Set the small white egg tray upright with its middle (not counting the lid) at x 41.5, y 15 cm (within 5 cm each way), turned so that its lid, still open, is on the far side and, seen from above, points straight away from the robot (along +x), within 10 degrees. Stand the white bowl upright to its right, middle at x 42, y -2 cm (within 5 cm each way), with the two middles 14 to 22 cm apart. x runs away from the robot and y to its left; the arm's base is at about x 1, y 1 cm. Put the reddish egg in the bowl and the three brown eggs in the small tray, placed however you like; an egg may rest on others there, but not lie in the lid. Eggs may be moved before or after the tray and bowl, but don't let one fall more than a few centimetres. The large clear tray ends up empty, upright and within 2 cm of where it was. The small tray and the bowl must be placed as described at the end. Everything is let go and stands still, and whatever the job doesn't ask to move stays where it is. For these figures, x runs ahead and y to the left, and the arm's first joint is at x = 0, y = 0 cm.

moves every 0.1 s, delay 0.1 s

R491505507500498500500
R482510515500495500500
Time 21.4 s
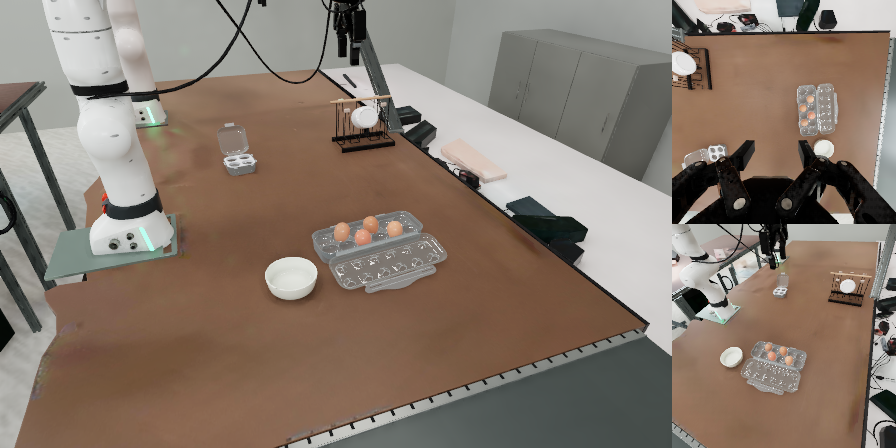C533 R508559512500600501532501405070e394503482

R465519528500491500481
R451526539500487499481
R439531545500484499482
R431534546500483498490
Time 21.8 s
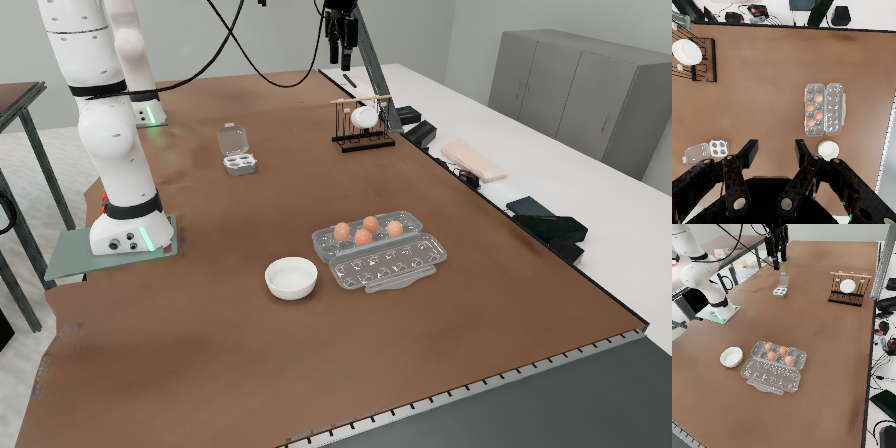C533 R501564521498600501539501408056e390502481

R428535544500482498500
R428536542500482497500
R429536540500482497500
R430537540501482497500
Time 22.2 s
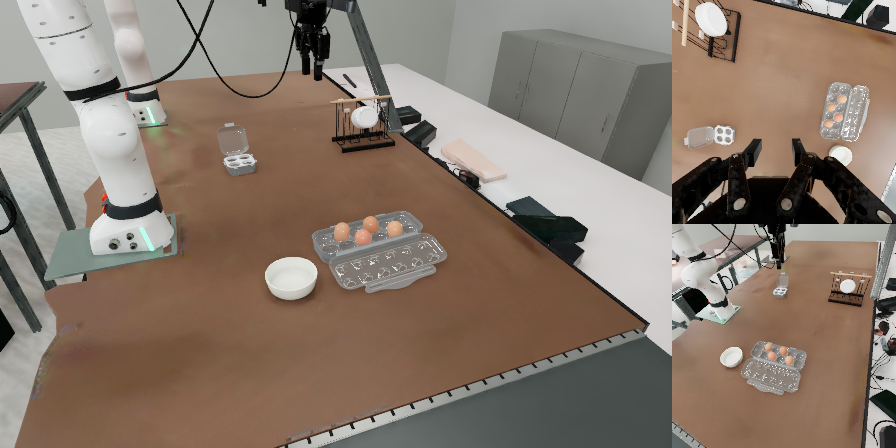C533 R479575539498600500556501417050e379501479

R431537541501482498500
R432536542501483498500
R433535543502483499500
R434535544502483499500
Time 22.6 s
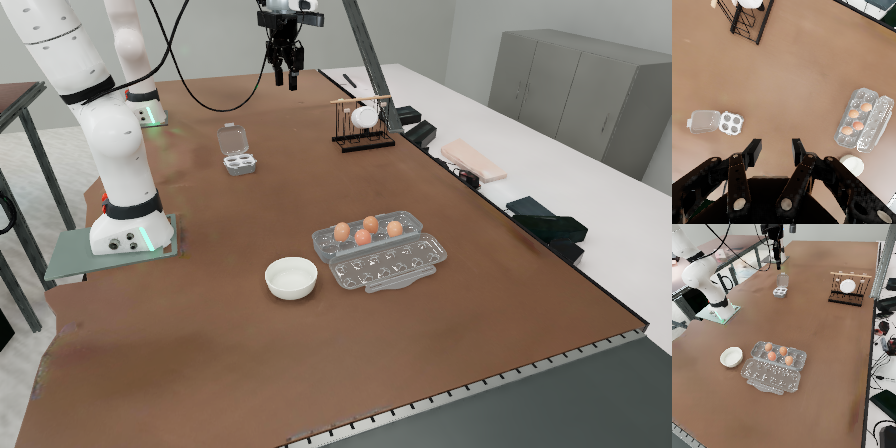C533 R462585552499600498569499427050e372500477

R434534545503483499500
R435534545503483499500
R435535545503484499500
R436535544502484499500
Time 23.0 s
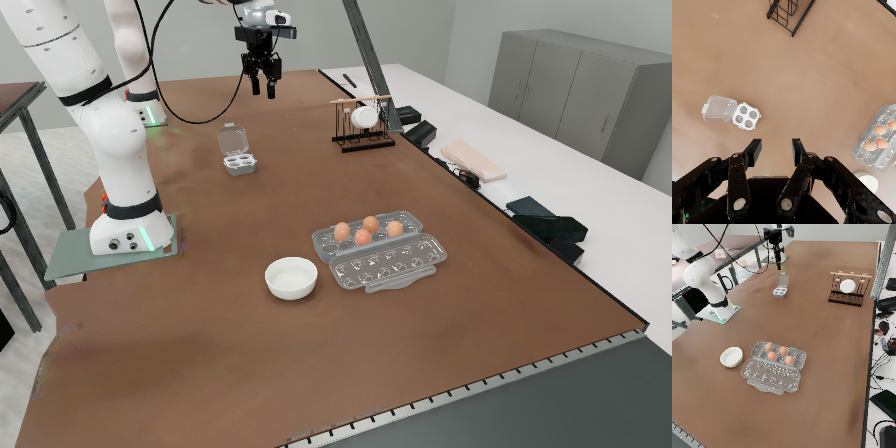C533 R443596567499600498581499441050e369500478

R439540544502484500500
R442544544502484500500
R451555539501486501500
R459563533501487501500
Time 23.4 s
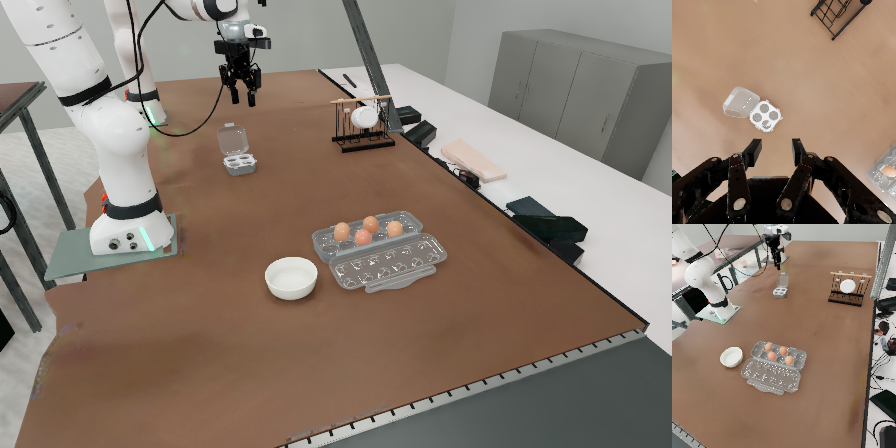C533 R425607580501600499590499457050e369500481

R475561521501492501500
R489557511501496501500
R499537504
R503519501
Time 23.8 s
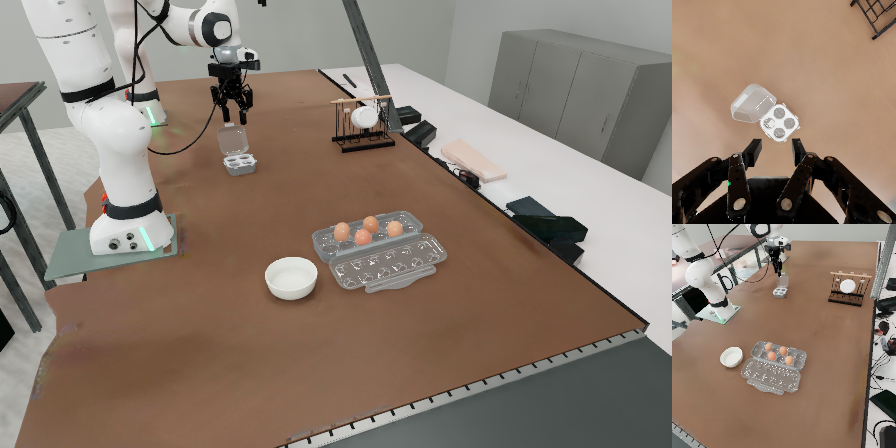C533 R416625587499600500594501465050e374501489

R504505500
R504499499
R504498498
R502498497
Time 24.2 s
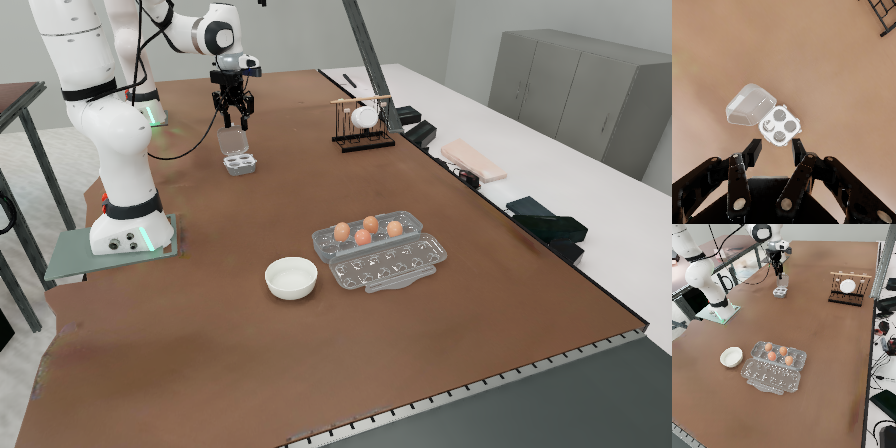C533 R416628588499600500594501466050e376501491

R502498497
R502498496
R502498496
R502498496
R502498496
R502498496
R501498496
R501499496
R501499497
R501500498
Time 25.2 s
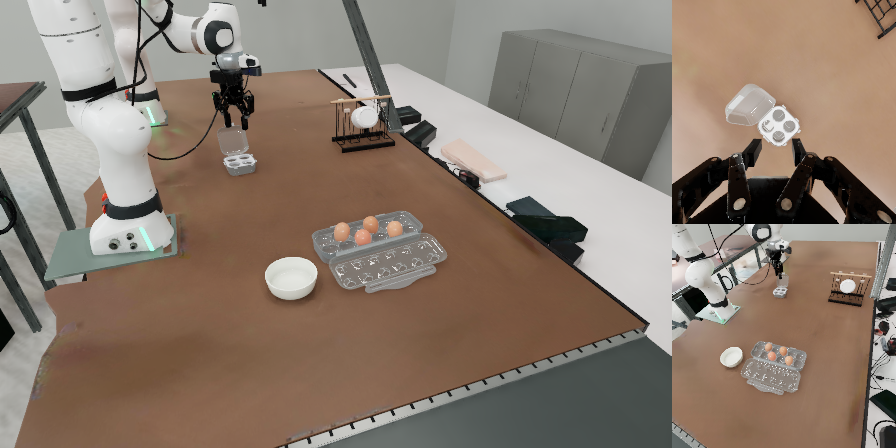C533 R416628587499600500594501466050e376501491

hold
hold
hold
hold
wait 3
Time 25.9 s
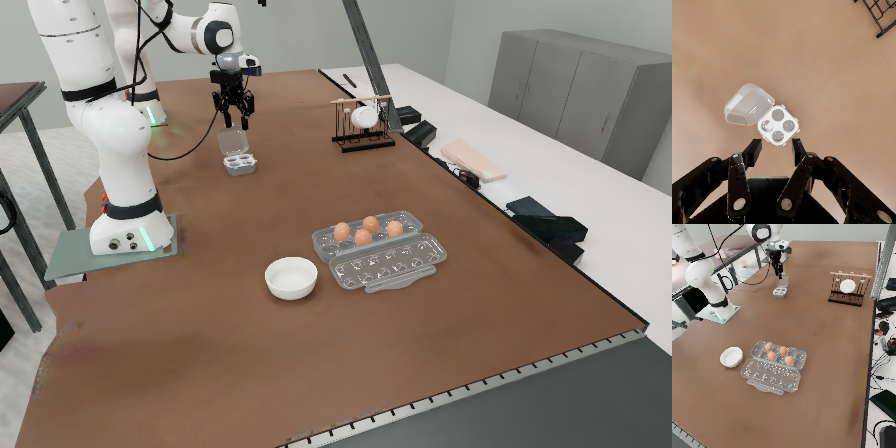C533 R417628587500600500594500466050e376501490

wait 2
R499519502501500499500
R498539503
R496555503
R493565504
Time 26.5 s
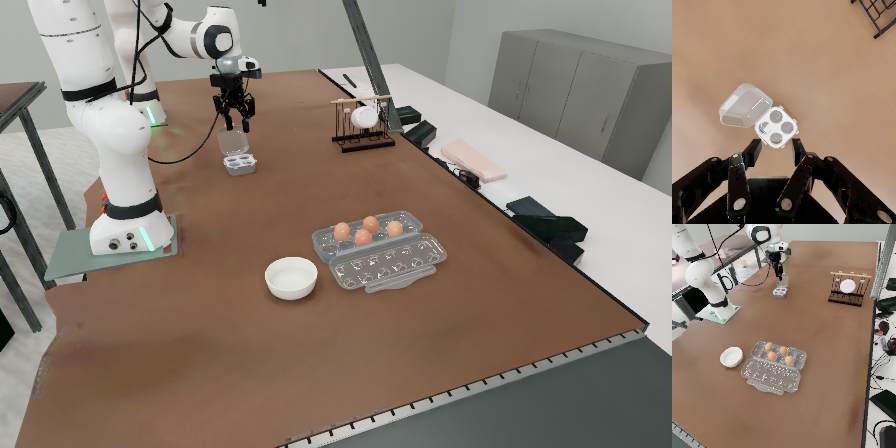C533 R417632587502600502594499465050e377502492

R493563505
R493557507
R495548507
R497541507
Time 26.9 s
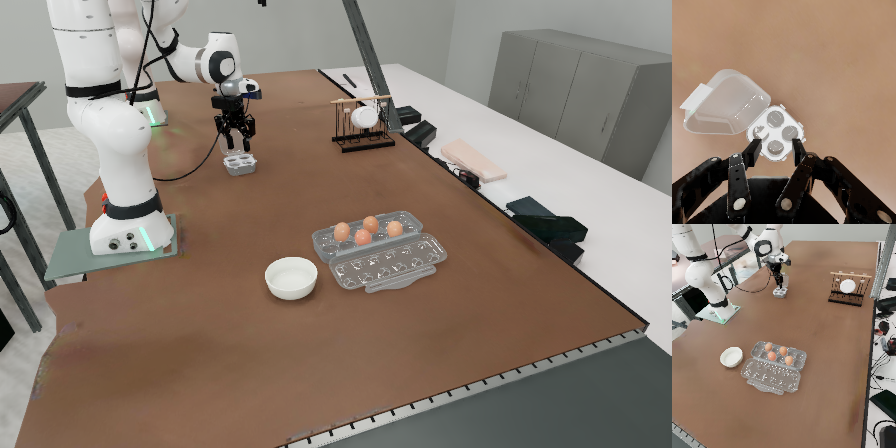C533 R416650586502600501594499466050e384504500

R499533506
R500528505
R499521502
R497516500498500502500
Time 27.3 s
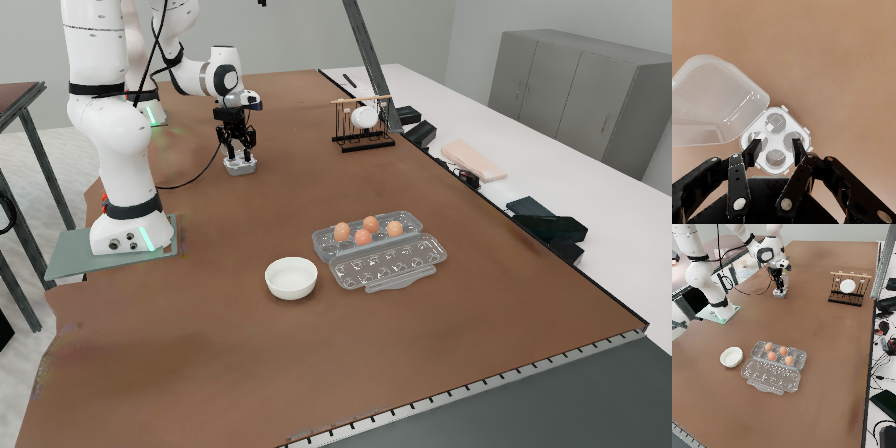C533 R416657586501600502594499466050e389507505

R497511500498500501460
R498508501498500501460
R498506502499500501460
R498506502499500501460
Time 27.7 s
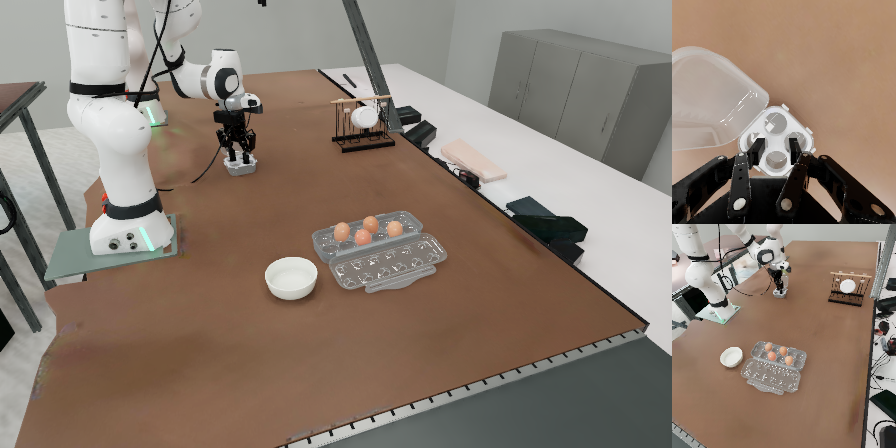C533 R415659586501600501594500466038e390507506

R498506502499500501465
R498506502499500501465
R498506502499500501466
R498506502
R498506502
R498506502
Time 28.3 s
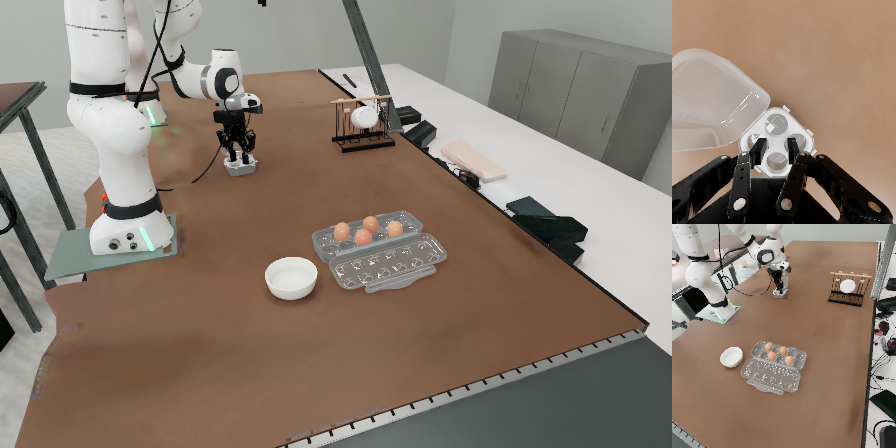C533 R415659586501600501594500466035e390507506

R498506502
R498493496497500502490
R498481491496500502490
R508472481496514502490
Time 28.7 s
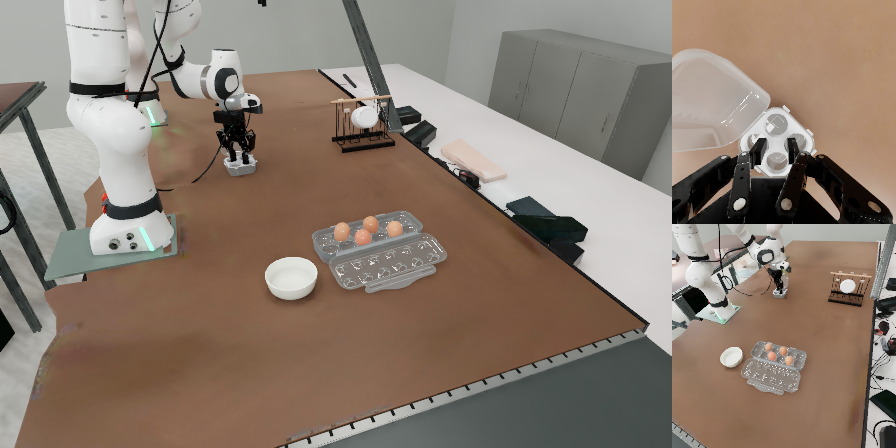C533 R415659585501600500594499466035e389507505

R519465472497528502490
R532465467499540500490
R539469461500546500490
R541478457501548499490
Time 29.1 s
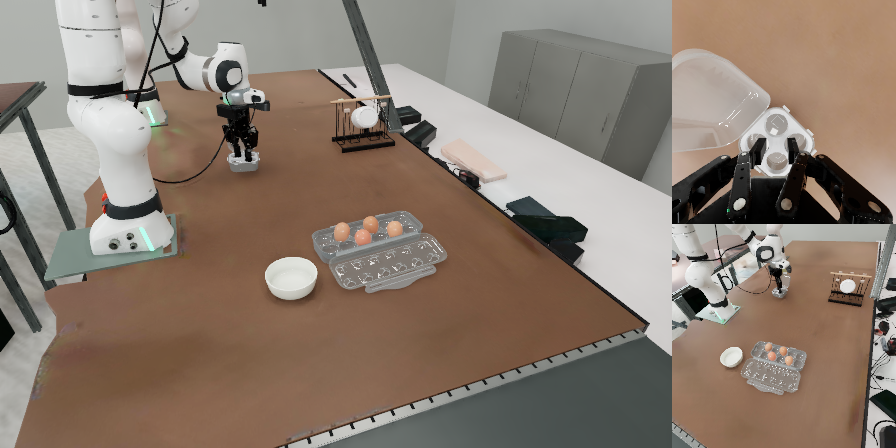C533 R424652579500600498578499438035e387505500

R539484456501549500490
R538488456501550500490
R537491458501550500490
R536493459501550500490
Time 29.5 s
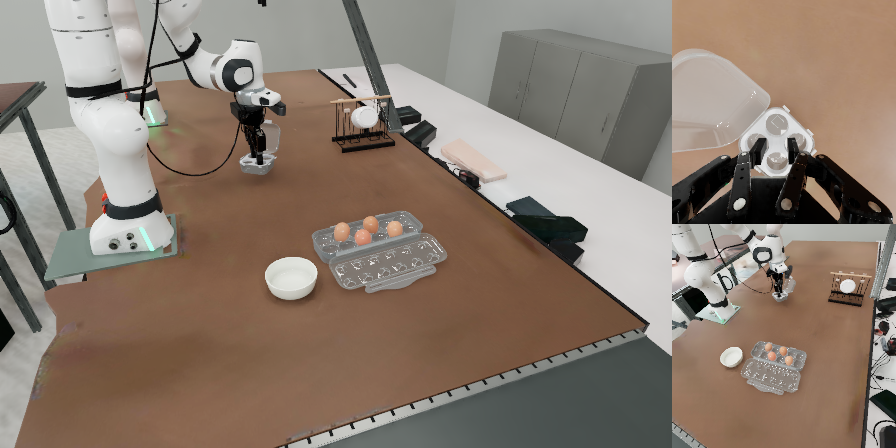C533 R436650568501600499544498410035e386503495

R536495459502550500490
R536498460502551500490
R537501460502551500490
R531510465502544500490
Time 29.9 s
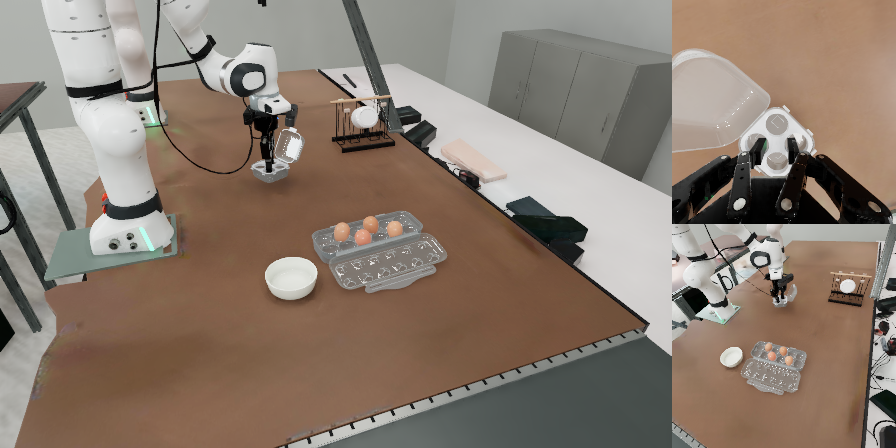C533 R448650556501600498495498400035e388503492

R527519471502537500490
R515517483501524501490
R507513493501514501490
R502506500501507501490
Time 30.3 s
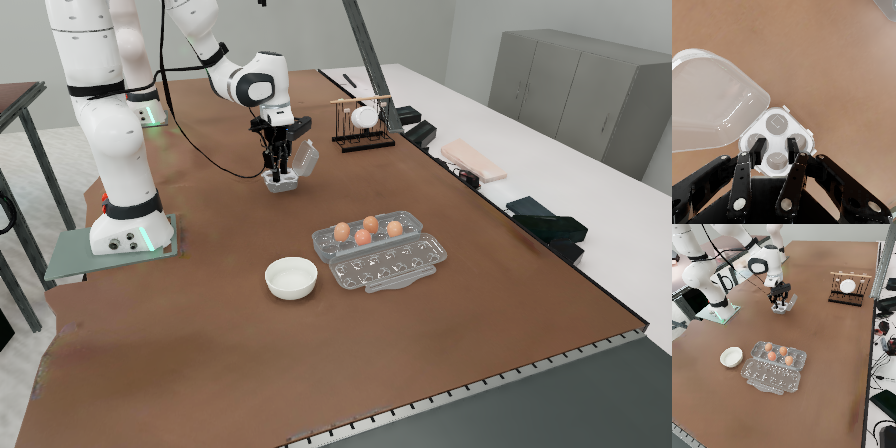C533 R456655547500600499460499409035e391504491

R501500503501503500490
R501498503
R501497503
R501497502
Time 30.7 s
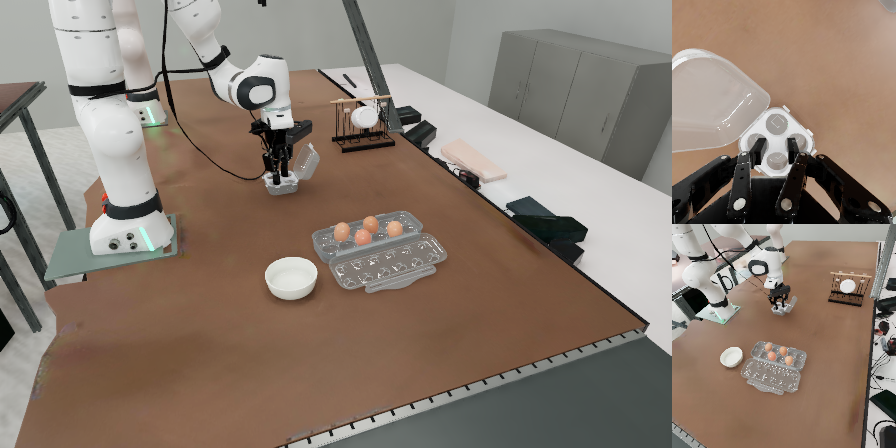C533 R456656547501600499457499409035e393504492

R501498502
R501498502
R501498502
R501498502
R501498502
R500498502
R500498502
R500498502
R500498502
R500498502
R500498502
R500498501
R500498501
hold
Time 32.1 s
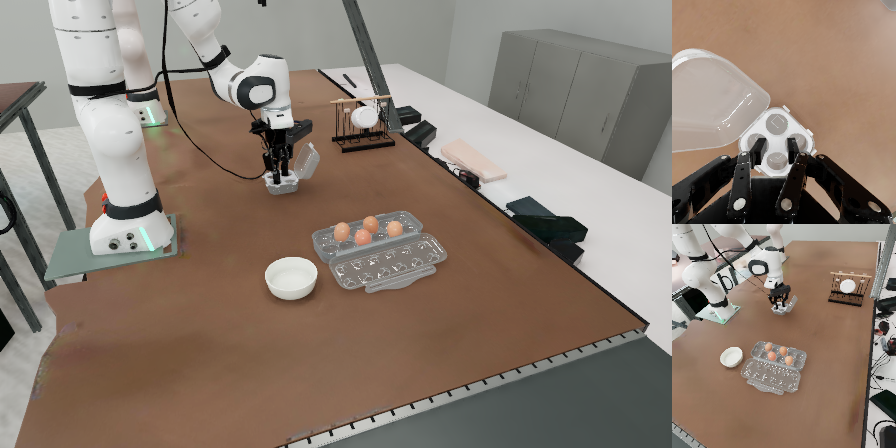C533 R456655547501600500457500410035e393504492

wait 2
R502504501501501500490
R504508502501502499490
R504511503
R503514502
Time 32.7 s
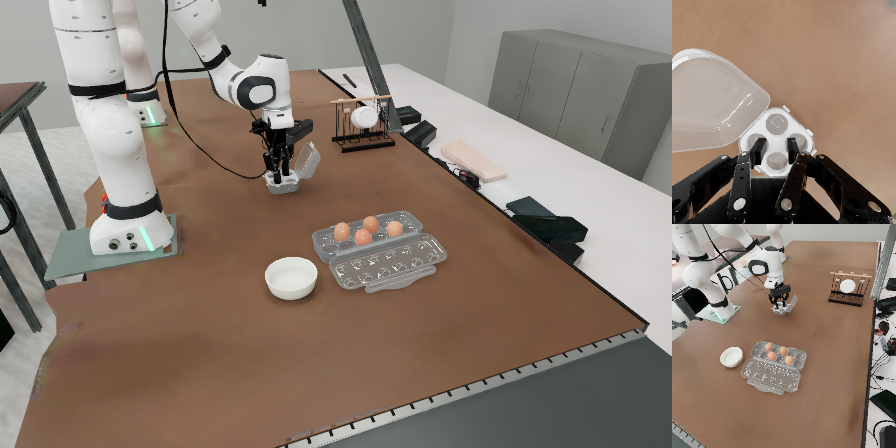C533 R457655548501600501456501410035e393504492

R499515499
R496515496499500502490
R496511496498500501516
R498508497499500501516
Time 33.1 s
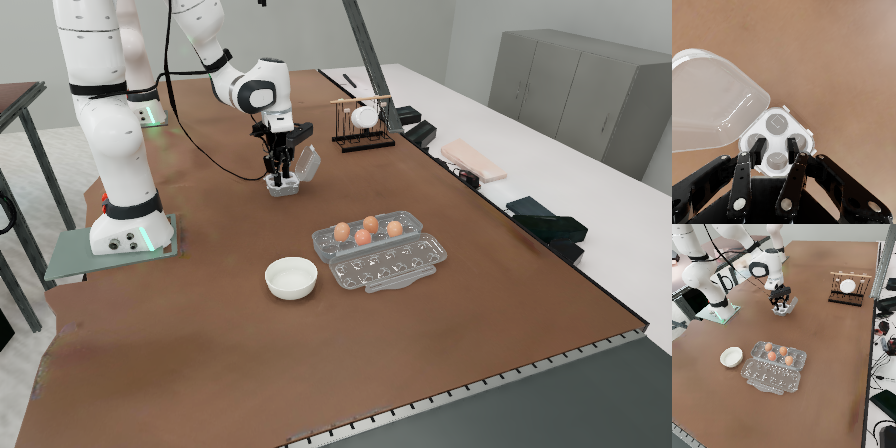C533 R457658548501600501455501411035e394505493

R499506498499500500516
R499505498499500500510
R499505498
R499505498
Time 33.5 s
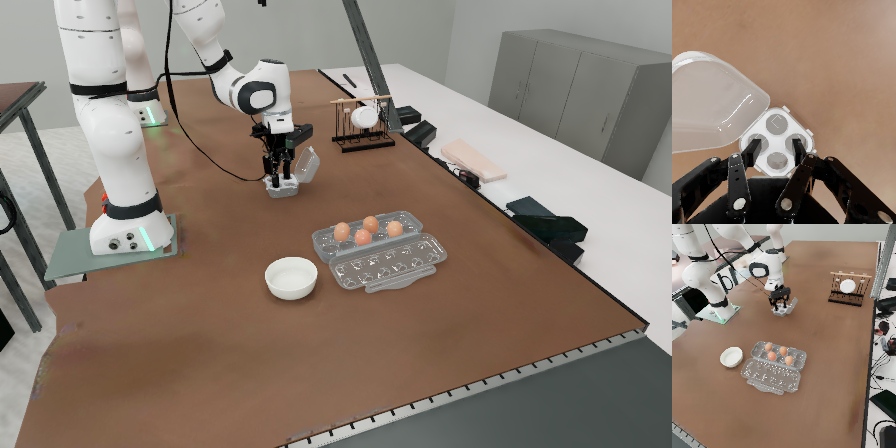C533 R456658548500600500455500411051e395505493

R499505498
R499505498
R499505498
R500504499
R501503499
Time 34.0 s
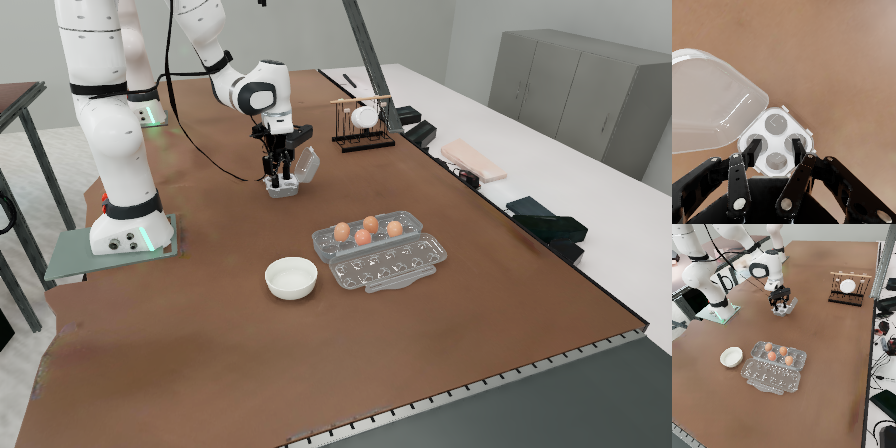C533 R456659548500600500455500411050e395505494

hold
hold
R498488497499499501500
R495476494498499502500
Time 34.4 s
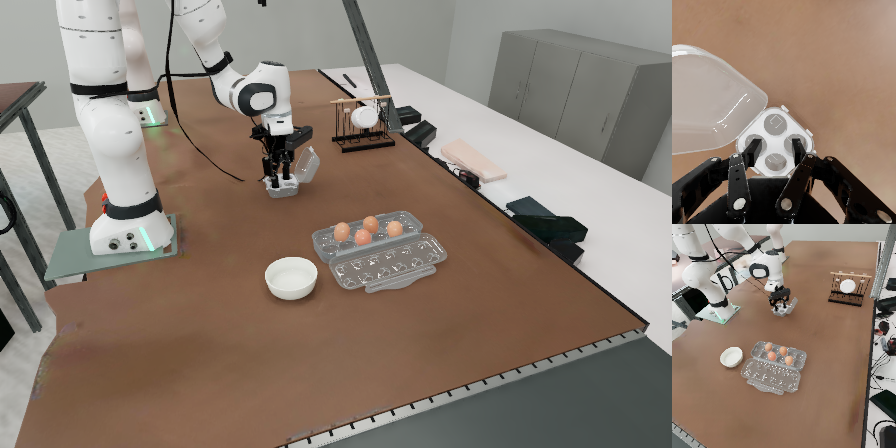C533 R456660547500600500455500411050e395505493

R496455483498498502488
R497436472499497502488
R503436450502496500490
R506443431504494499500
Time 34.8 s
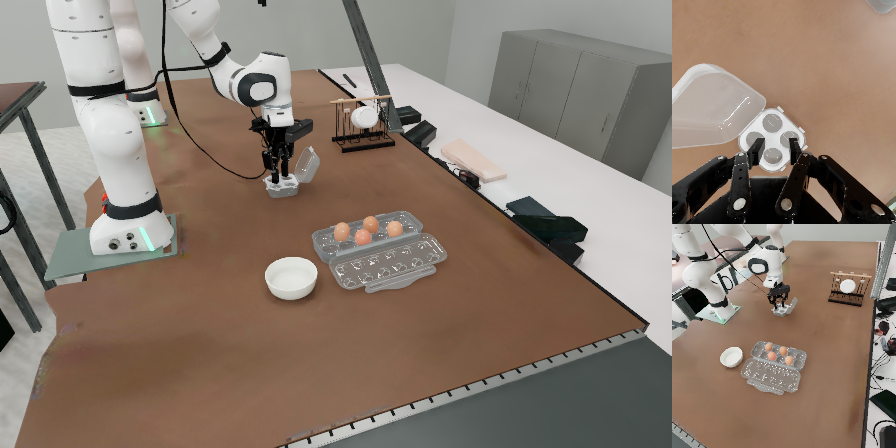C533 R458649543499600498456498410038e388503488

R505462415505493499500
R501478409506493499500
R498488408506492499500
R498492411506492499500
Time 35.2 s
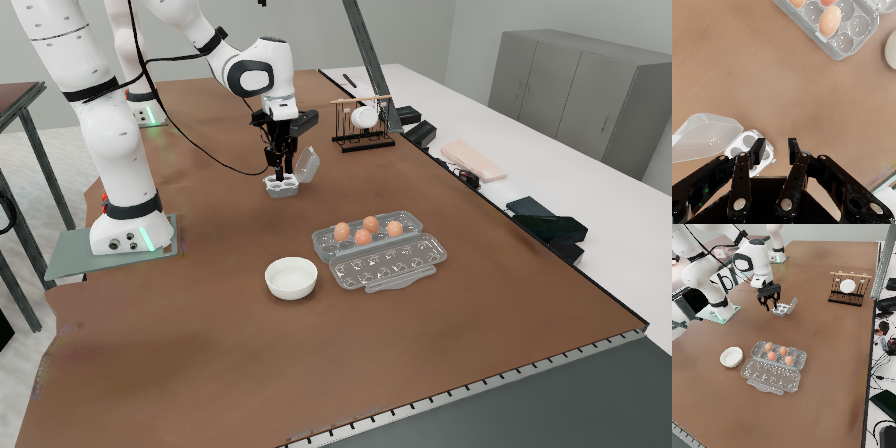C533 R463640517501600501459502409038e377500476

R500494412505491498500
R502494414505491497500
R503495414505491497500
R504495415505491497500
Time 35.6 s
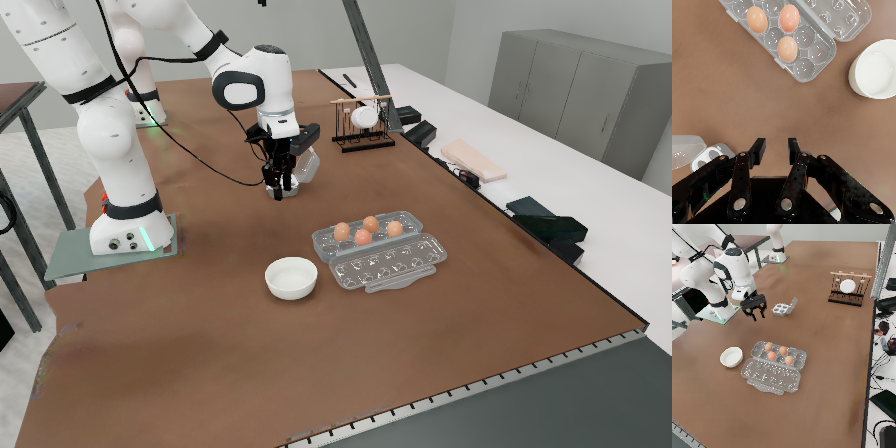C533 R465640493501600505463505407038e371501469

R505495415505491498500
R506495415504491498500
R509495415504490498500
R510495413503490499500
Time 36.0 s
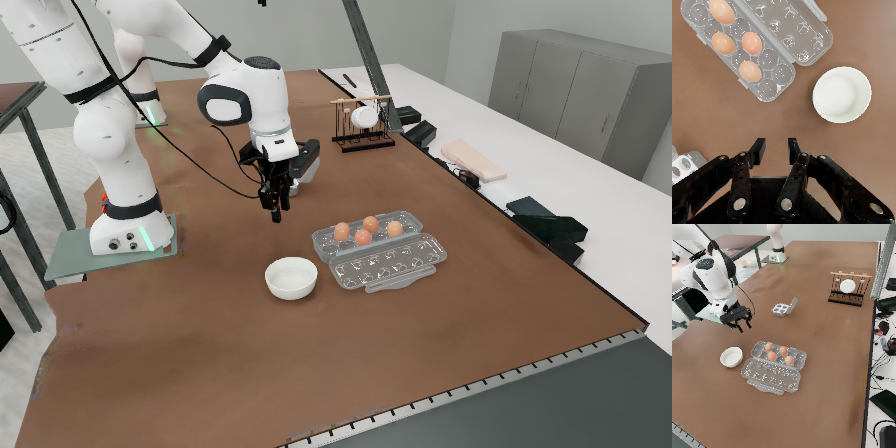C533 R468639464504599510469511406038e370501464

R510498412503490500500
R511500412504491501500
R512505415504491501500
R514510416504491502500
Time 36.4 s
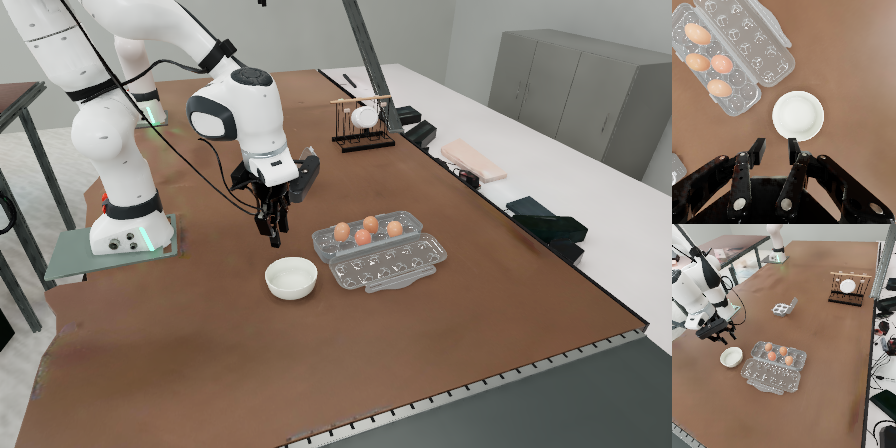C533 R470639441506599512475513404038e374502462

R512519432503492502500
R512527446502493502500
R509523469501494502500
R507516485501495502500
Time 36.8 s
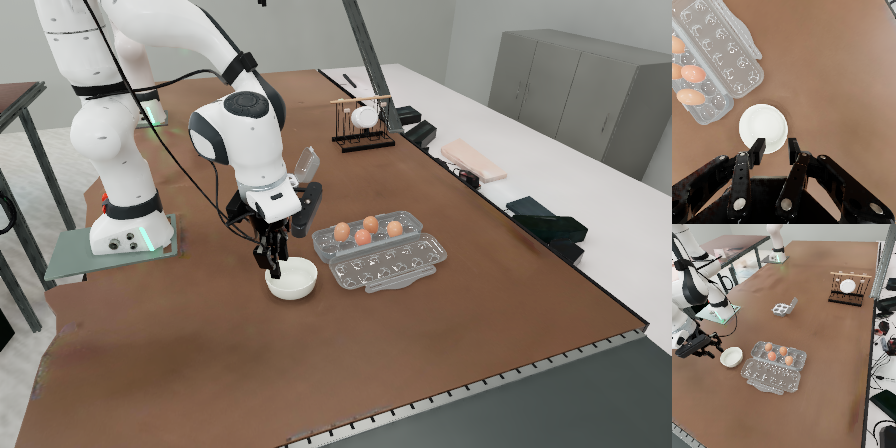C533 R472643421505599515478515404038e389503464

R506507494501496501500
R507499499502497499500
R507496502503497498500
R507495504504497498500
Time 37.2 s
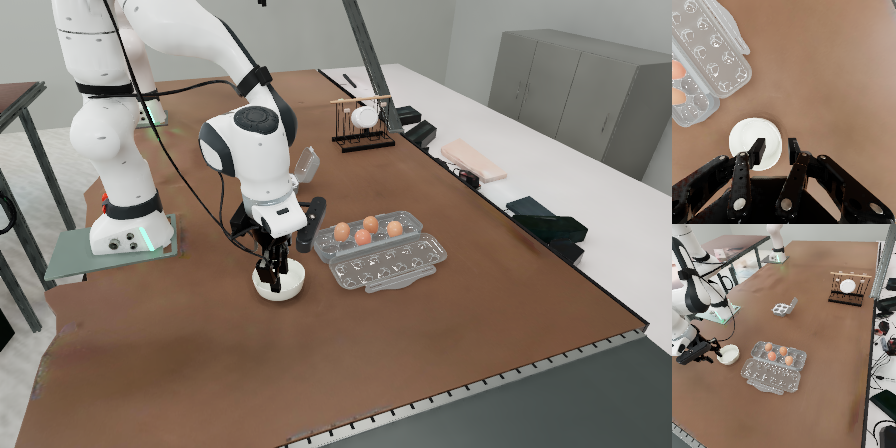C533 R472647417502599513480513403038e397505465

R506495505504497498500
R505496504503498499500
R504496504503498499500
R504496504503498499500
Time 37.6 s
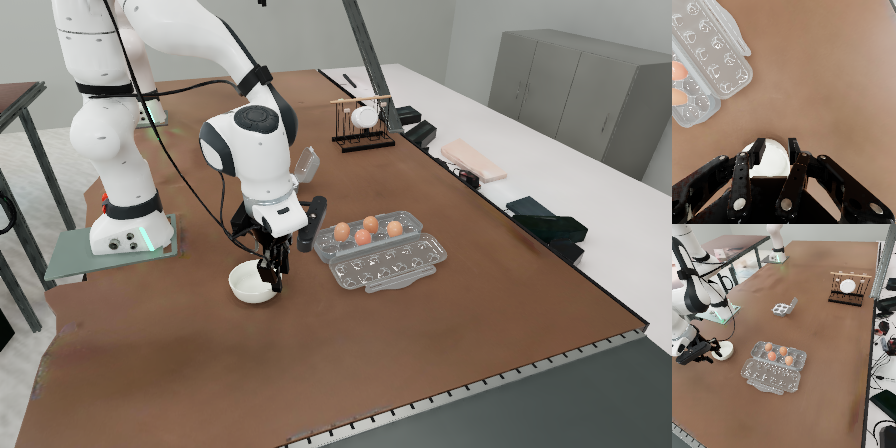C533 R472647417502599513480513403038e397505465

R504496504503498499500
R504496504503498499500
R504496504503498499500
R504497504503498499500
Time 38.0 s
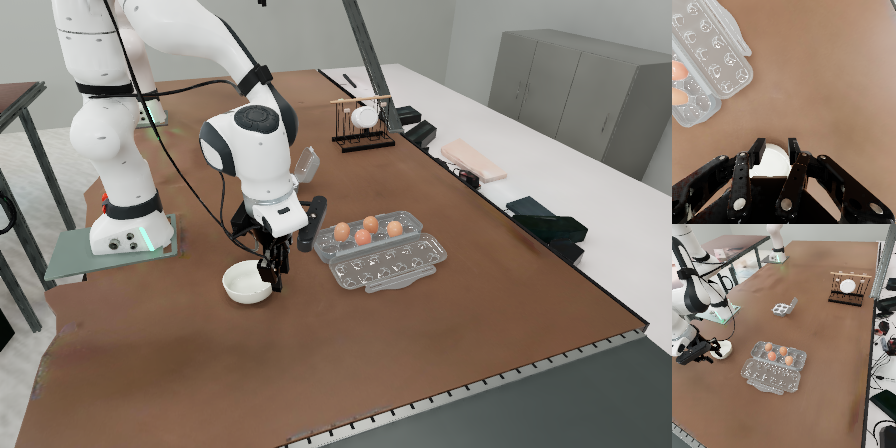C533 R473647417502599514480514403038e397505465

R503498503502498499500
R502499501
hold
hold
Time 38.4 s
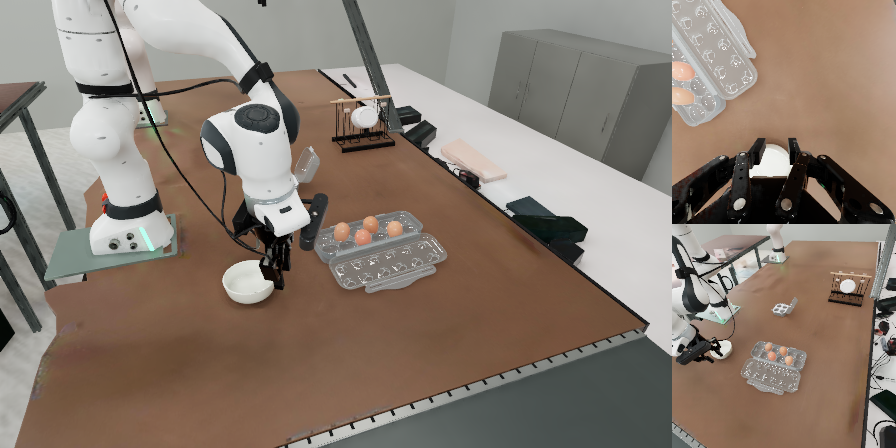C533 R473646418503599515482516403038e397505465

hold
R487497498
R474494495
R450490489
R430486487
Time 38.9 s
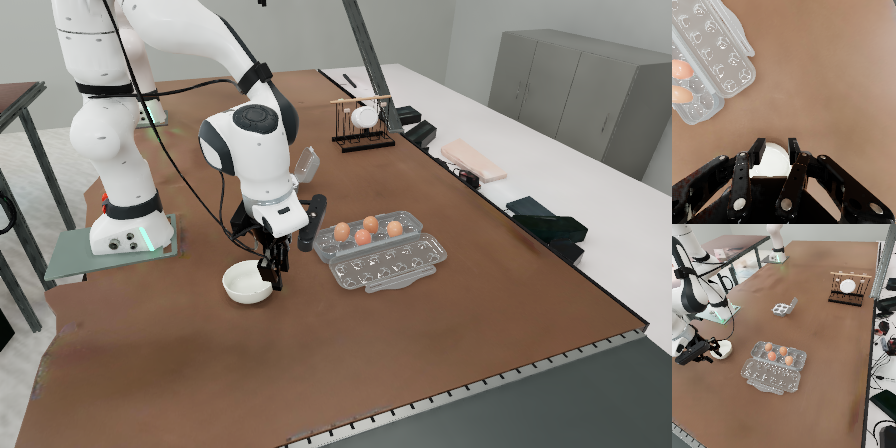C533 R471646416502599515482515403038e395505464

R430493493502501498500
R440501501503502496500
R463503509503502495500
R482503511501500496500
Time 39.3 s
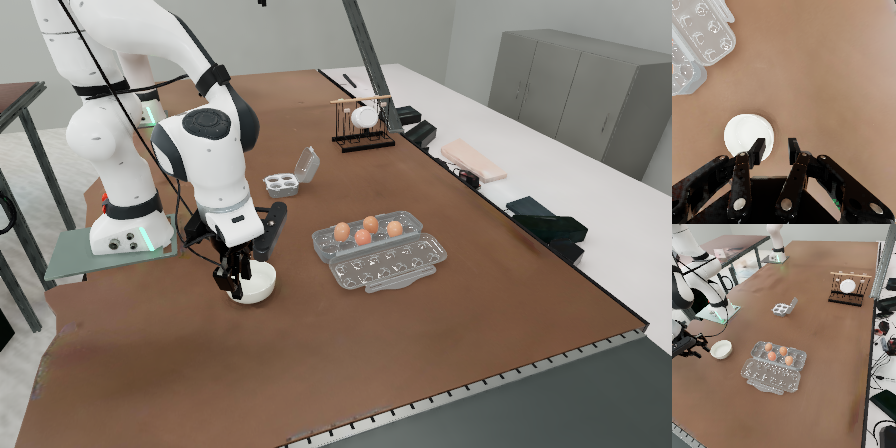C533 R452646410500599516481516403038e383503460

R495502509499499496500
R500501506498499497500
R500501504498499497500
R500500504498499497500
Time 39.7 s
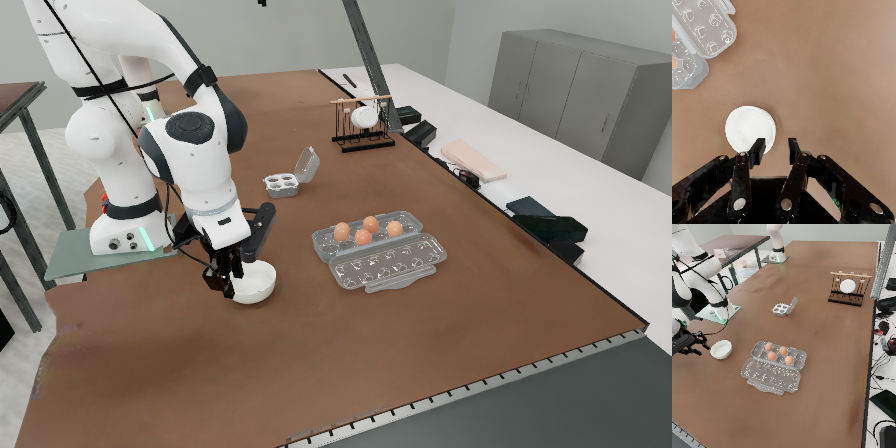C533 R449646412501598518481518404038e378502459

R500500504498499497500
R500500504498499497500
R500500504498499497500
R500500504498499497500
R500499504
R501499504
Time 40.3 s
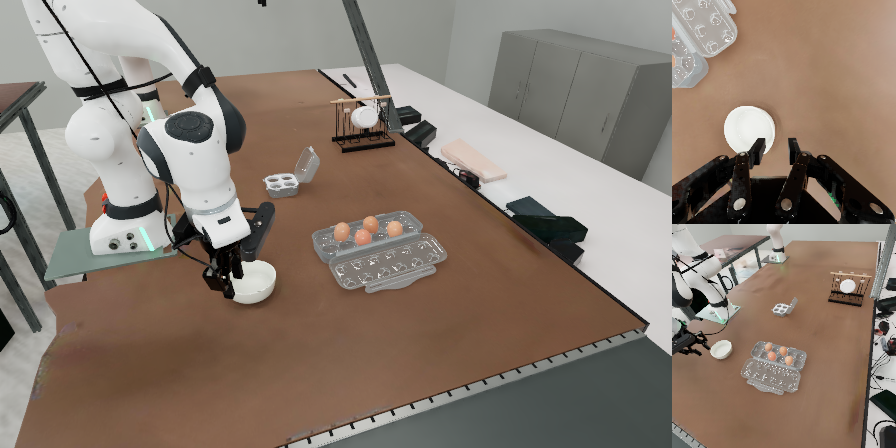C533 R449647412502599516483516403038e377502459

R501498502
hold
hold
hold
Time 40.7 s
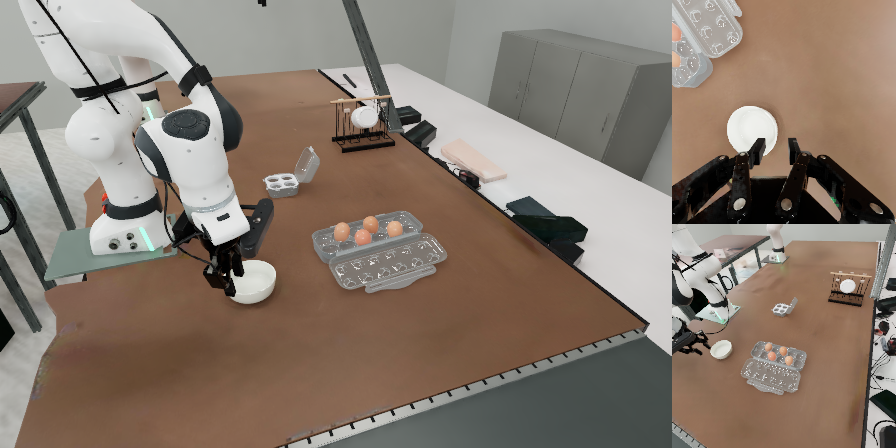C533 R449646413504599517483517403038e375502459

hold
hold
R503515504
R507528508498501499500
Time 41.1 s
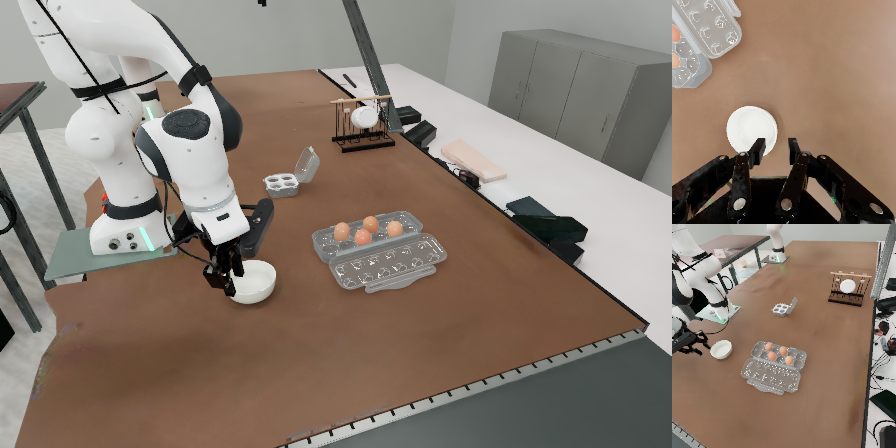C533 R449646413504599516483517403038e376502459

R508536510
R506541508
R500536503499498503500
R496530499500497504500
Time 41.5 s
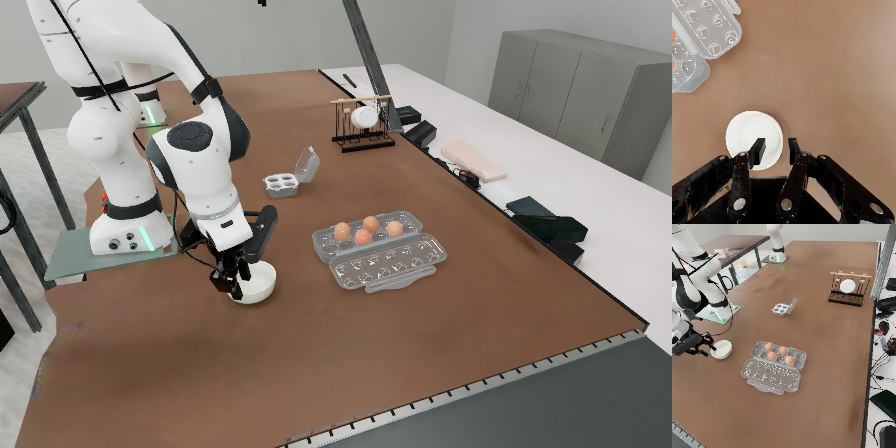C533 R451653417507598516480517403038e382503460

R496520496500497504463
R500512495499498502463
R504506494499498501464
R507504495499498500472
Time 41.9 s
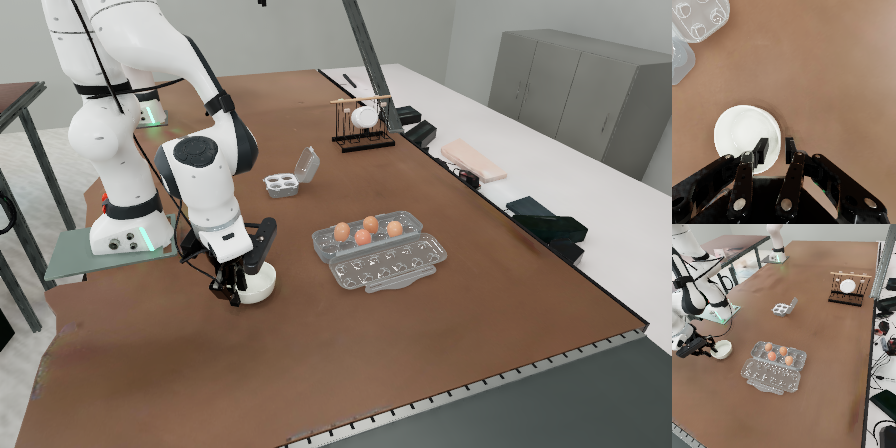C533 R449659417503599516480516403020e390504462

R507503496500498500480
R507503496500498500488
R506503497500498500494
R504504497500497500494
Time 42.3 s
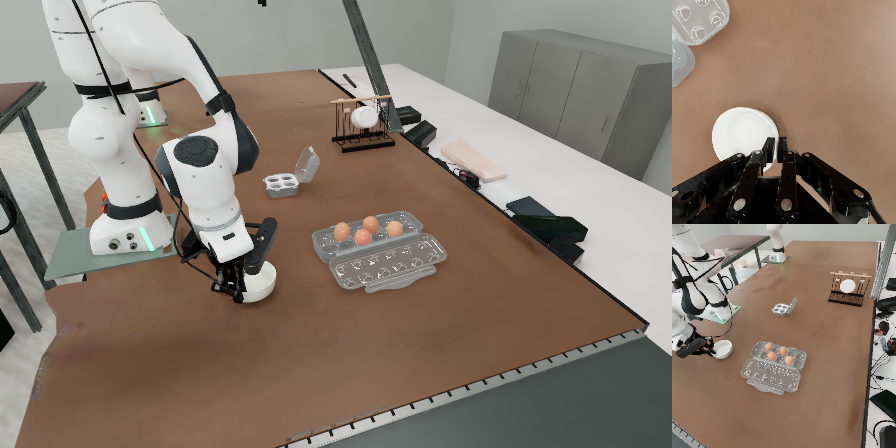C533 R449659417504599516480516403006e390504462

R504504497500497501495
R504504497
R504504497
R504504497
R504504497
R500493500501498502495
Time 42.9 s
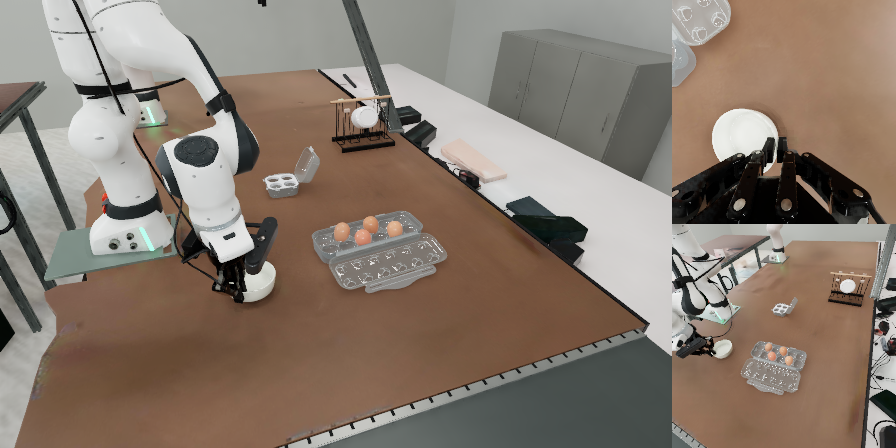C533 R450659417504599516481517403006e390504462

R495482504502499504495
R499472523502499503495
R506462543
R516464567502502498495
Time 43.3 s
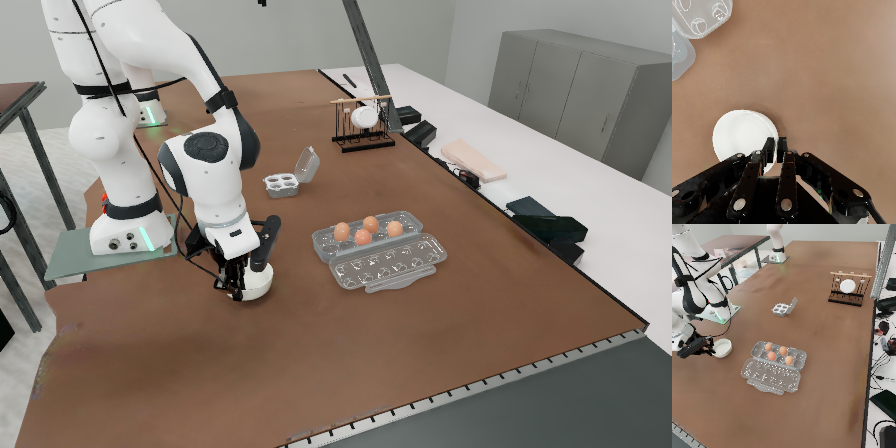C533 R449656418498599515484515402005e388503462

R522469583502503496495
R522479592502503496495
R520486593501502496495
R519491590500502496495
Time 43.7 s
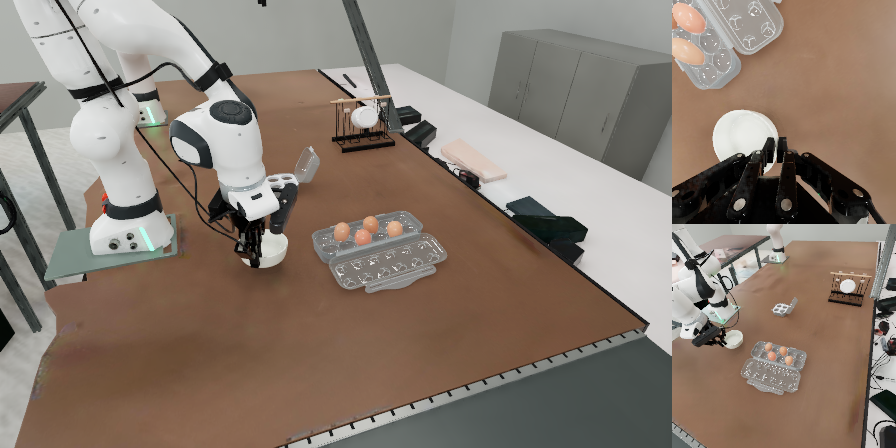C533 R457649439499599516484516403005e376502462

R519494586499503496495
R519496585500503497495
R518497586501504497495
R518502584501504498495
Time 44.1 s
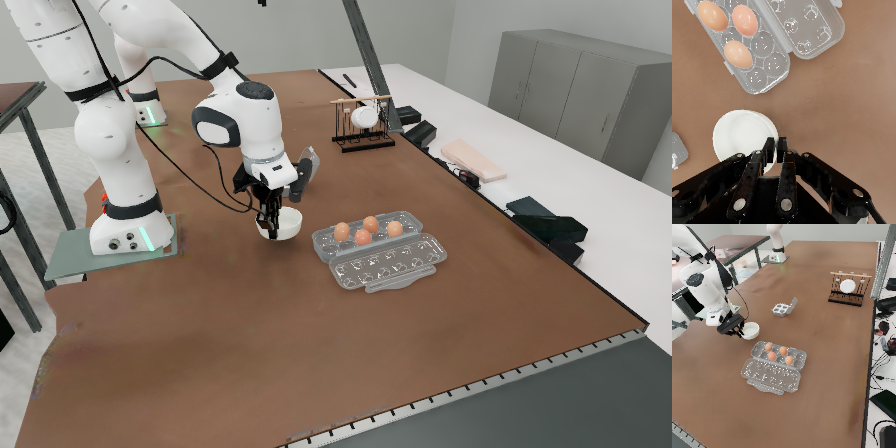C533 R464648465501599515485515402005e376501465

R517508581501504499495
R513519563500504500495
R511527546499503500495
R509522523499503500495
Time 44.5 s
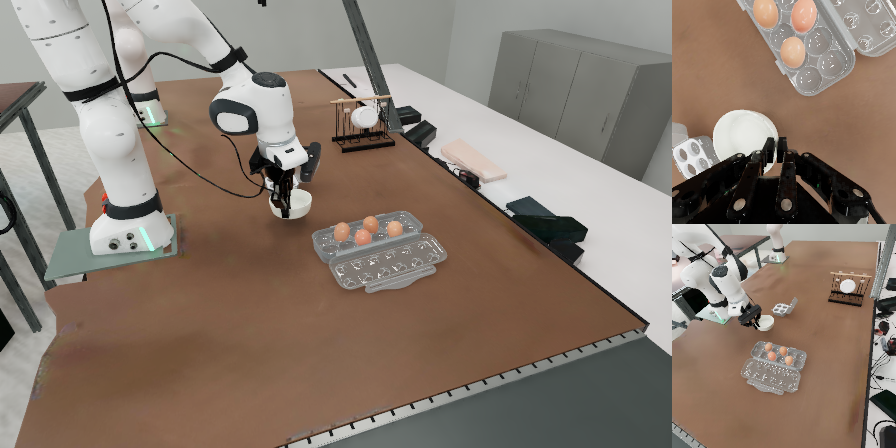C533 R468651491503598517485518403005e382501471

R508514508498503500495
R507505500
R506499498
R504496500
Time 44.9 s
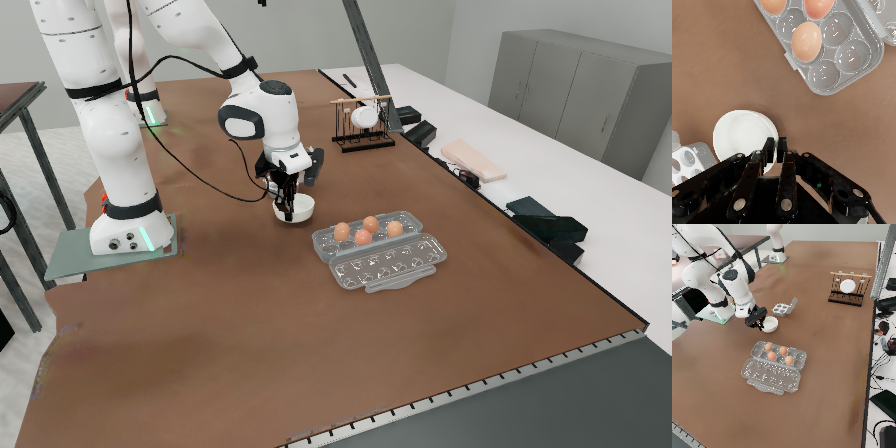C533 R469656493502599515484515403005e389502475

R503496500
R502497500
R502497500
R502497500
R502497500
R502497500
R502497500
R501497500
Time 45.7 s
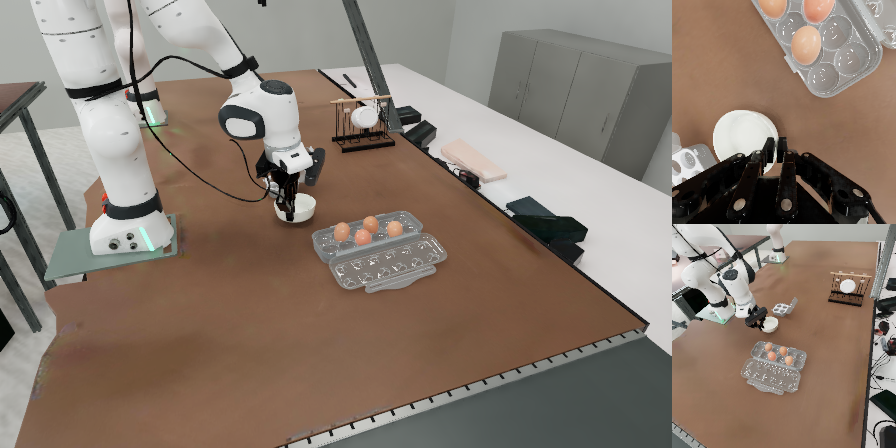C533 R470656493503599515483515403005e389502475

R500497500
R500497500
R500497500
R500497500
R500497500
R500497500
R499498500
R499498500
R499498500
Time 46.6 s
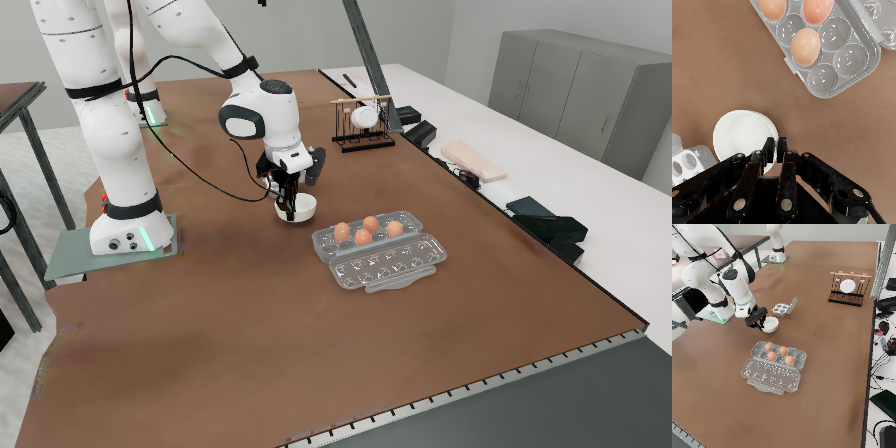C533 R470655493503599515483516403005e389502475

R499499500
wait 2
R501503500501501499495
R503507501
R503510500501500498495
R502513500
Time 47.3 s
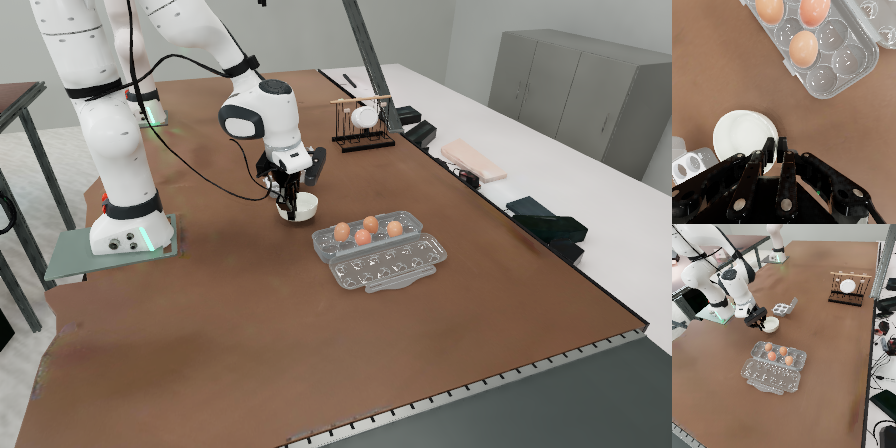C533 R471655494505598517480517404005e389502475

R497515500499497500495
R493515500498496502495
R493513500498496502523
R495510501498496501523
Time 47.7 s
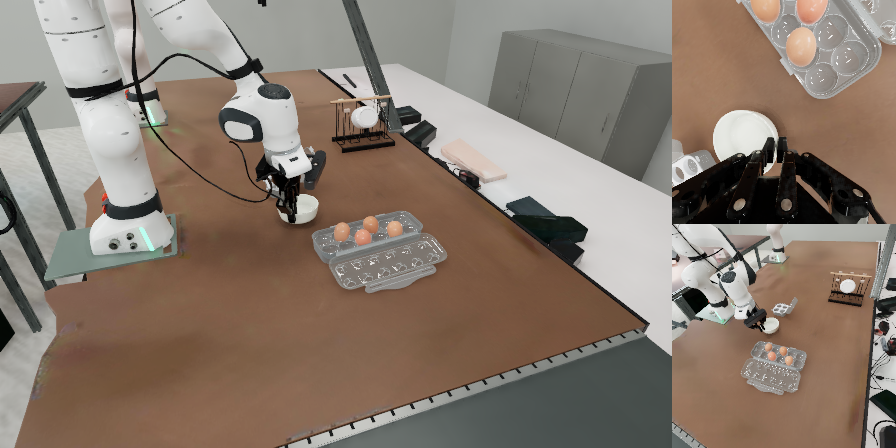C533 R471657493505598517479518404006e391502476

R497508501498496501522
R497506502499496501514
R498506502499496500507
R498506501499496500500
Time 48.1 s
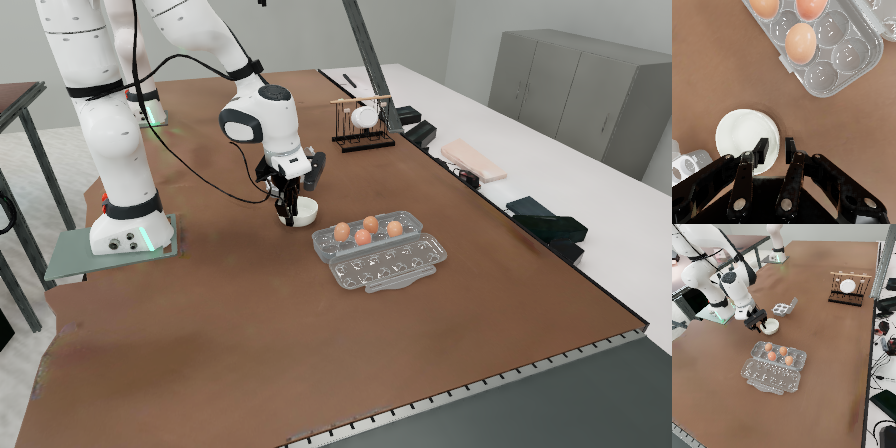C533 R470658493504598517479517404028e391502477

R498506501499496501500
R498506501499497501500
R498506501499497501500
R498506501499497501500
R498506501499497501500
R498506501499497501500
R493494501498497502500
R490481500498497504500
R498457497497506504534
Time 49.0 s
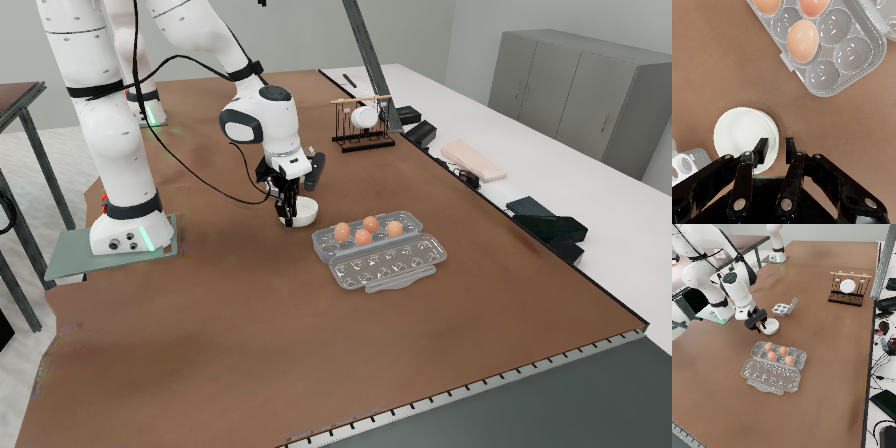C533 R470658493503599516482516403028e391502477

R507435493497517503534
R532429481497529501533
R550432471496537500525
R566452462494541501517
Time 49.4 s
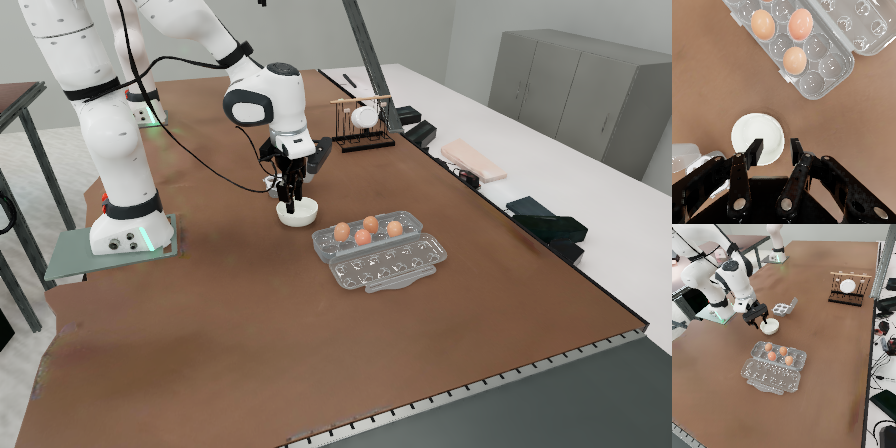C533 R477641491503599513462513408052e384501472

R575472457492542503510
R580491455491543506500
R584506453491543508500
R582521455492541509500
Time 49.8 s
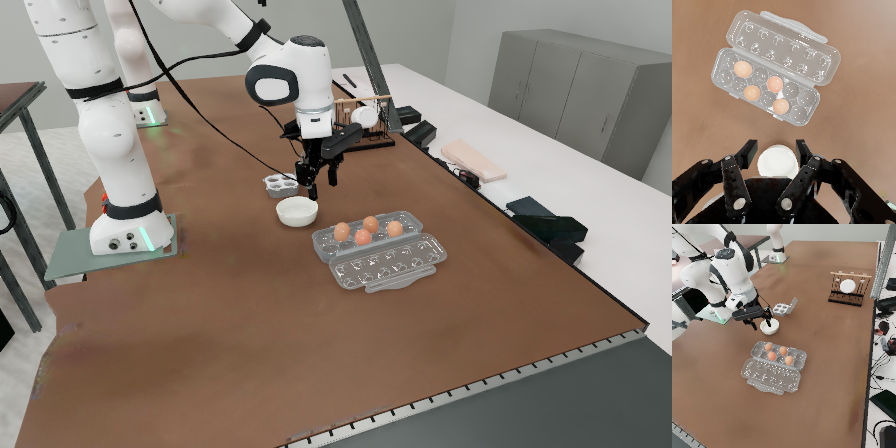C533 R496632482507599508432511428062e389502473

R579531458493539510500
R556542468495528508500
R535549478496517506500
R516537487497510505500
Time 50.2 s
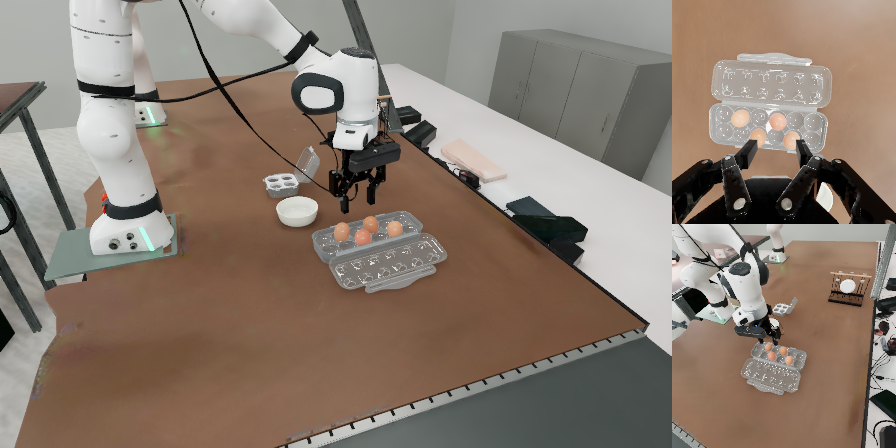C533 R516639473503600502412503453062e409510481

R507521492498506503500
R506506495499505501500
R505497496500504499500
R503495496500504499500
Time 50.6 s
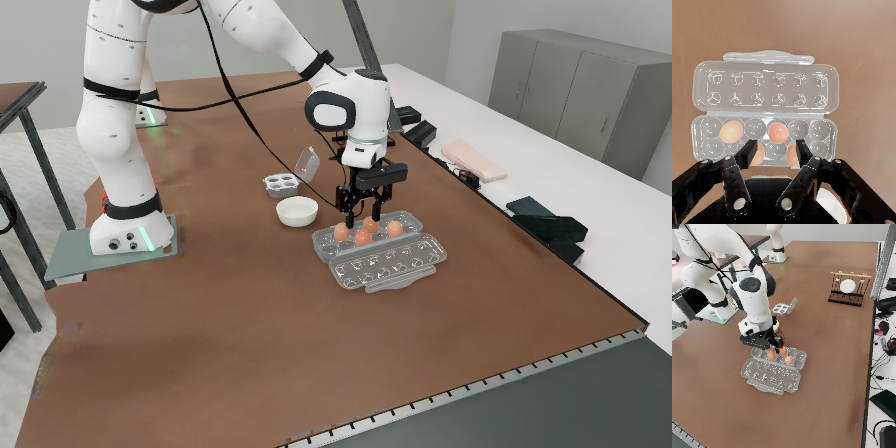C533 R518648471500600500410499456062e418515484

R501497496500503500500
R500497496500503500500
R500498496500503500500
R500498496500503500500
R500498496500503500500
R500498496500503500500
R500498496500503500500
R500498496500503500500
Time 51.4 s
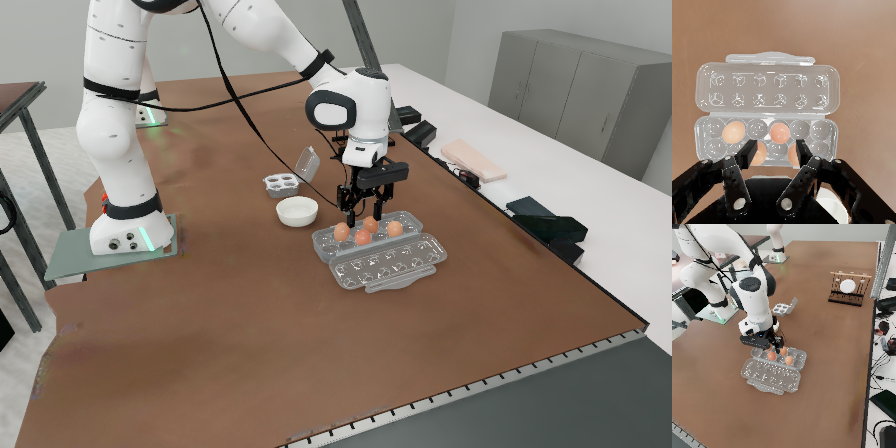C533 R519647471500600500410500457062e418515484

R500498497
R499498499
hold
R499499501
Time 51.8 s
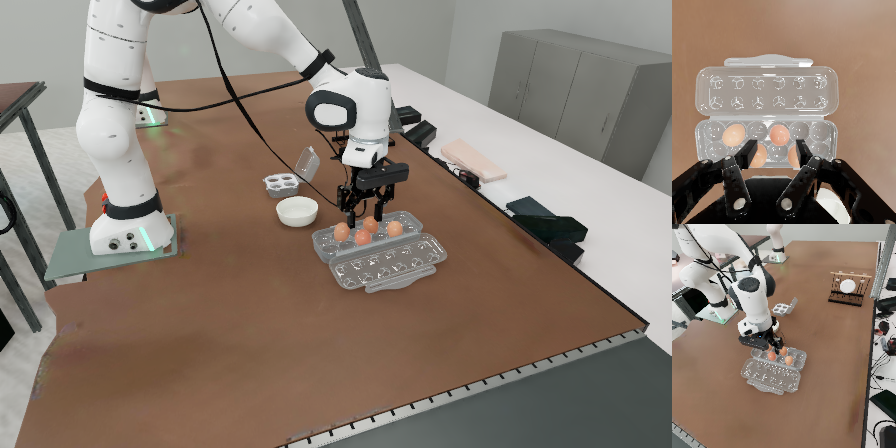C533 R519647470500600500409500459062e418515484

R499499500
R499499500
R499499500
R499499500
R499499500
R498499500
R498498499
R498498499
R501509499500500499500
R504520499500500498500
R505527499
R504534499
R501532499
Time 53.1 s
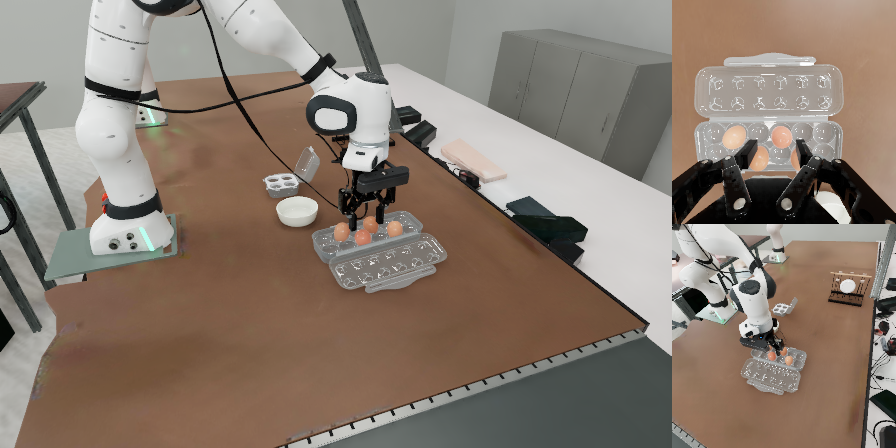C533 R520650470501600500408501460062e420516484

R501527499
R497519499
R493512499500498501500
R493506499500497501460
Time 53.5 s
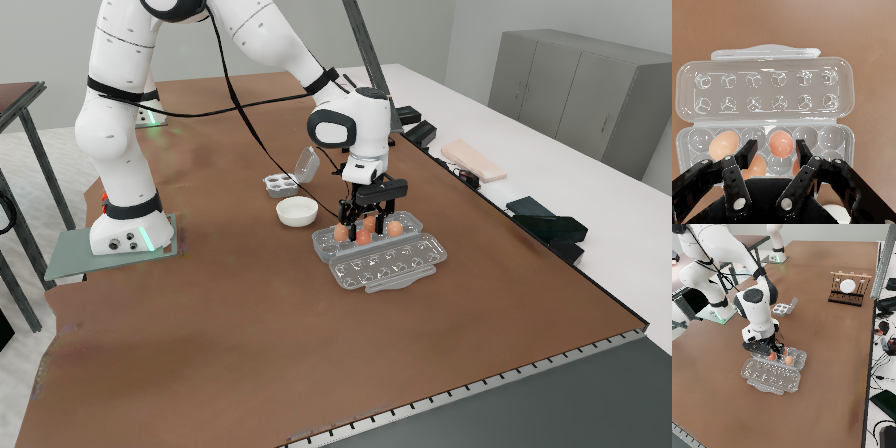C533 R520658470501600499408500461062e423519485

R494504500501497501460
R495503500501497501460
R495503500501497501460
R495503500501497501460
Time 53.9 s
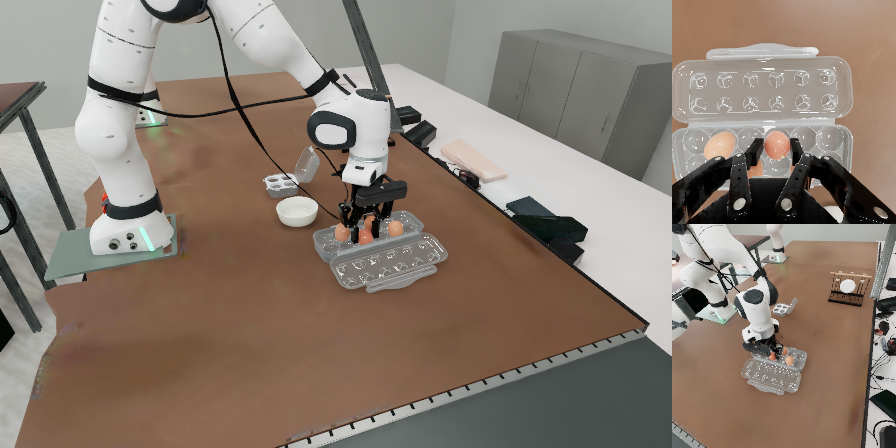C533 R520658470500600499408500461042e424519485

R495503500501497501460
R495503500501497501460
R495503500501497501460
R495503500
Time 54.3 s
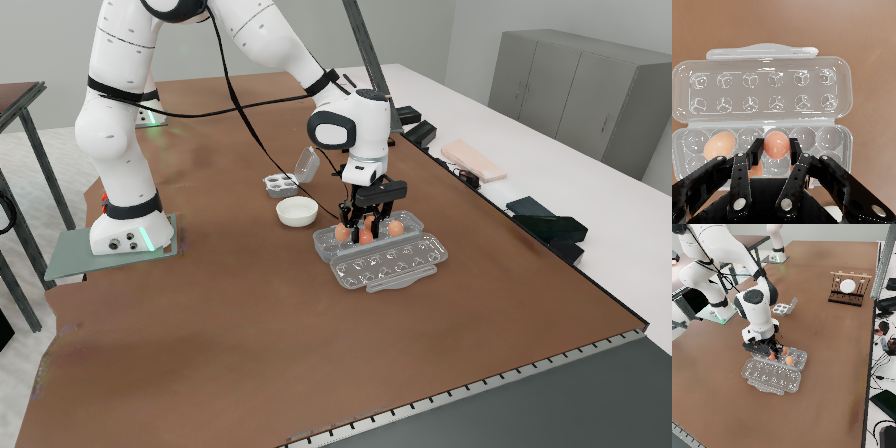C533 R520658470500600499408500461042e424519485

R495503500
R495503500
R495503501
R491490501500499502490
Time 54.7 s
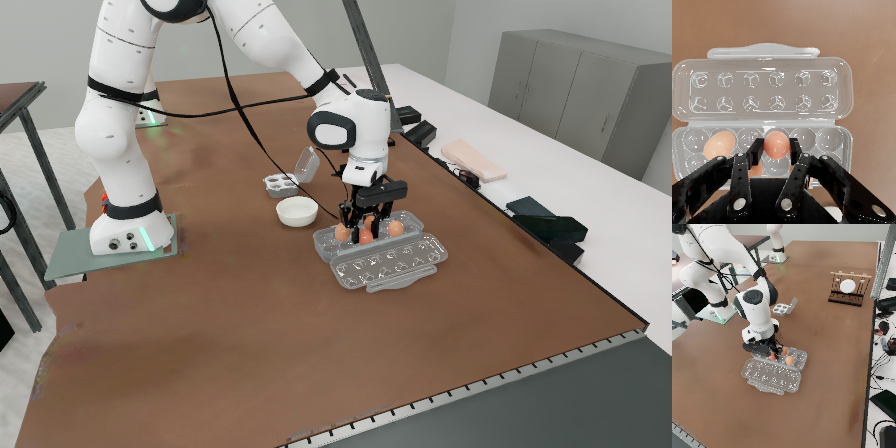C533 R520658470500600500408500460042e423519485

R486477501500499504490
R480453508500500504490
R476431514
R463433533
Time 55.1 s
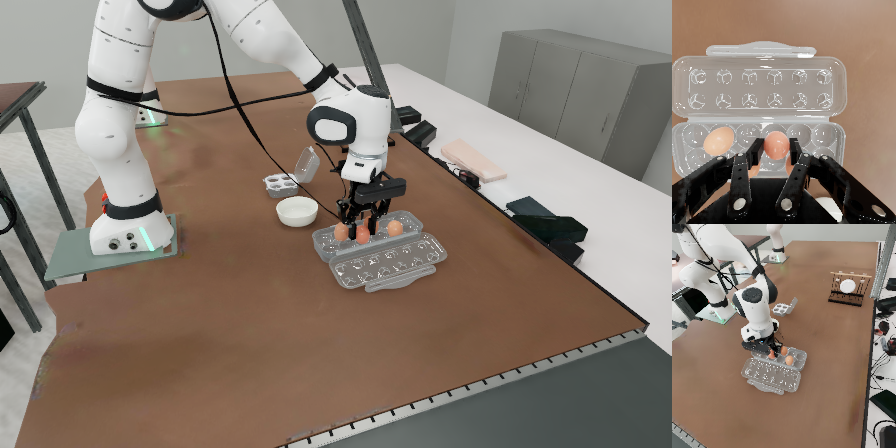C533 R517651472497600501409498459042e419516484

R449445549498501499490
R433467559498501498490
R422484561498501498490
R416493556499502497490
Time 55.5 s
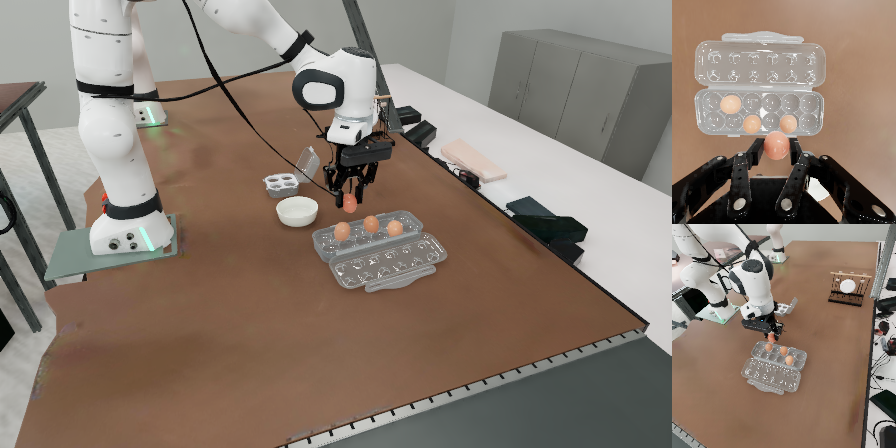C533 R506639485497600501409497458042e406508482

R415495551499502496490
R419509542500502496490
R424522537500502496490
R445535523500502496490
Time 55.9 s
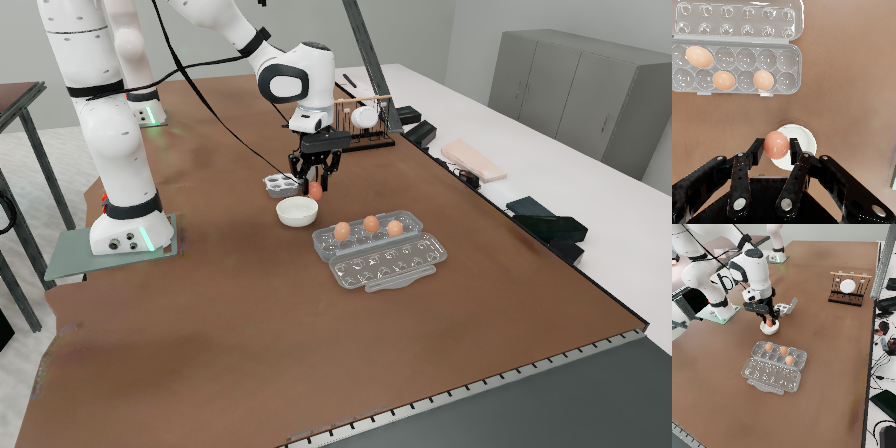C533 R483641501496600500409497458042e391503479

R465543513500502496490
R484531505499502496490
R496518501499502497490
R502506502499502497490
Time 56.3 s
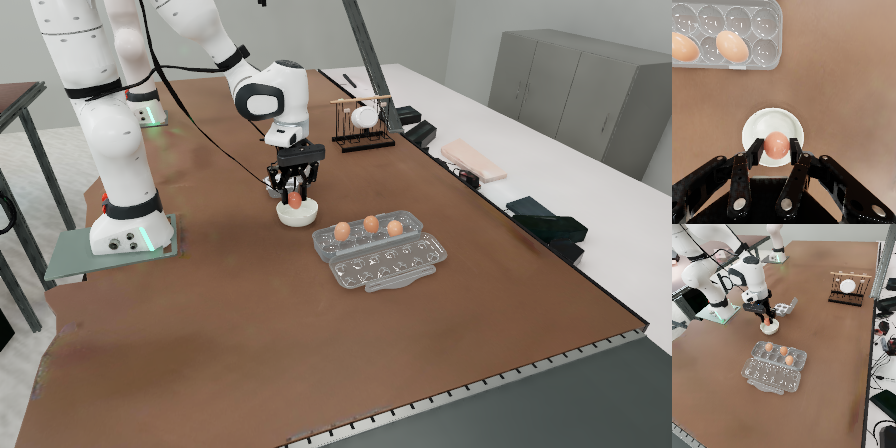C533 R470652505498600500409498458042e389502479

R505500503500502497490
R505499504500502497490
R504499503
R503499503
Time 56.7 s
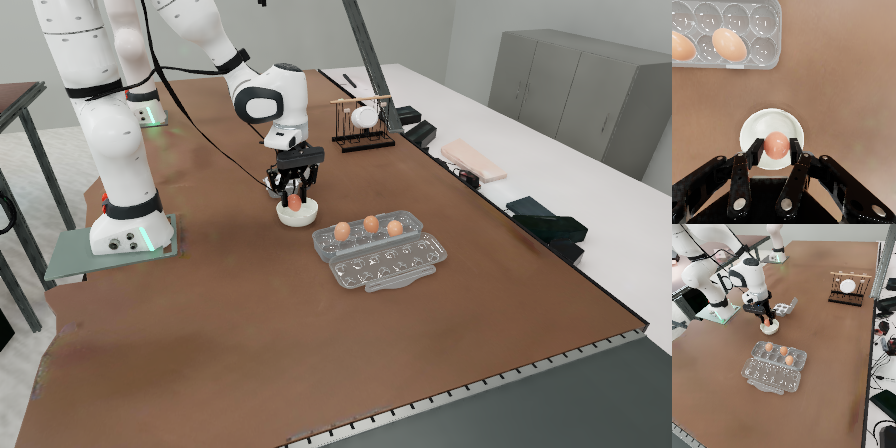C533 R471652505498600500409498458042e390502479

R503499503
R503499503
R503499503
R503499503
R502500503
hold
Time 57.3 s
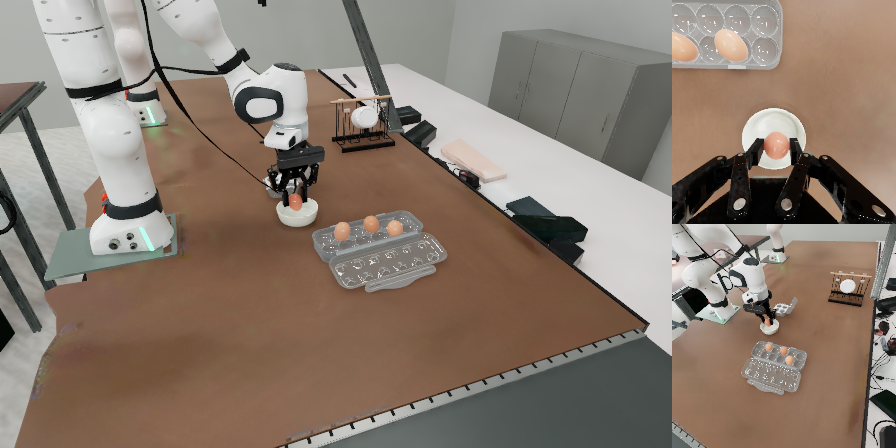C533 R471652506499600500409500459042e390502479

hold
R500500498
R500500497
R500500497
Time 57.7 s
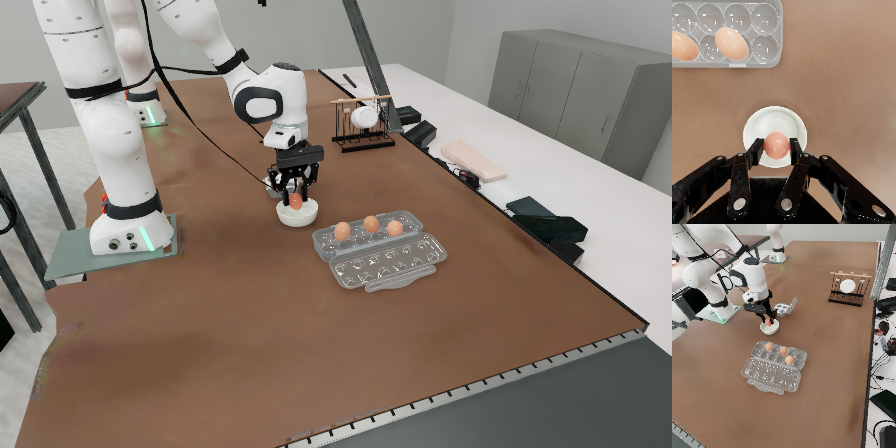C533 R471652506500600500409500459042e390502479

R500500498
R500500498
hold
hold
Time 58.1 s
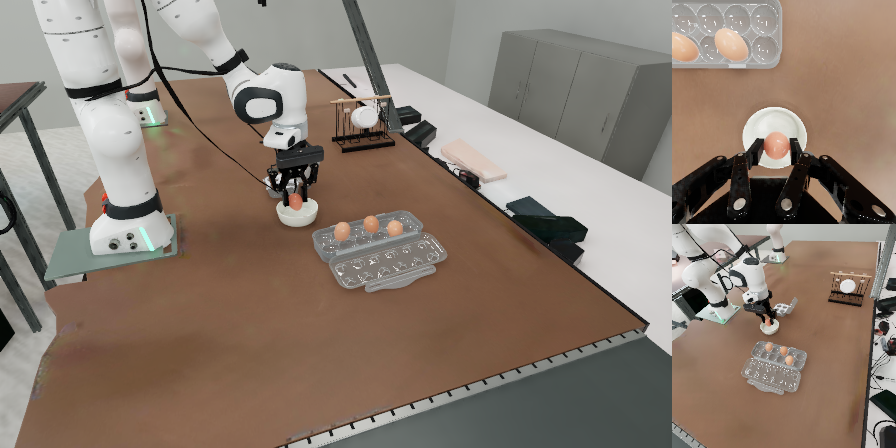C533 R471652506500600500409500459042e390502479

hold
R506505501
R511511503500500498490
R510515503
R508517502
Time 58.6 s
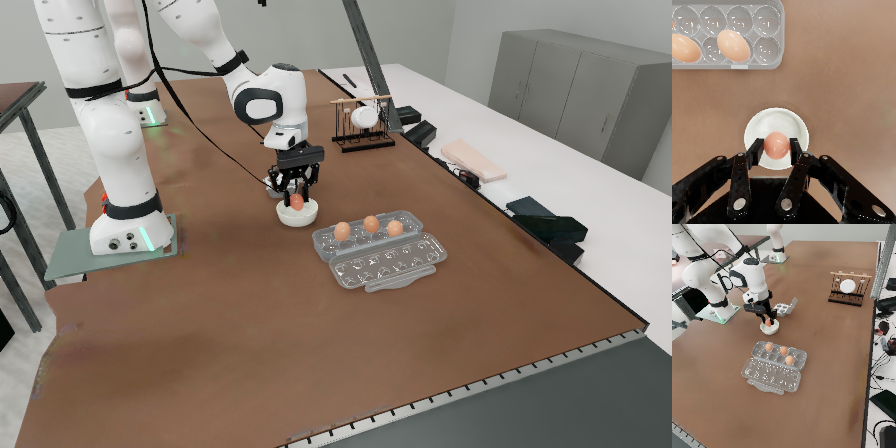C533 R473653506502600500409502459042e391502480

R502516501500500502490
R498513500500500503490
R499509501501500503517
R501505503501500502517
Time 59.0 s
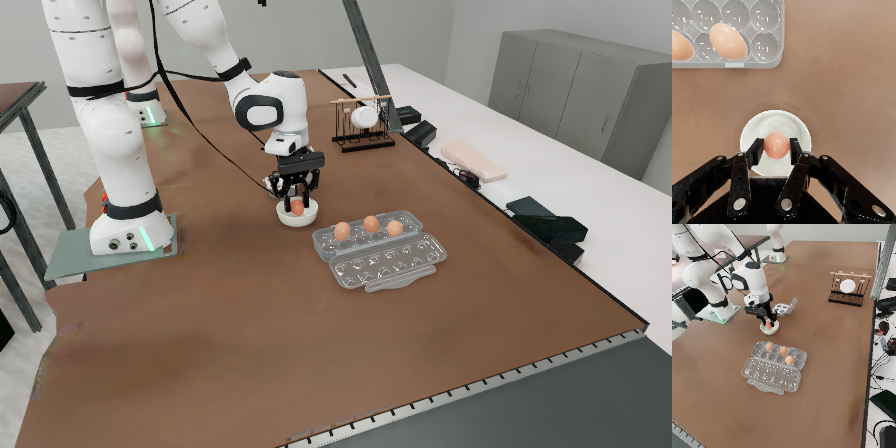C533 R472657505501600499409501459042e394503482

R503503504501500501517
R503502504501499501512
R504501504501499501505
R503502503
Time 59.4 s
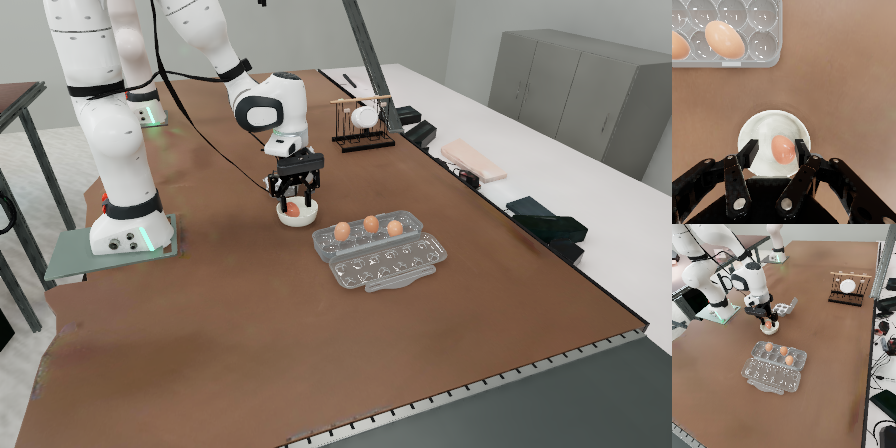C533 R472658505501600499408500460059e394503483

R504502503
R504502503
R504502503
R504502503
R504502503
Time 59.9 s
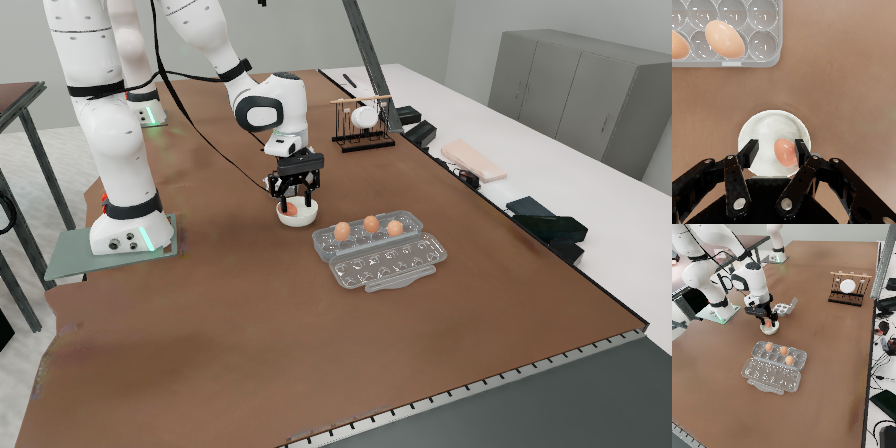C533 R472658506501600499408500460059e394503483

R503501503
R498489501500499503500
R492476499500499504500
R498453493500499504500
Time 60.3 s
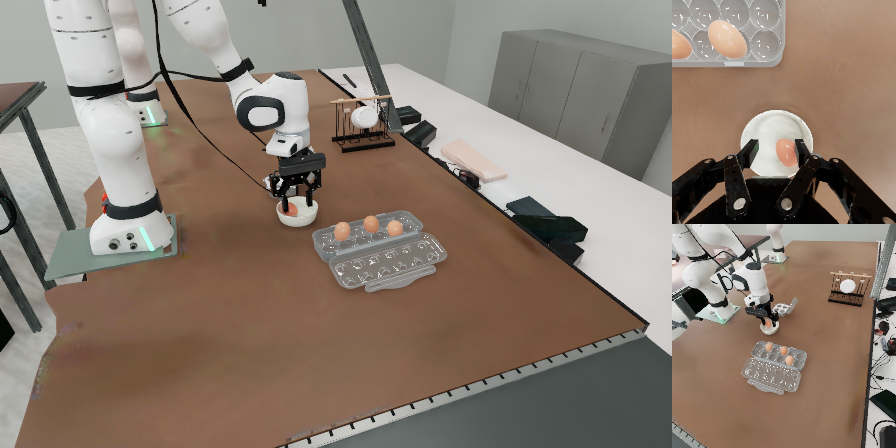C533 R473657506500600499408500460059e394503482

R506432486500499503500
R527429468
R544436451500500499500
R557458436
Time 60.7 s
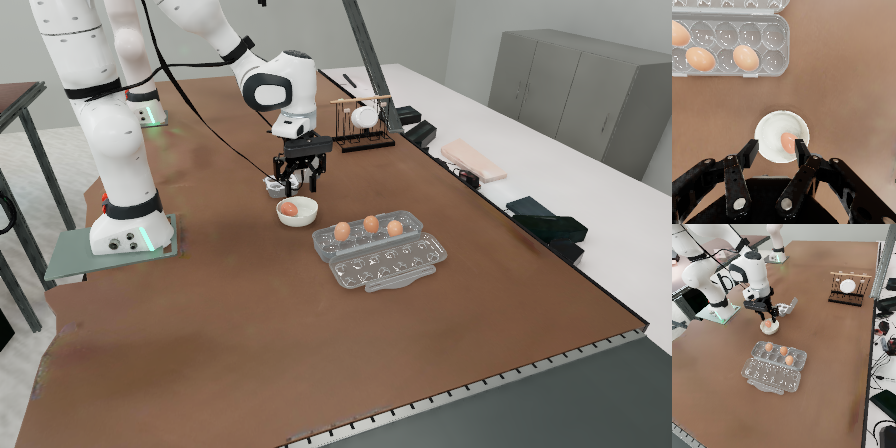C533 R480640503499600501409499460059e389502477

R563479428499499499500
R563503430
R562521436
R544538456497499503500
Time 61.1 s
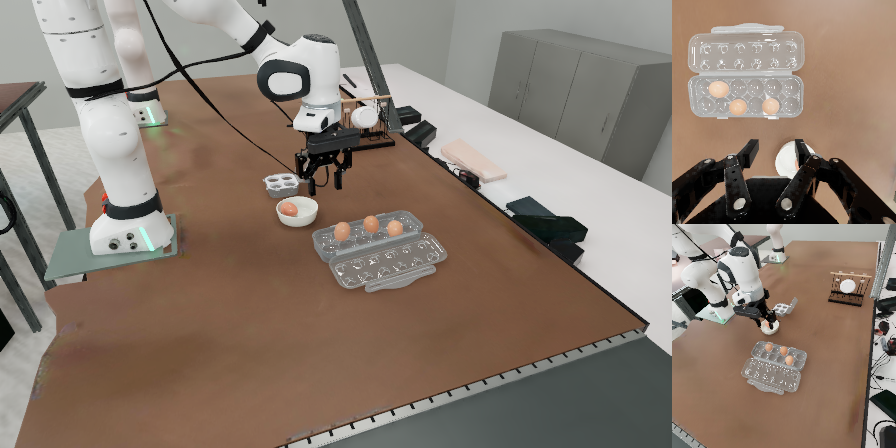C533 R496634485502600502408503460059e392503476

R528549475497499503500
R515540490498499502500
R507525497
R505509498
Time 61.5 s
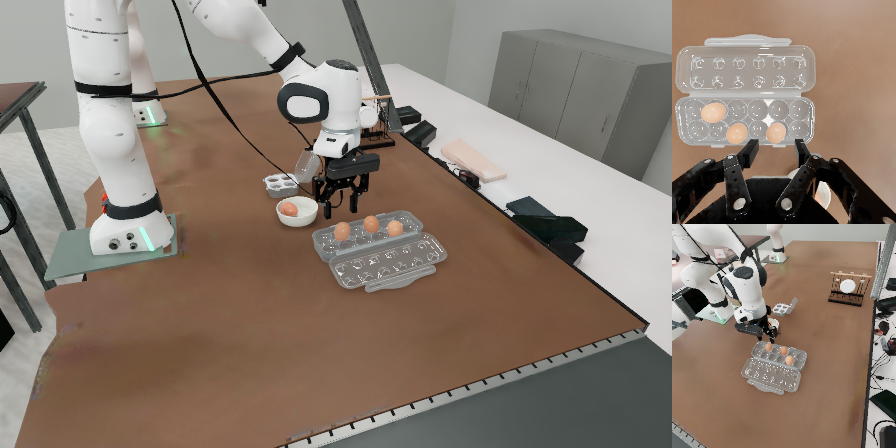C533 R504646477500600499409500460059e406508482

R504499498
R503496498
R501496498
R500497498
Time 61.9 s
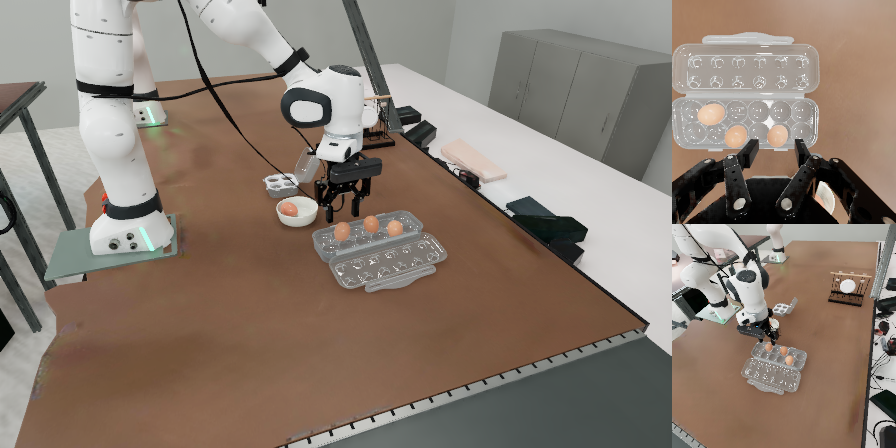C533 R505647477500600499409500459059e408509483

R499498499
R499498500
R499498500
R499498500
R499498500
R499498500
R499498500
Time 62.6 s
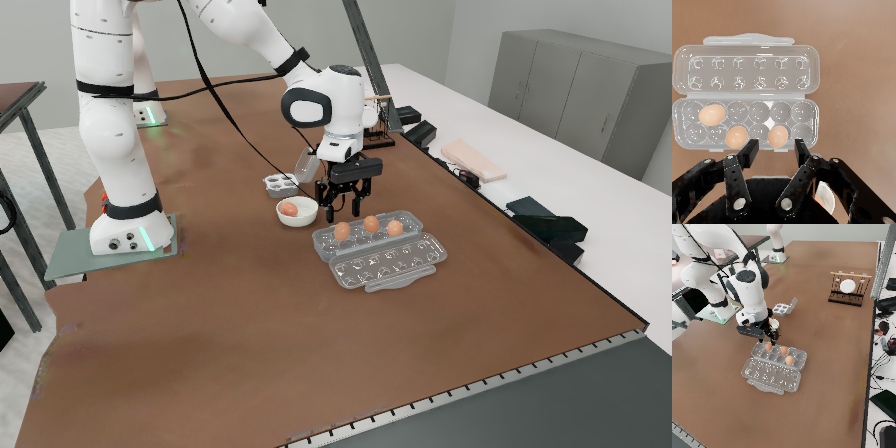C533 R505647476500600499409500459059e408509483

R498498500
R498498500
R498498501
R498498501
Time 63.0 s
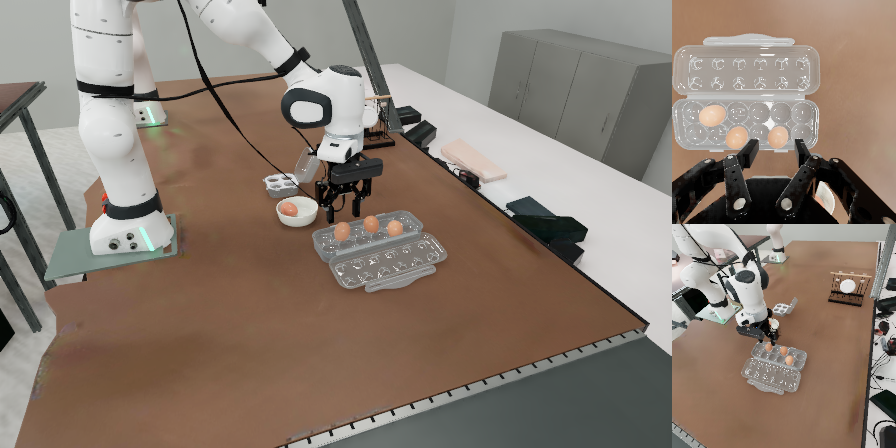C533 R505647476500600499409500459059e408509483

R498498501
R498498501
R498498501
R497499500
R497500500
R497500500
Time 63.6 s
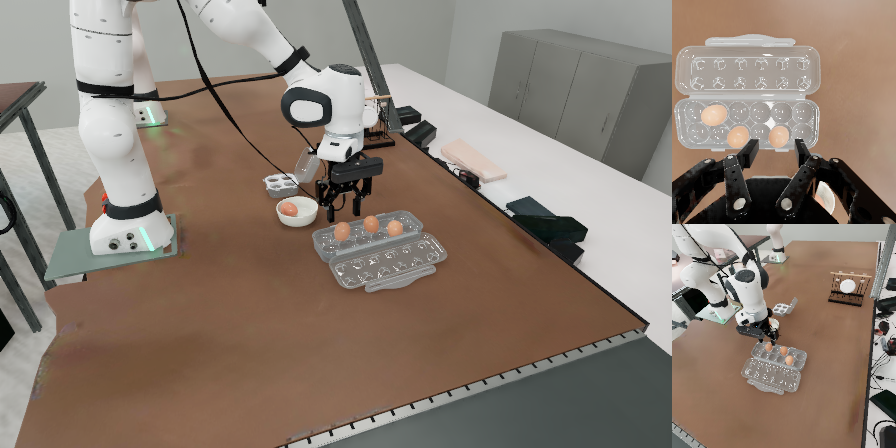C533 R506647476501600500409500459059e408509482

R497501500
R497501500
R499511502500500499500
R502522505
R502530504500500498500
R504537501
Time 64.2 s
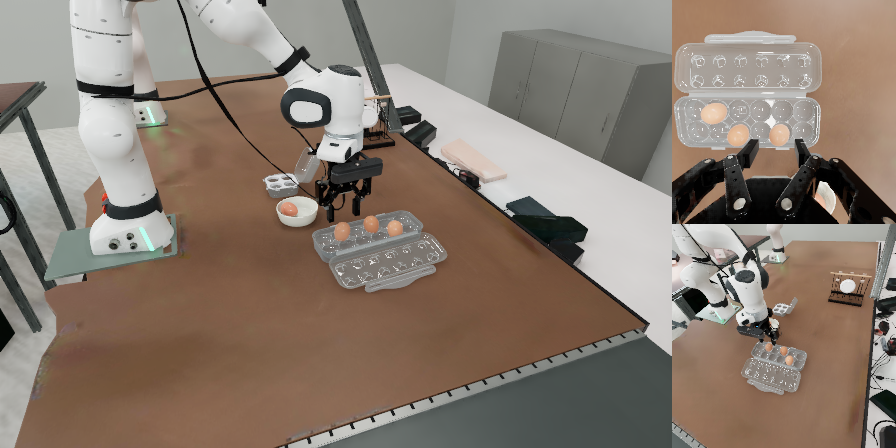C533 R506648478501600501409501459059e409509483

R503536498
R503532496
R499523496498500500500
R495517496498500501500
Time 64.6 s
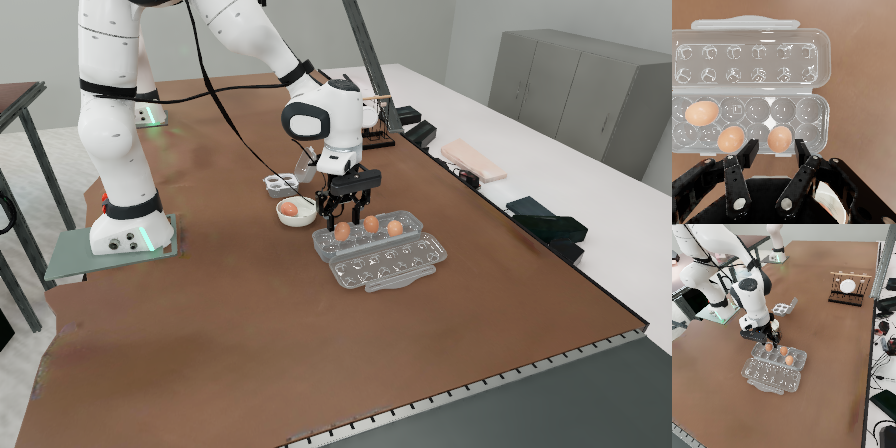C533 R505656478501600501409501459059e413512485

R496511497498500501460
R498508497499500500460
R499507497499500500460
R499507497499500500460
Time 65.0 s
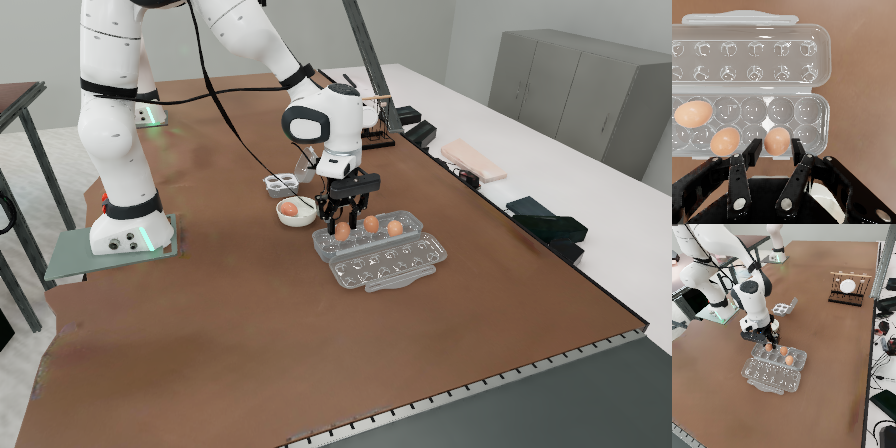C533 R505657478500600501409500459042e414512485

R499507497499500500460
R499507497499500500460
R499507497499500500460
R499507497
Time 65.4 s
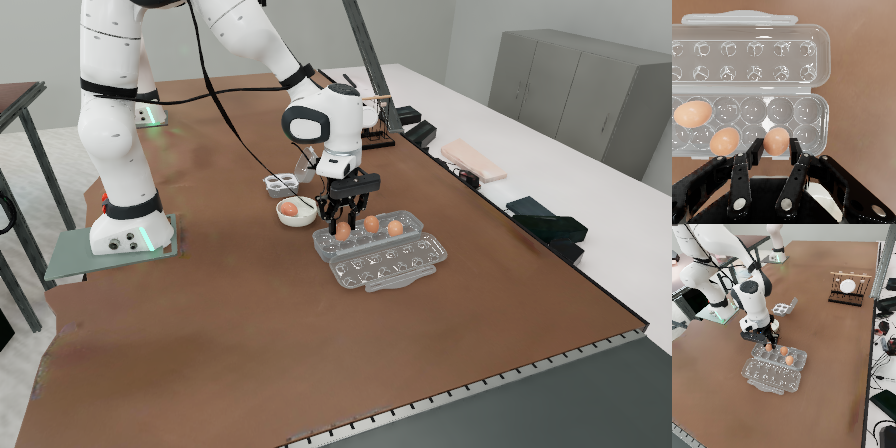C533 R505657478500600501409500459042e413512485

R499507497
R499507497
R499507498
R494496498499500502490
R490485498499500504490
R485463503499500504490
R480441508498500503490
R470433525
R460434541499502499490
R446451555
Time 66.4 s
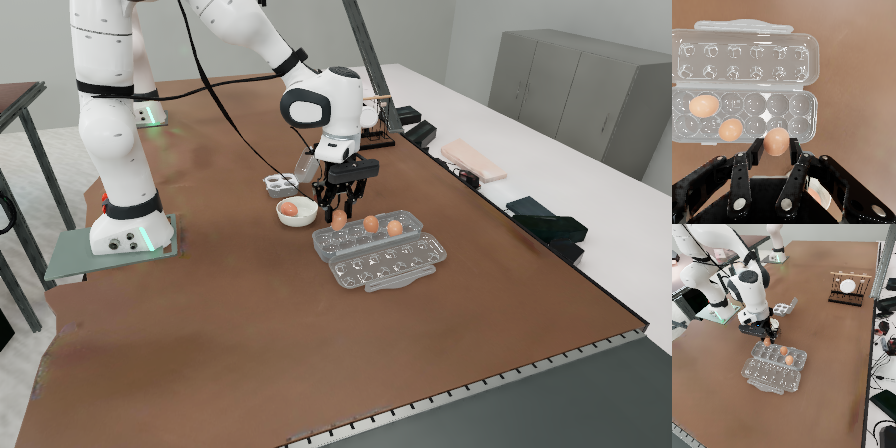C533 R501644483498600500409498458042e404507482

R437469561499502498490
R433482564
R434489565
R438491565499502497490
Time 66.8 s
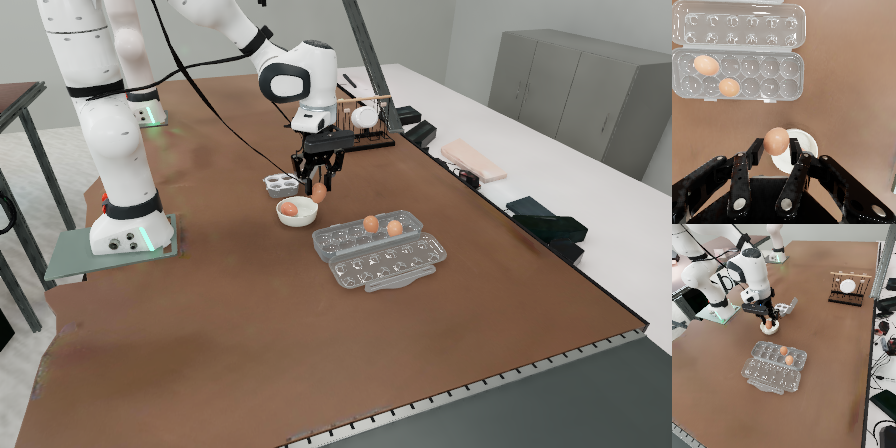C533 R484638502497600500410497457042e390502478

R443491565500502497490
R447491565500502496490
R450491566500503497490
R452493568500503497490
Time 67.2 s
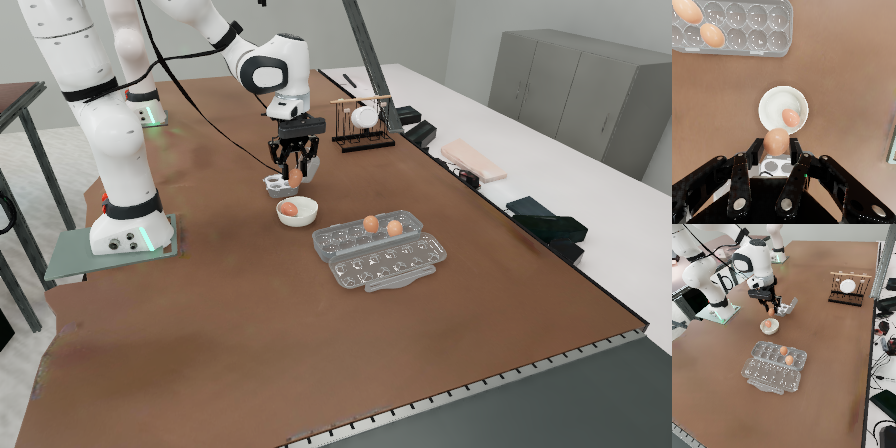C533 R469638521497600500410498457042e382501477

R454495570500503497490
R457503569500503497490
R459511567501504498490
R473524546501504499490
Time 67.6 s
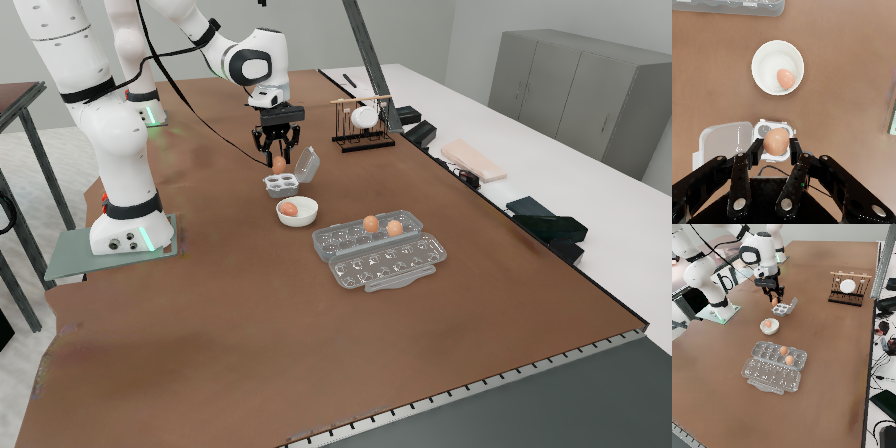C533 R455638541499600499410499456042e380501480

R486535527500504499490
R497529511500504500490
R502519504500504500490
R502507504500504499490
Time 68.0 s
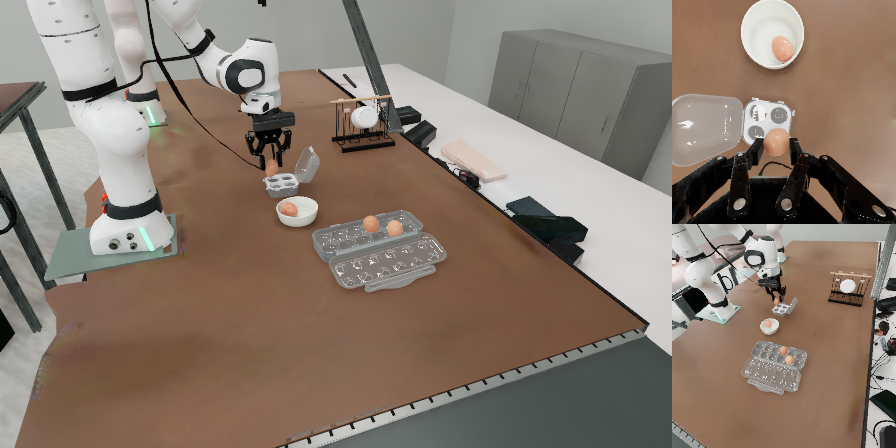C533 R449648549499600499410499456042e383501486

R503499505501503499490
R503495505501503499490
R503495505501503499490
R503495504501503499490
R503495504501503499490
R503495504501503499490
R503495504501503499490
R503495504500503499490
R503495504500503499490
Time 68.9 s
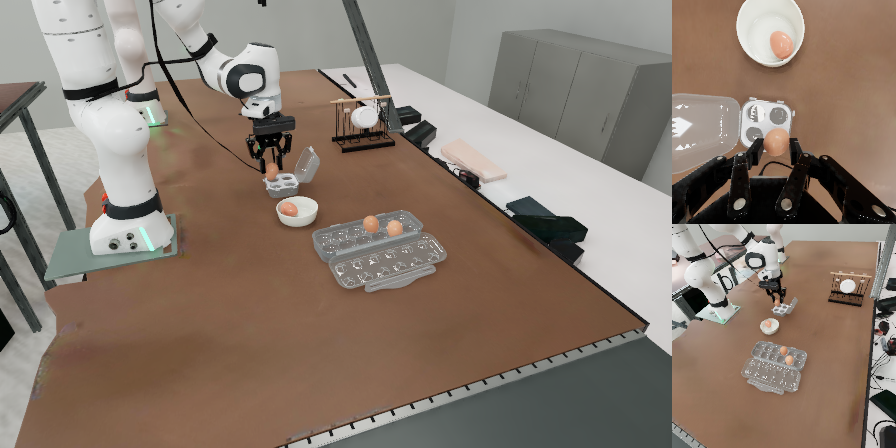C533 R449648550499600499410499457042e385502487

R502496503
R502496502
R501497502
R501497502
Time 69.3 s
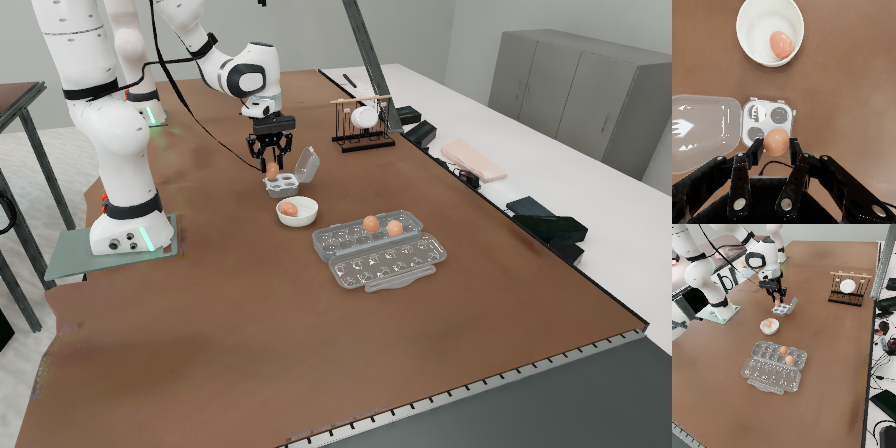C533 R449648550499600500409499459042e385502487

R501497502
R501497502
R501497502
R501497502
R500497501
R500498500
hold
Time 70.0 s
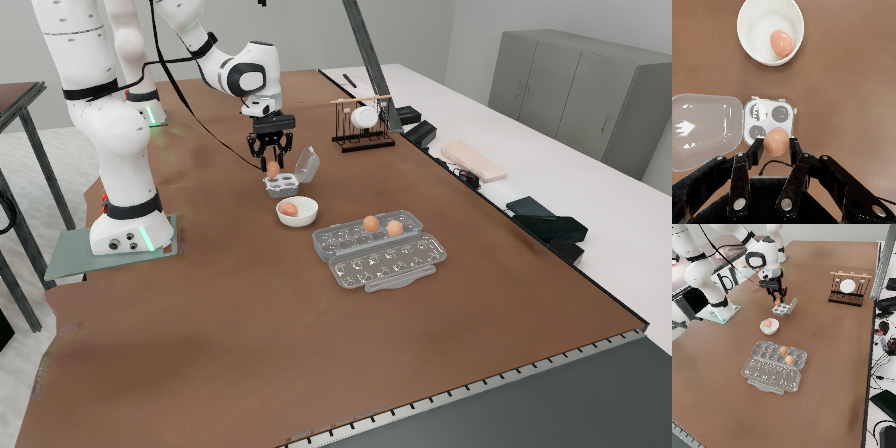C533 R449647551500600500408500460042e385502487

R500499498
R500499497
R500507503500499499490
R500515509501499498490
R501520509
R500524506
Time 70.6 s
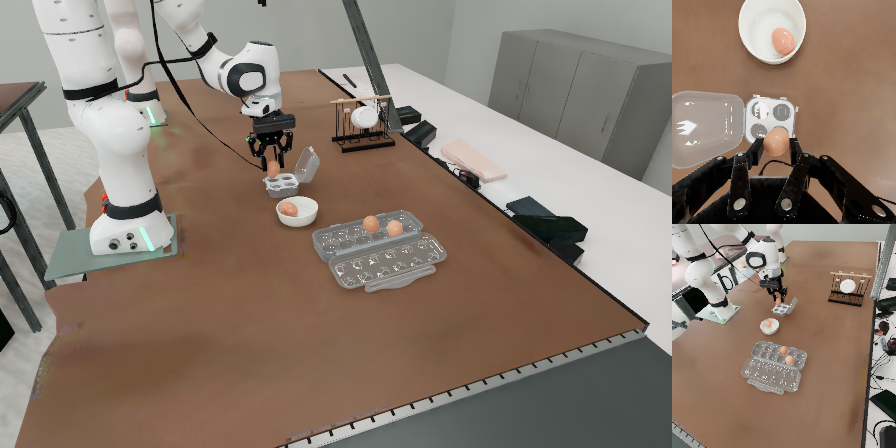C533 R450648553501600501409501459042e385502488

R498523500499500500490
R495520496498500501490
R496514496498500501517
R497509498499499500517
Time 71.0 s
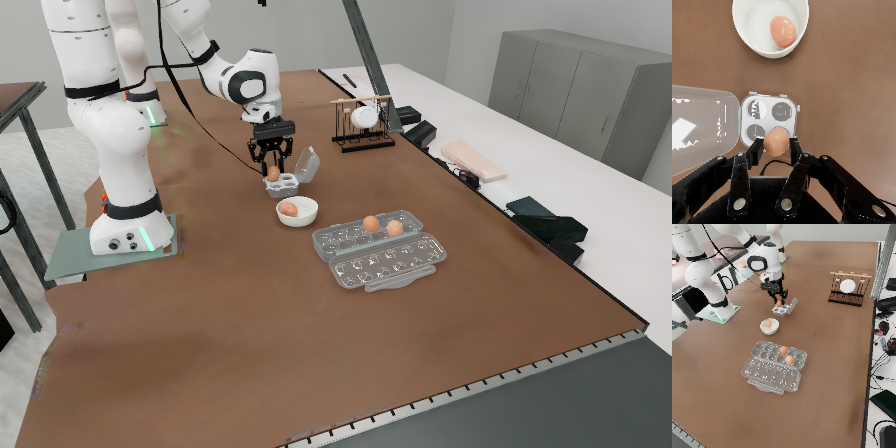C533 R449653553500600500408500460042e388503491

R498507499499499500517
R498507499499499500512
R498506499499499500505
R499506499
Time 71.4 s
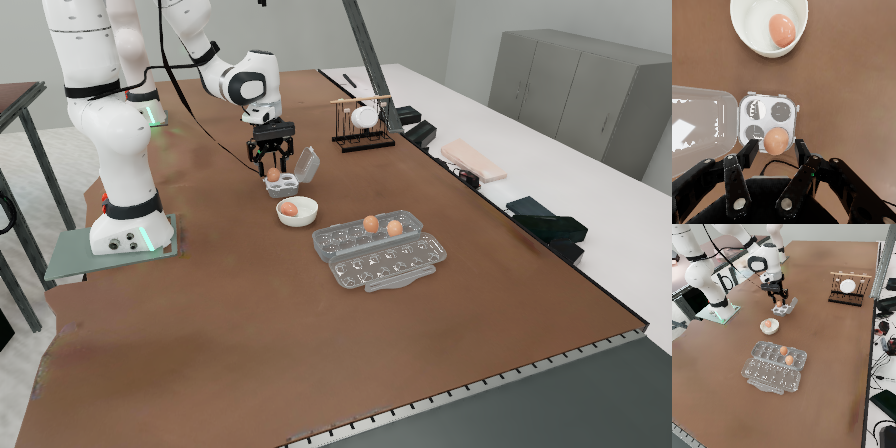C533 R449654553500600500408500460059e388503492

R499506499
R499506499
R499506499
R499505499
R499505499
R500503500
R497490497499500501500
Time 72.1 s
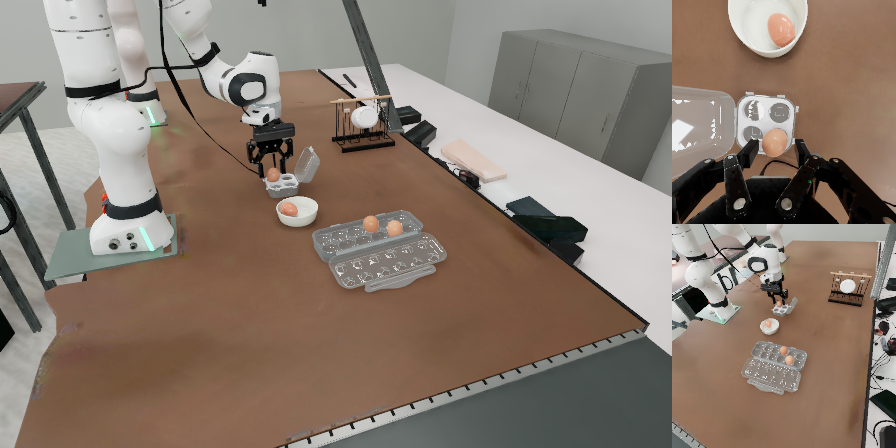C533 R449655552500600499409499459059e388503492

R494476494498500502500
R500454485
R507434476
R524436456
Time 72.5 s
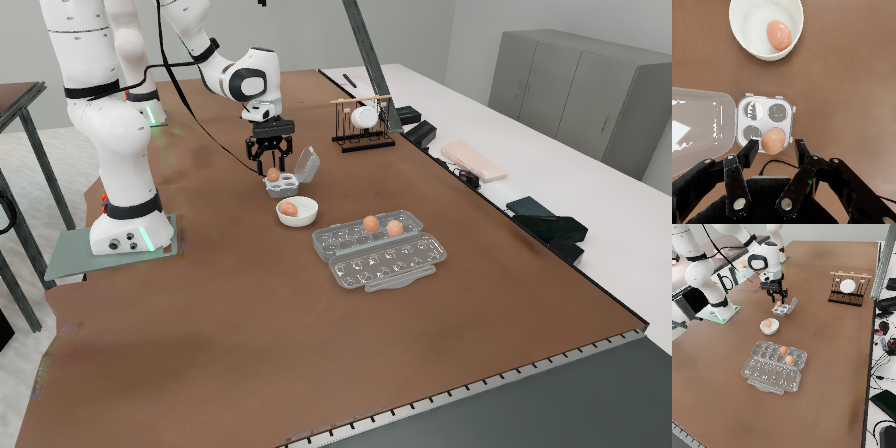C533 R448650551498600498409497460059e386503489

R538447438501499499500
R550467425
R555484421502498499500
R559494425
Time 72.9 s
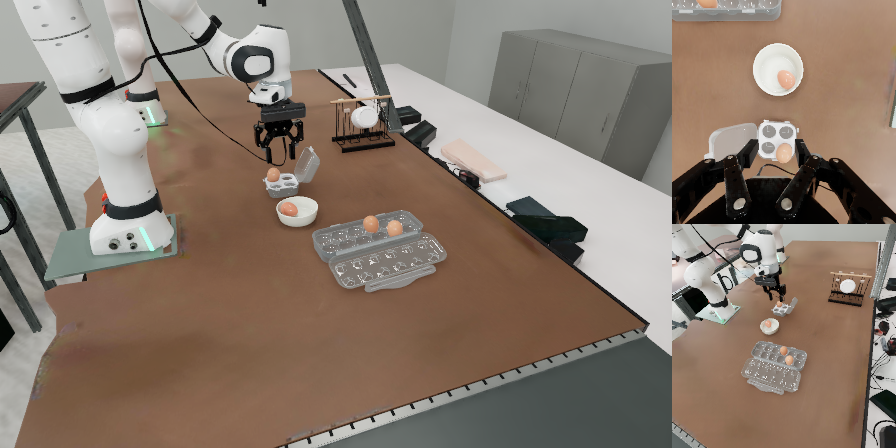C533 R463635533500600499408500462059e380501478

R564497431500497500500
R571498439500496500500
R576500443499496500500
R579503446499496501500
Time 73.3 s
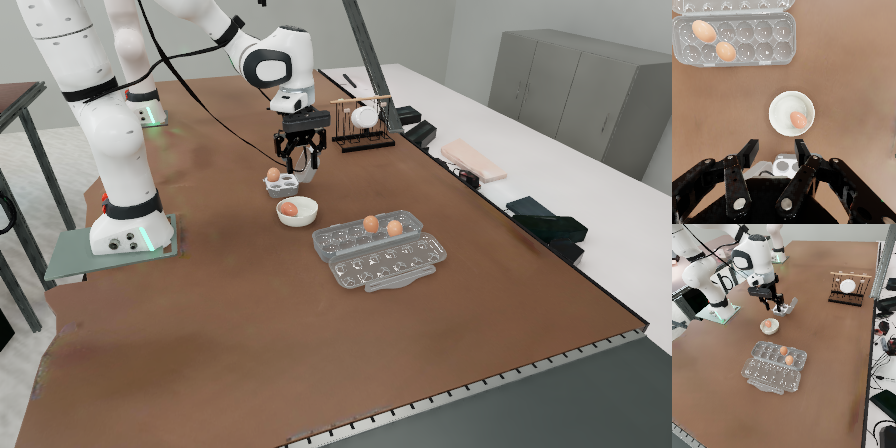C533 R482633513502600501408502462059e385502477

R580505449499497503500
R581507452500497504500
R582508453500497504500
R580517455500497503500
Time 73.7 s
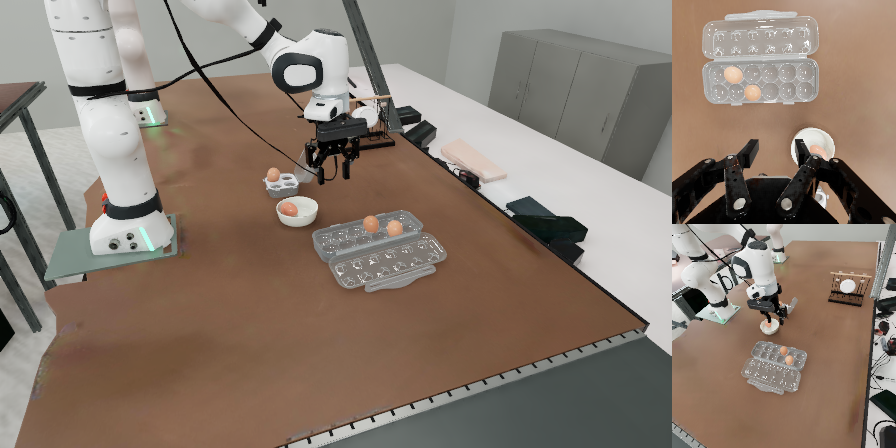C533 R502633499503600499408502462059e397505481

R578525457500497503500
R555538472501497503500
R534548485501496504500
R516538497502496503500
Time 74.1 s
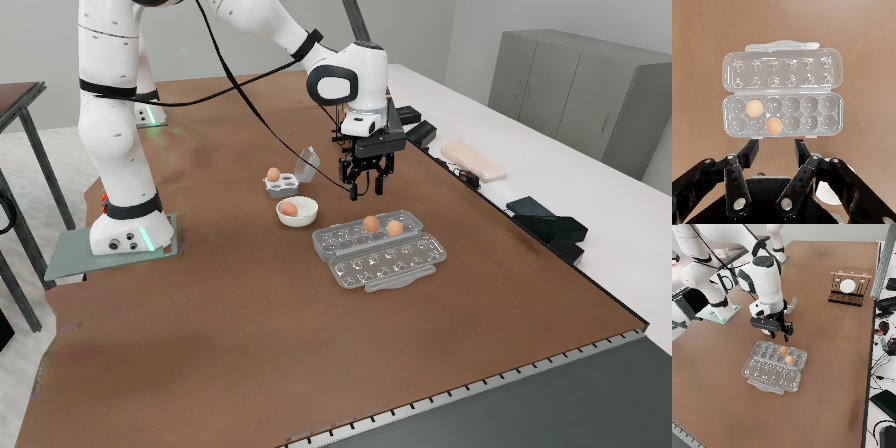C533 R521639486502600498408501462059e413512486

R509524504502497502500
R507509505503497500500
R506500504503498500500
R505498503504498500500
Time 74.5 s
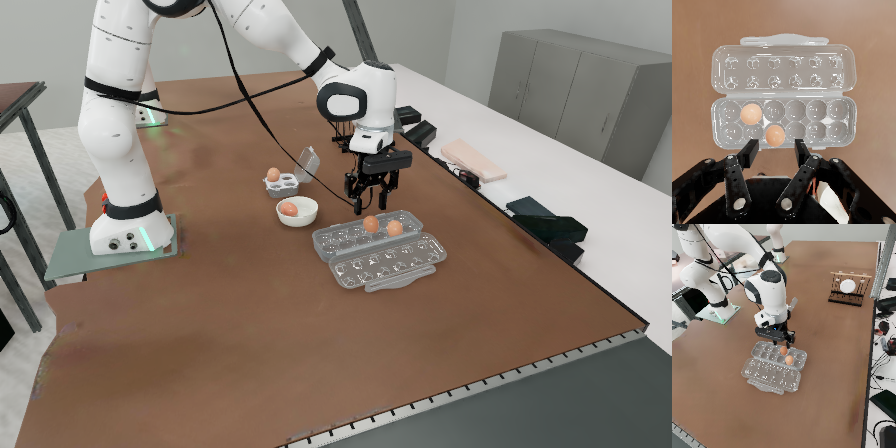C533 R523647486500600497408498461059e420517489

R504499503504498500500
R502500503504498500500
R501501502503498500500
R501501502503498500500
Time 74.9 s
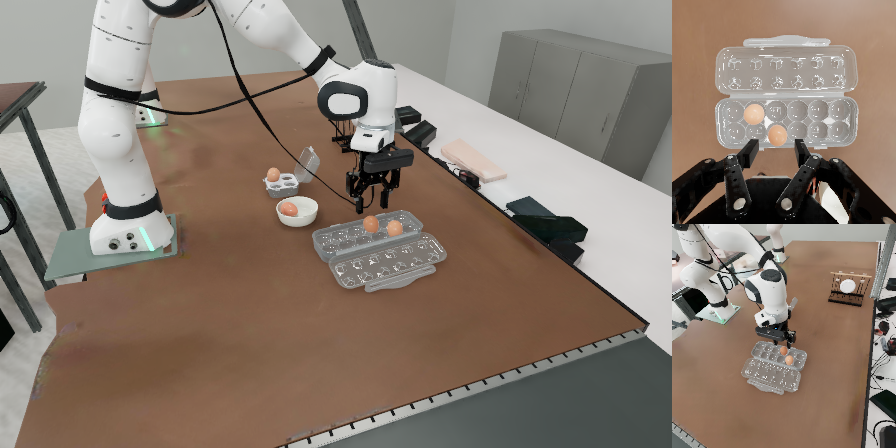C533 R524646486500600497408499461059e420517489

R501501502503498500500
R501501502503498500500
R501501502503498500500
R501501502503498500500
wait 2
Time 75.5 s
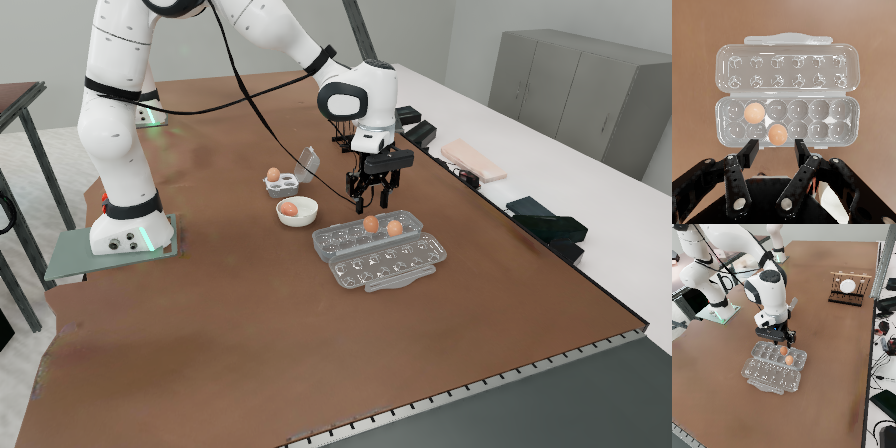C533 R524647486500600499408500460059e420517488

hold
hold
hold
hold
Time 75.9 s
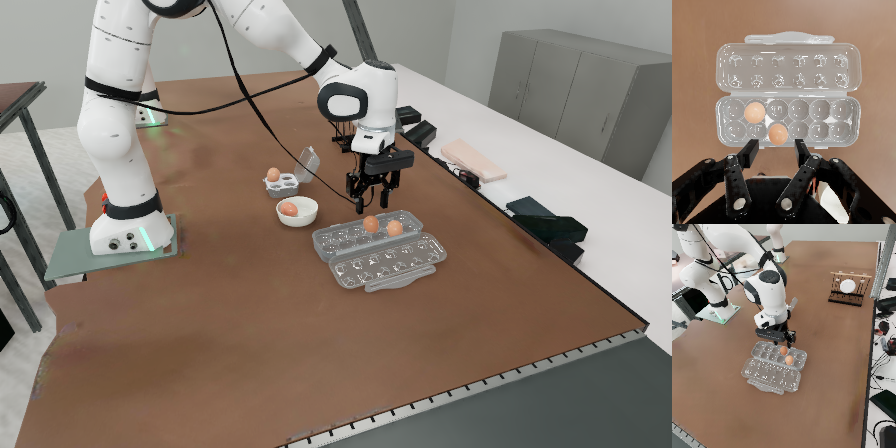C533 R524647487500600499409500459059e421517488

hold
R503511500
R507522501500500498500
R507529500
R505533500
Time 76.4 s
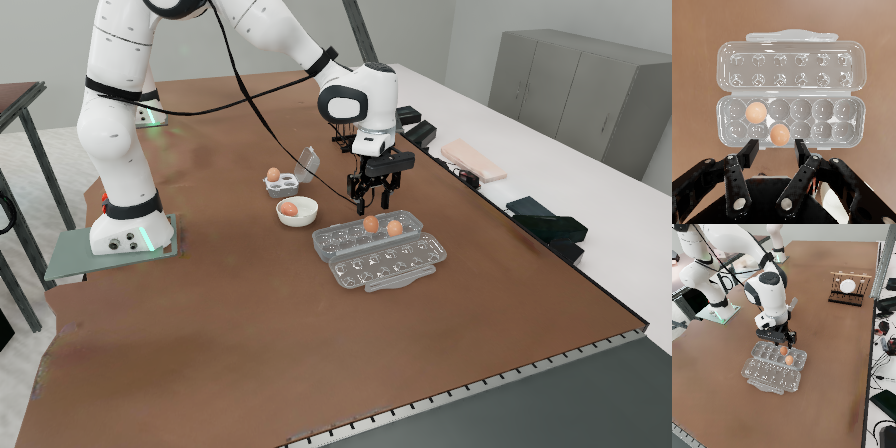C533 R526649487501600500409501459059e422518488

R503529499
R502523499
R498514499
R494508499500500502500
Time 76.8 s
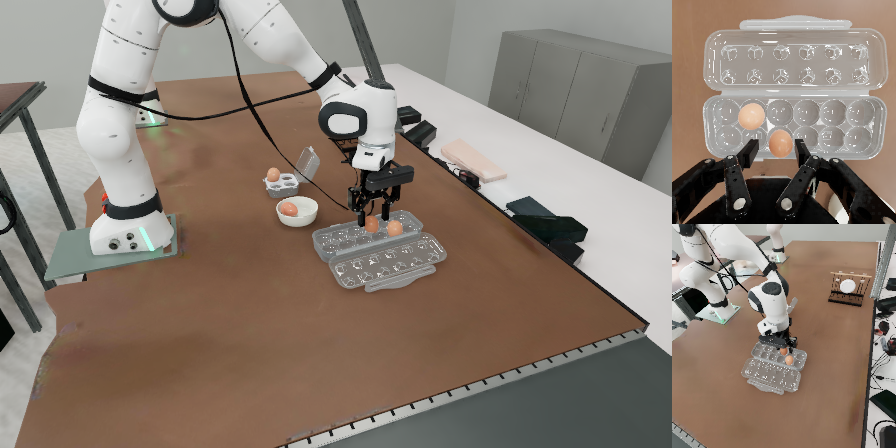C533 R526657487502600500409501459059e426521489

R494503500500500502460
R495501500500500502460
R495500500500500502460
R495500500500500502460
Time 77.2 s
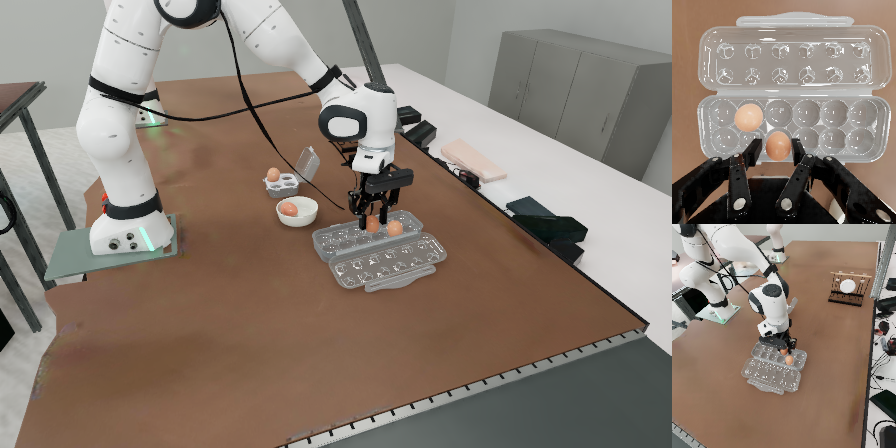C533 R526659487501600500409501459045e426522490

R495500500500500502460
R495500500500500502460
R495500500500500502460
R495500500
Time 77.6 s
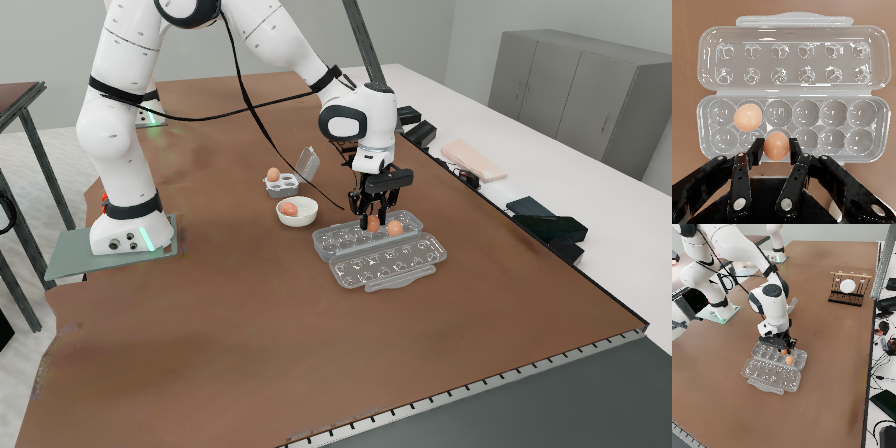C533 R526659487501600500409501459041e426522490

R496500500
R497500501
R498500500
R493487500500500502490
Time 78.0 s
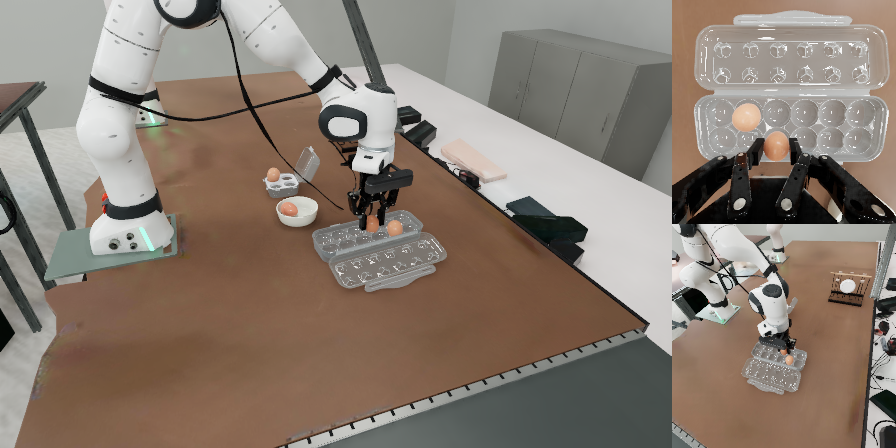C533 R525659487500600500409500459041e426522489

R489474500500500504490
R481452506499500503490
R476432511
R460433526
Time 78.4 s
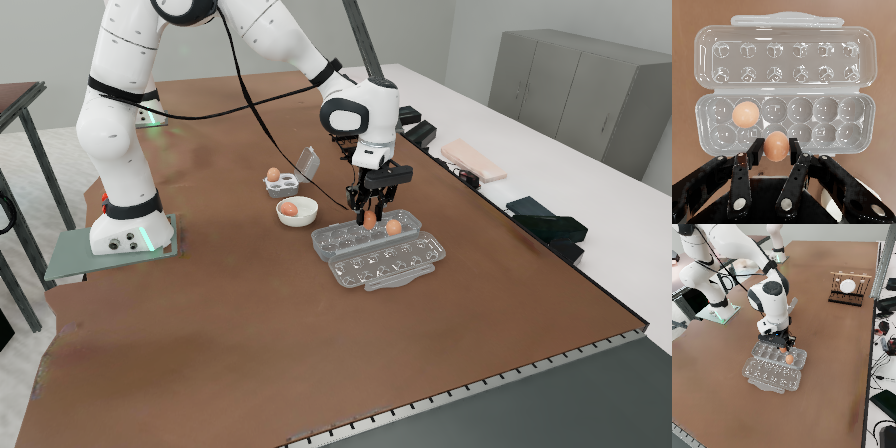C533 R523654488496600501409497459041e423520489

R443442538498501498490
R426464548498502497490
R416481552498502497490
R414492552498503497490
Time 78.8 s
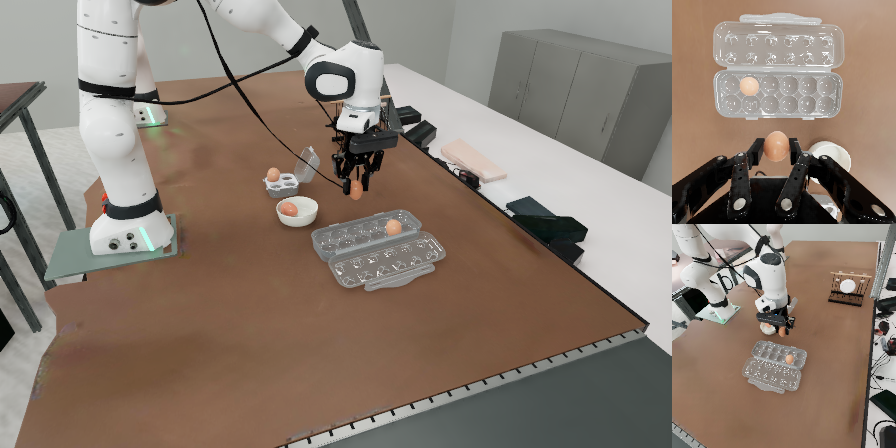C533 R508637502496600501409496458041e407509487

R416496552499503495490
R418497552499503495490
R419496552500502495490
R419496551500502495490
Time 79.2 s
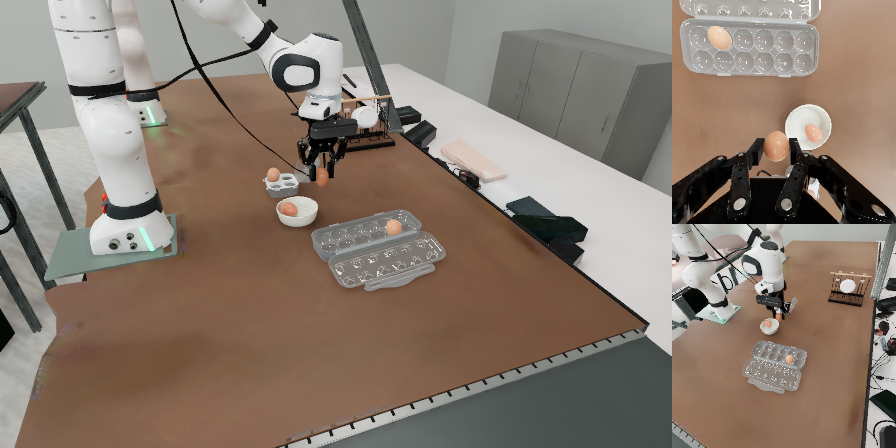C533 R487637517495600499409495458041e395504484

R421497551500502494490
R424504549500503494490
R426511548501503495490
R448524532501503495490
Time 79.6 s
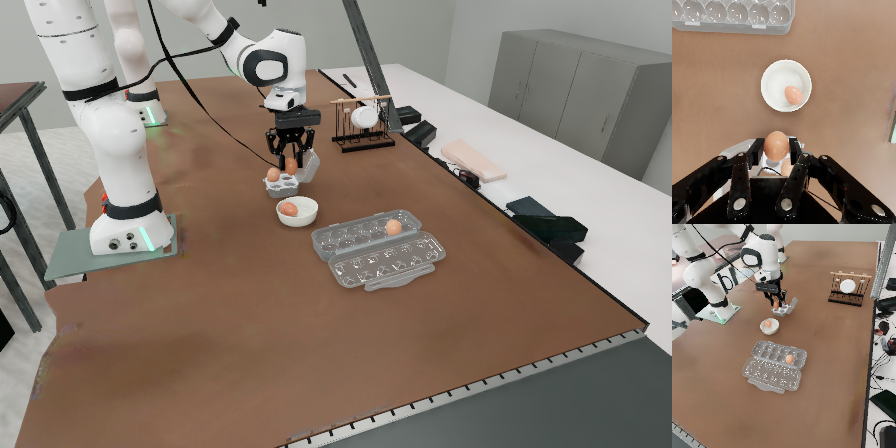C533 R461638536496600499409496458041e384501481

R468535518501503495490
R487528505501503496490
R498519500501503497490
R502509501501503497490
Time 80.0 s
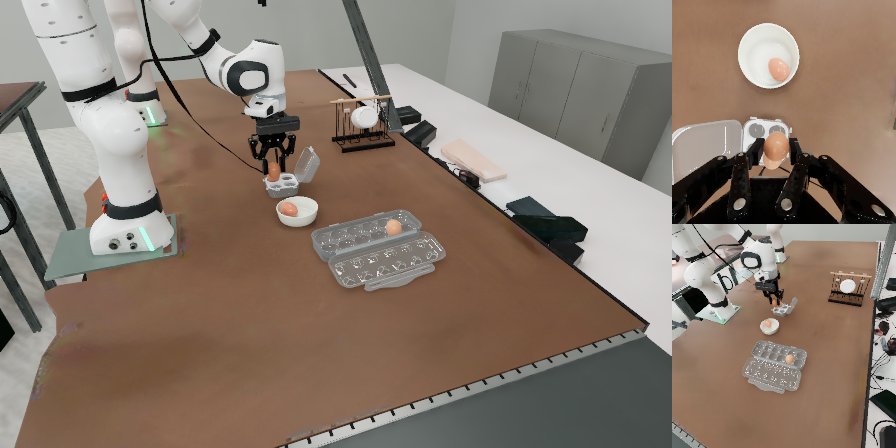C533 R452646540497600498409497458041e382501482

R504503503501503497490
R504501503502503497490
R504501502502503497490
R503501502501503497490
R503501502501503497490
R503501502501503497490
R503501502501503497490
R503501502501502497490
R503501502501502497490
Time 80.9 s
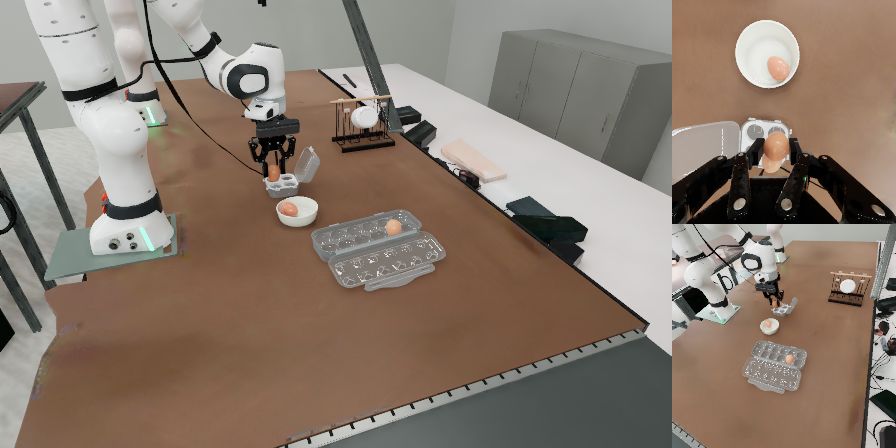C533 R452647540498600499409497458041e383501483

R502501501501502497490
R501501500501502498490
hold
hold
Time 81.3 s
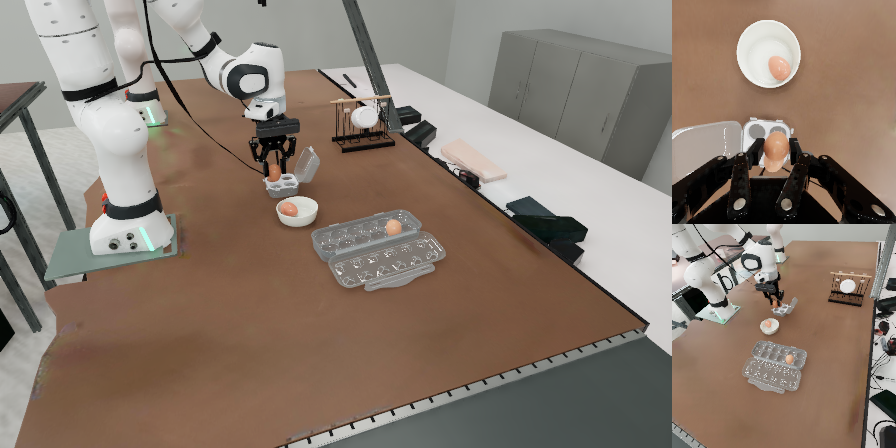C533 R453647540498600499409498459041e383501483

R502509501501501497490
R504518503502501496490
R504522502501501497490
R503523502
R500519500
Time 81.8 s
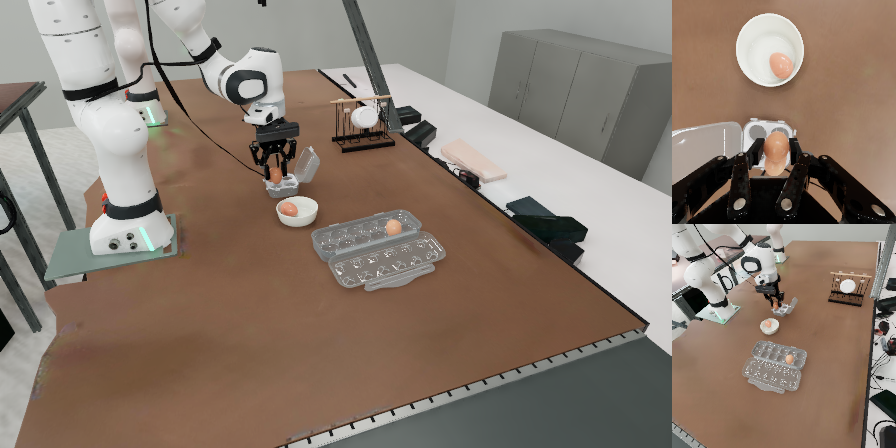C533 R453650541500600501409501459041e385502485

R498515498499501501490
R497509499499501501517
R499504500500501500517
R500502501500501500517
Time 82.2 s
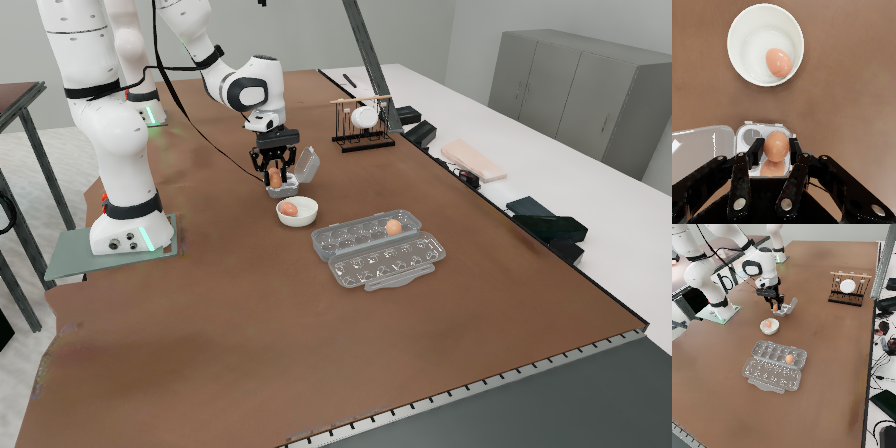C533 R453655540500600499409499459045e388502488

R500501501500501499512
R500501501500501499505
hold
hold
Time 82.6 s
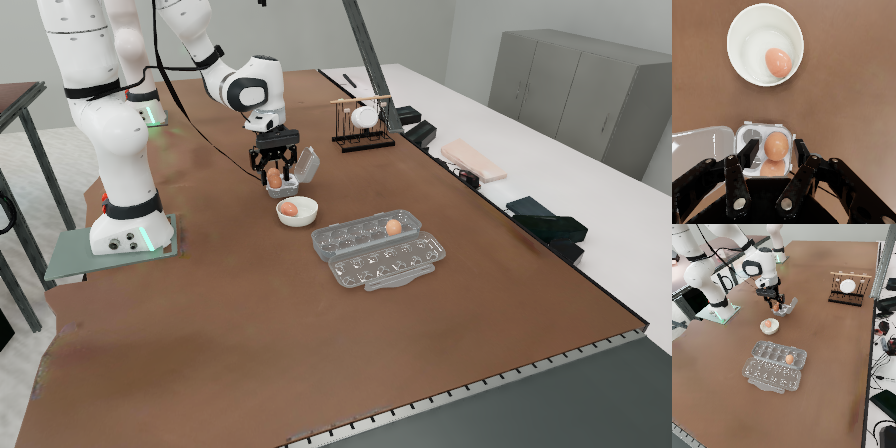C533 R453655540500600499409499459058e388502488

hold
hold
hold
hold
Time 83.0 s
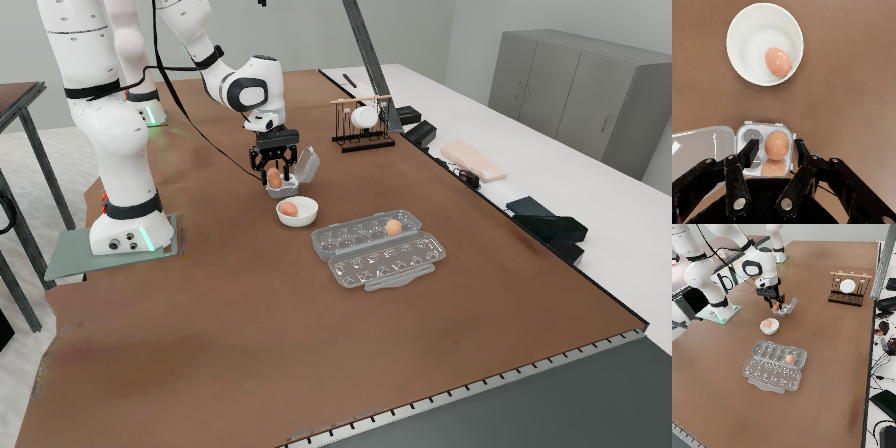C533 R453655540500600500408500460058e388502488

hold
R497487496499500501500
R494474494498500503500
R505453486498500503505
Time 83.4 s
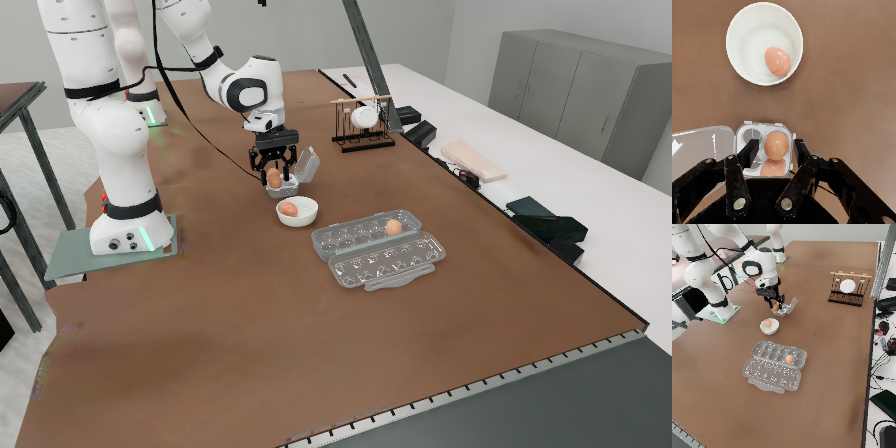C533 R452654540500600499408499460058e386502486

R518434480499500503505
R544436468500500501500
R562445458501499500500
R574465448501497500500
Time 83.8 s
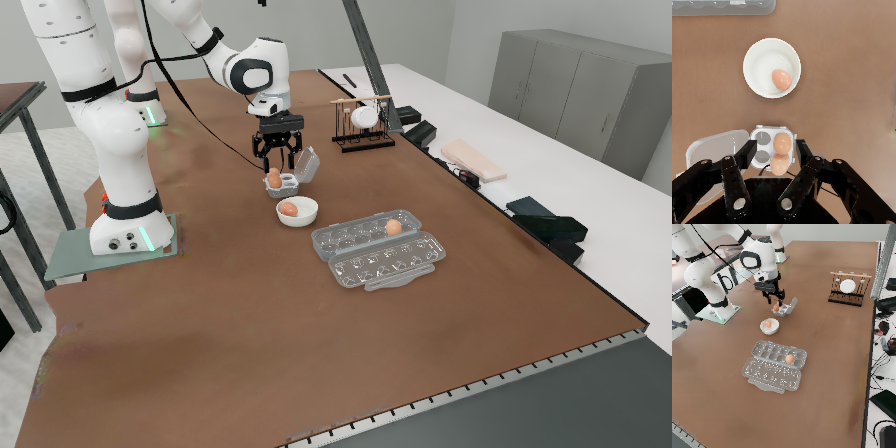C533 R459641536499600499407499462063e383501481

R579481444501497501500
R581492444500496501500
R583498447499496502500
R582501450499496503500
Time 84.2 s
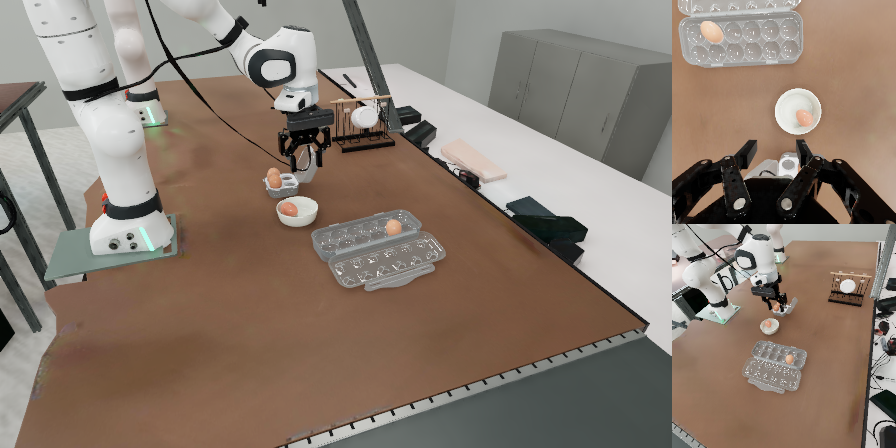C533 R482634518503600500407503462063e386502479

R582502453500497504500
R582503454500497504500
R583503454501497504500
R584504454501496504500
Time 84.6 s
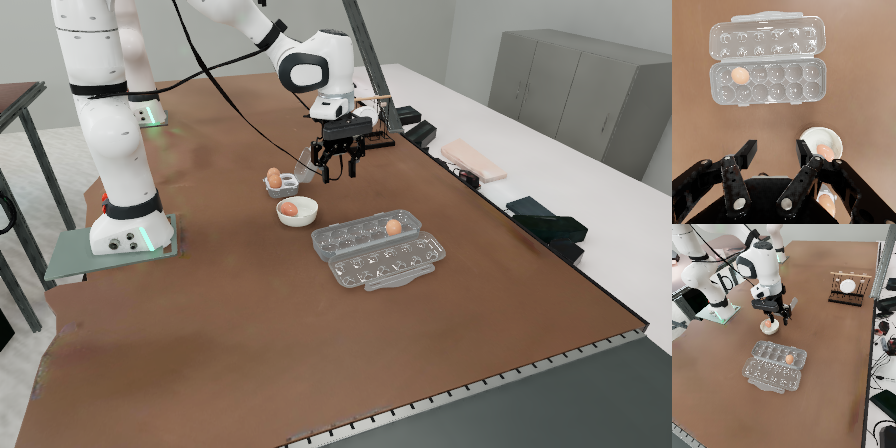C533 R506633502504600498407503462063e400506484

R584506455502496504500
R582514457502496504500
R580522459502496504500
R558536475503496504500
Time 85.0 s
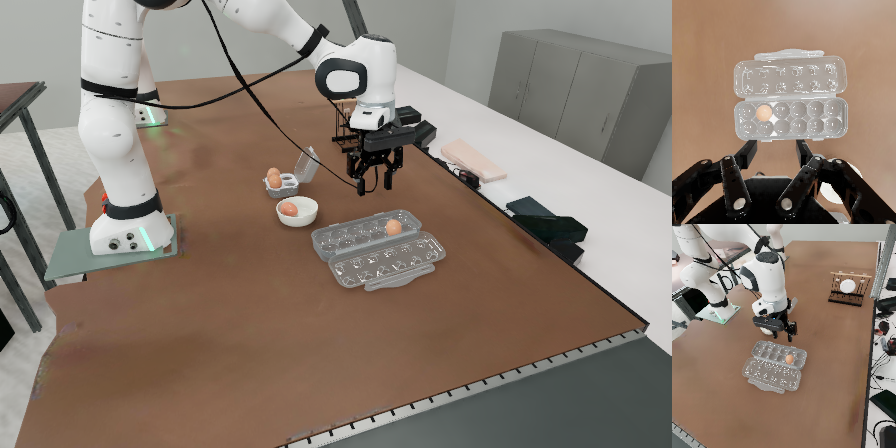C533 R528634485504600497407502462063e416514487

R537547490503496504500
R519539504504496504500
R510524511505496503500
R509508513505497501500
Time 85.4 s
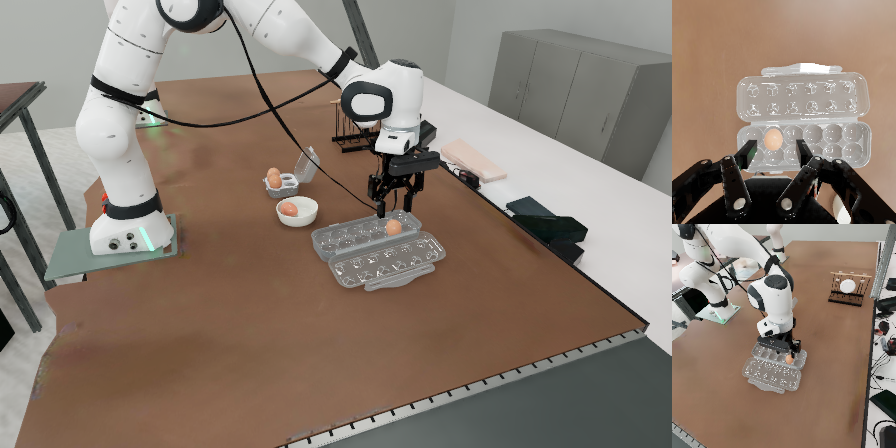C533 R538647478500600495408498462063e429525488

R508498511506497501500
R506496509506497500500
R504498509506497501500
R502499508506497501500
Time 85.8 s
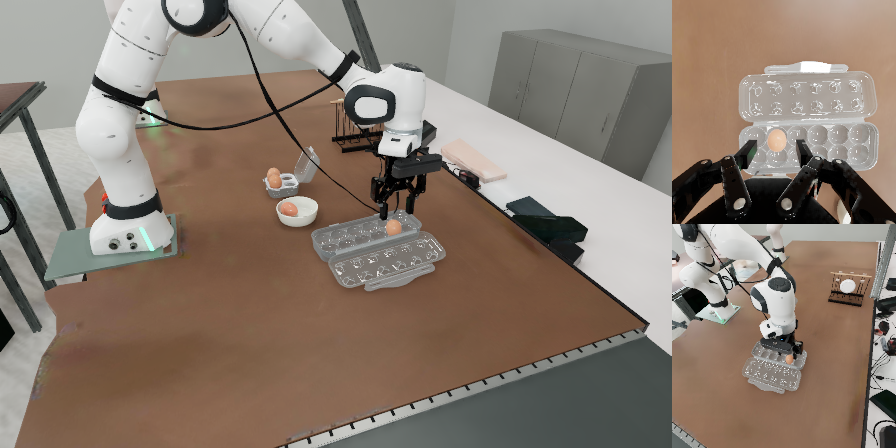C533 R540647479501600495408499461063e431526489

R501500509506497502500
R501500509506497502500
R501500509506497502500
R501500509506497502500
R501500509506497502500
R501500507504498502500
R501500504503498501500
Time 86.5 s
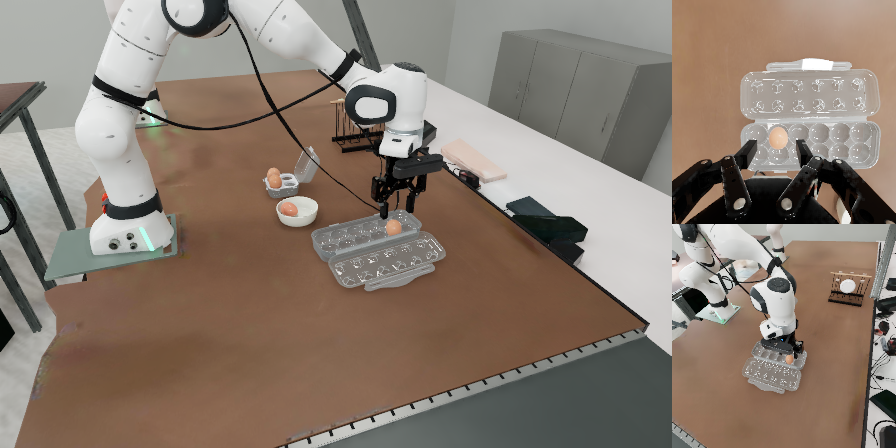C533 R540647480501600498408500460063e431526488

R500501502
R499501502
R499501502
R499501502
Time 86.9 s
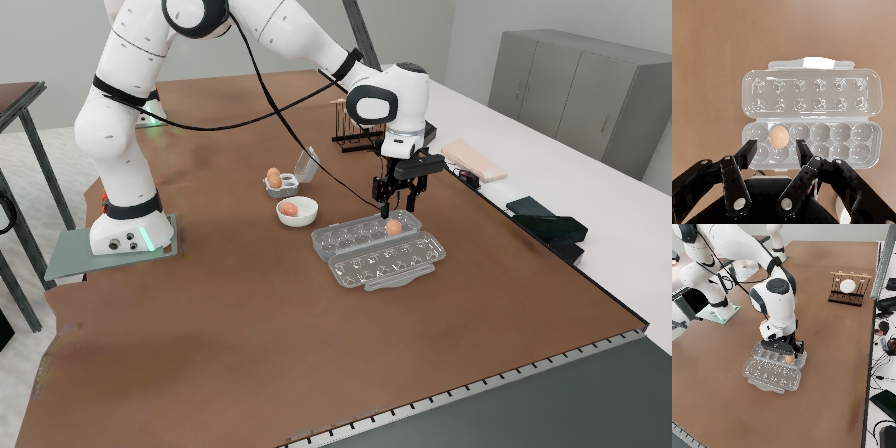C533 R541647481500600500409500459063e431527487

R499501502
R499501502
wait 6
R502510502500500499500
R503521504500500497500
R504528503
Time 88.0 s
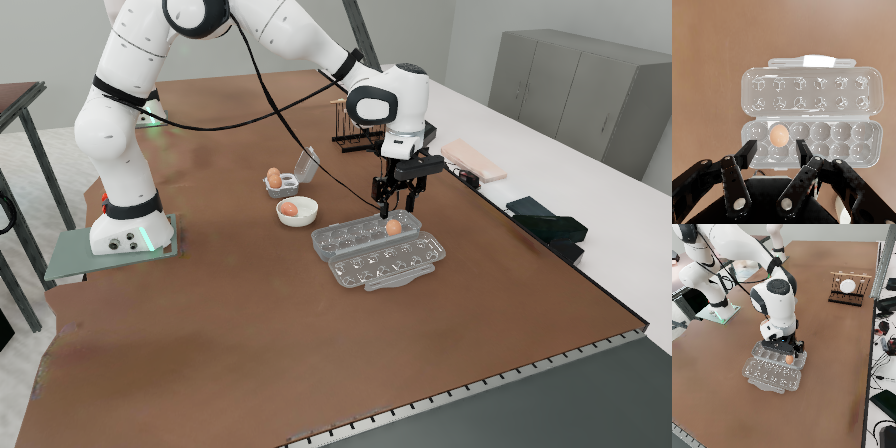C533 R540648482500600500409500459063e432527488

R505532502499500497500
R503529500
R502523499
R498514499500500499500
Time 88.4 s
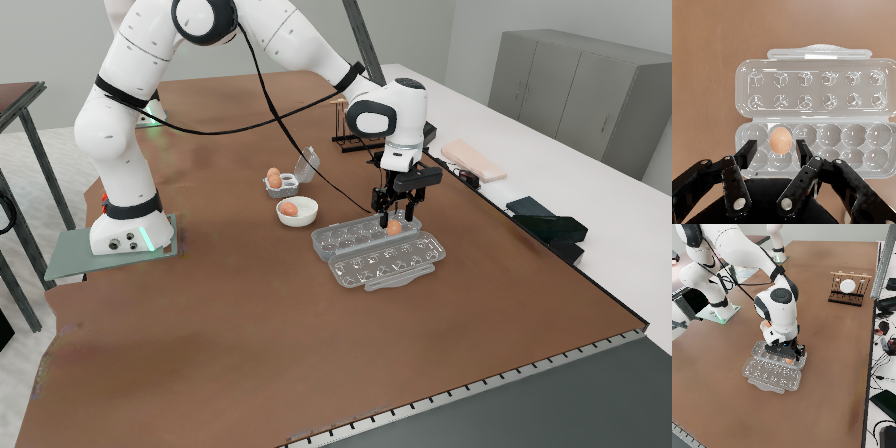C533 R541656483500600500409500459063e434530489

R495507499500500500500
R496502499500500500460
R497500499500500499460
R497500499500500499460
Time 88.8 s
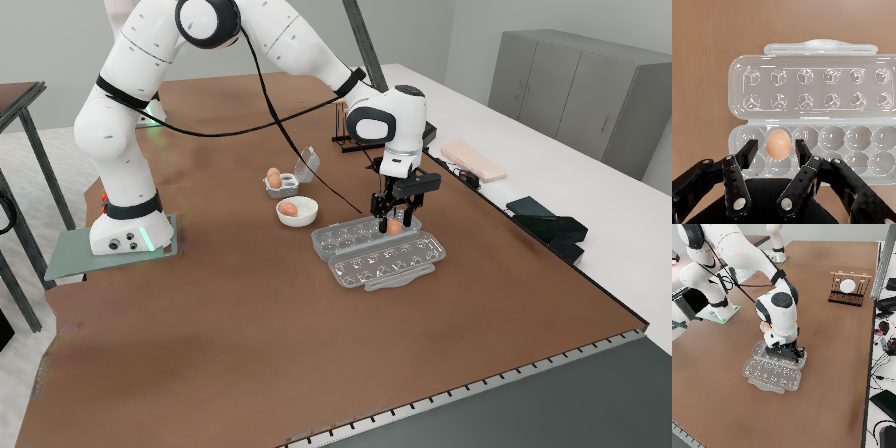C533 R540659482499600500409499459057e435532489

R497500500500500499460
R497500500500500499460
R497500500500500499460
R497500500500500499460
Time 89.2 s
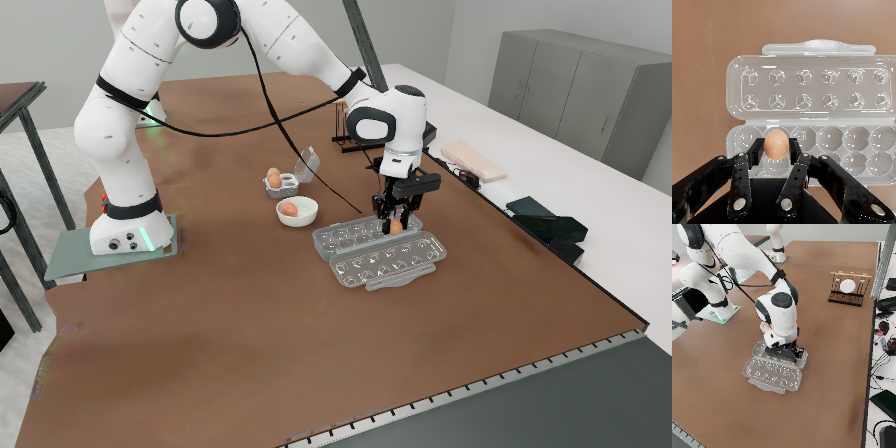C533 R540659482499600500409499459040e435532489

R497500500500500499460
R497500500
R497500500
R497500500
R497500500
R493487500500500502490
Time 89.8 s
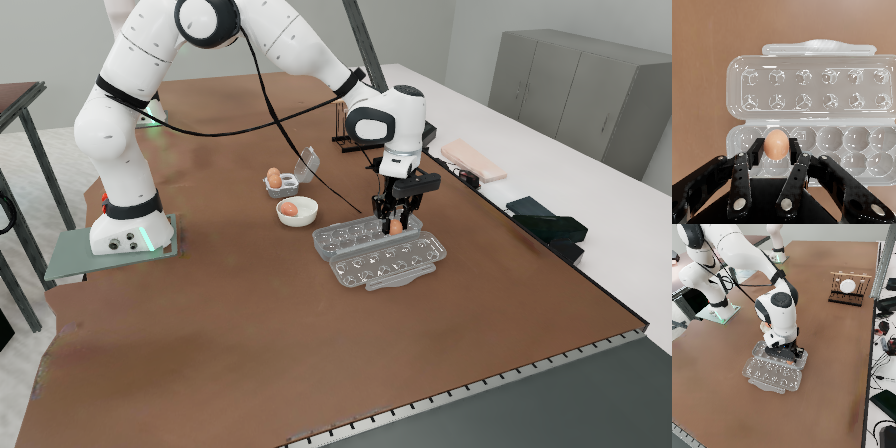C533 R540659482500600500409500459040e435531489

R488475500500500504490
R480453505500495504490
R473433510499490503490
R456433522498484501490
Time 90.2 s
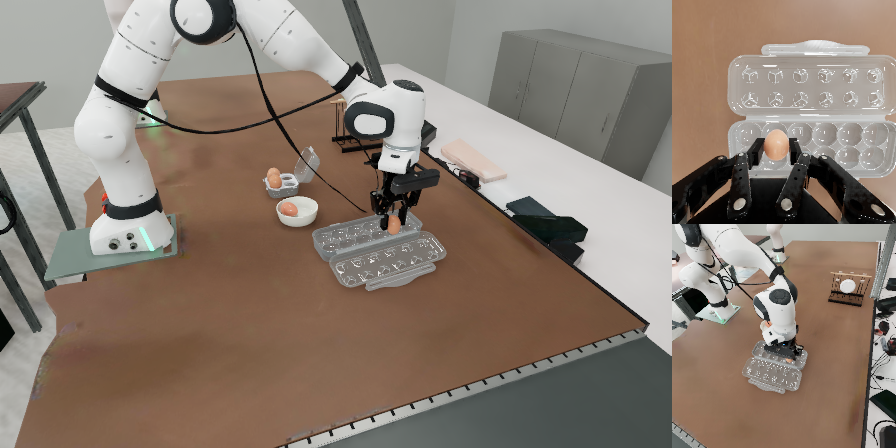C533 R538652484499600502410499456040e430526488

R439440532498479501490
R424460540498476500490
R416476543498475500490
R415487543498475499490
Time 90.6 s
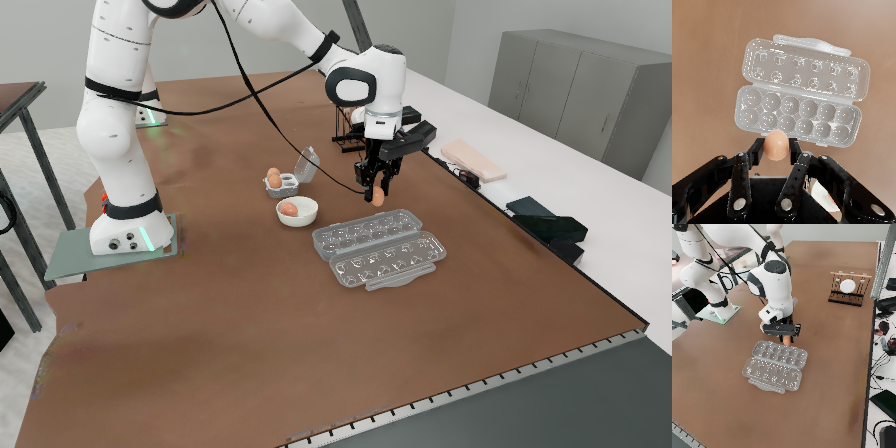C533 R521638496498600501422500437040e416514487

R416492542498474498490
R418492542498474498490
R419491541499474498490
R422490543499475497490
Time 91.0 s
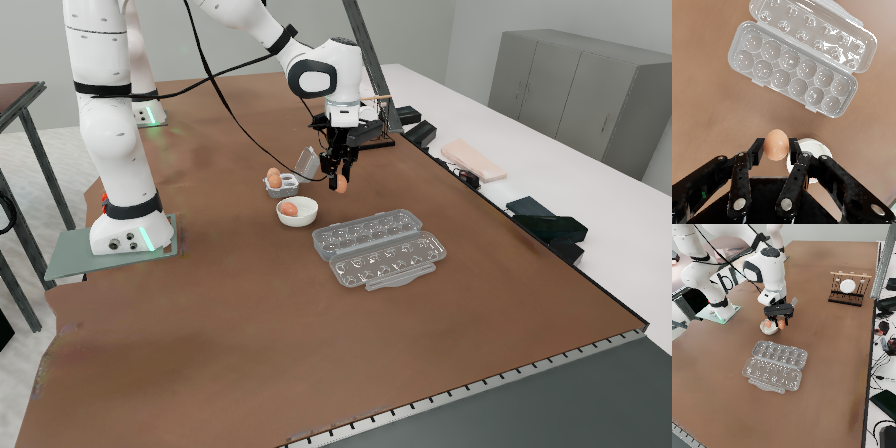C533 R500639509498600501438499421040e402507486

R426490544499475497490
R432490550499475497490
R438490555499475497490
R452498560499475497490
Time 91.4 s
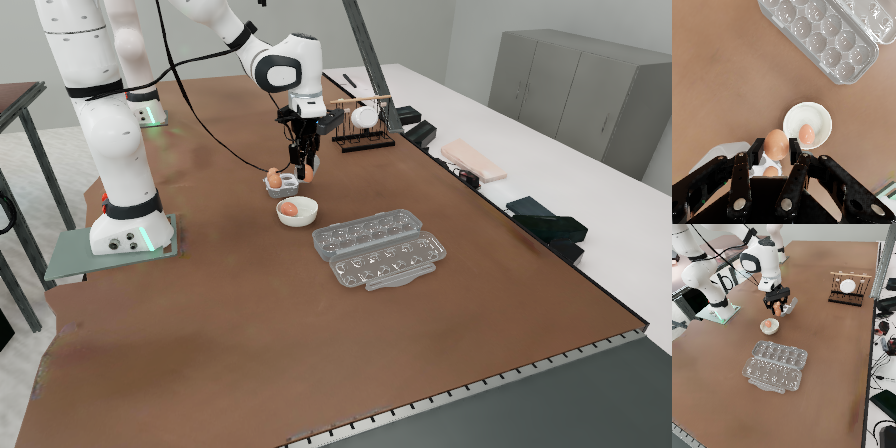C533 R473638528498600500464499407040e388502483

R465506563500476497490
R483521543499483497490
R498533524499491498490
R508529508499497499490
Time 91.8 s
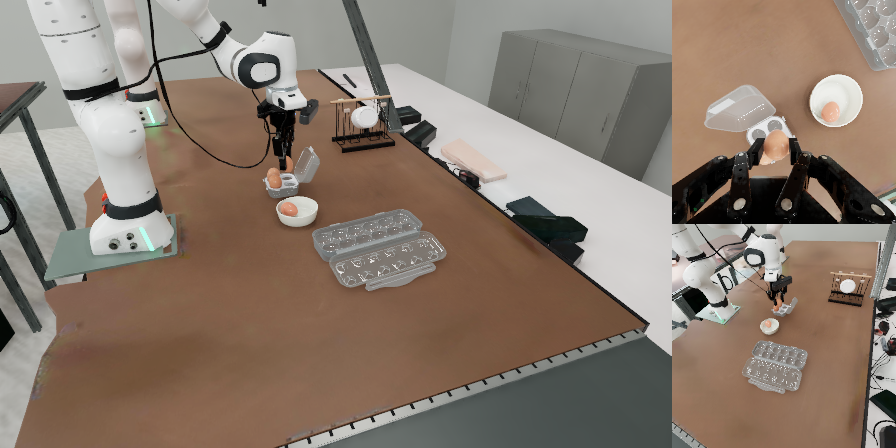C533 R461641543500600501483501402040e385502484

R514519501
R515508501
R516500502
R516496502
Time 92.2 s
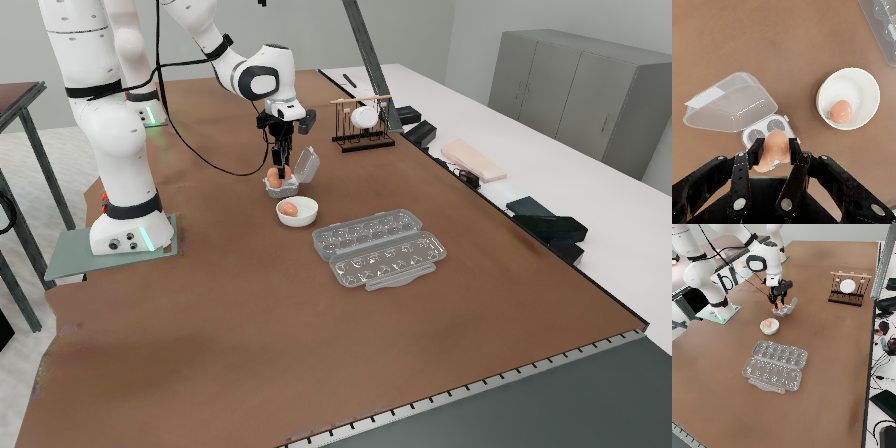C533 R460648543499600500485500401040e389503488

R516496502
R515496502
R515496502
R515496502
R515496502
R515496502
R514496502
R511498501
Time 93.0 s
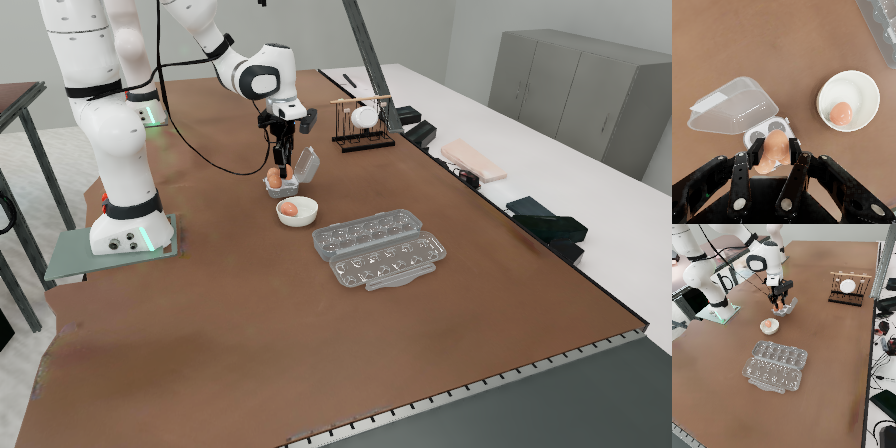C533 R462647544500600501484501401040e389503488

R506500500
R503502500
hold
hold
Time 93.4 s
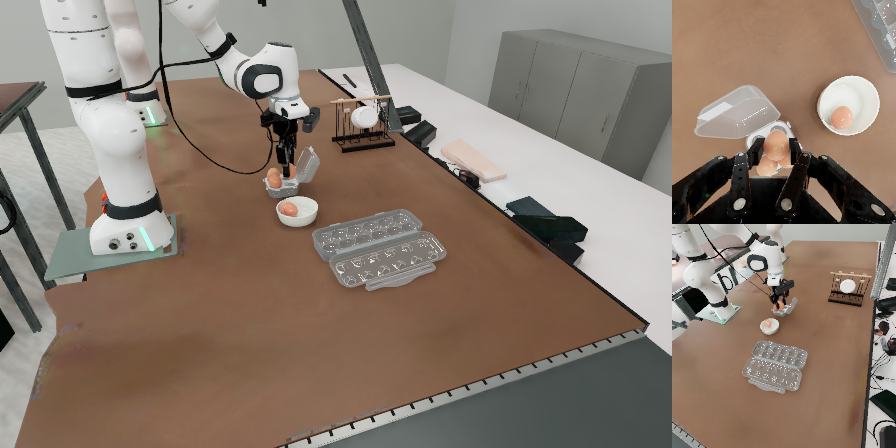C533 R463647544501600501484501401040e390503488

hold
hold
hold
hold
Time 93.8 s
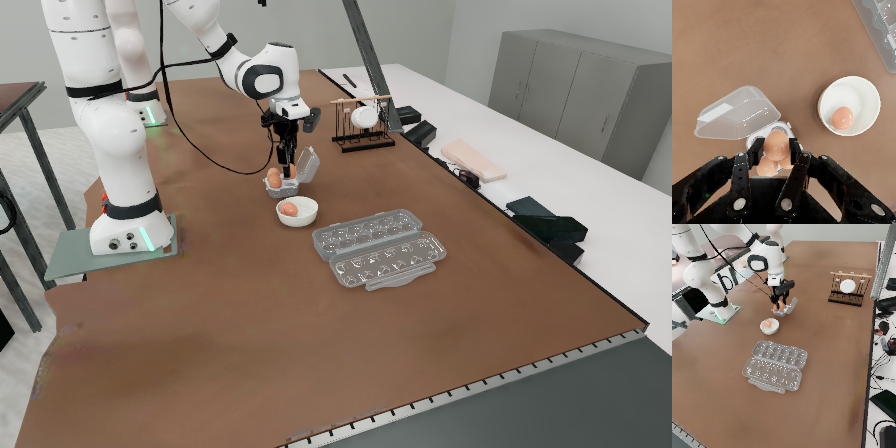C533 R464647544501600501484501401040e390503489

hold
R499499499
R498499499
R499507501
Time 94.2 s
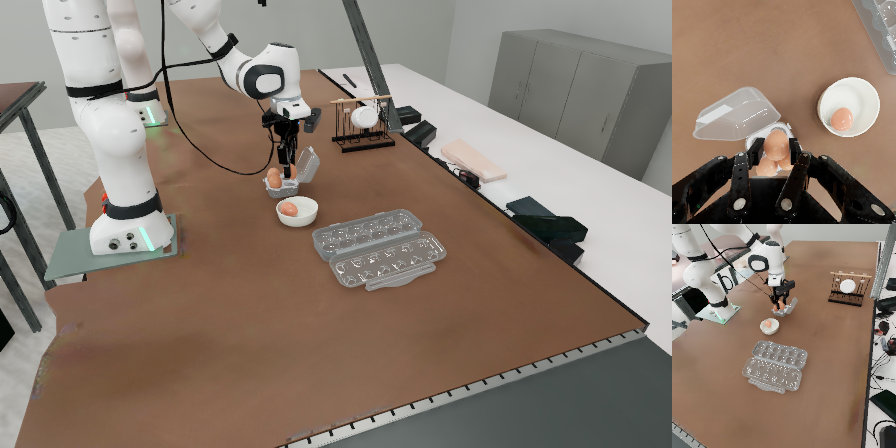C533 R464647544500600500484500401040e391503489

R500515503501500499490
R501520504
R502521505
R499518502
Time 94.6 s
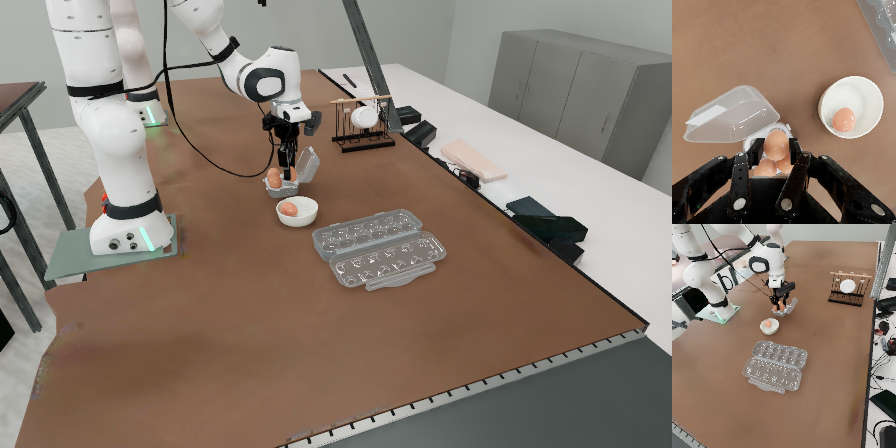C533 R464651544500600499484499401040e392504491

R496514501500500500490
R496509501501500500517
R498505502501500499517
R499503502501500499517
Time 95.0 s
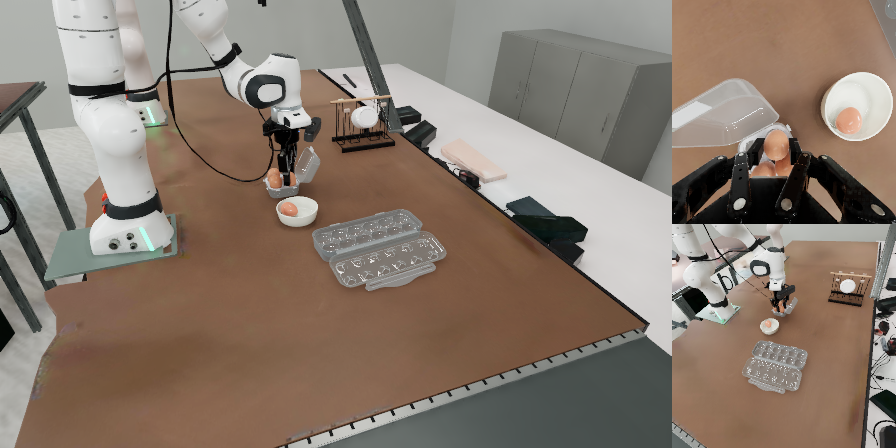C533 R463654544499600498485498401043e395505493

R500502502502500499512
R500501502502500499505
R500501502
R500501502
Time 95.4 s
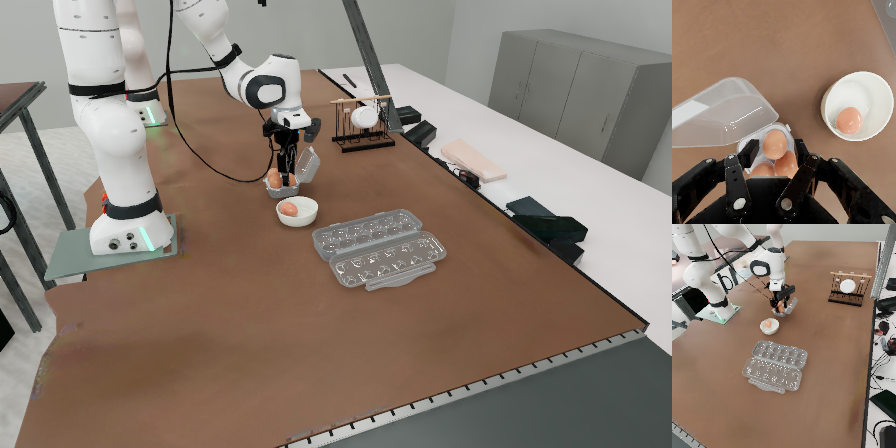C533 R463655543499600498485498401057e395505493

R500501502
R500501502
R500501502
R500501502
R498501501
R494488498500501501500
R490475495499501502500
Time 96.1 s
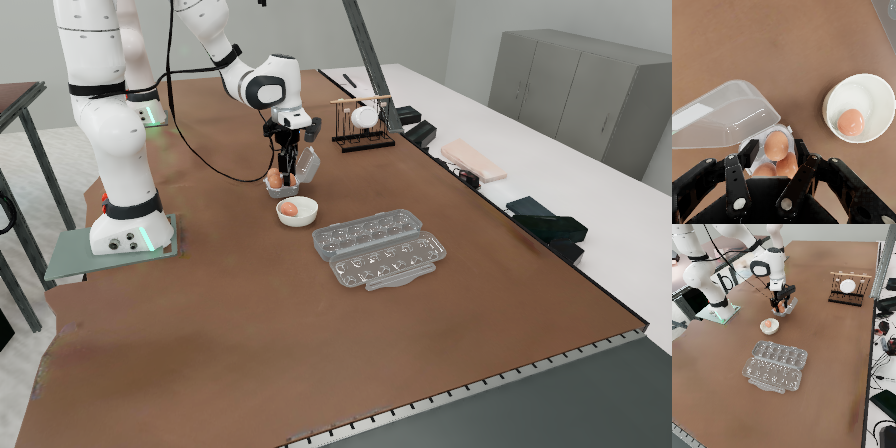C533 R464655544500600499485499401057e394505492

R488448492499501503513
R488423490499501502513
R487406483500501500511
R485399476
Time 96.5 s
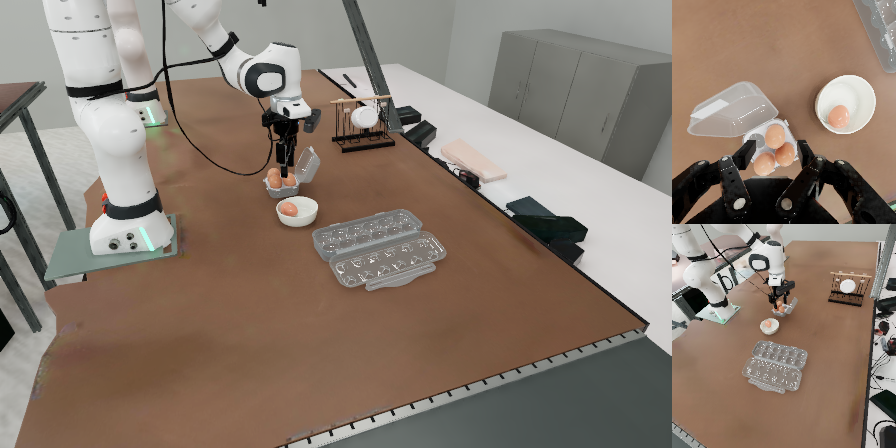C533 R463641543498600498485498401070e386502486

R485411471501501498500
R486425470501500497500
R490453475
R491476481
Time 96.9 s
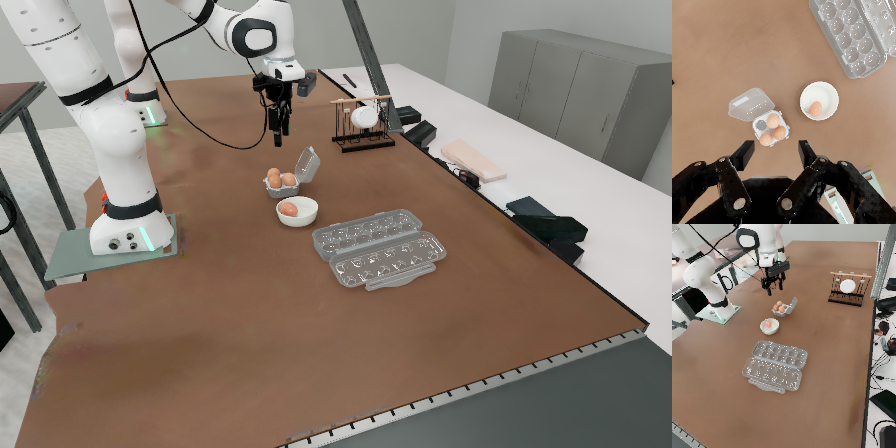C533 R461619539499600501484501401070e373500474

R492493486
R493501489
R495502490
R496500490
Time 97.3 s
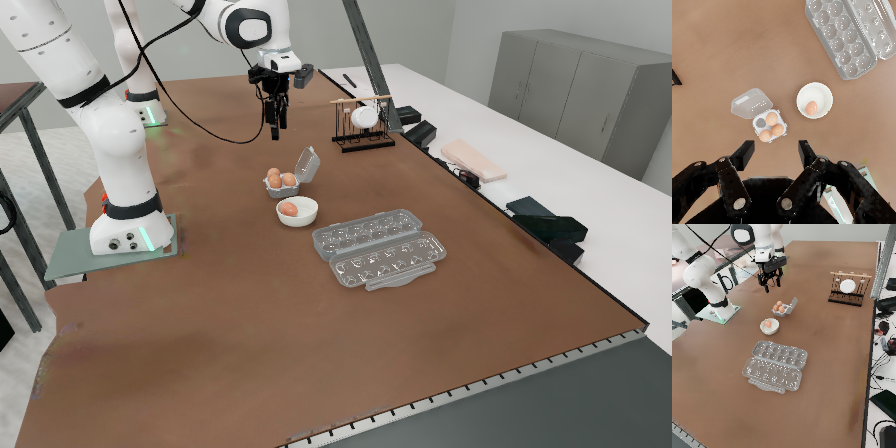C533 R459615537500600502484502401070e369501470

R497499491
R497499491
R497499491
R497499491
R497499491
R497499492
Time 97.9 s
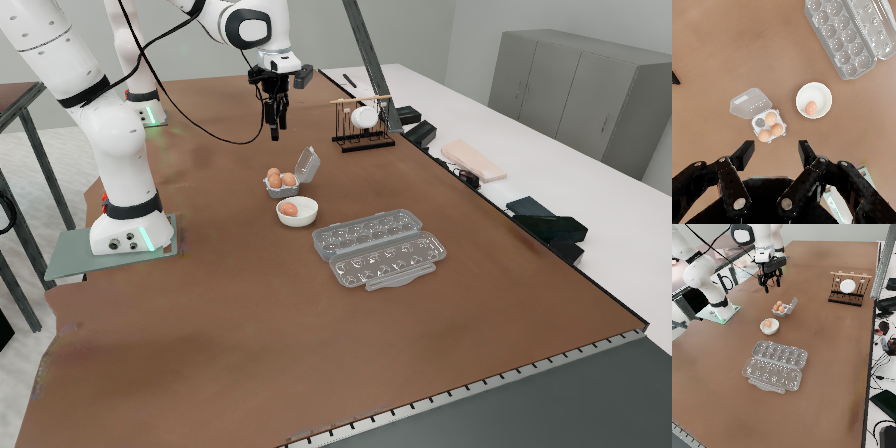C533 R459615536500600501485501401070e369501470

R497498494
R497497497
R497497499
R498498500
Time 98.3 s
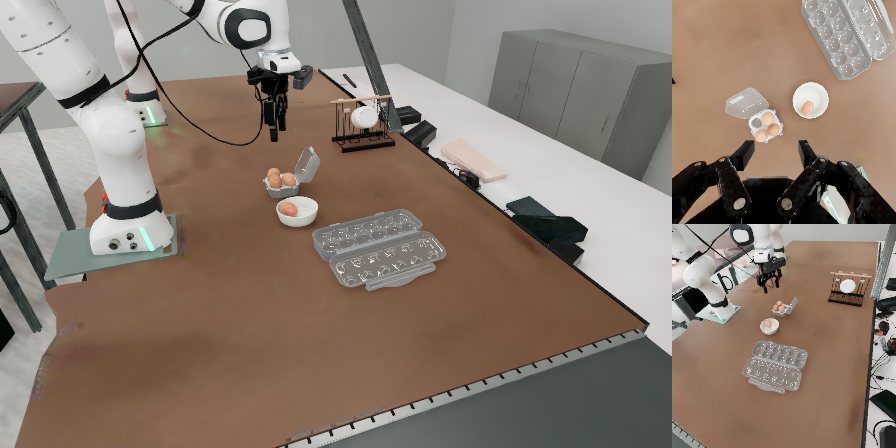C533 R459615534500600500485500401070e368501470

hold
hold
hold
hold
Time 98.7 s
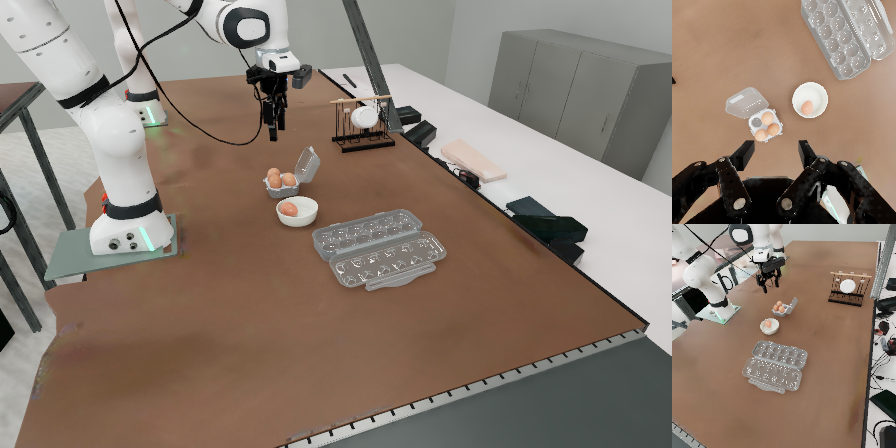C533 R459615534500600500485500401070e367501469

hold
hold
hold
hold
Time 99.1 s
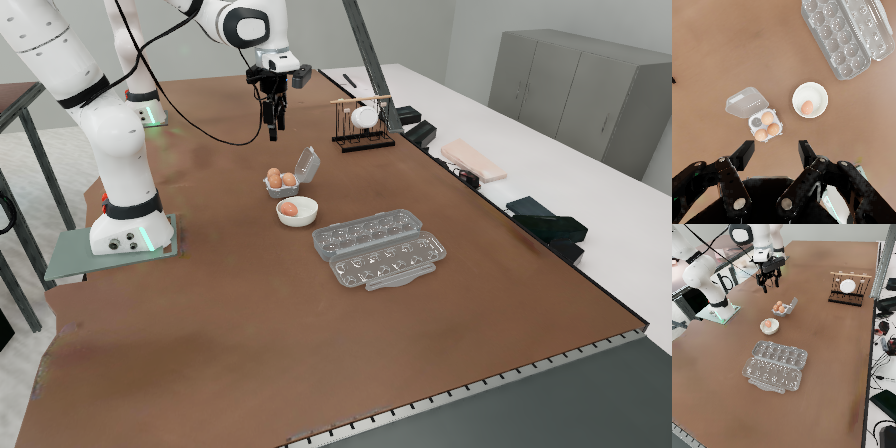C533 R459615534500600500485500401070e367501470

hold
hold
hold
hold
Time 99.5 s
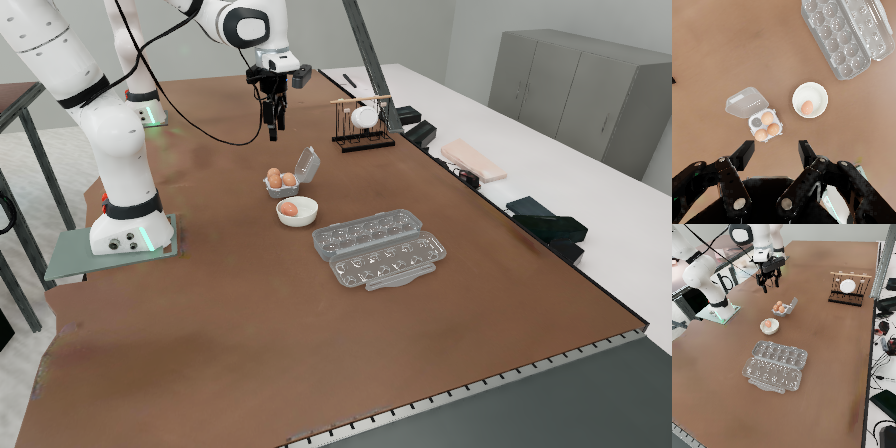C533 R459615534500600500485500401070e367501470

hold
hold
hold
hold
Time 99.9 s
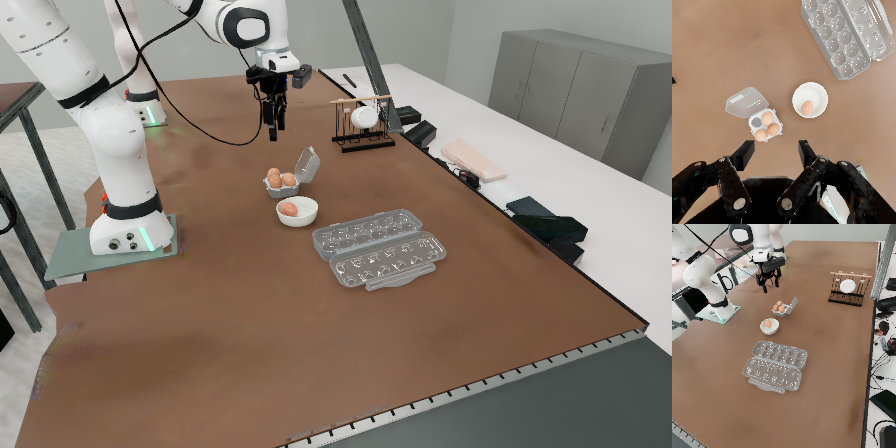C533 R459615534500600500485500401070e367501470

hold
hold
hold
hold
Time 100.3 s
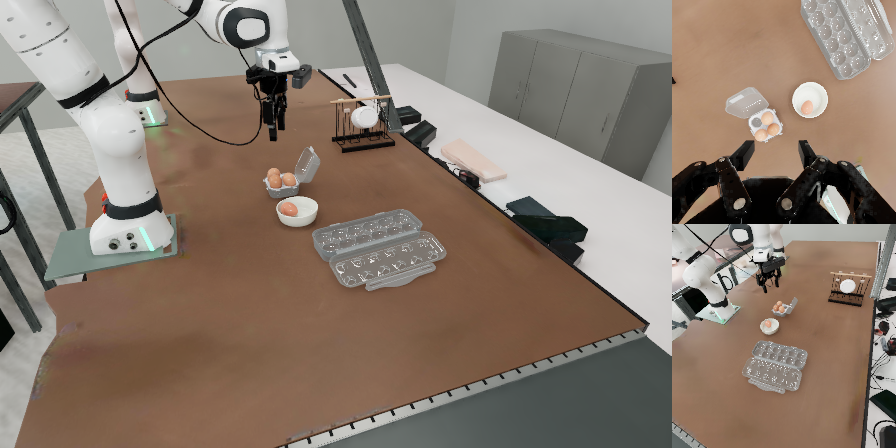C533 R459615534500600500485500401070e367501470

done
